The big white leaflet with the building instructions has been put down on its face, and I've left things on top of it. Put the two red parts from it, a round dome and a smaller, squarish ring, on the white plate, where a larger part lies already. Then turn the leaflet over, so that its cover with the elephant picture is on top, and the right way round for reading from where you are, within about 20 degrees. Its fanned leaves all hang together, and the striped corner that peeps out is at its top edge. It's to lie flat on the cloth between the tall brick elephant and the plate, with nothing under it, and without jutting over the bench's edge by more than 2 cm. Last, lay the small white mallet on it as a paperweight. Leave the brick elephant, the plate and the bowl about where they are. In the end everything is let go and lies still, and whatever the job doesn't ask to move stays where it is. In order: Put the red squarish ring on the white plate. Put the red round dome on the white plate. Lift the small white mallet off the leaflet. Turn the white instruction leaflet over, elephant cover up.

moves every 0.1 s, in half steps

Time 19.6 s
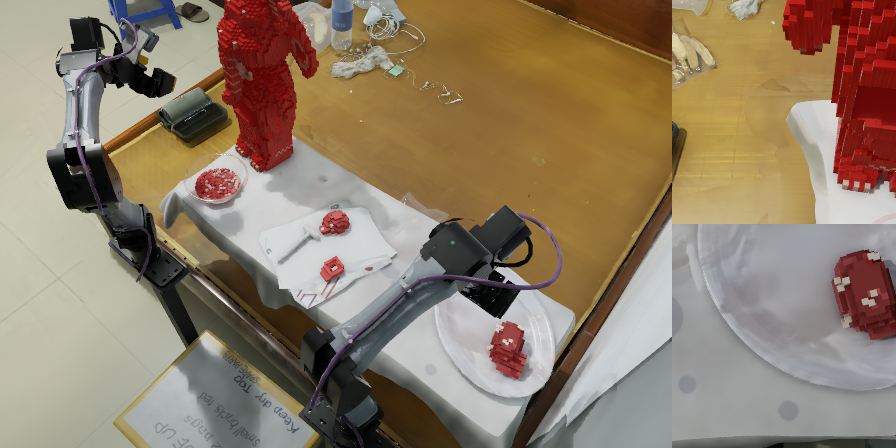C555 R562724373529590534575501434093 L400719511551555566578503437093

R482514514497502504500
R465528527494504505500
R437550551491506509500
R422558563489514510500
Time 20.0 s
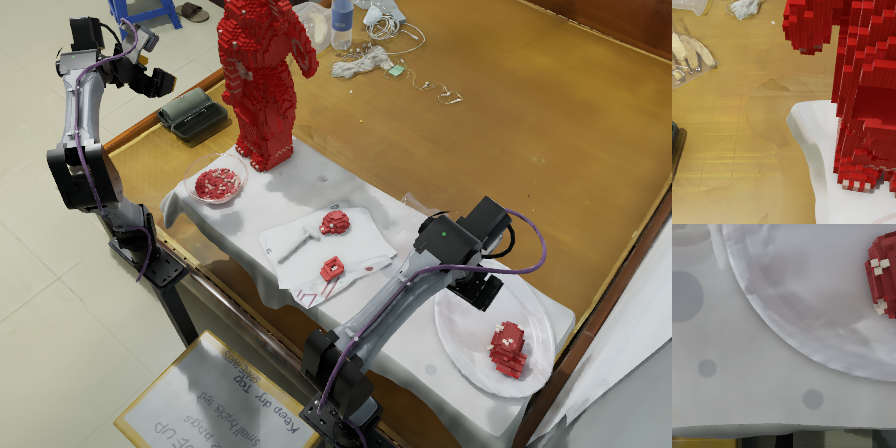C555 R554731379522593529577502437093 L400719511551555566578503437093

R414562568489520510493
R413562570490526507493
R416570573489530508493
R417578579486532512500
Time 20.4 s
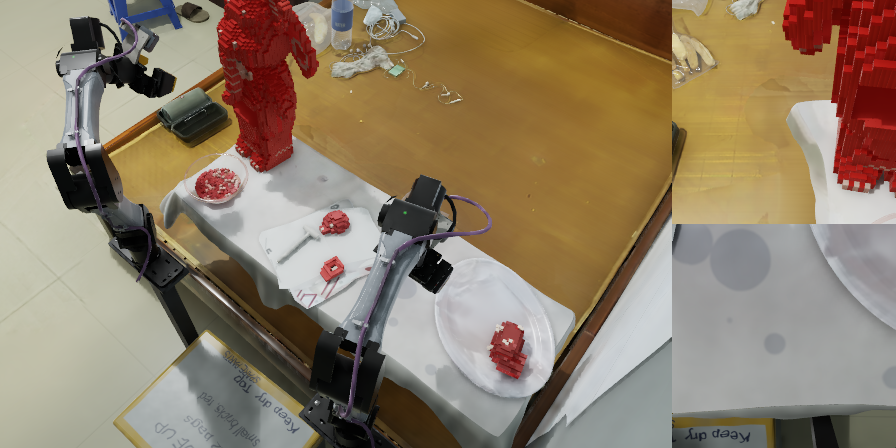C555 R536742392517596521576501435085 L400719511551555566578503437093

R417584582484534513500
R416582580486534512500
R411582580486532512494
R408580580486530512494
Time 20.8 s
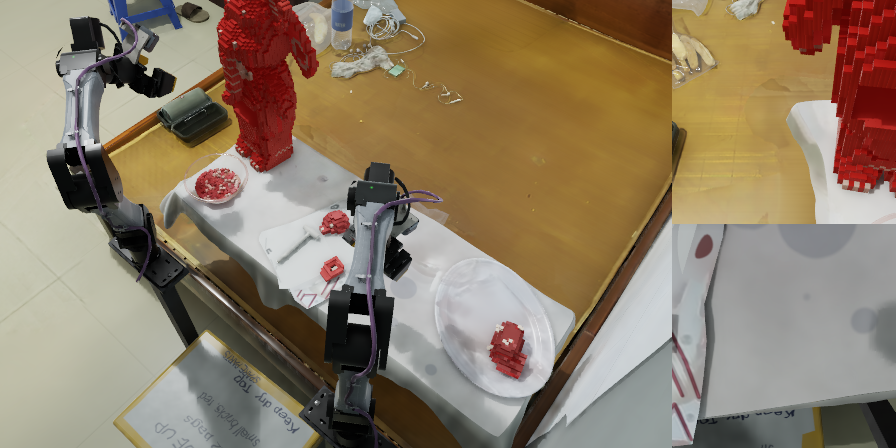C555 R520757405510599509570499428080 L400719511551555566578503437093

R409574584486528512494
R405566590491526514500
R409558584492524515500
R412556573490522516500
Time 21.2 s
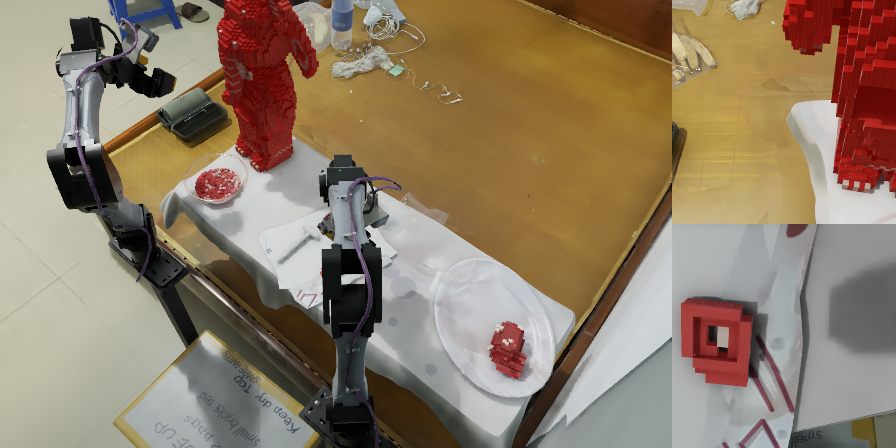C555 R506770419506600501564498423076 L400719511551555566578503437093

R430542552491518514500
R446530535492516511500
R467512515493512508500
R482502505496508505500
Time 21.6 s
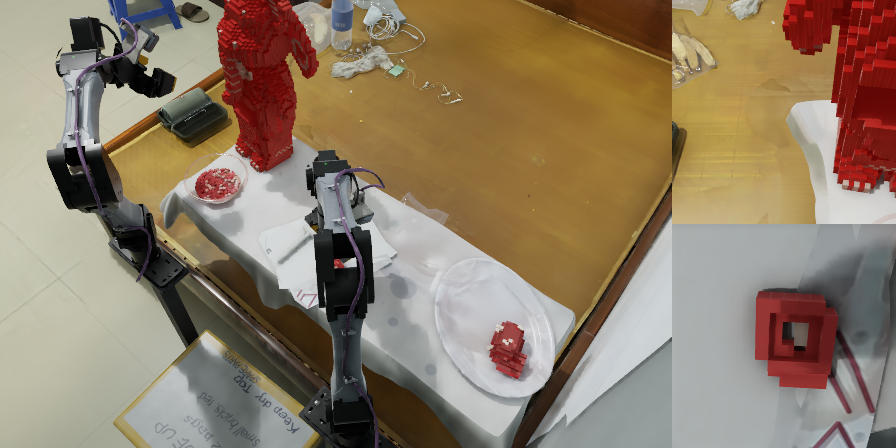C555 R499775426501600500559499420076 L400719511551555566578503437093

R489498497495506503500
R492500493495504503500
R492500493495502503500
R492500493495502503500
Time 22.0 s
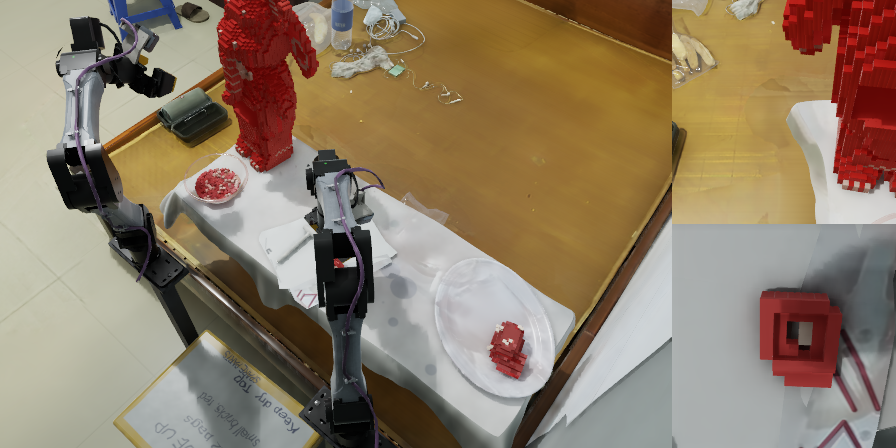C555 R498775426501600500558499419076 L400719511551555566578503437093

R495500494494500501500
R496500493494500501500
R499502489494500501500
R500502487493500499500
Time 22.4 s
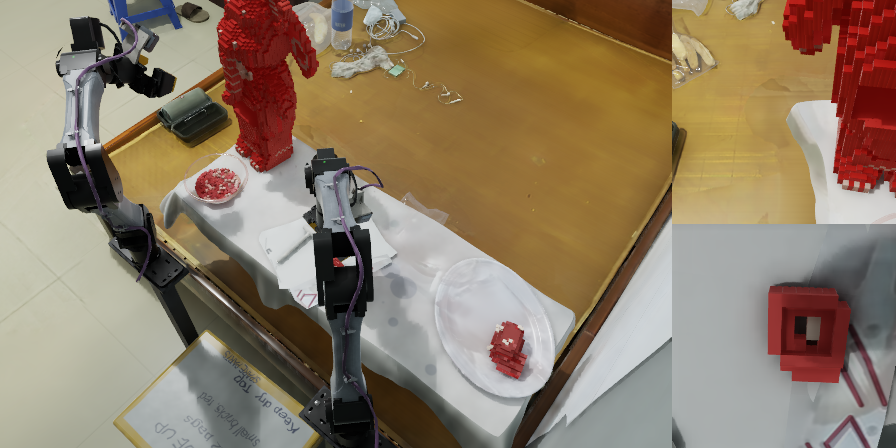C555 R498775426500600499558499418076 L400719511551555566578503437093

R502502490
R501502493
hold
hold
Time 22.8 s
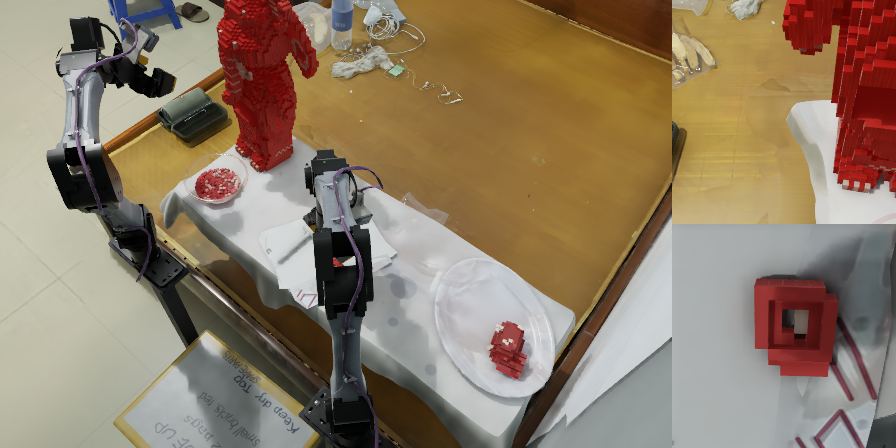C555 R498775425500600497558497418076 L400719511551555566578503437093

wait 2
R501528497500502500500
R502556495501506502500
R501580493501506502500
R501582497504506500500
R499568512510506502500
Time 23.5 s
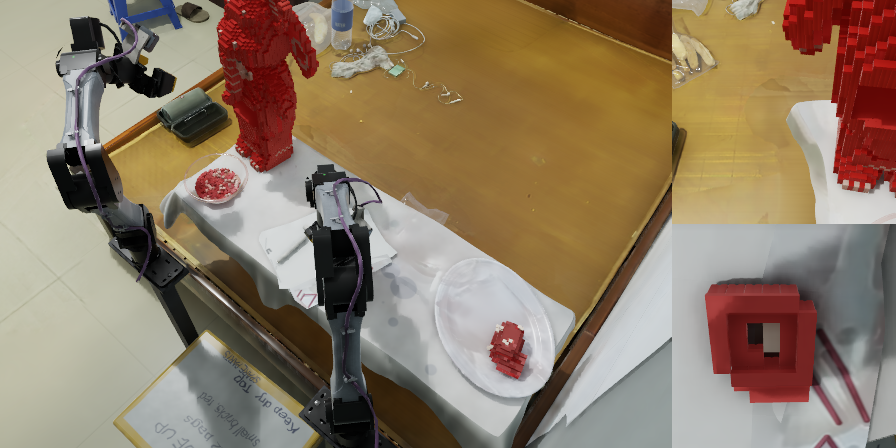C555 R498785421501600492556493417076 L400719511551555566578503437093

R500550518512506501500
R500544518510504502500
R500542513509502500500
R500542509507502501500
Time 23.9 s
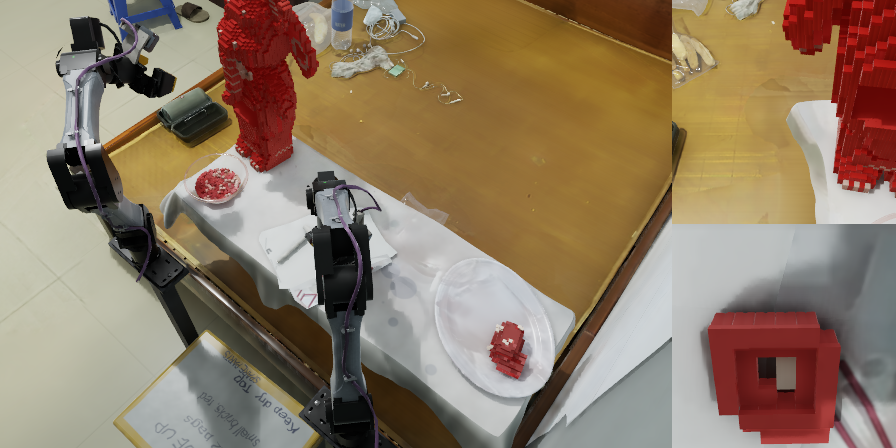C555 R498790422500600495555496416076 L400719511551555566578503437093

R499540507
R500532509
R499530507
R500530504
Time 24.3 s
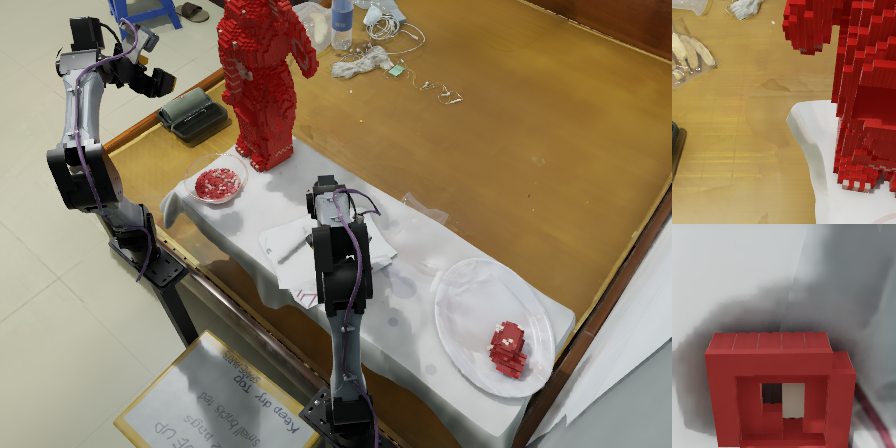C555 R498793423500600496554497416076 L400719511551555566578503437093

R501532502
R502530504
R502524504
R500518504
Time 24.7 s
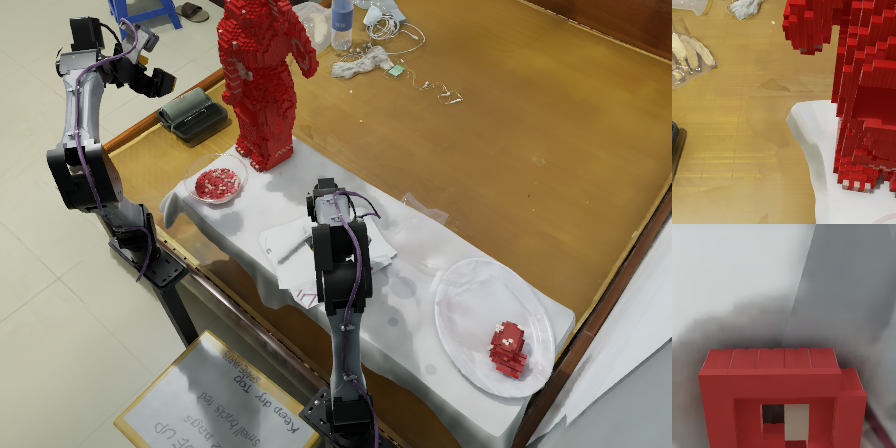C555 R498796423500600496554497416076 L400719511551555566578503437093

R501516502
R500516500
R502516499
R502514499
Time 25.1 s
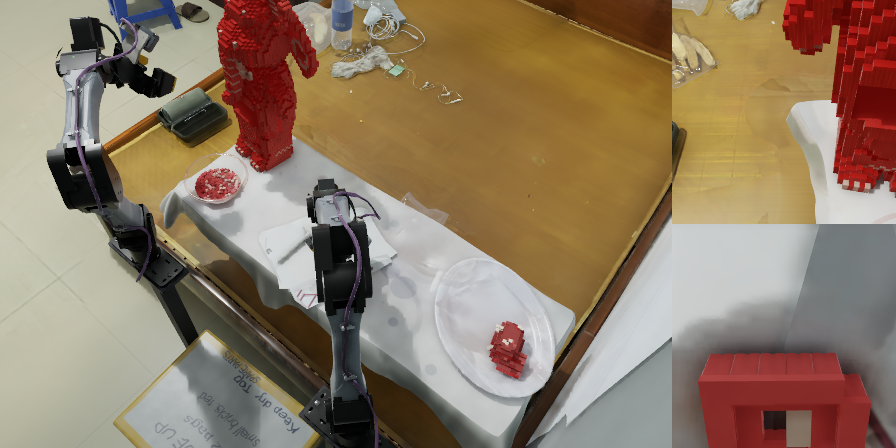C555 R498797423500600496554497416076 L400719511551555566578503437093

R501510502
R500506504
R501504502
hold
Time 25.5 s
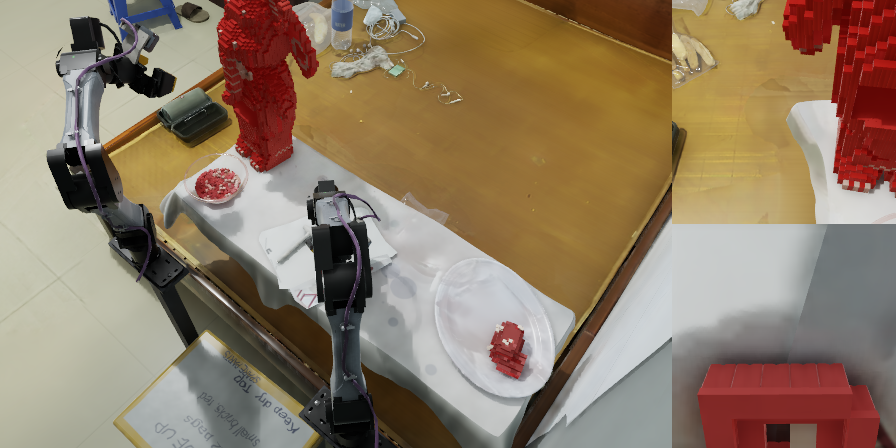C555 R498798423500600498554498416076 L400719511551555566578503437093

hold
hold
hold
R500498500500500500460
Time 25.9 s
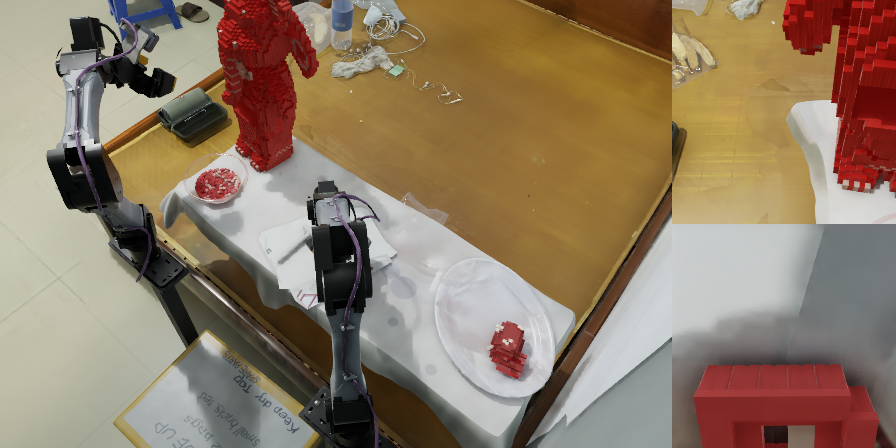C555 R498798423500600498554498416066 L400719511551555566578503437093

R502498499500500500460
R502498499500500500460
R500498500500500500460
R500498500500500500460
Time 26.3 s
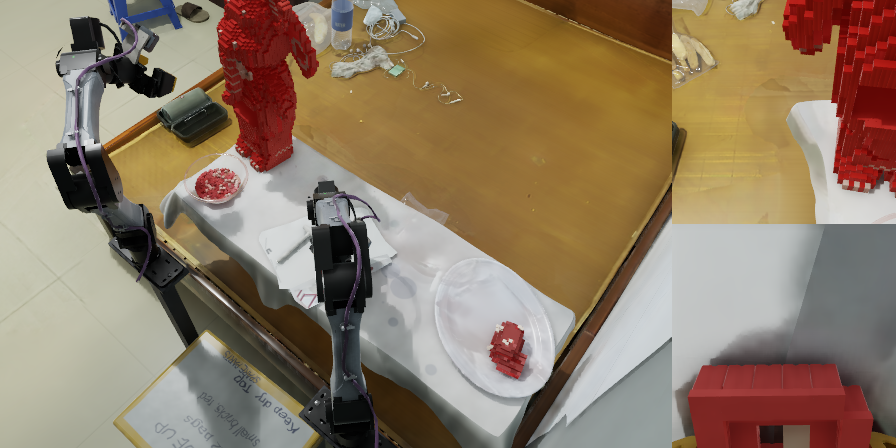C555 R498798423500600498554498416042 L400719511551555566578503437093

R500498500500500500460
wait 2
R500468500
R500438500
R532408492
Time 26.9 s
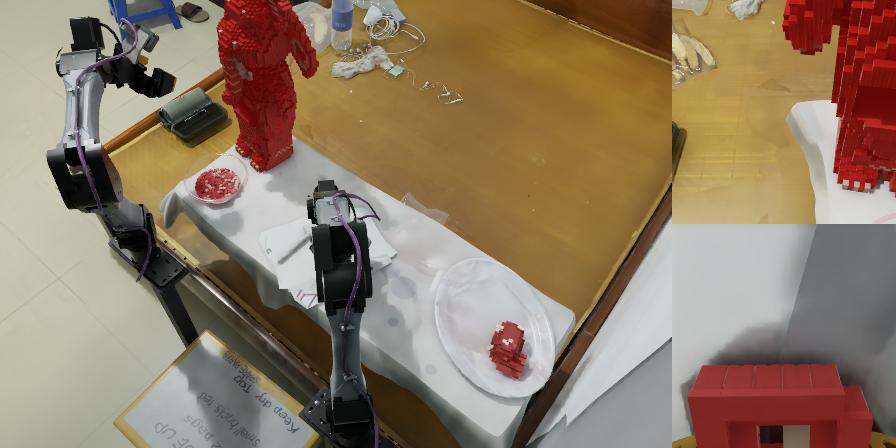C555 R498796423500600496554497416042 L400719511551555566578503437093

R564382489
R610396474504498498490
R645420467504498495490
R659450460503494496490
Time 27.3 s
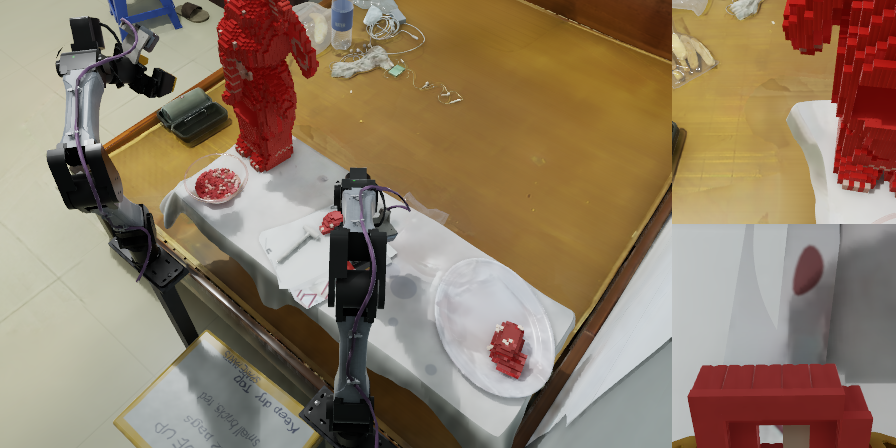C555 R515785422499600499550500413042 L400719511551555566578503437093

R657472451500488496490
R657480450499486494490
R654478453502484495490
R654474458503482494490
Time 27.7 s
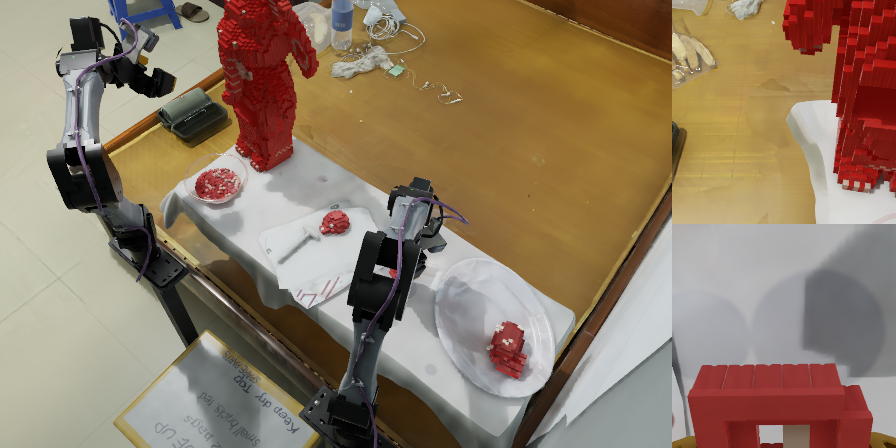C555 R541785415499600498548499412042 L400719511551555566578503437093

R657474463504482491490
R659476471504482491490
R660484473503482492490
R659494467497484495490
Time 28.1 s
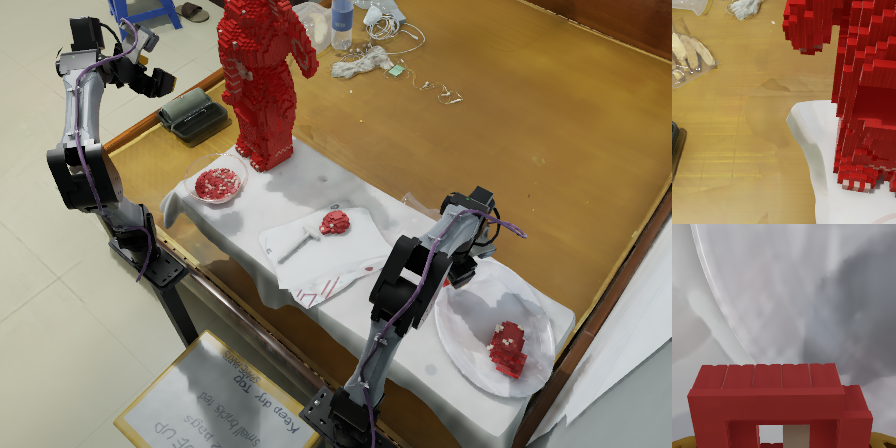C555 R568783410502600503549501413042 L400719511551555566578503437093

R656496461495484496490
R642500464496484497490
R625504466496484500490
R585524473493486504490
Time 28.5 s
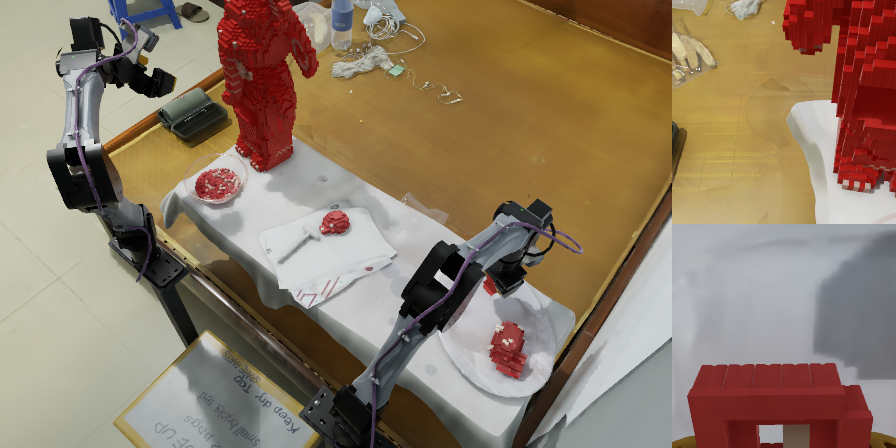C555 R592784406505600503550500413042 L400719511551555566578503437093

R554540478492486506490
R519552485489488510490
R506554490489490510490
R504540495494492505490
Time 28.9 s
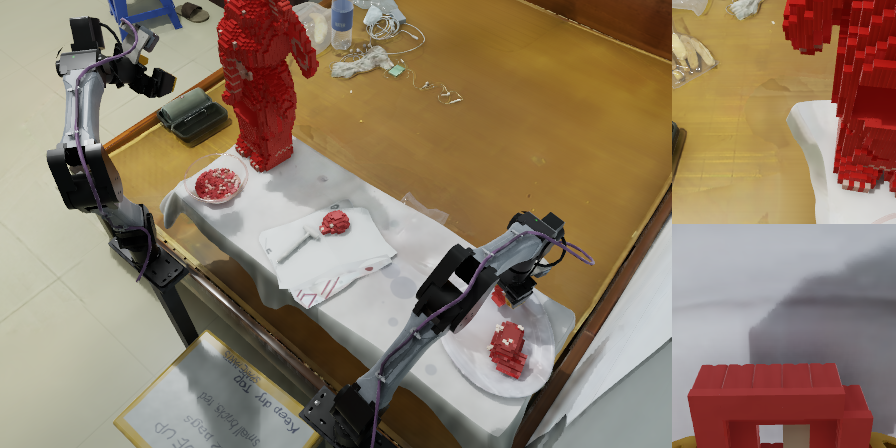C555 R596794403499600498553499415042 L400719511551555566578503437093

R505526497496494502490
R509518500
R509522500
R509522500
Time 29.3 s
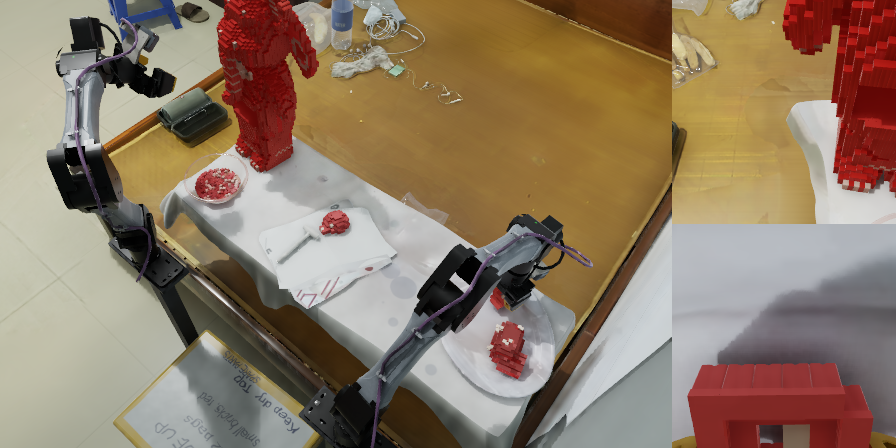C555 R596796403499600498553499415042 L400719511551555566578503437093

R508520498
R509514500
R509510500
R508510498
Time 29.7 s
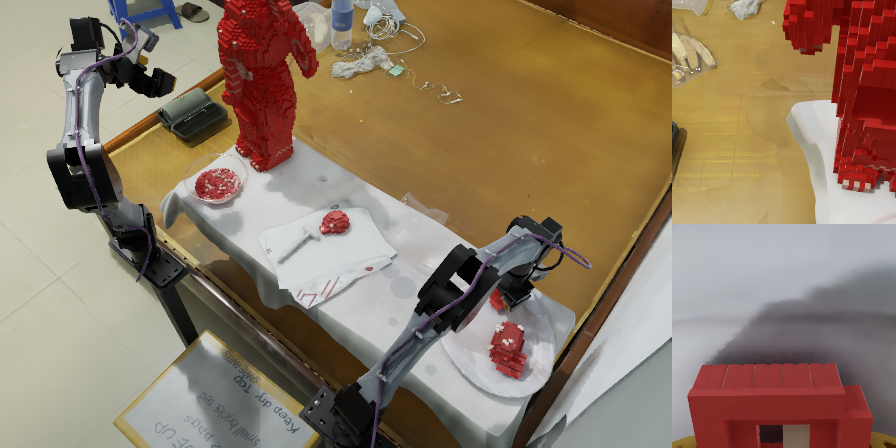C555 R596797403498600498553499415042 L400719511551555566578503437093

R506510499
R506508499
R504506498
R504504498
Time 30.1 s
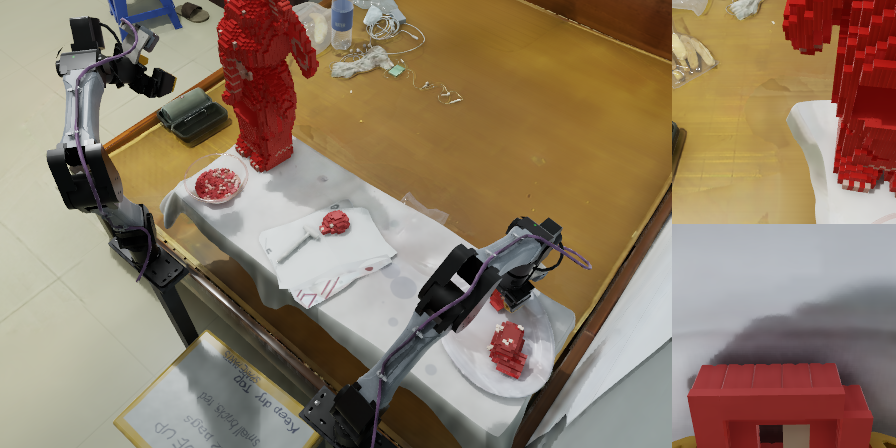C555 R596798404499600498555499416042 L400719511551555566578503437093

R504500498
hold
hold
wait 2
R500498500500500500520
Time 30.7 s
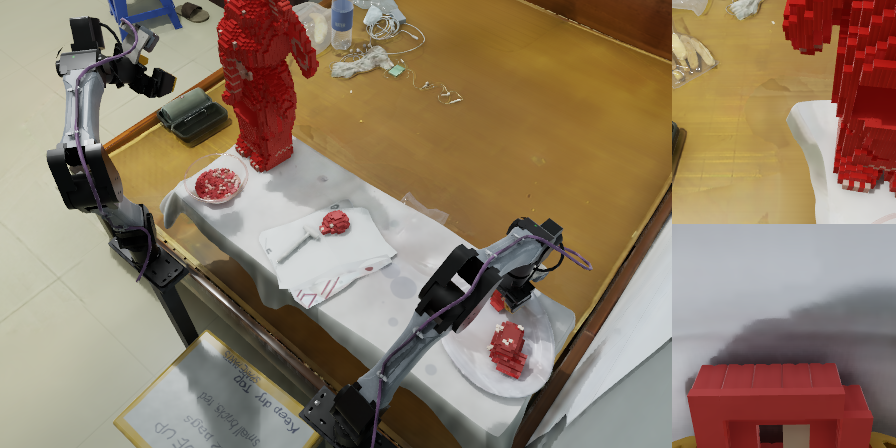C555 R597798403499600498555499416042 L400719511551555566578503437093

R502498499500500500520
R500498500500500500518
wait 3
R500468500503500496500
R500438500503500494500
R479400511508500489500
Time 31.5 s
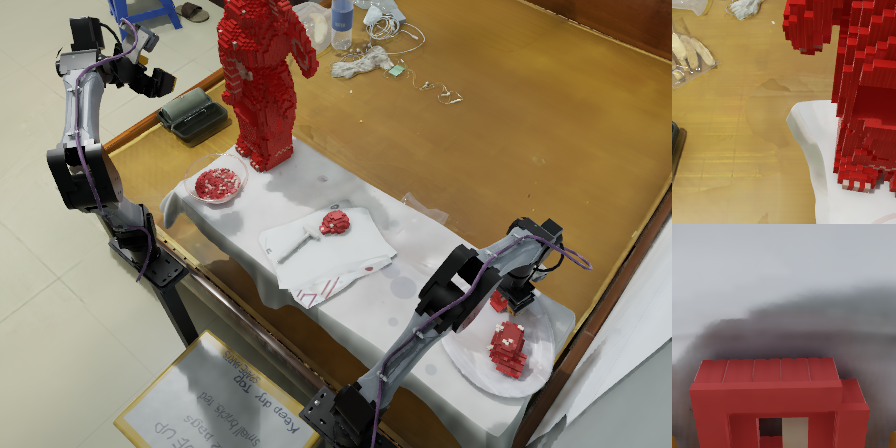C555 R597798403499600498555499416060 L400719511551555566578503437093

R457362522512500485500
R413364545518502482505
R371392563517504484505
R344436577516504487507
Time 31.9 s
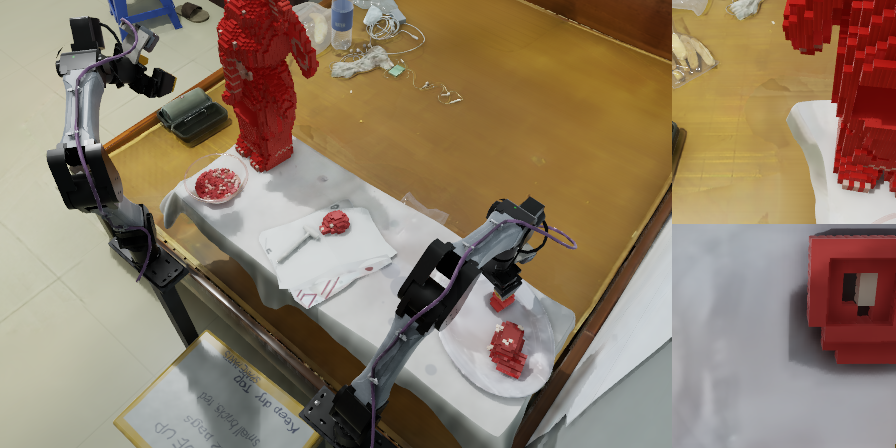C555 R583783408504600502556499417065 L400719511551555566578503437093

R348464584517508489505
R360470582519512485506
R372460583525516483500
R373452585526516482506
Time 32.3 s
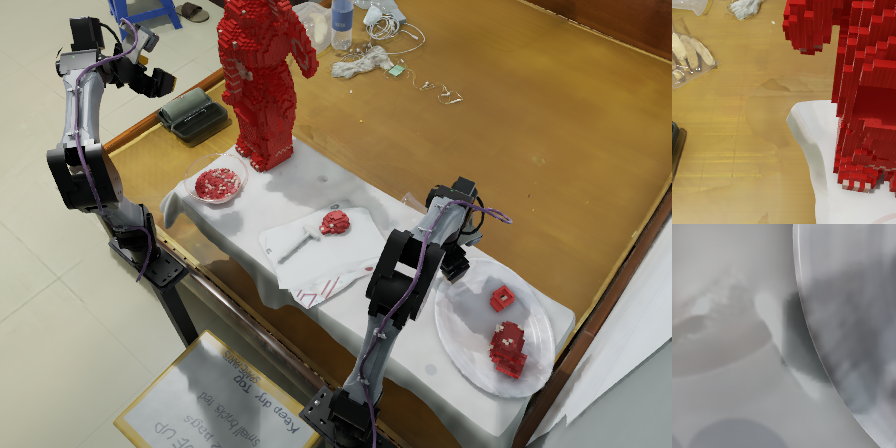C555 R557784419507600504558499419073 L400719511551555566578503437093

R371450586529516482505
R368452585527518483507
R366456581526518484500
R367456578527518486506
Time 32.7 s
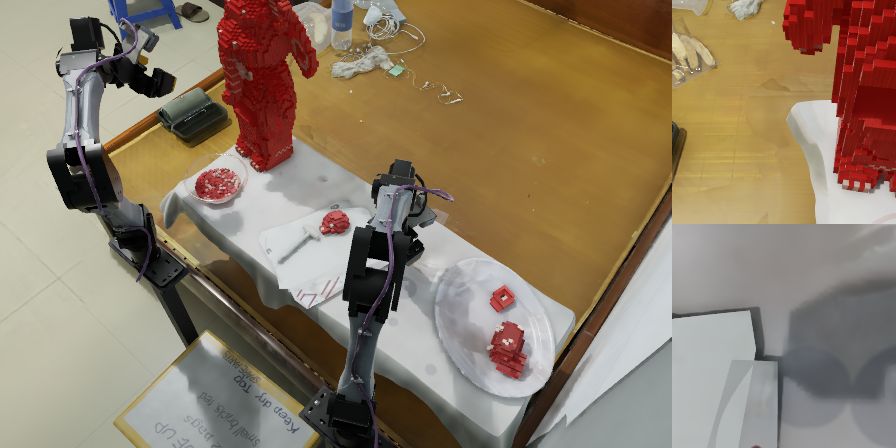C555 R533782431513599510558501418081 L400719511551555566578503437093

R367454583527518486500
R370456588528518488506
R368466589524518490500
R379482570518518491505
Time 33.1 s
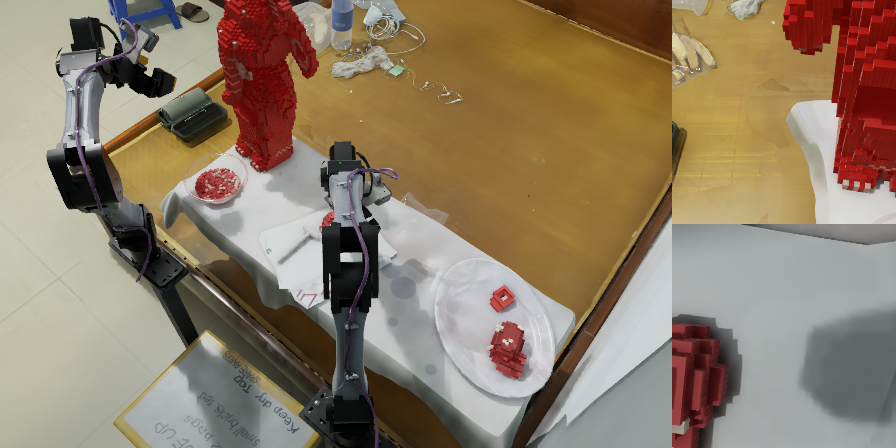C555 R510777446518596522557509418088 L400719511551555566578503437093

R390486557513518491500
R421486535507516492500
R447484523505516493500
R478486505503512494500
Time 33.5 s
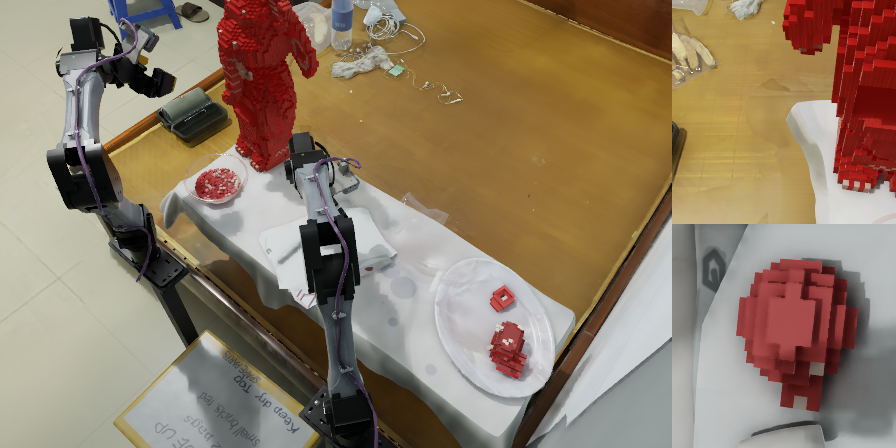C555 R494777453520594527555512417089 L400719511551555566578503437093

R495488496502510495500
R503490492500508496500
R503490492500506496500
R502490495500506496500
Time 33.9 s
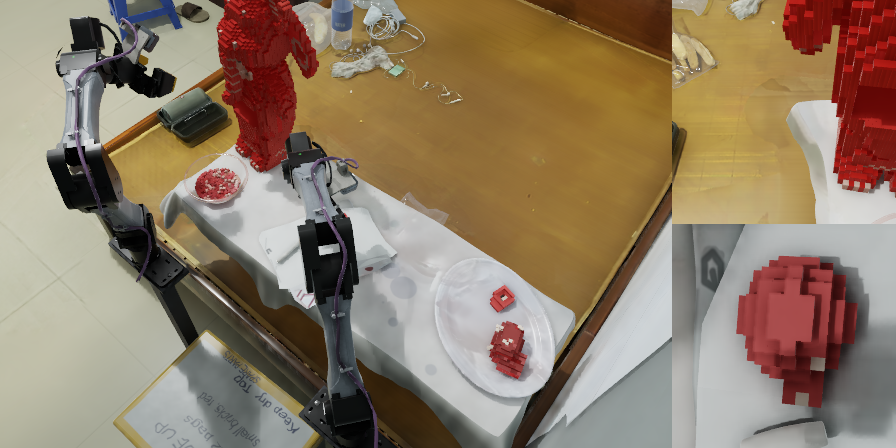C555 R494777453522594526553511416089 L400719511551555566578503437093

R500490496501504497500
R501490497
R500492500
R500492500
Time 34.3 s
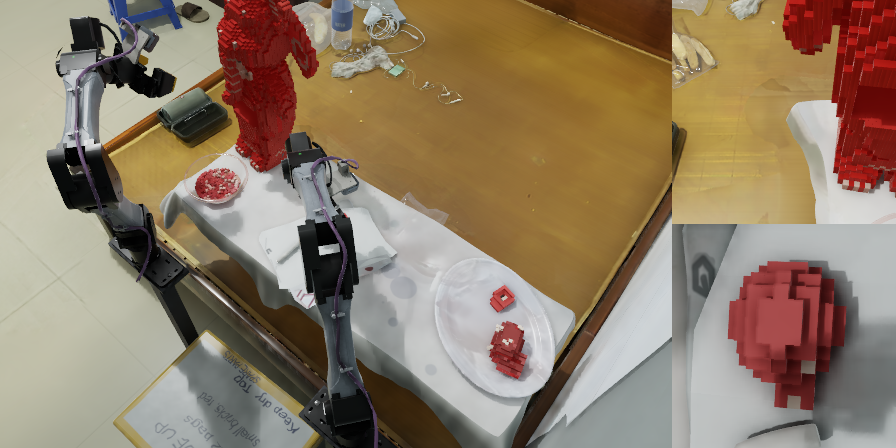C555 R495776452524594525551510415089 L400719511551555566578503437093

R499492503
R499494503
R498494501
hold
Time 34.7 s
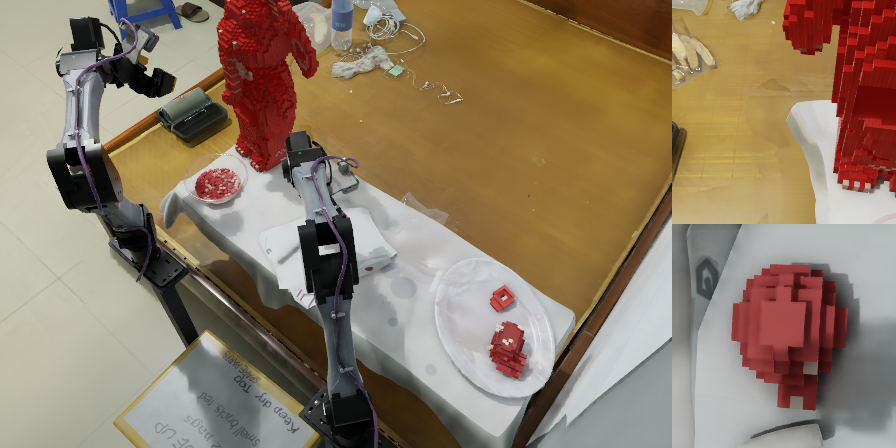C555 R495776453524594525551510415089 L400719511551555566578503437093

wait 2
R509526509497502499500
R518552518496504500500
R516552517
R517568520493502499500
R520564526493502499500
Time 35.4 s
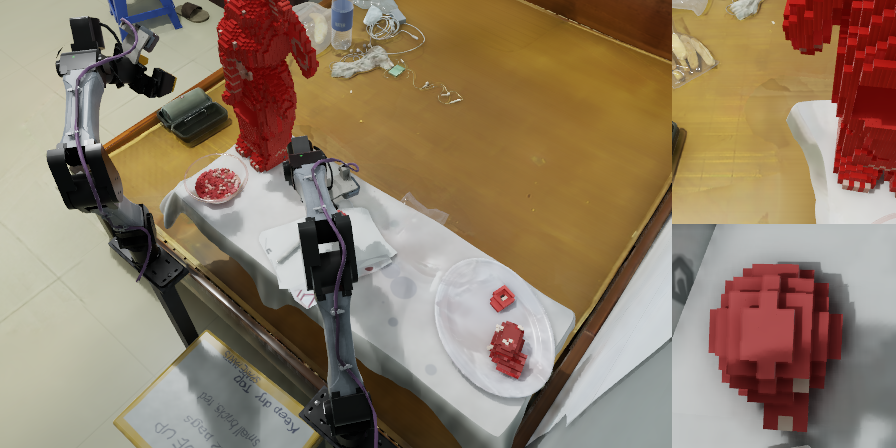C555 R496783453525595521550506414089 L400719511551555566578503437093

R520560530494502501500
R518556526494502501500
R514550518494500501500
R511542512492498502500
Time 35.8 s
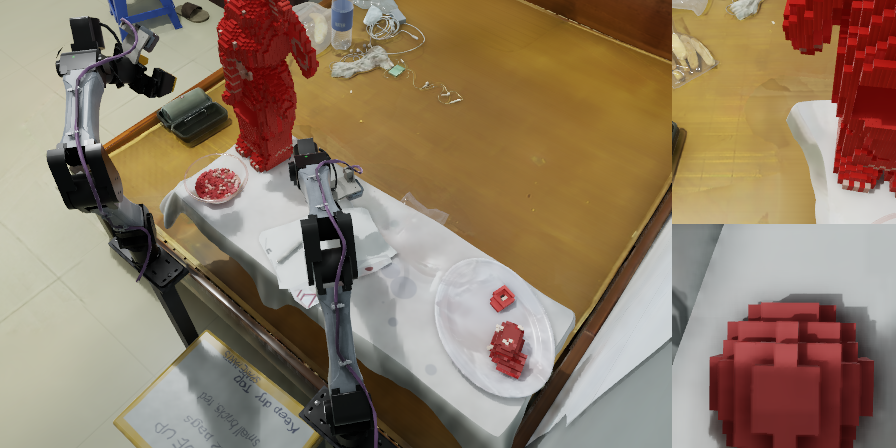C555 R499789457525595519548504413089 L400719511551555566578503437093

R509538509492498502500
R509534504492496502500
R510536497491496500500
R510536497492496502500
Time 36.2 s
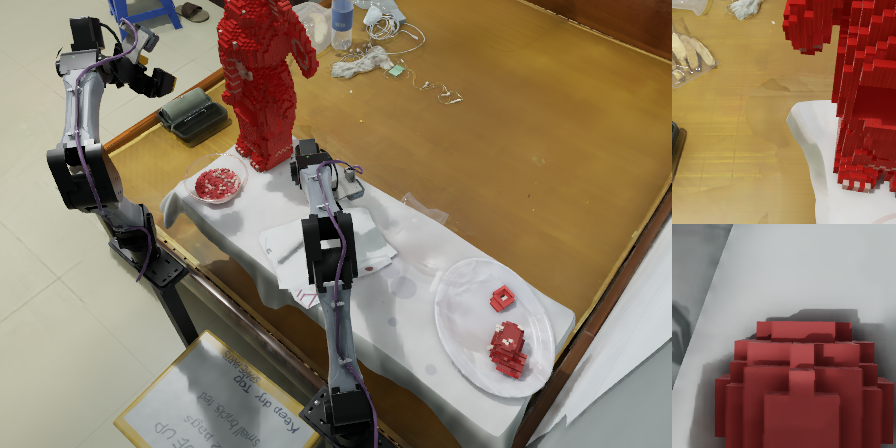C555 R499792459526595518548504412089 L400719511551555566578503437093

R508540498492496502500
R509540500492496502500
R507536501495496503500
R505528502
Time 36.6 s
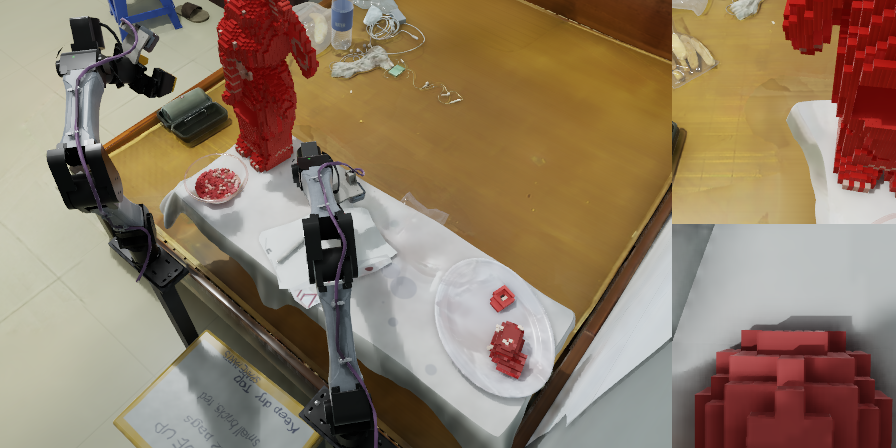C555 R500794458526595516548501412089 L400719511551555566578503437093

R504522503
R501522502
R501522502
R503522501
R502522499
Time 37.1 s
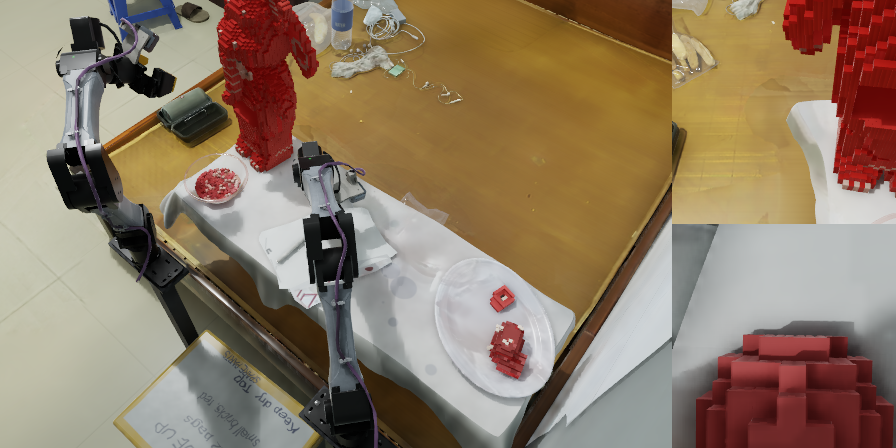C555 R501794459526595516549502413089 L400719511551555566578503437093

R499522498
R498518496
R497510499
hold
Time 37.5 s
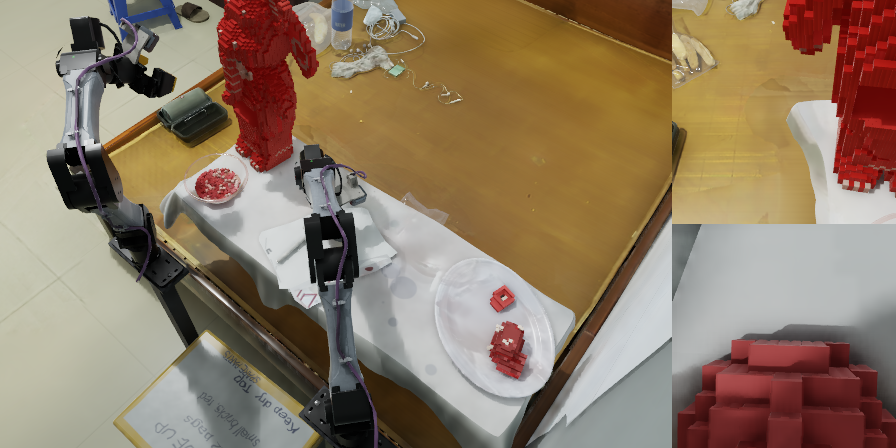C555 R501797458524596515550501413089 L400719511551555566578503437093

hold
hold
hold
R500498500500502500460
R500498500500502500460
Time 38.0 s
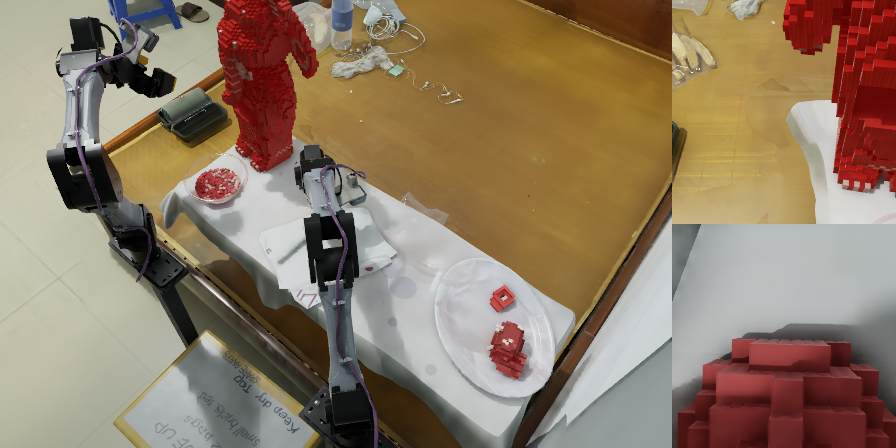C555 R501797458524596515550501413067 L400719511551555566578503437093

R498496501500502500460
R499496503502502499460
R499496503502502499460
R499496503502500499460
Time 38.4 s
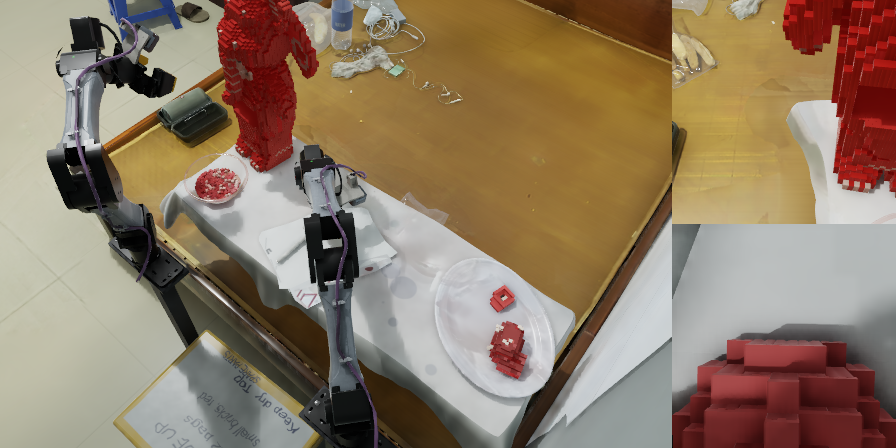C555 R501797458524596515550501413063 L400719511551555566578503437093

R499496503
R499496503
R499464503509500500490
R500432504518500500490
R530402480522500500490
R561374457527500500490
R603378437525500500490
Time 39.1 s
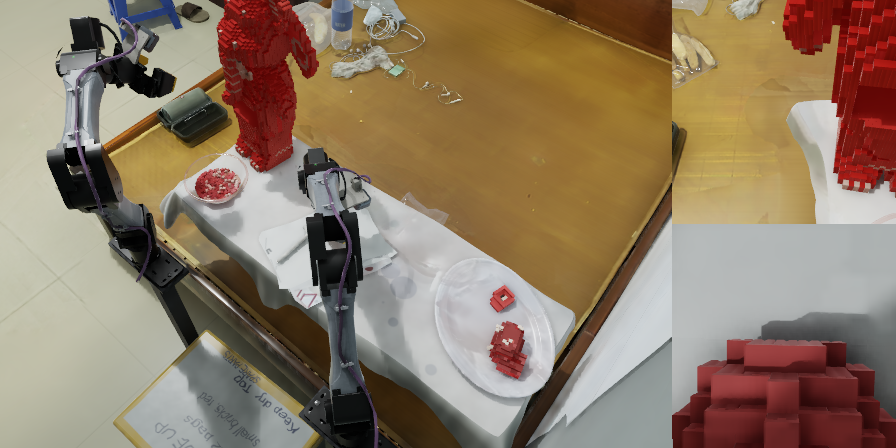C555 R505791451525596516549502413063 L400719511551555566578503437093

R630400434522500500490
R641440424513498500490
R634468416507492501490
R626476414504488500490
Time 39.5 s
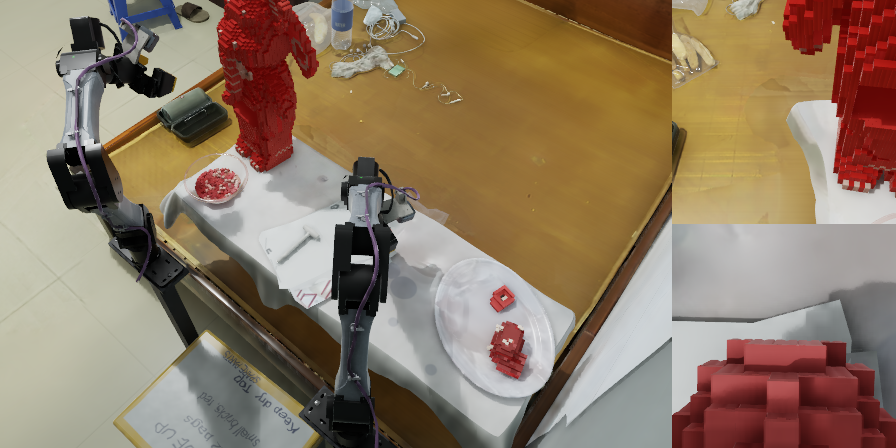C555 R530785436525595516544503410063 L400719511551555566578503437093

R623470415507486501490
R622462418509486500490
R624462417508484498490
R623468415505484497490
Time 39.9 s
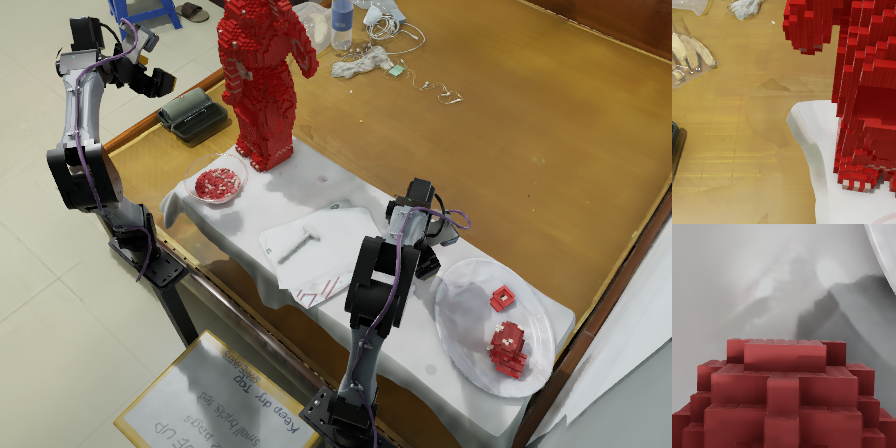C555 R552785420524596513543502410063 L400719511551555566578503437093

R623472411505482497490
R614478416504482495490
R607480419504482495490
R579496443504482495490
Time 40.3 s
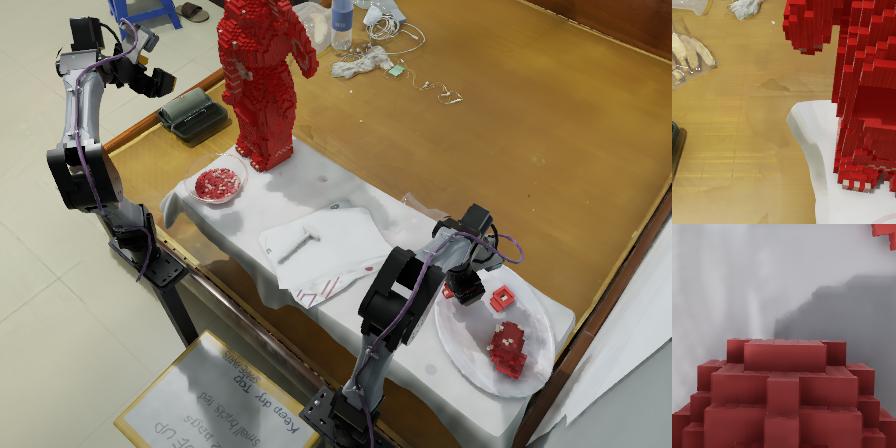C555 R573785404524597510542499409063 L400719511551555566578503437093

R557512461507482496490
R525536487507482496490
R505554502507484496490
R497552511508486498490
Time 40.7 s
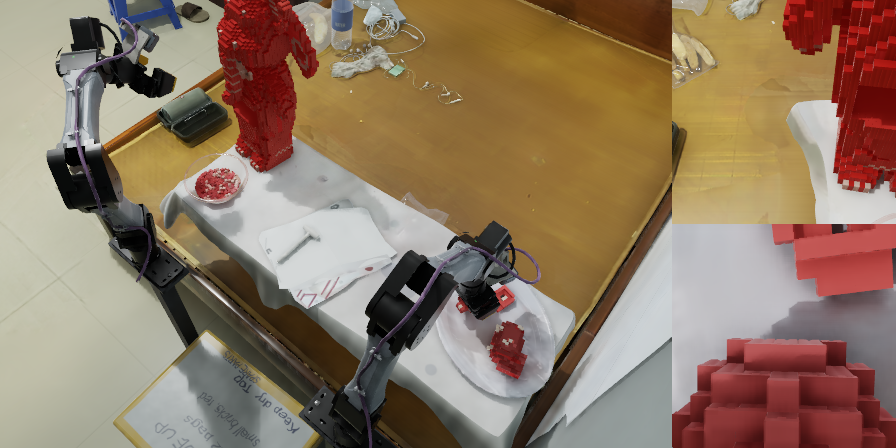C555 R579791399524597511546499411063 L400719511551555566578503437093

R497542511508490498490
R500528513508492498490
R500522513509494495490
R497518511507494496490
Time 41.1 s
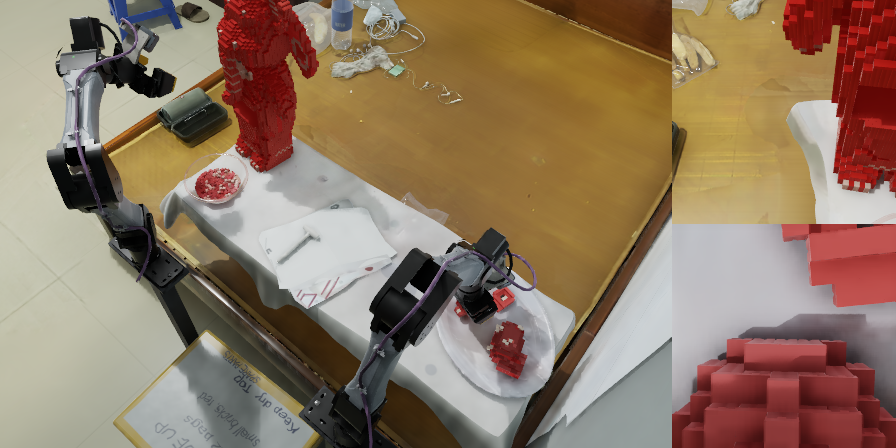C555 R579796400524596512547499412063 L400719511551555566578503437093

R495512507506494499490
R494506505504494500490
R493506504504494500490
R491506505504494500490
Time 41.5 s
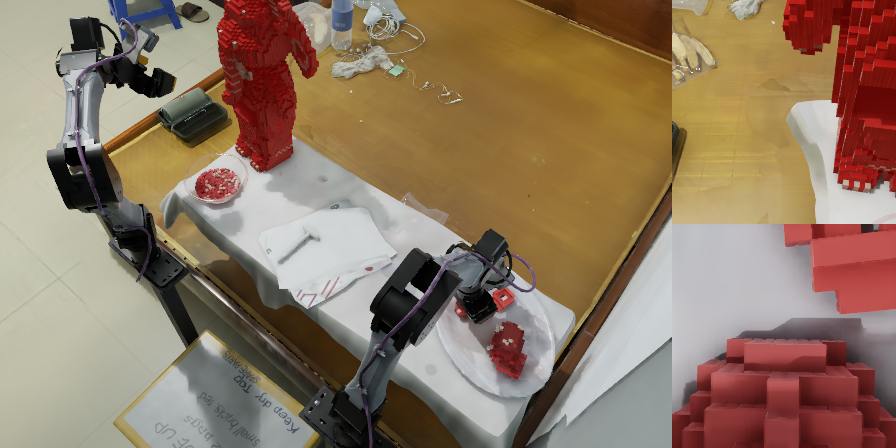C555 R579796400525596513547500412063 L400719511551555566578503437093

R493504504503494501490
R491504500503494501490
R490504498
R490504498
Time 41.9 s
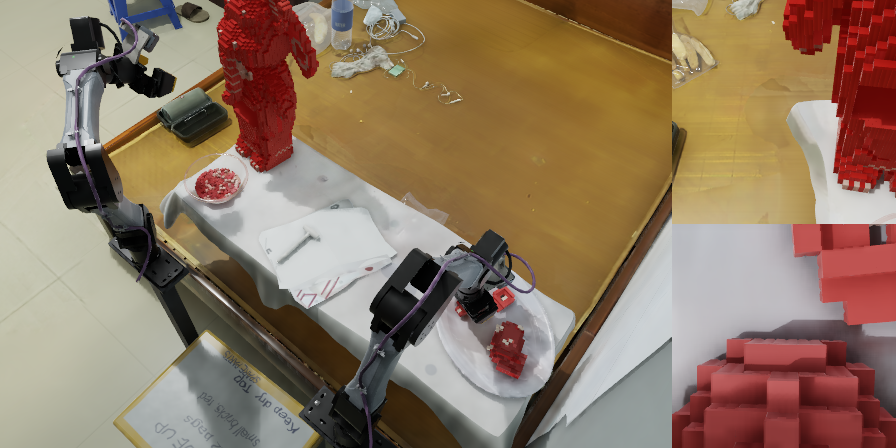C555 R580797401526595515548500412063 L400719511551555566578503437093

R489504497
R489504497
R489504497
R489502497
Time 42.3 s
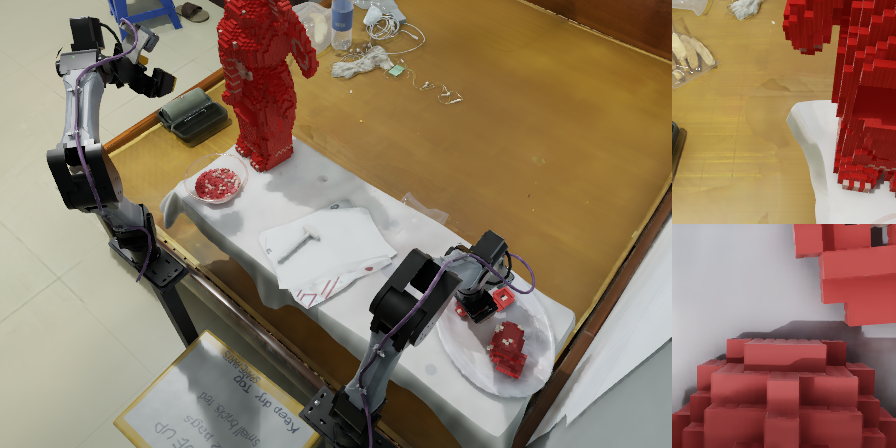C555 R580797401527595515549501413063 L400719511551555566578503437093

R491502496
R491502496498500505519
R489502497498500505519
R489502497498498505517
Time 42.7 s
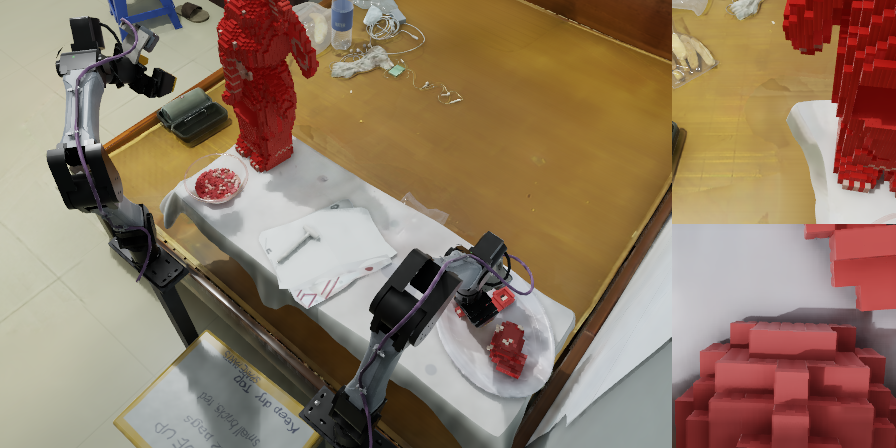C555 R578798401524596516549502413080 L400719511551555566578503437093

R501496497
R508494498
R509494500
R508462503
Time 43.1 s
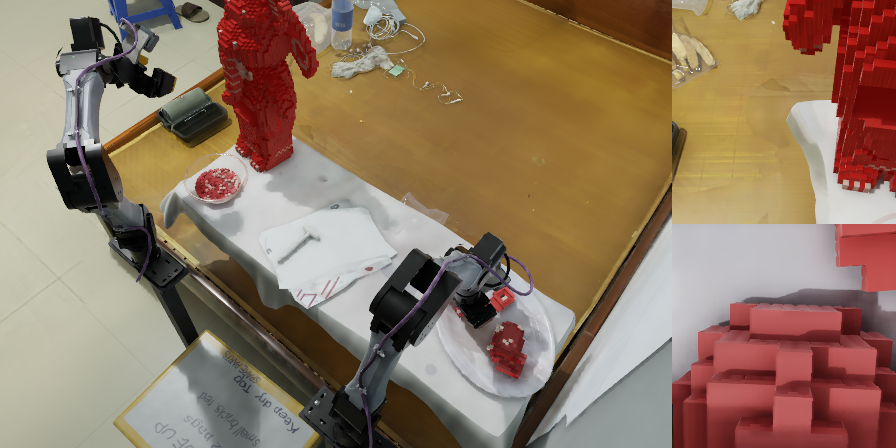C555 R577798400522596515550502413081 L400719511551555566578503437093

R508430503
R484390517
R460360528504498495500
R411380546503494496492
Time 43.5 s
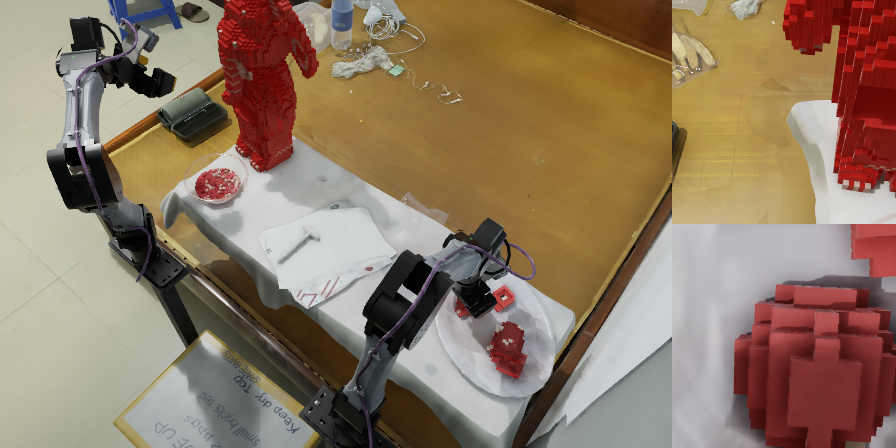C555 R573786403521596516552503415079 L400719511551555566578503437093

R374418557500492500492
R350460554496492505490
R351478551494496505494
R361474553497500504491
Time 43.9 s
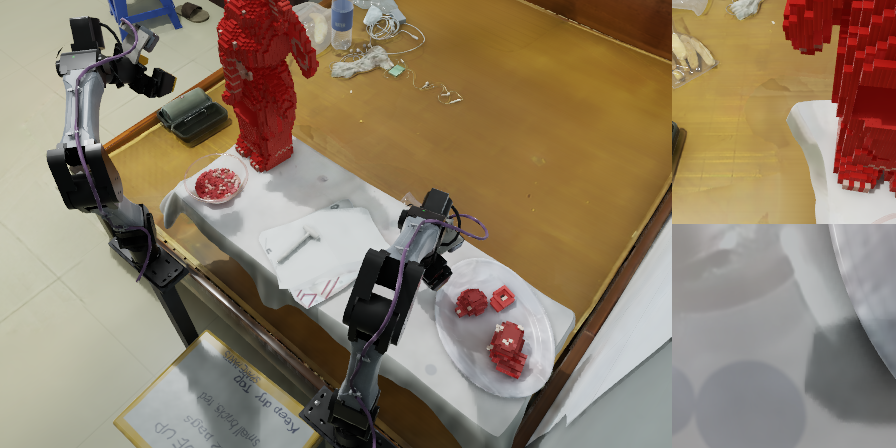C555 R547781414514598515563503422067 L400719511551555566578503437093

R366468559501500502494
R367470565503500501492
R365480566498500501494
R363492562495502503491
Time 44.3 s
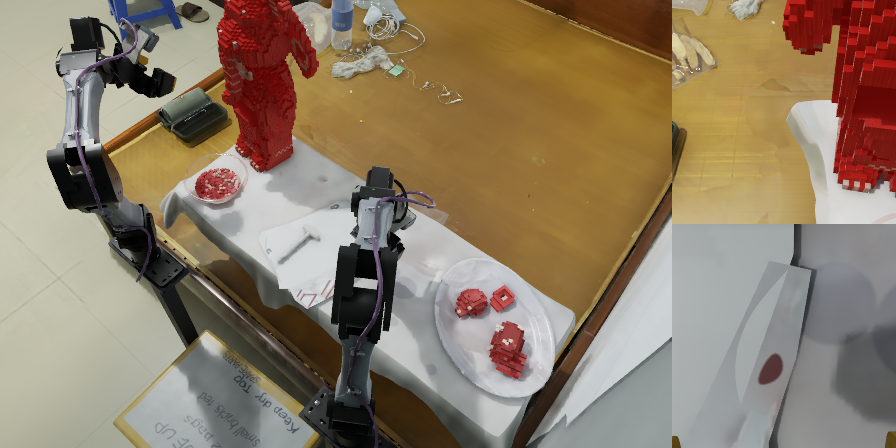C555 R521777426510598518570506429057 L400719511551555566578503437093

R362496561493502504494
R363494558495502503491
R363492558495500503494
R372494553495500503493
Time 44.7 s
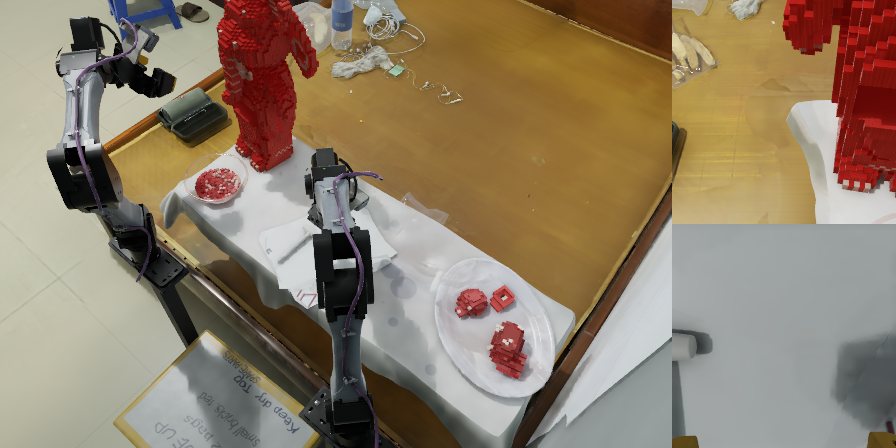C555 R496776437505598517575508434046 L400719511551555566578503437093

R383496548492500502495
R415498531492504502495
R440502518492504502500
R474504498491506500500
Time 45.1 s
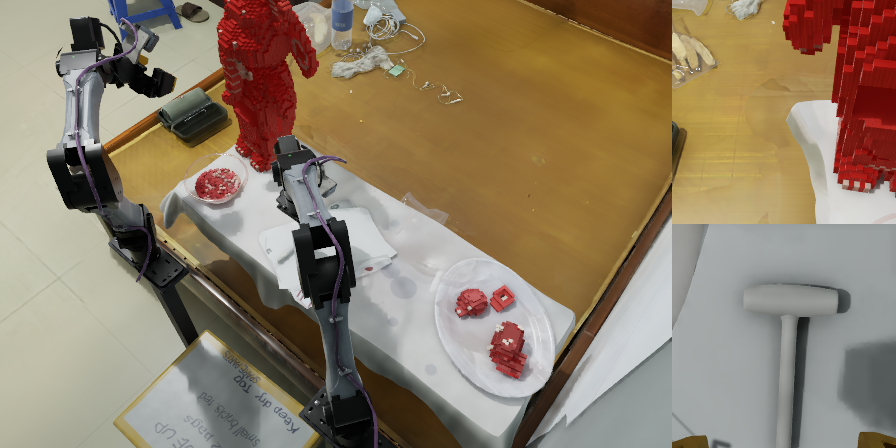C555 R480776444503599516577508437041 L400719511551555566578503437093

R490504494493508499500
R501504493495508498500
R502502499497506499500
R503502501497506499500
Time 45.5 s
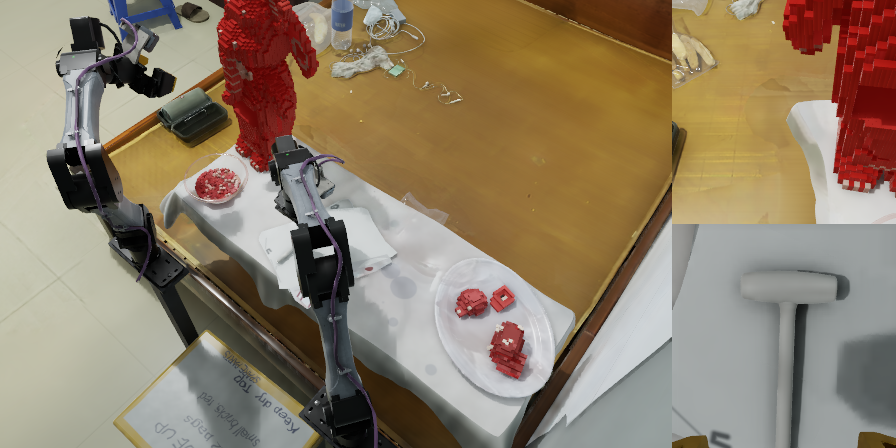C555 R480776443503599514576507436041 L400719511551555566578503437093

R504502503
hold
hold
hold
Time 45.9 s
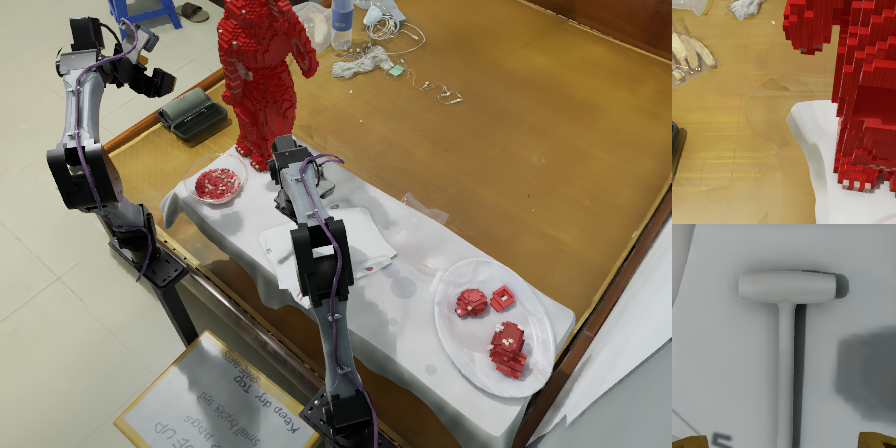C555 R480776443504599513575506434041 L400719511551555566578503437093

hold
hold
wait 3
R496528502497500499500
R495554503492502497500
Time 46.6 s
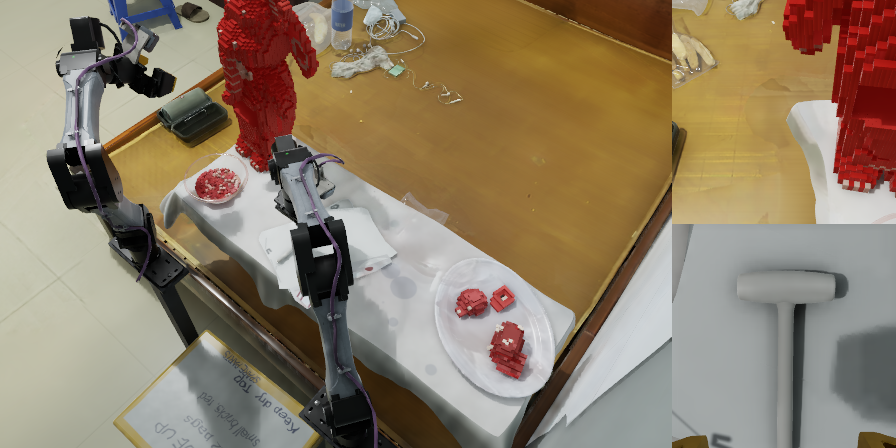C555 R480777443504599512575505434041 L400719511551555566578503437093

R493574504489502497500
R495576507492504497500
R495560512496502497500
R493536513
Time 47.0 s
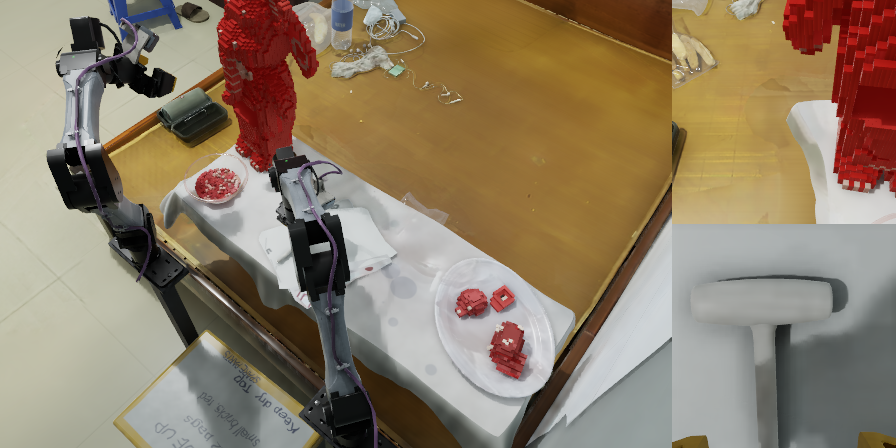C555 R480789443506600504574498432041 L400719511551555566578503437093

R493530513502500499500
R496528513
R496530513500500500500
R497526515
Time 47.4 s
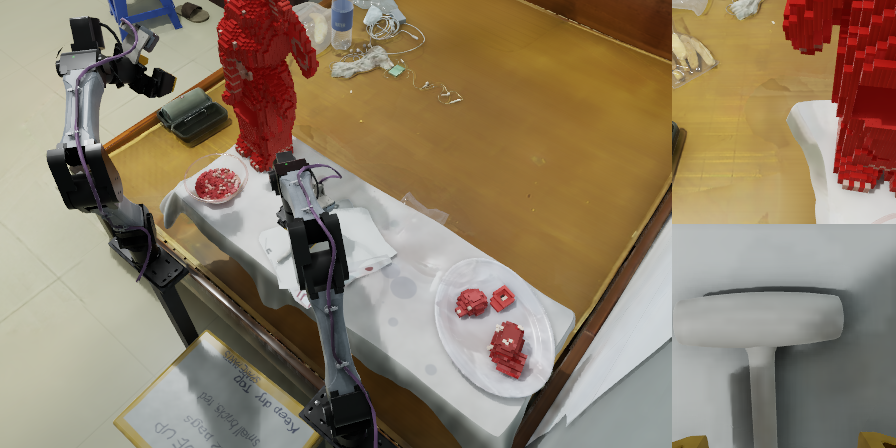C555 R480793443507600502574496432041 L400719511551555566578503437093

R496518513
R497514511
R498514513
R497520511
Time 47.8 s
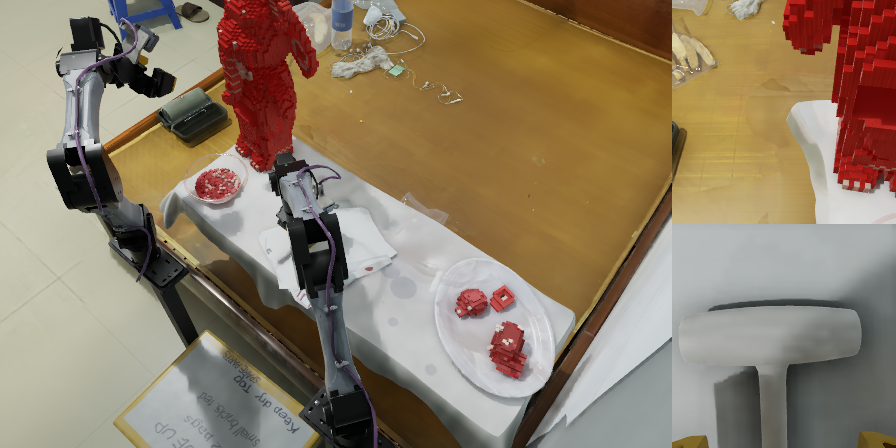C555 R480794444506600502574497432041 L400719511551555566578503437093

R499522507
R499522503
R500520500
R499520498
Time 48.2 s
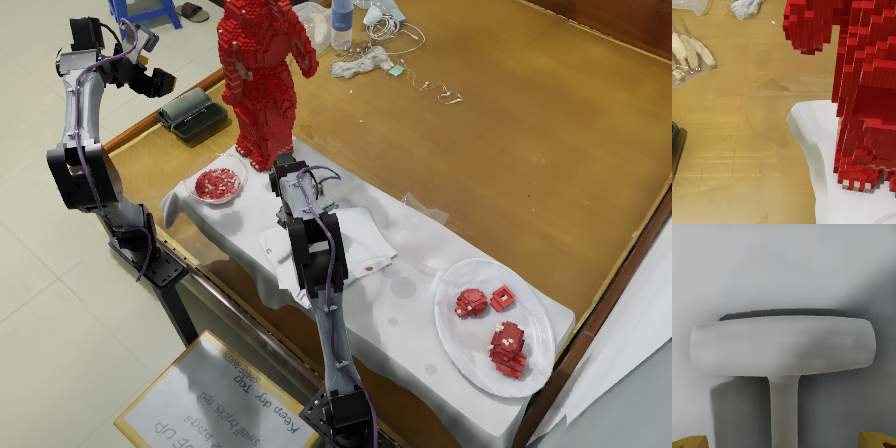C555 R479795445506600504574498432041 L400719511551555566578503437093

R499518498
R499518498
R500512500
R499508503
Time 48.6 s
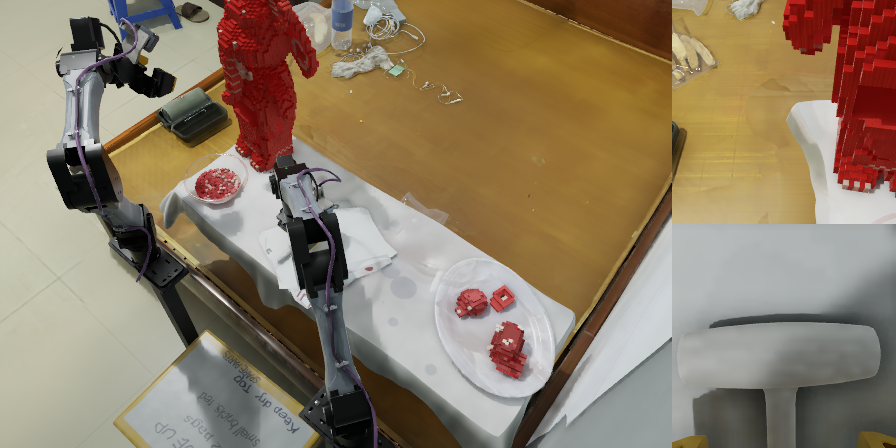C555 R480797444506600503574498432041 L400719511551555566578503437093

R498504501
hold
hold
hold
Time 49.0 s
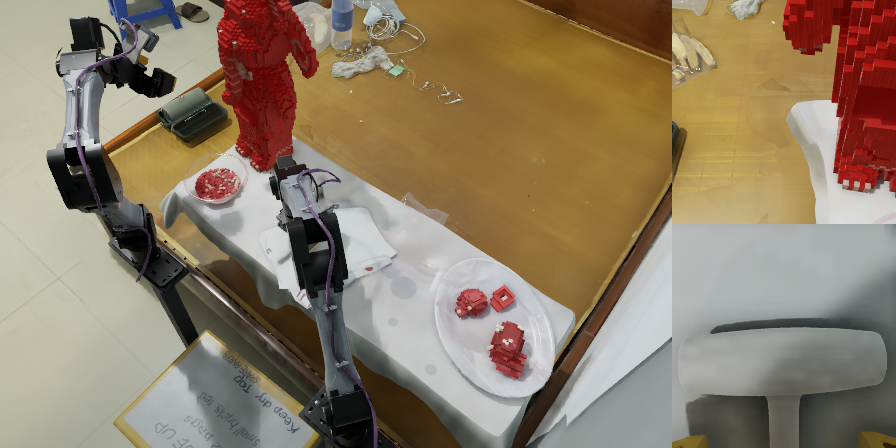C555 R480798445506600504574498432041 L400719511551555566578503437093

hold
R500498500499500498460
R500498500499500498460
R500498500499500498483
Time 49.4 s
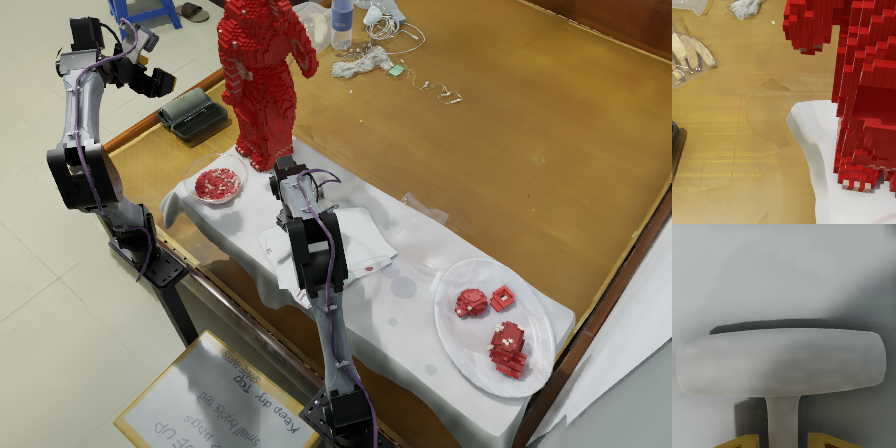C555 R480798445506600504573498432010 L400719511551555566578503437093

R500498500500500500491
R500498500500500500491
R500498500500500500491
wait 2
R500468500503500501491 L511508474496504502500
R500440500505500502491 L522518448492506502500
R520402483510498502491 L539532407486512503500
R539372466513496502491 L551544374480516506500
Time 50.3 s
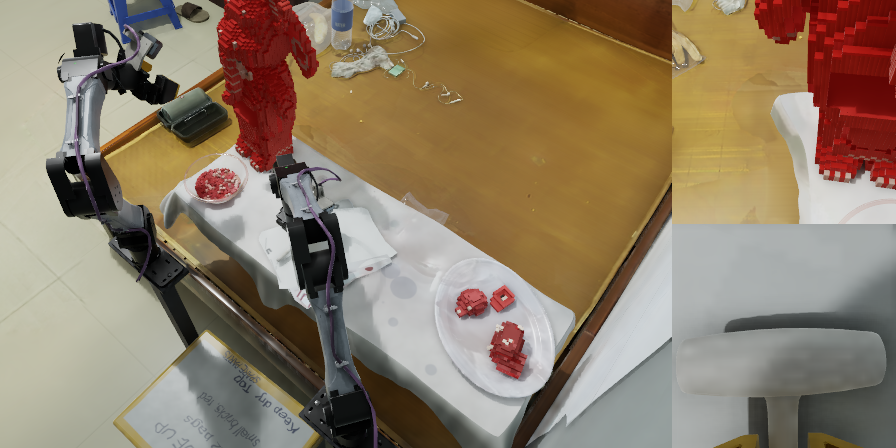C555 R480795443506600503574498432010 L404721504554556563575502434093

R575372432513494502491 L558554361476518506500
R603386412510490502491 L560564360472518508500
R628422399507490501491 L564576367470516507500
R628450408508486503491 L566582375468512508500
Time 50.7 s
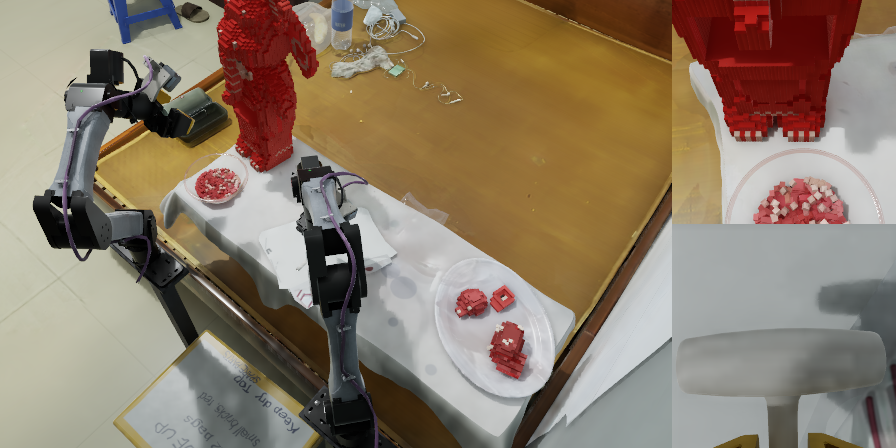C555 R496782427507600502574496433010 L416728482560562550564499423093

R620466410508482503491 L569588390468508508500
R613464414511478503491 L567588404469502510500
R611462415513478504491 L570590427473496509500
R610460413513478504491 L573582450480490508500
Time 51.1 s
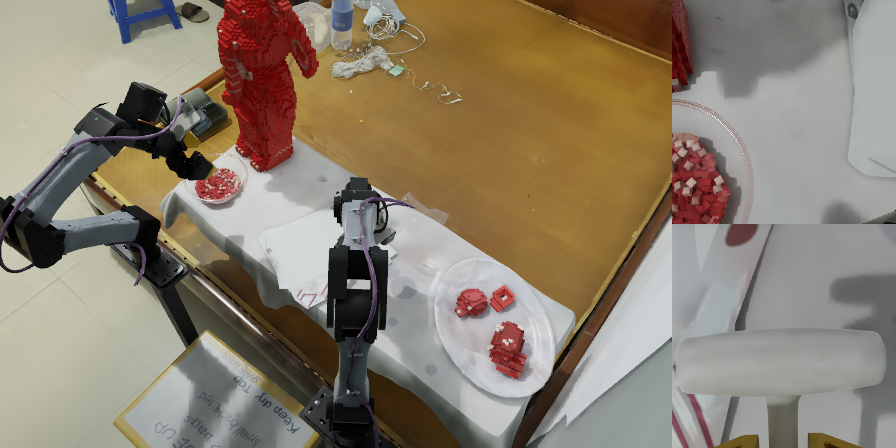C555 R517780410507600499576494435010 L431743461563572527550489414093

R609464411513476504491 L583578477485484506500
R608468409513474502491 L596572493489482501500
R600472414510474502491 L609574515490484498482
R590474421510474502491 L619572526491488496482
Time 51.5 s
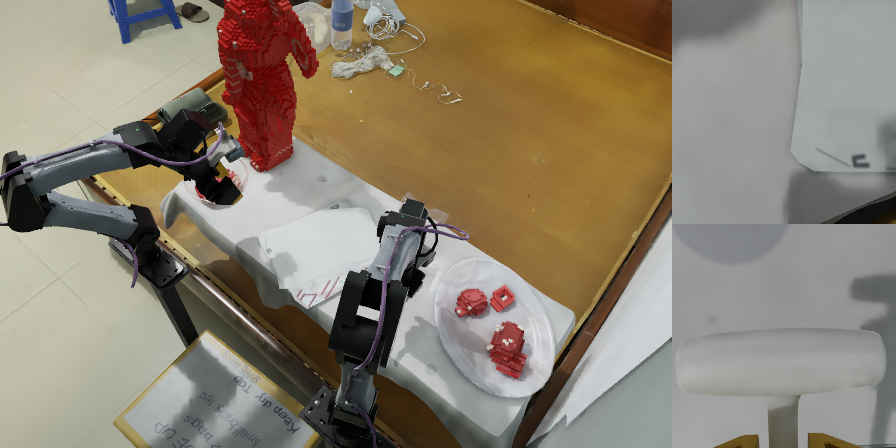C555 R536777394506600500578495438010 L445759455558580516549482415080

R563478440510474502491 L627564540494492492475
R542482451508476503491 L633558548494498489484
R515484472508480503491 L633554548495502487476
R497486486508484503491 L632544546496506484484
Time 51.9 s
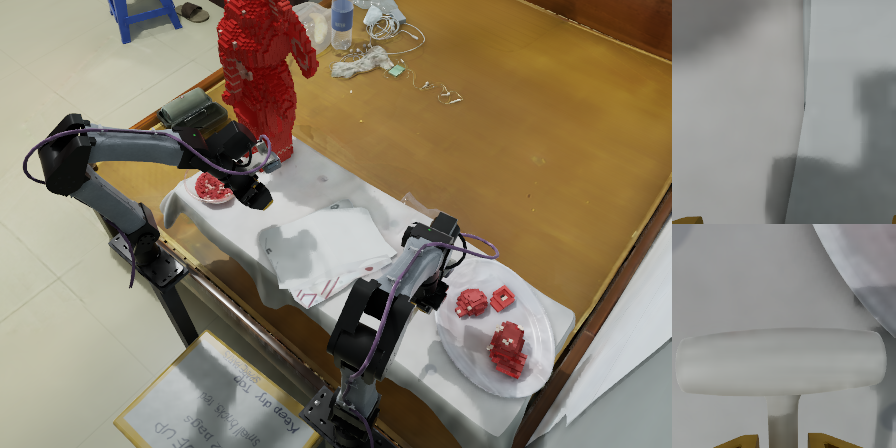C555 R545776388507600501582495443010 L461776460551586510551480417048

R489486492508488503491 L621516541498508479485
R489486492508492503491 L609496536500508475493
R490484494510494502491 L577480523502506478500
R490484494510496502491 L551478516502504483500
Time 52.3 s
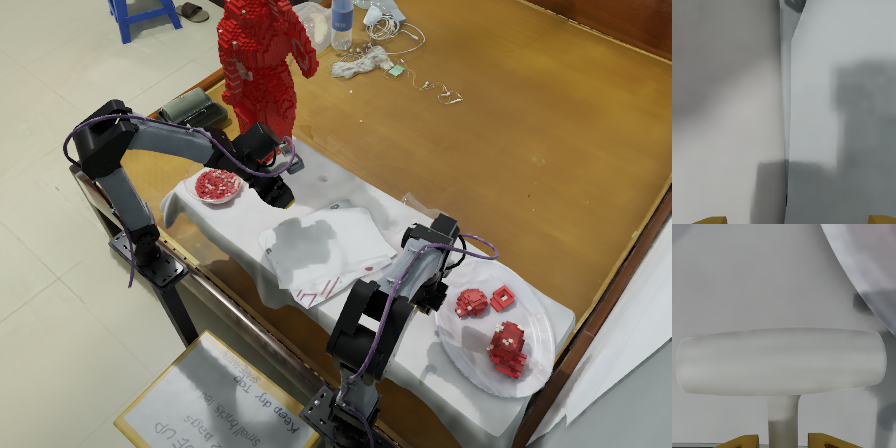C555 R544776387506600502584496446010 L473780464555583507548475416038

R494486497508496503491 L531476511502502487500
R497492499 L524480508503502489500
L521482509503502492500
L521482509503502492500
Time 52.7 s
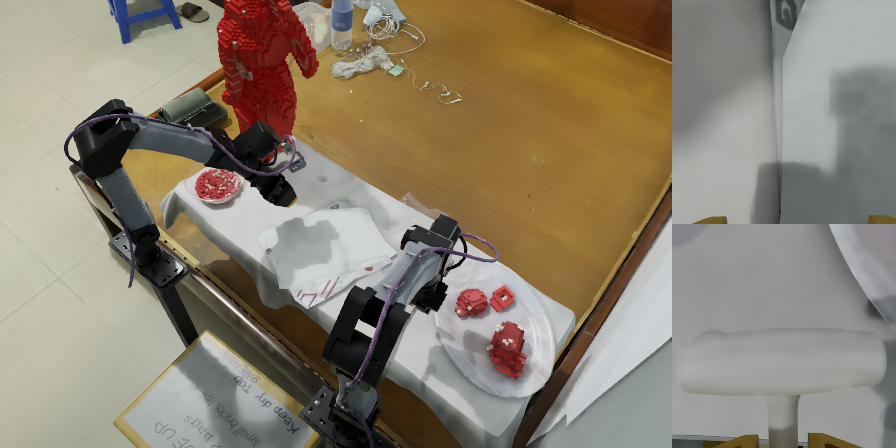C555 R543774387505600505585498447010 L474779464557582507547474416038

L517486507503502492500
L510494506
L504500503
hold
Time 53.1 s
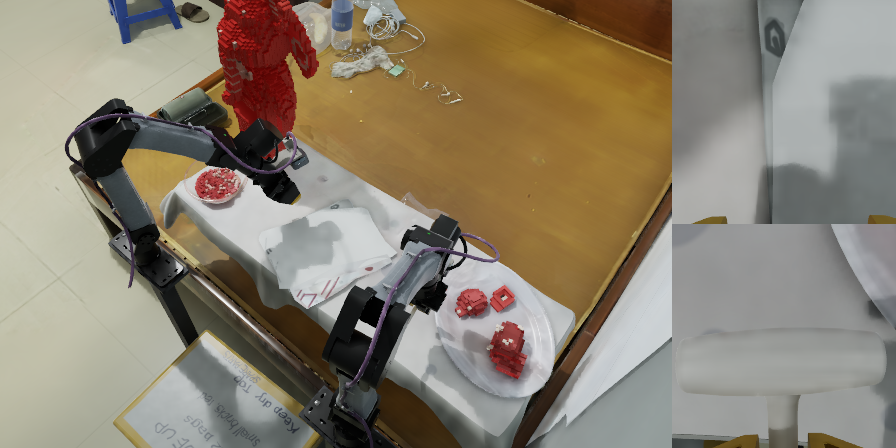C555 R543774387505600505585498447010 L476777465560580507545473415038

L496504502
hold
hold
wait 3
L505520497491502509500
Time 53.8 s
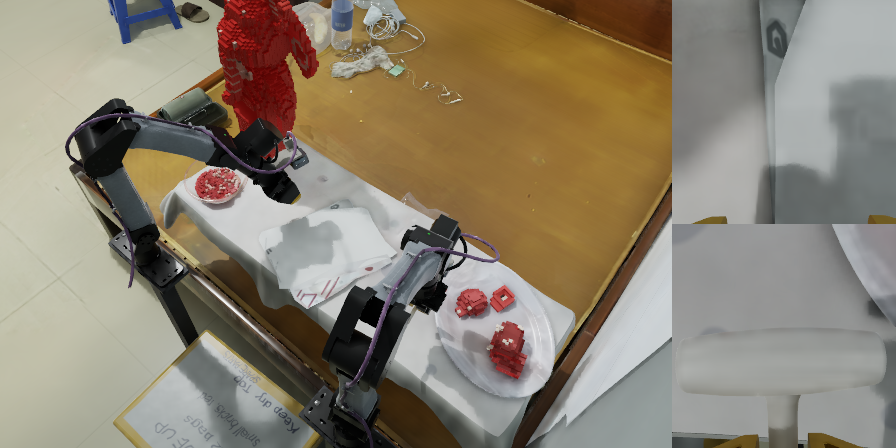C555 R543774387505600505585498447010 L476778465560580507545473415038

L512540494482506518500
L522556491474512527500
L518562484469514532500
L511564478468516535500
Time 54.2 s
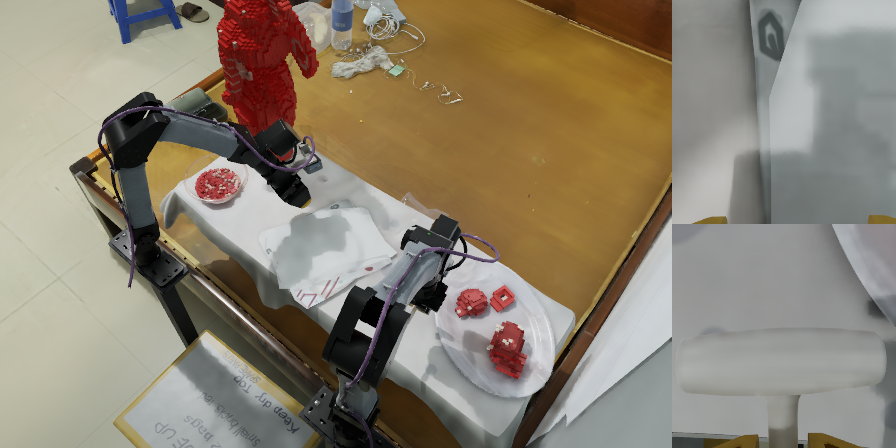C555 R543774387505600505585498447010 L483786466552586496544470416038

L500562473468514535500
L491550473473512530500
L483544475478508523500
L477538478484504517500
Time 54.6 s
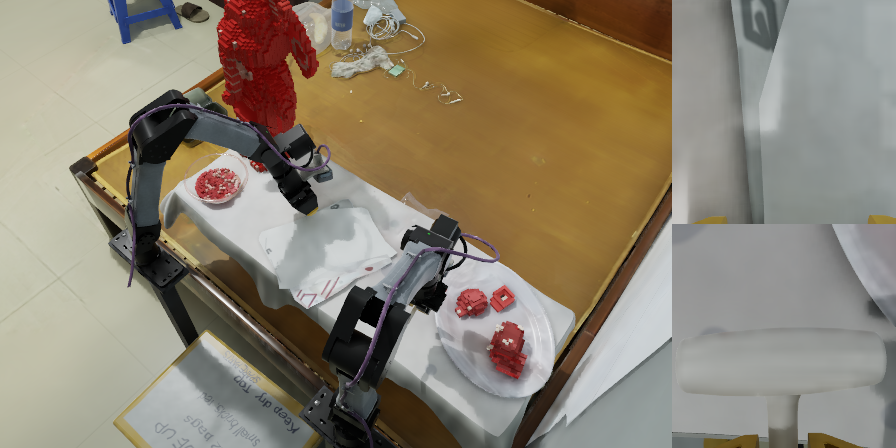C555 R543774387505600505585498447010 L485794465543589485543466416038

L479536482487502514500
L481528485490502512500
L482526487492502511500
L485526488494502510500
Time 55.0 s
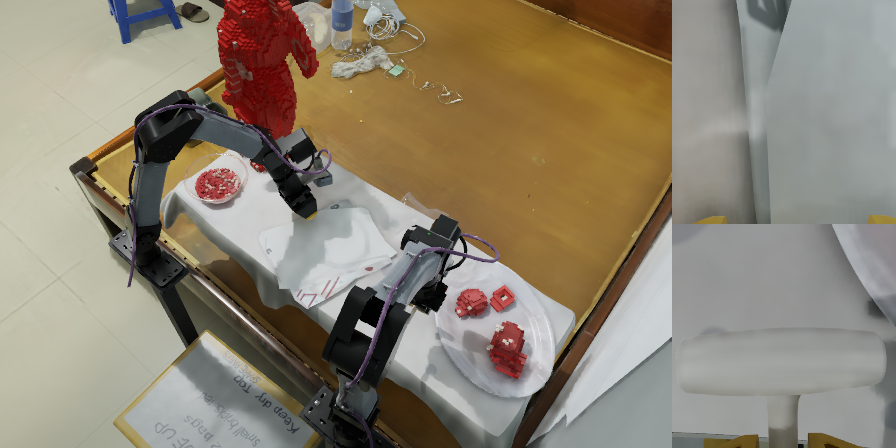C555 R543774387505600505585498447010 L484797464540590483543465417038

L485524488493502508500
L485526490495500507500
L488526490497500506500
L488528490497500506500
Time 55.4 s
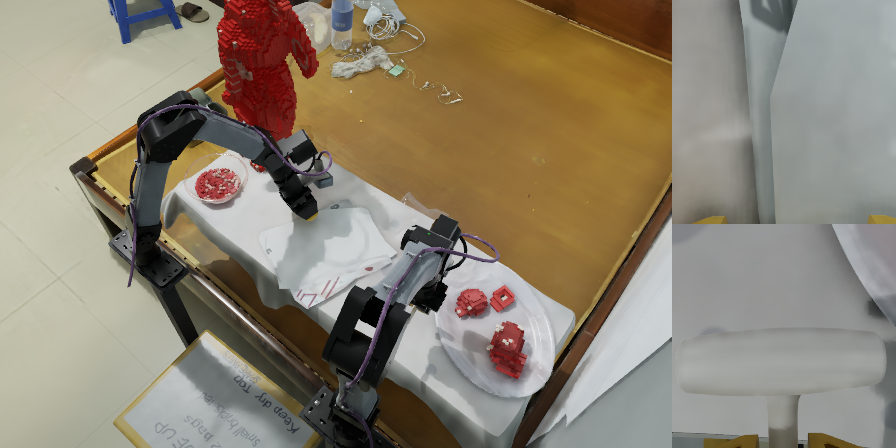C555 R543774387505600505585498447010 L485798464541590483543465417038

L483528489495500507500
L480526488494500510500
L478526484494500510500
L476526485492500511500
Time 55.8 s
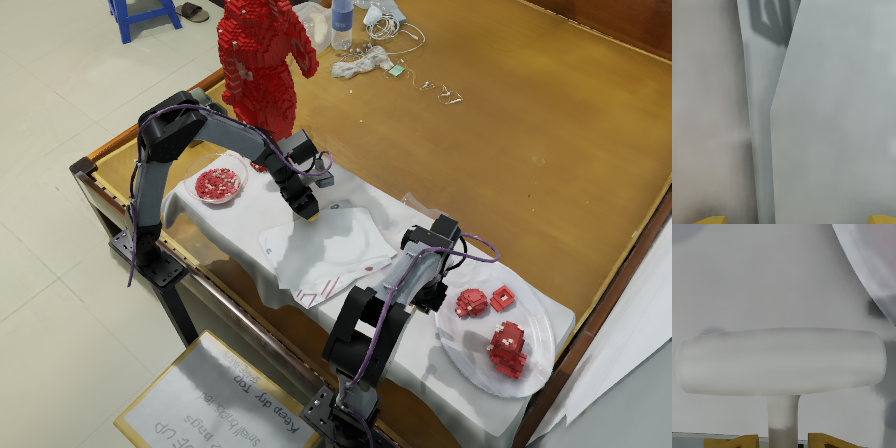C555 R543774387505600505585498447010 L486798464542589483542465417038

L476526485492500511500
L476526483492500511500
L476526485495500512500
L476526485495500512500
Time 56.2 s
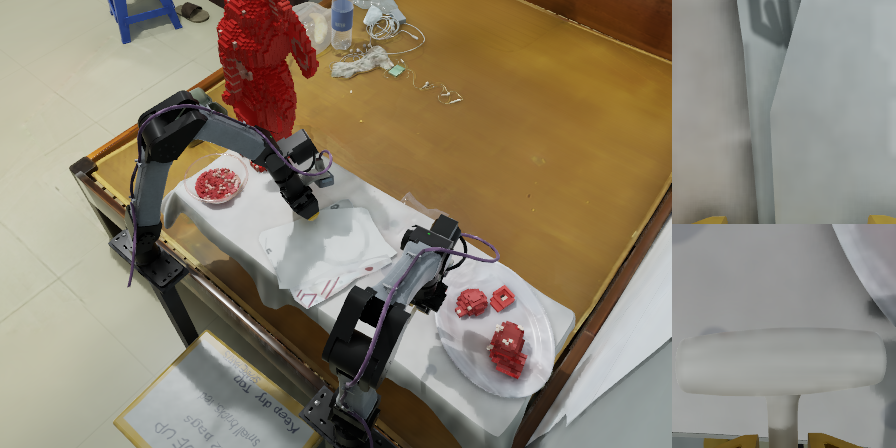C555 R543774387505600505585498447010 L486798464542589483542464417038

L476526485495500512500
L476526485495500512500
L476526485495500512500
L476526485495500512500
L476526485495500512500
L476526485495500512462
L476526485495500512462
L479520486496500509484
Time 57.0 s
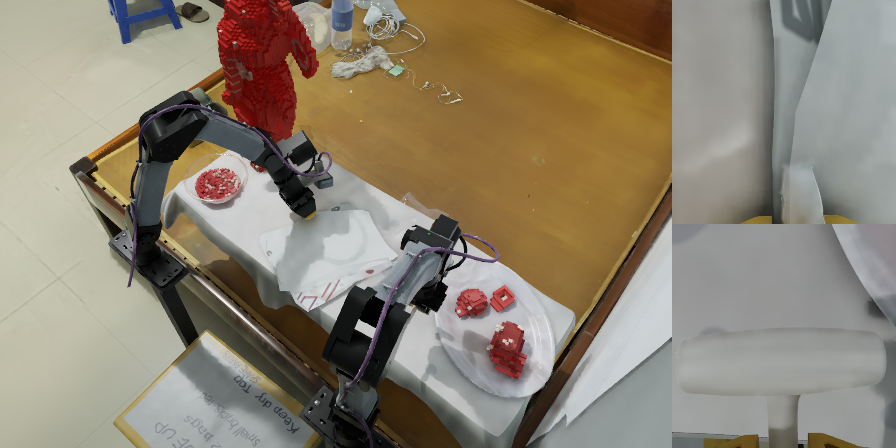C555 R543774387505600505585498447010 L485799464541589482543463417011

L482516487496500509489
L483516489497500508489
L482516491498500510489
L482516491498500510490
L482516491498500510490
L482516491498500510490
L482516491498500510490
L482516491498500510490
L482516491498500510490
L482516491498500510490
L482516491498500510490
L482516491498500510490
L482516491498500510490
L482516491498500510490
L482516491498500510490
L482516491498500510490
L485488492505502513490
L488460490511502517490
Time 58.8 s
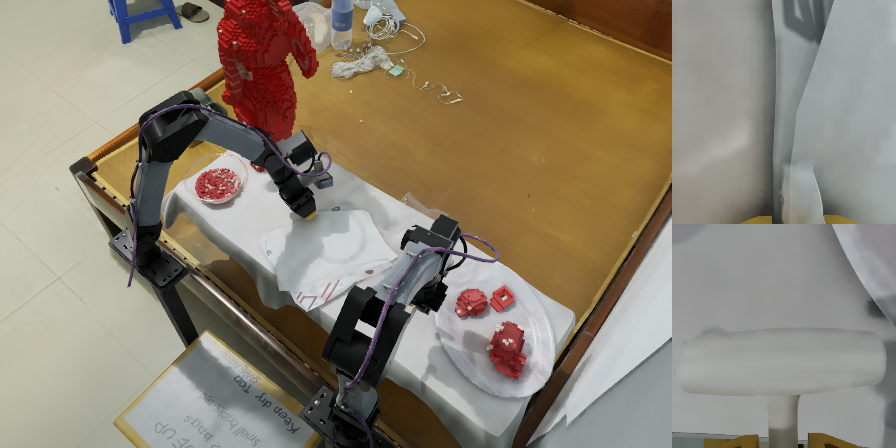C555 R543774387505600505585498447010 L485799464541589482543463417011

L492414489523506522490
L500370487534510523490
L511328487551522521490
L520302492567532517490
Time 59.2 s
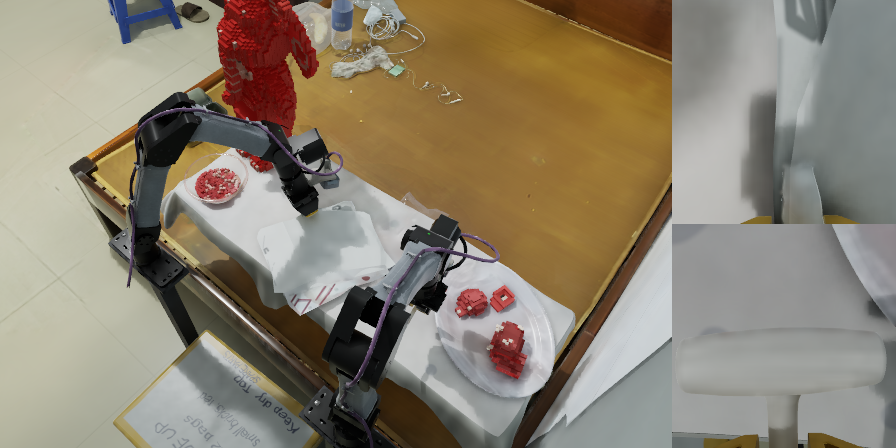C555 R543774387505600505585498447010 L487788460528596492539480410011

L522300495577540514490
L511314494581544516490
L503330501584544515490
L503336510586546509490
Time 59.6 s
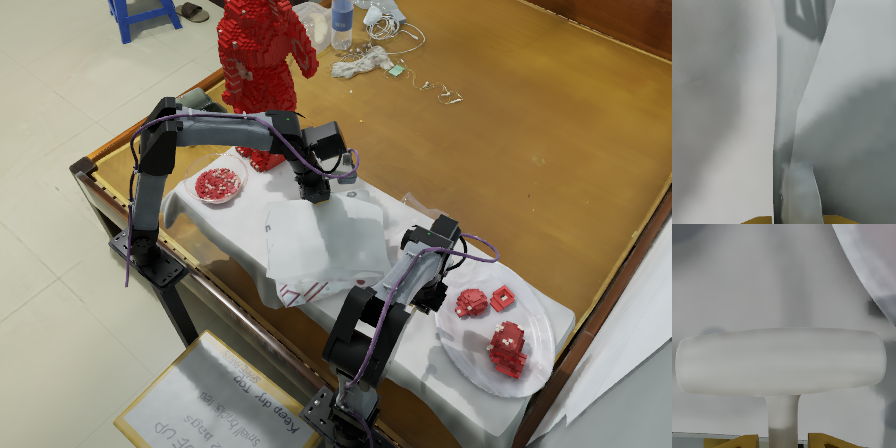C555 R543774387505600505585498447010 L495766455525595518516515402011

L510346519585548503490
L519346524586550496490
L531346529584554488490
L540340529585556481490
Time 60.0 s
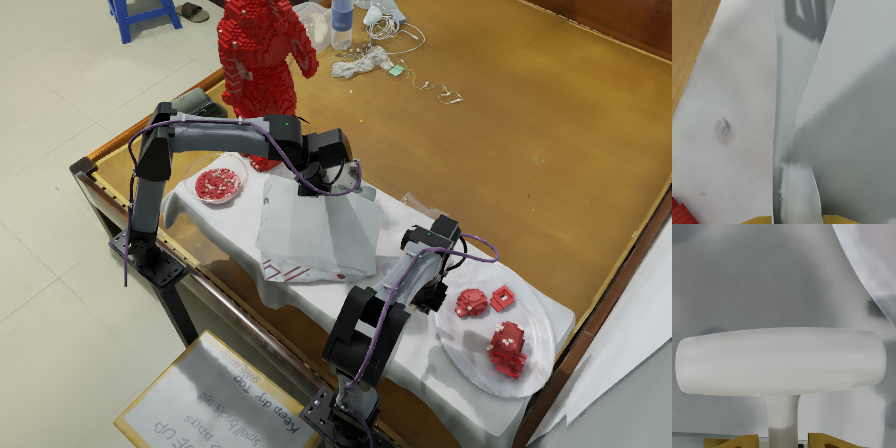C555 R543774387505600505585498447010 L498755454528586542486547413011

L557332531583558468490
L569332534581560460490
L586352543578558455490
L602368548575558449490
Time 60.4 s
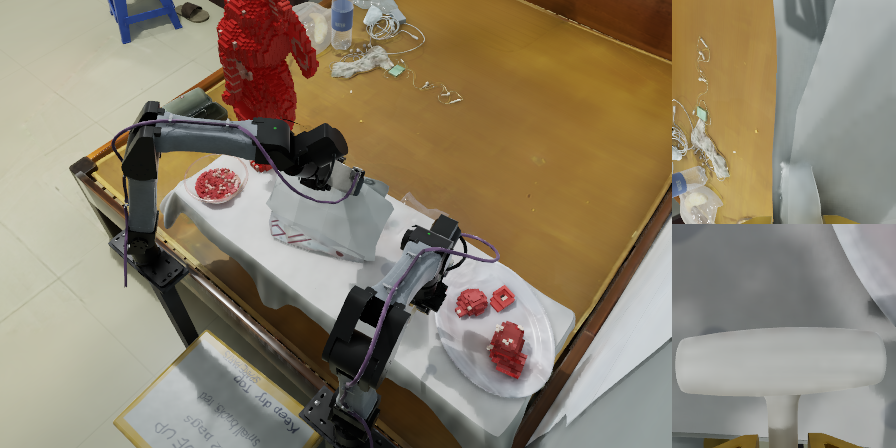C555 R543774387505600505585498447010 L506747457550569552464572441011

L613386556565554443490
L616390566556548439490
L606390555545542440490
L598398541538536444490
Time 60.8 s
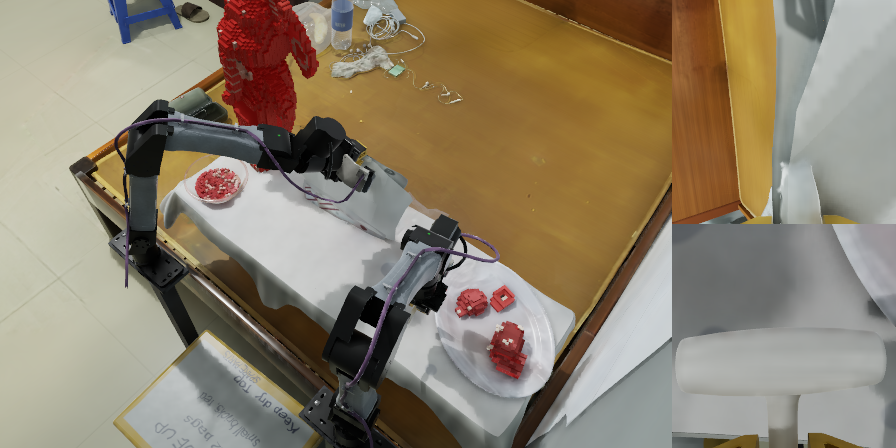C555 R543774387505600505585498447010 L519746466571548551465587467010

L570410517527526457490
L546414505520516465490
L526412502513508468490
L516414505509504470490
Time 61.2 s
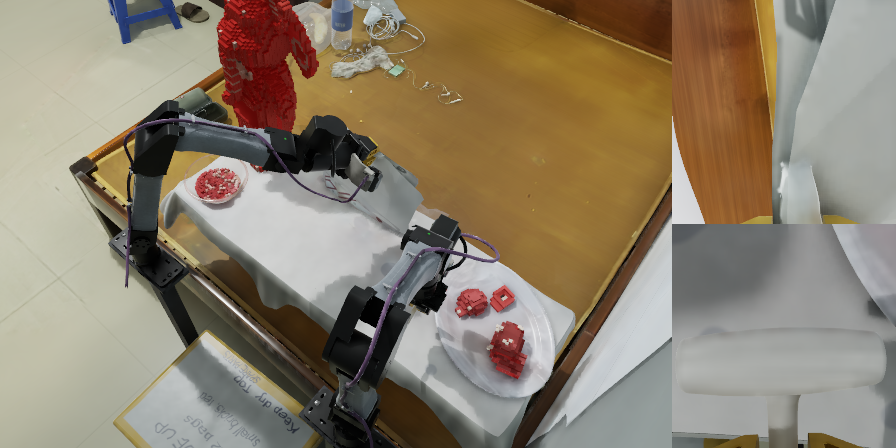C555 R543774387505600505585498447010 L525744467578540547468592476010

L512424505507502474490
L508428507505500475490
L505432506504498478490
L503442505501498481490
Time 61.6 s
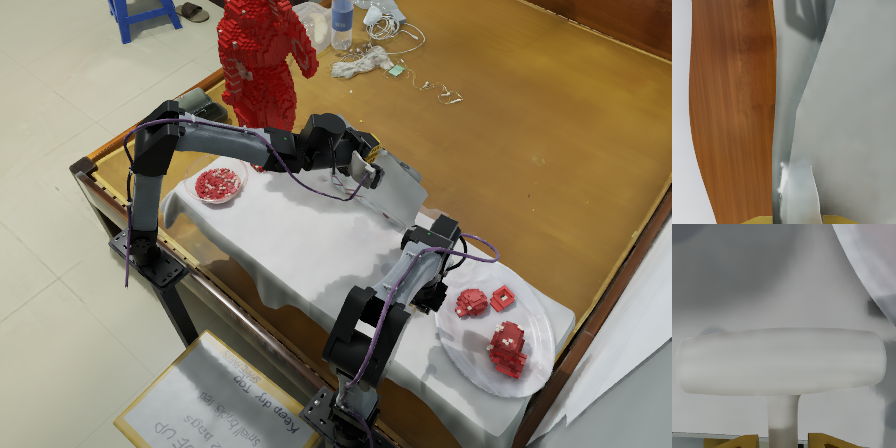C555 R543774387505600505585498447010 L526741467581535547472594478010

L500450504502498486490
L497456504502498490490
L496462502500498491490
L498468501501498493490
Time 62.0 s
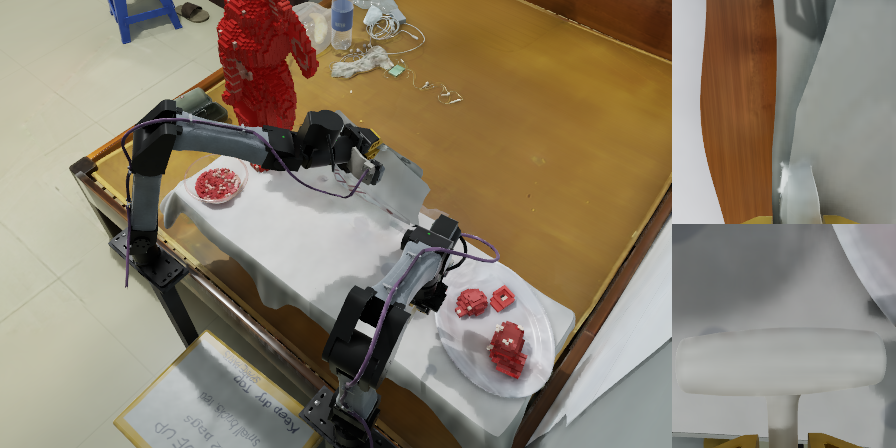C555 R543774387505600505585498447010 L526737467582532548476595479010

L500478500
L501488502
L502496499
hold
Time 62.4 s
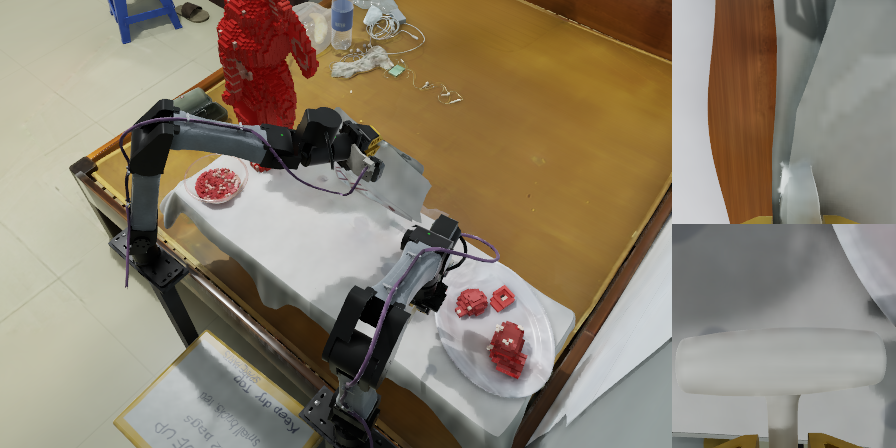C555 R543774387505600505585498447010 L526735467583530548478595479010

hold
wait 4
L488506486509502491490
L474508471518502484490
L452518451529502474490
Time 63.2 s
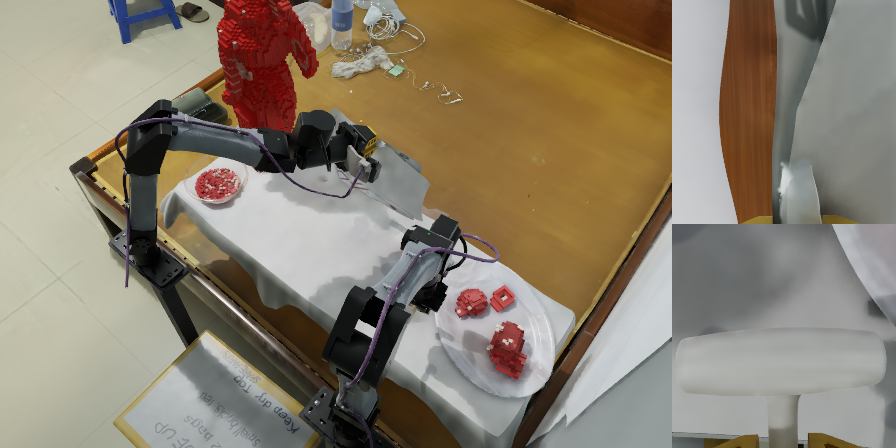C555 R543774387505600505585498447010 L523736466584524549483597481010

L440522432538502469490
L436520421533502469490
L431512423528500472490
L427504430521496475490
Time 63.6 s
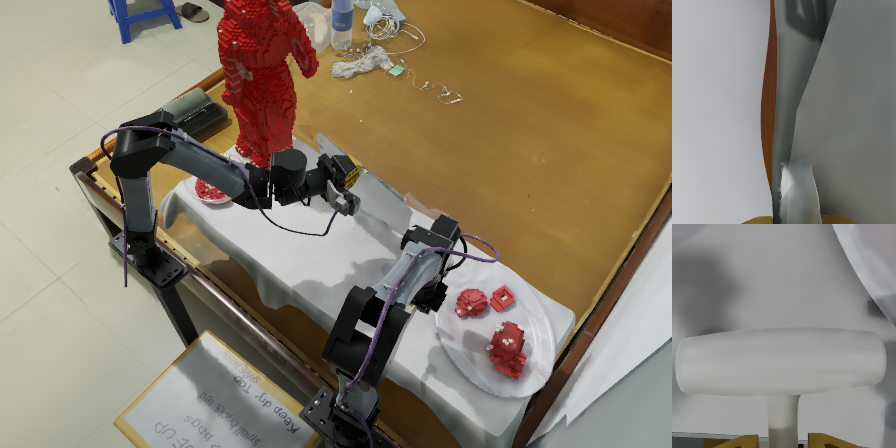C555 R543774387505600505585498447010 L514744453588510547492600494010

L422506433517494477490
L422524437512494485490
L423546439511494490490
L423566443507494496490
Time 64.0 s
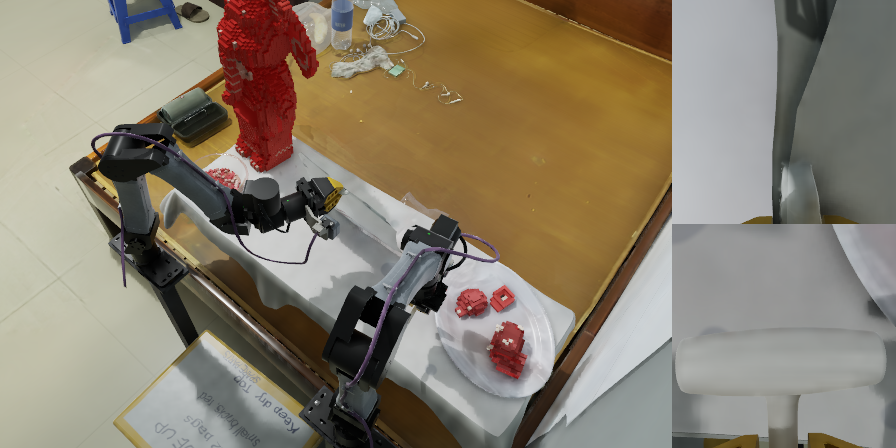C555 R543774387505600505585498447010 L503747441588500547500600499010

L424578445504494500490
L429598451500492504490
L436620455497492511490
L443630464497492515490
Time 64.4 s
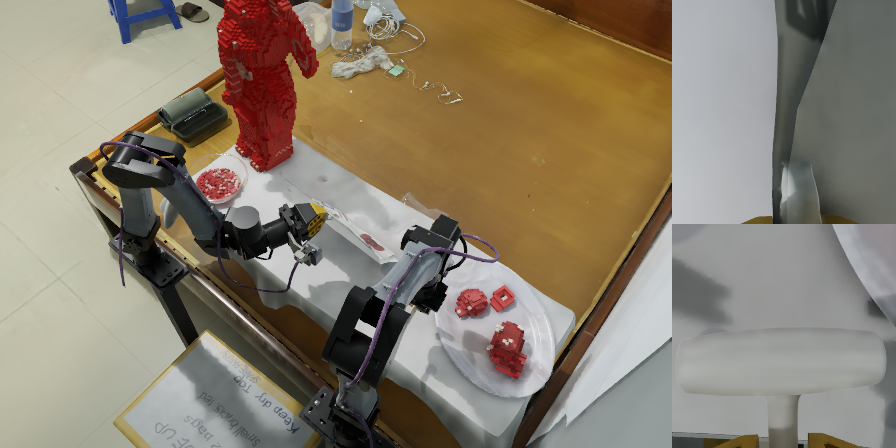C555 R543774387505600505585498447010 L495758431588500547501600498010

L445624472495492516490
L450614481494492514490
L452610487491494514490
L457604491494494514490
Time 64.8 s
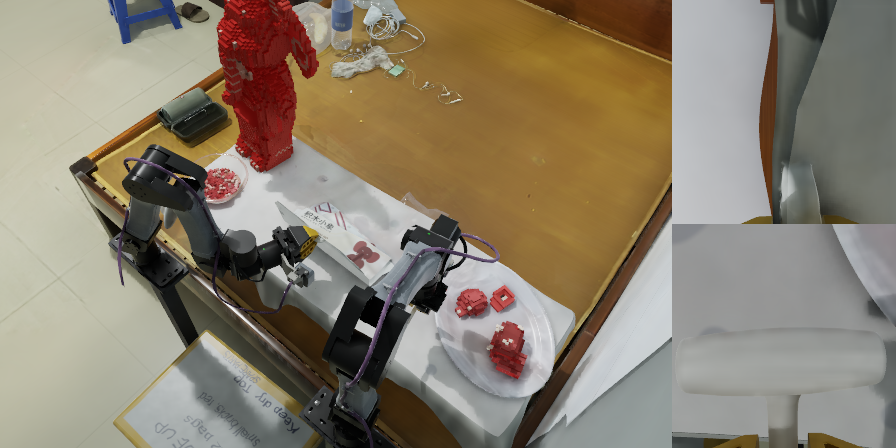C555 R543774387505600505585498447010 L490771426588505548498600494010

L459600494495496516490
L464576501498496514490
L467576502499498519490
L470576502500500522490
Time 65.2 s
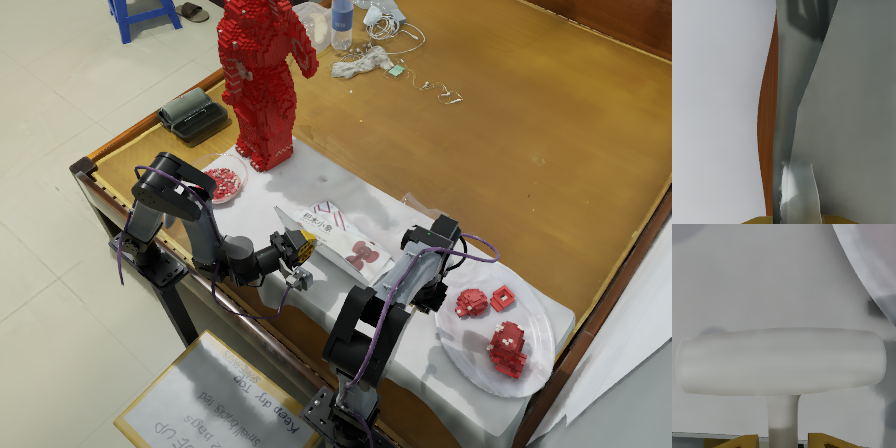C555 R543774387505600505585498447010 L489772426587502550502600492010

L470578502501500524490
L470578502501502524490
L470578502501502524490
L472576503501500524490
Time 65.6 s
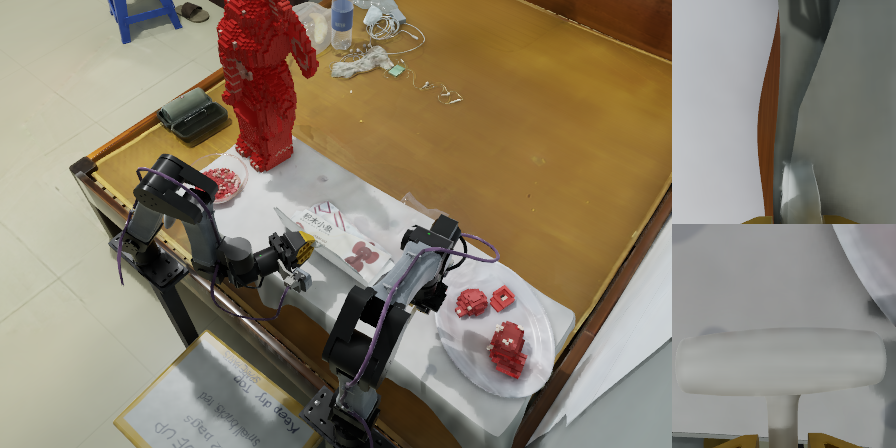C555 R543774387505600505585498447010 L489772425587501549503600491011

L478568505501500524490
L479566507501498524490
L480566508501498524490
L480566508501498524490
L480566508501498524490
L480566508501498524490
L480566508501498524490
L480566508501498524490
L480566508501498524490
L480566508501498524490
L500500500500500500490
hold
L496508502
L496508502
L496508502
L505502513500502504490
L513496525499506507490
L521498532497508508490
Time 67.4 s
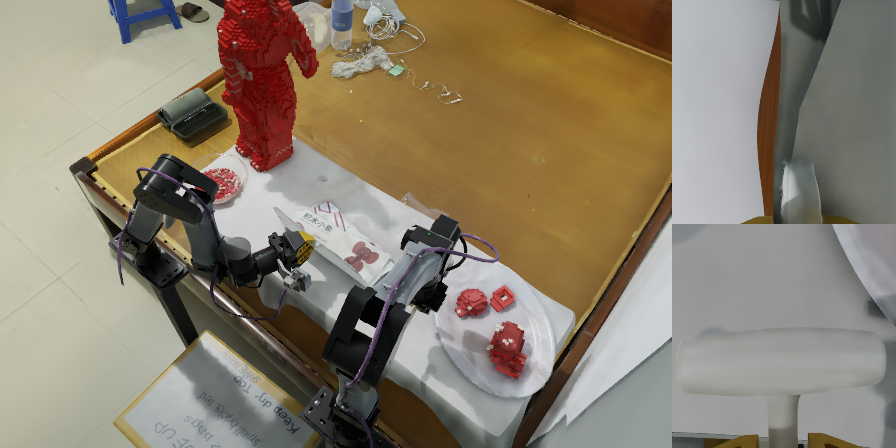C555 R543774387505600505585498447010 L489772426587502549503600491011

L528500540496508509490
L529508539498510510490
L531514533499510512490
L524514524501508511540
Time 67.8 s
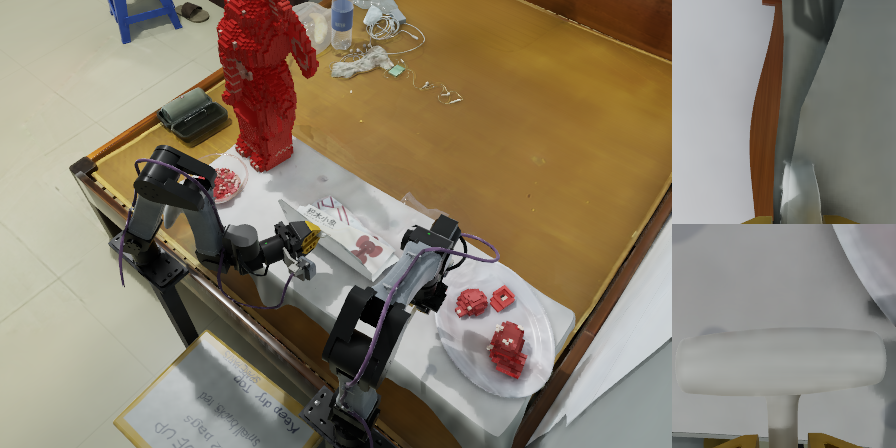C555 R543774387505600505585498447010 L492771431589503546503599488016

L517514516501506511540
L511510508503506510540
L512498501505506504530
L510490502505504502524
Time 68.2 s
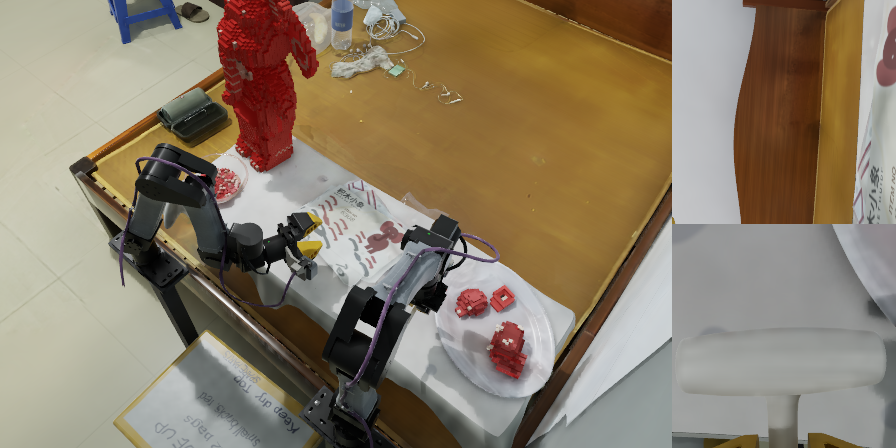C555 R543774387505600505585498447010 L493775432589508545498599486074

L509488504507504501510
L509486504506502499500
L507484501506502499500
L508484498
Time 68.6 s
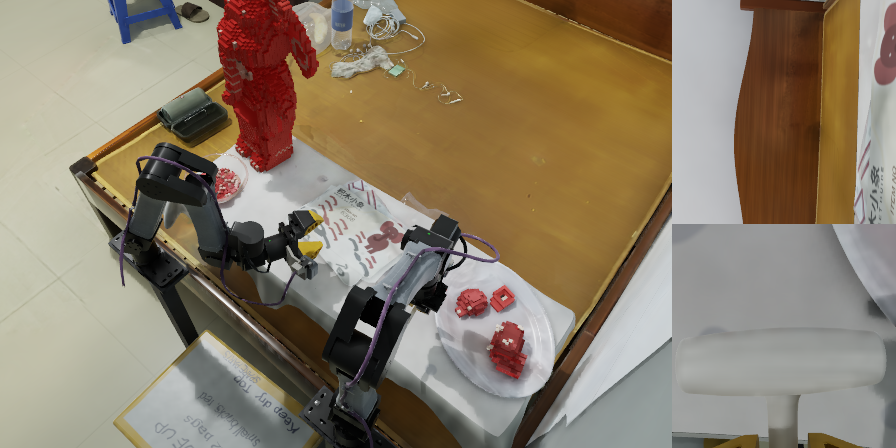C555 R543774387505600505585498447010 L493775433589509544496599488079

L505484497
L504484500
L492504489493500508500
L482528478487500523500
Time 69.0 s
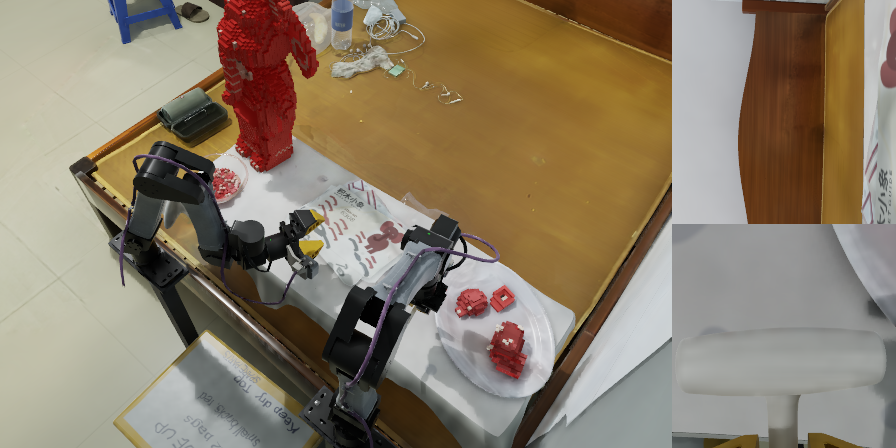C555 R543774387505600505585498447010 L494774433589510544495599488079

L472550467482500534500
L461570460478500543500
L452582455476498549500
L444582457474494550500
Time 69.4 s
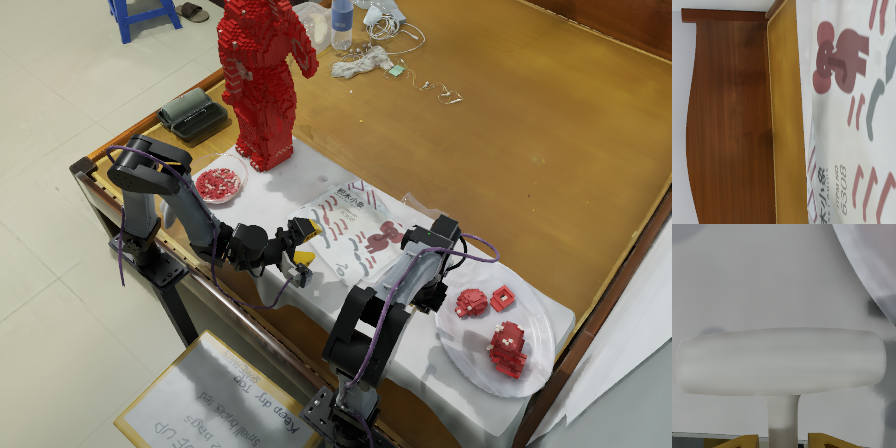C555 R543774387505600505585498447010 L490779426587529539478595479079

L435564457474488545500
L427552459475484543500
L414524477473476539500
L407504499473470539500
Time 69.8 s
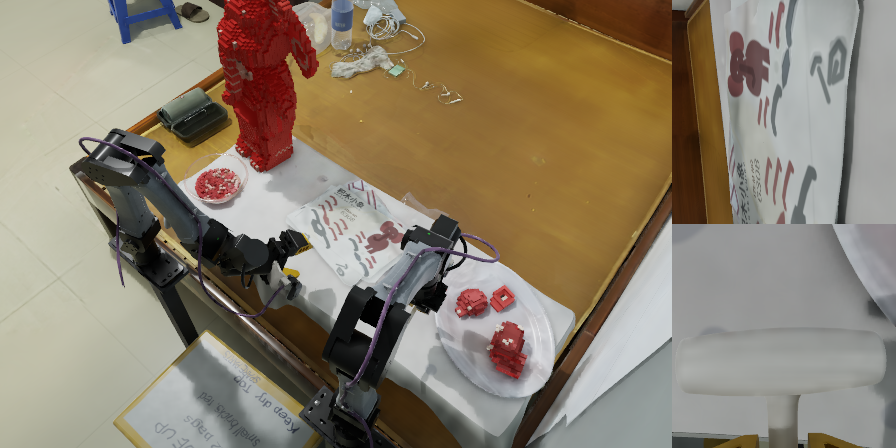C555 R543774387505600505585498447010 L482781418580549535462586465079

L396472530469462541500
L388454549469458544500
L376458565467456544500
L367470578466454547500
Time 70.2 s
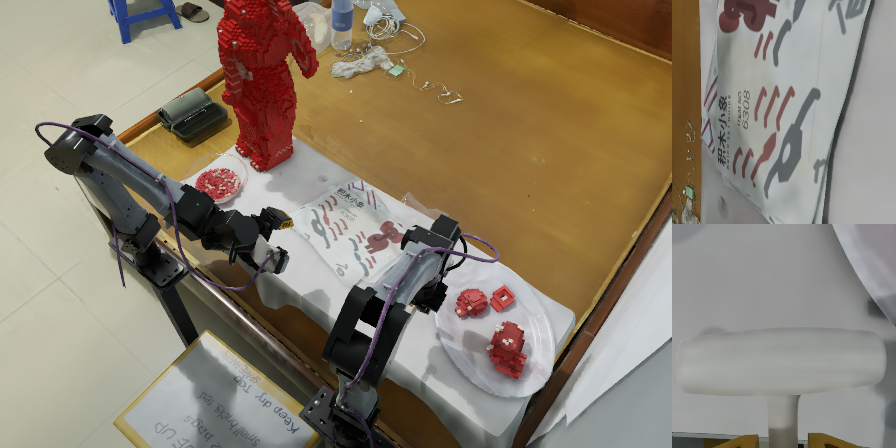C555 R543774387505600505585498447010 L471767424568564536462573443079

L357492589465450550500
L356498587464450548500
L357500581464450544500
L362496577465452536500
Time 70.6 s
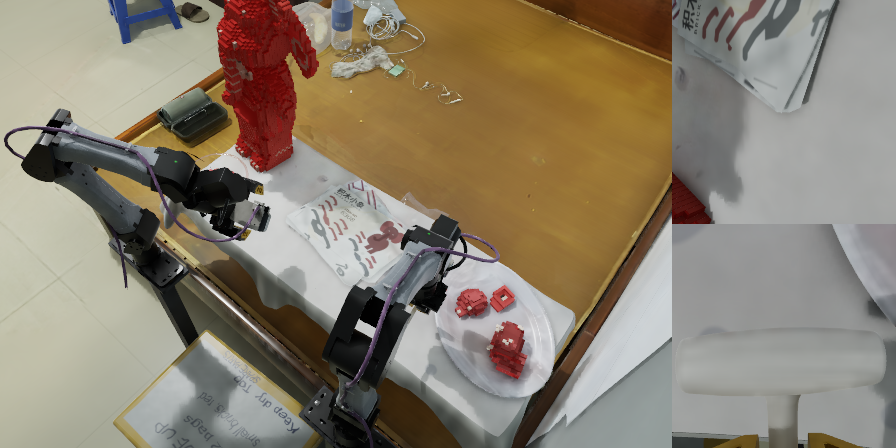C555 R543774387505600505585498447010 L454761440548579537471555422079

L384500558469460532500
L404502541474470527500
L437510513481484524500
L459514499487494518500
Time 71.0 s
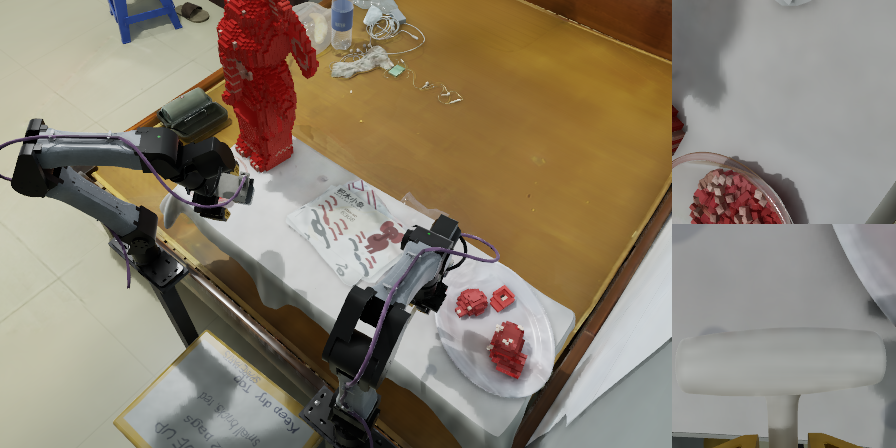C555 R543774387505600505585498447010 L442759448536587535481544412079

L476512492494500514500
L484510495497500511500
L487508498498498510500
L488506499499498507500
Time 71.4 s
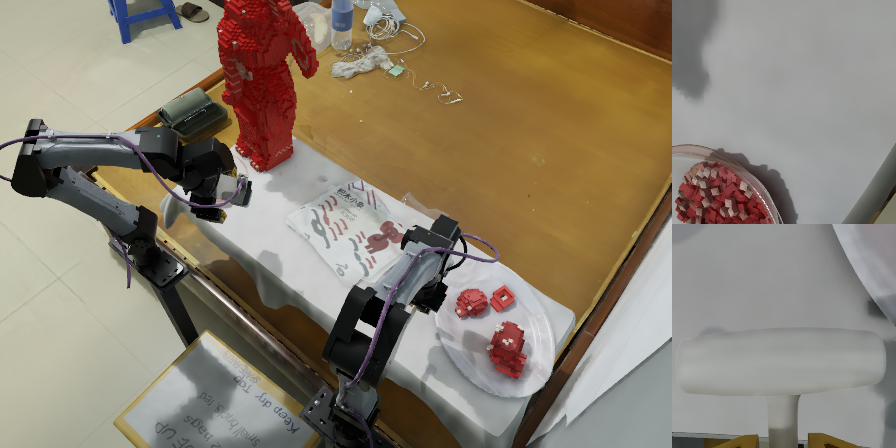C555 R543774387505600505585498447010 L441760447534588533479541411079

L491506500499498507500
L494504501
L498504501
hold
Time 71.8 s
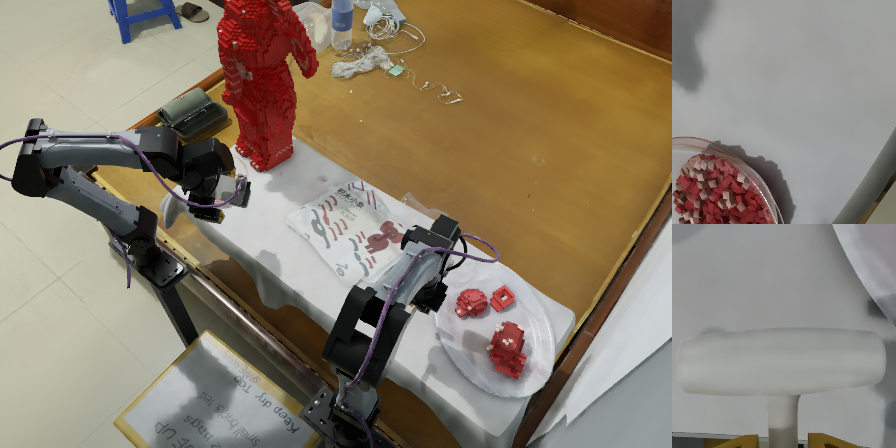C555 R543774387505600505585498447010 L440760447532589533478540411079

hold
hold
hold
hold
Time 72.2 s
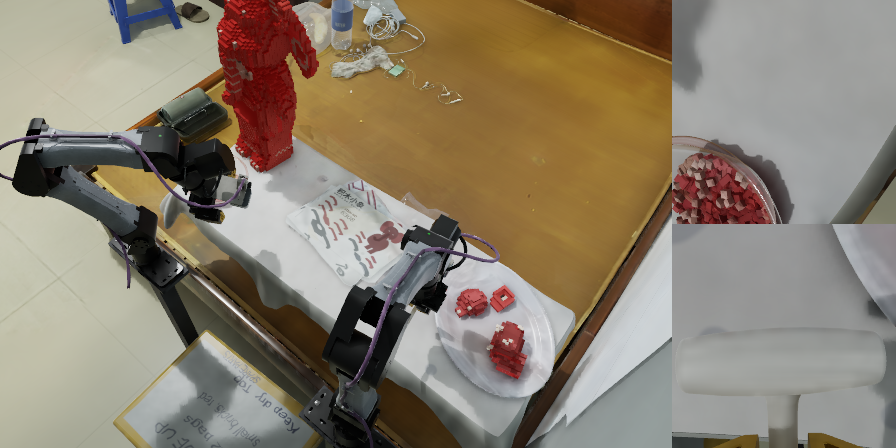C555 R543774387505600505585498447010 L440760447531589533478540411079

R487504527502496499491
R475508556502490499491
R457514604504482498491
R444510644509476495491
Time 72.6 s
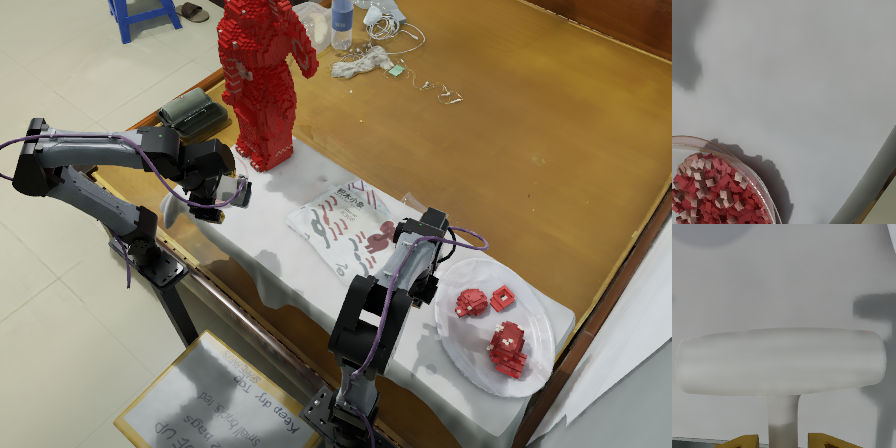C555 R538777394503600502588499453010 L440760447531589533478540411079

R440508667513474495491
R440508674515474494491
R440510674515476494491
R437510673515474494491
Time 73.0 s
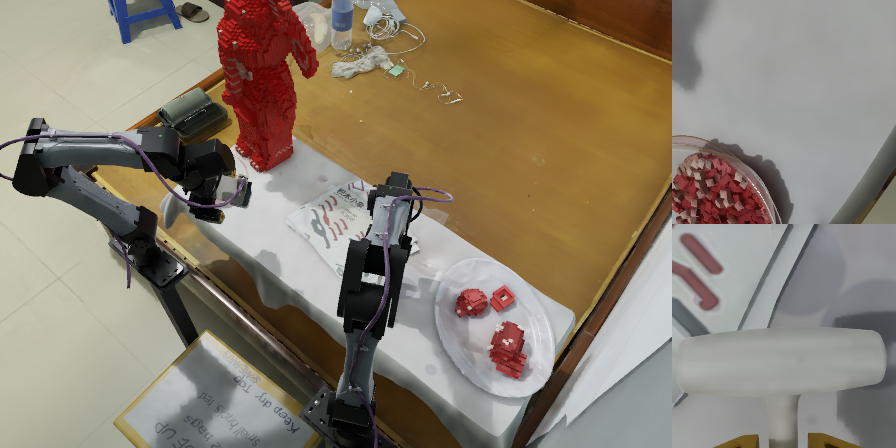C555 R527780420503600506595499468010 L440760447531589533478540411079

R437512664513474495491
R439514656510474497491
R449526622504478498491
R457538586496482497491
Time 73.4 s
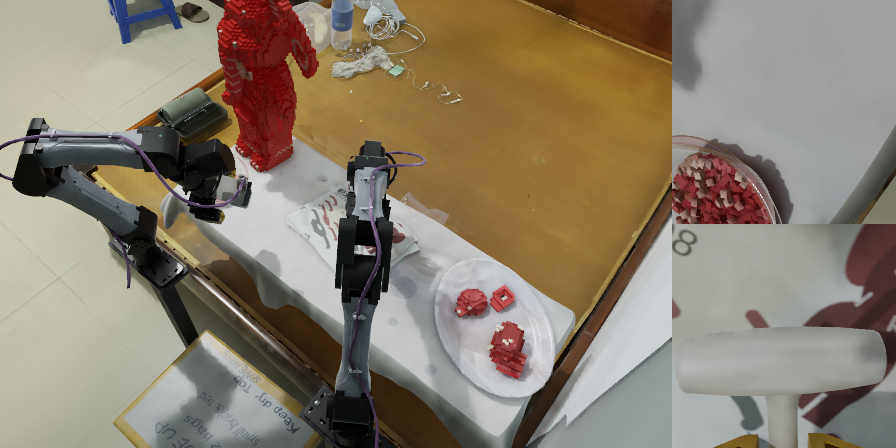C555 R518784447503599514598500480010 L440760447531589533478540411079

R471554535486486498491
R483564511484490499491
R493556495486492498491
R495542494490494498491
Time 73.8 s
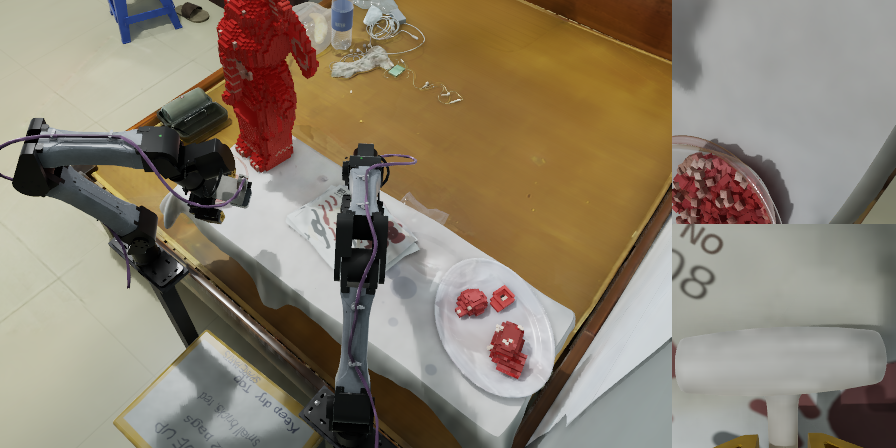C555 R515793449502600508598499482010 L440760447531589533478540411079

R495532498495494498491
R496532500497494499491
R496528500499494498491
R496526500499494498491
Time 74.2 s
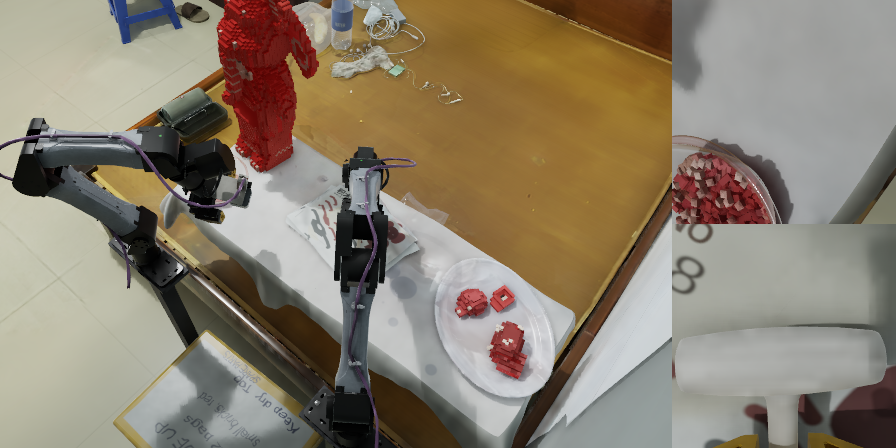C555 R515795448502600505598499482010 L440760447531589533478540411079

R496520505499494498491
R495514507501494497491
R495514507501494497491
R495512507502494499491
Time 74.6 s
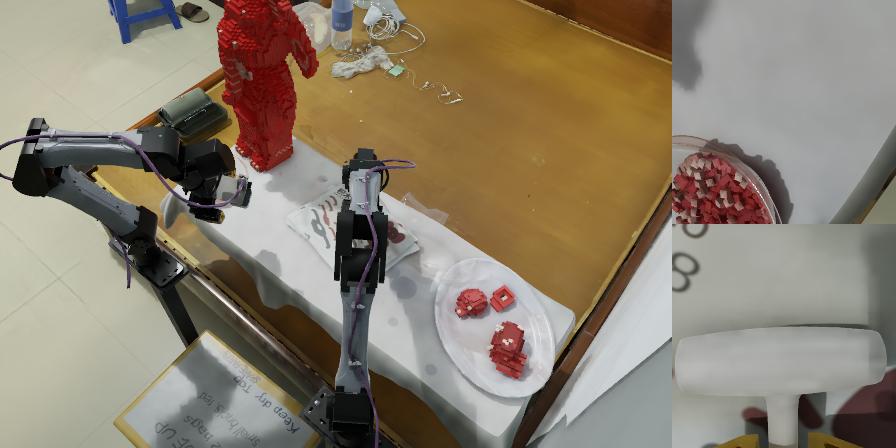C555 R515796448502600505598499483010 L440760447531589533478540411079

R495512507
R496508505
R496504502
hold
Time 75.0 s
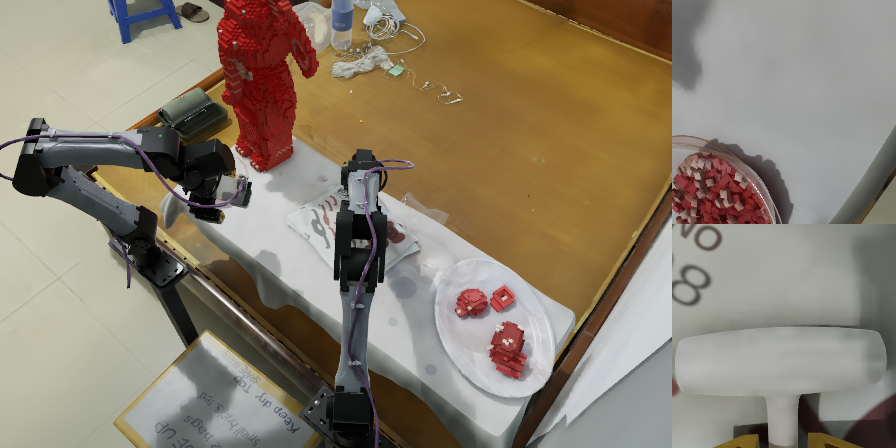C555 R515798449502600506599499485010 L440760447531589533478540411079

hold
hold
hold
R502500499499500498527
R502500499499500498527
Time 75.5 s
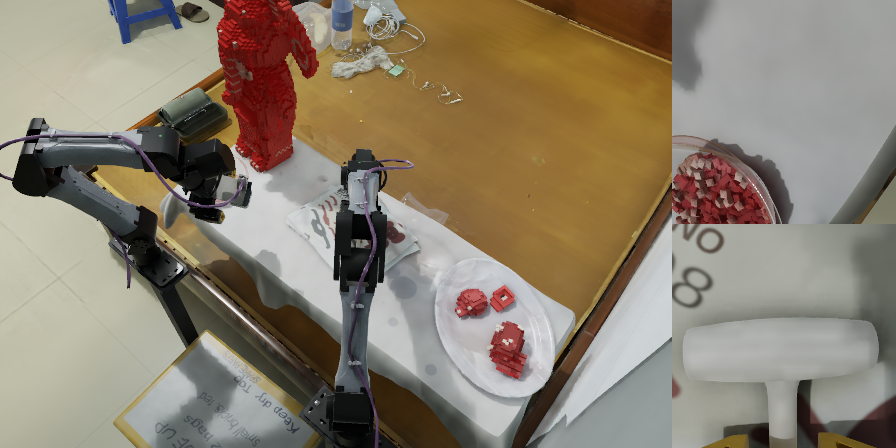C555 R515798449502600506599499485026 L440760447531589533478540411079

R501500497500500500519
hold
hold
hold
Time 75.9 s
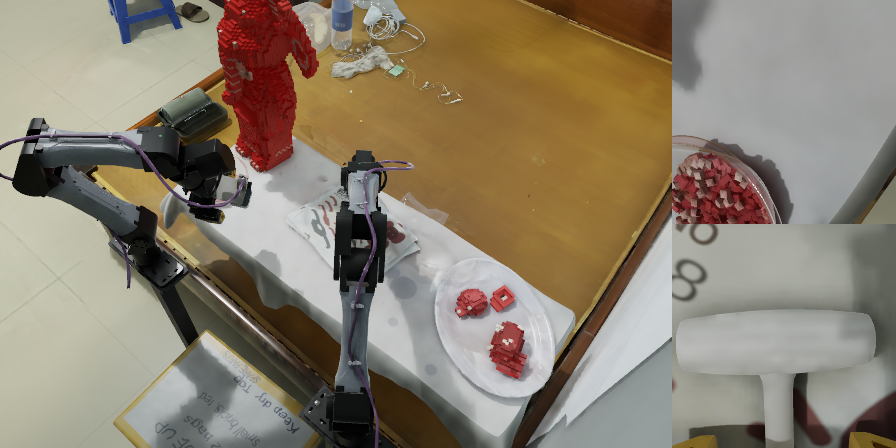C555 R515798449503600505599498485036 L440760447531589533478540411079

R499468503
R499440503504500500500
R499404480507500501500
R497374452507500501500
R493364404
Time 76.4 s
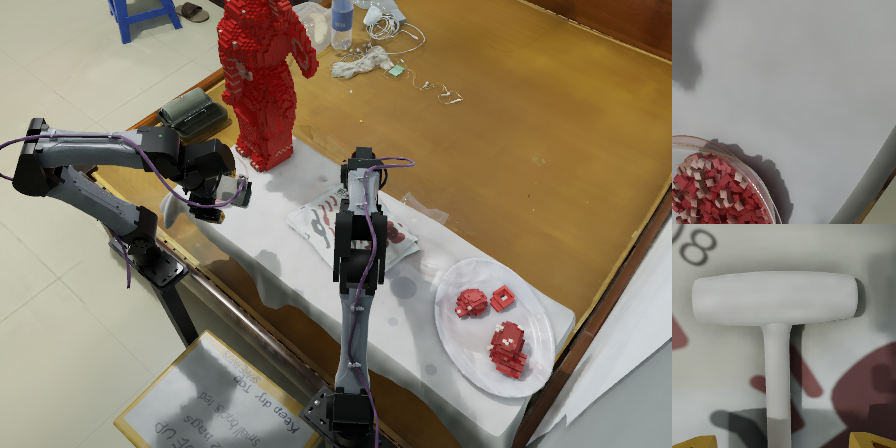C555 R515791445503600506599498485036 L440760447531589533479540411079

R492368373
R490390356502500499500
R489408359
R491424371500500500500
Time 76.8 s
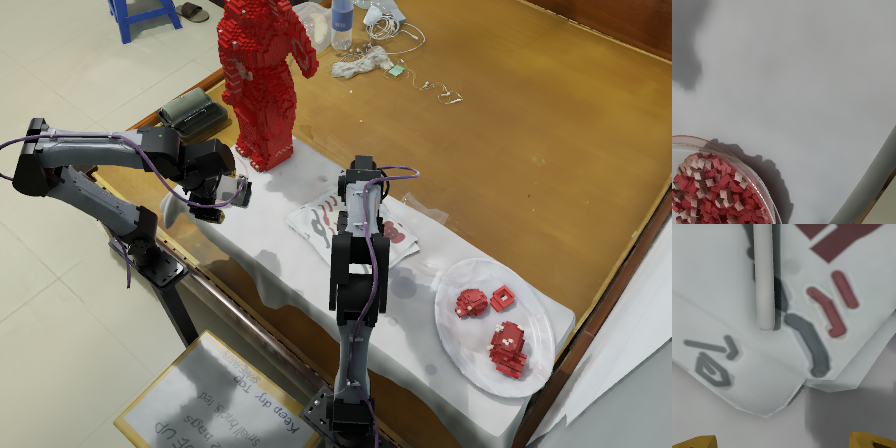C555 R513776423503600507599498485036 L440760447531589533479540411079

R491430376
R493440400
R494450415
R496466445
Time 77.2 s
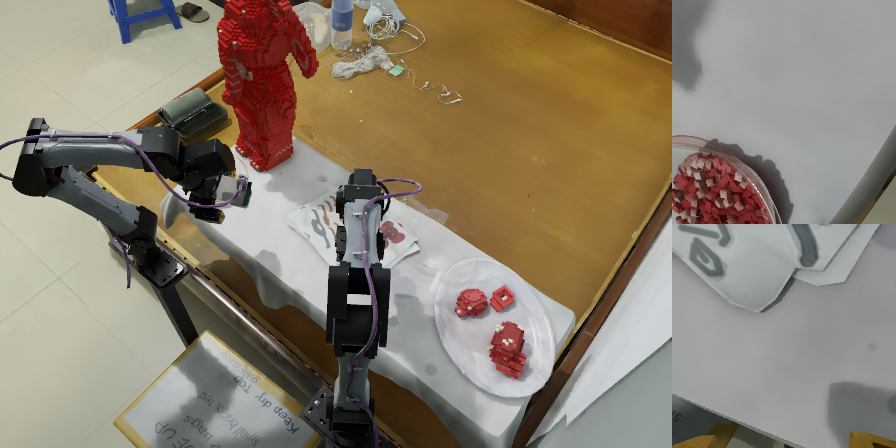C555 R512768410503600508599498485036 L440760447531589533479540411079

R497478463
R499486476
R498486479
R499484480
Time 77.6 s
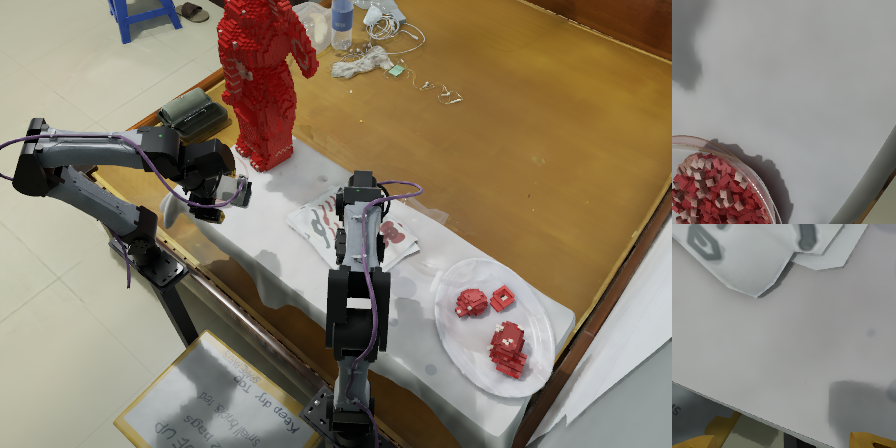C555 R512768408503600507599498485036 L440760447531589533479540411079

R498484483
R499484485
R499488489
R499494494
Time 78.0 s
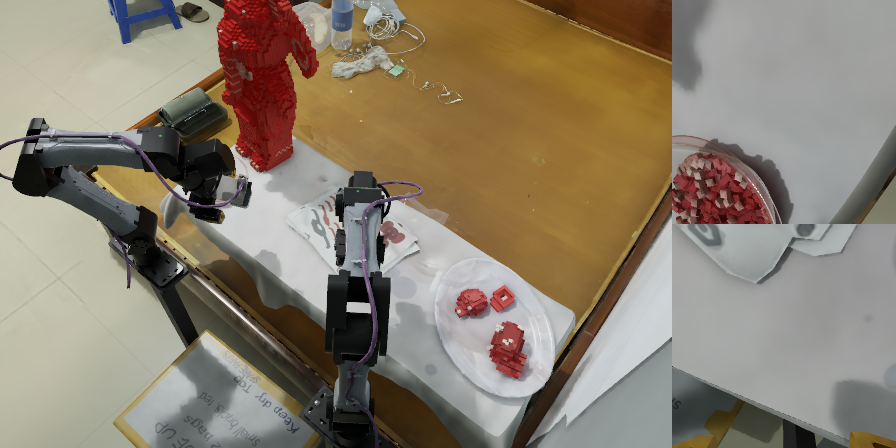C555 R512766406503600507599498485036 L440760447531589533479540411079

hold
hold
hold
hold
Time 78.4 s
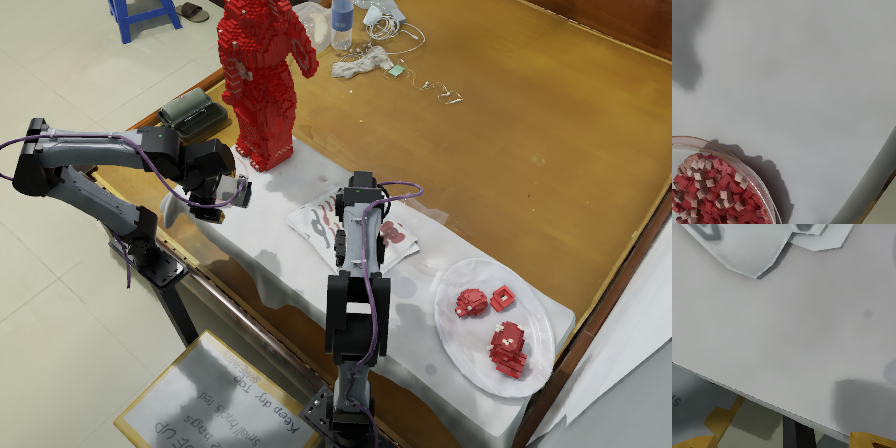C555 R512766406503600507599498485036 L440760447531589533479540411079

hold
hold
hold
hold
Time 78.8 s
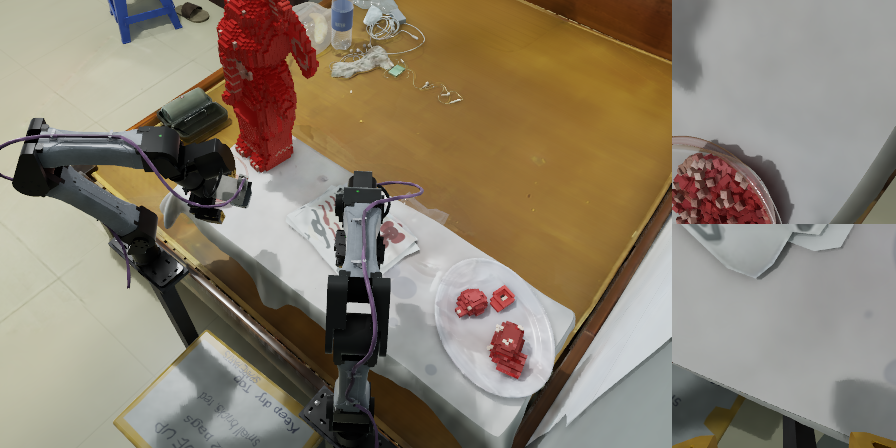C555 R512766406503600507599498485036 L440760447531589533479540411079

hold
hold
hold
hold
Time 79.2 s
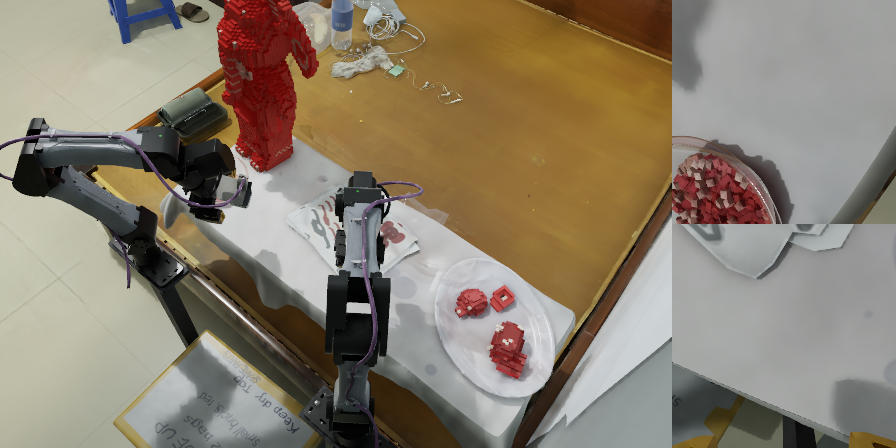C555 R512766406503600507599498485036 L440760447531589533479540411079

hold
hold
hold
hold
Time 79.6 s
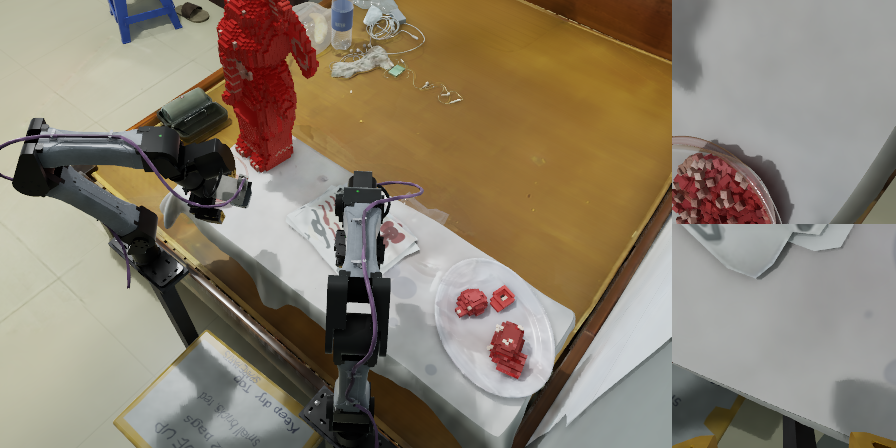C555 R512766406503600507599498485036 L440760447531589533479540411079

done
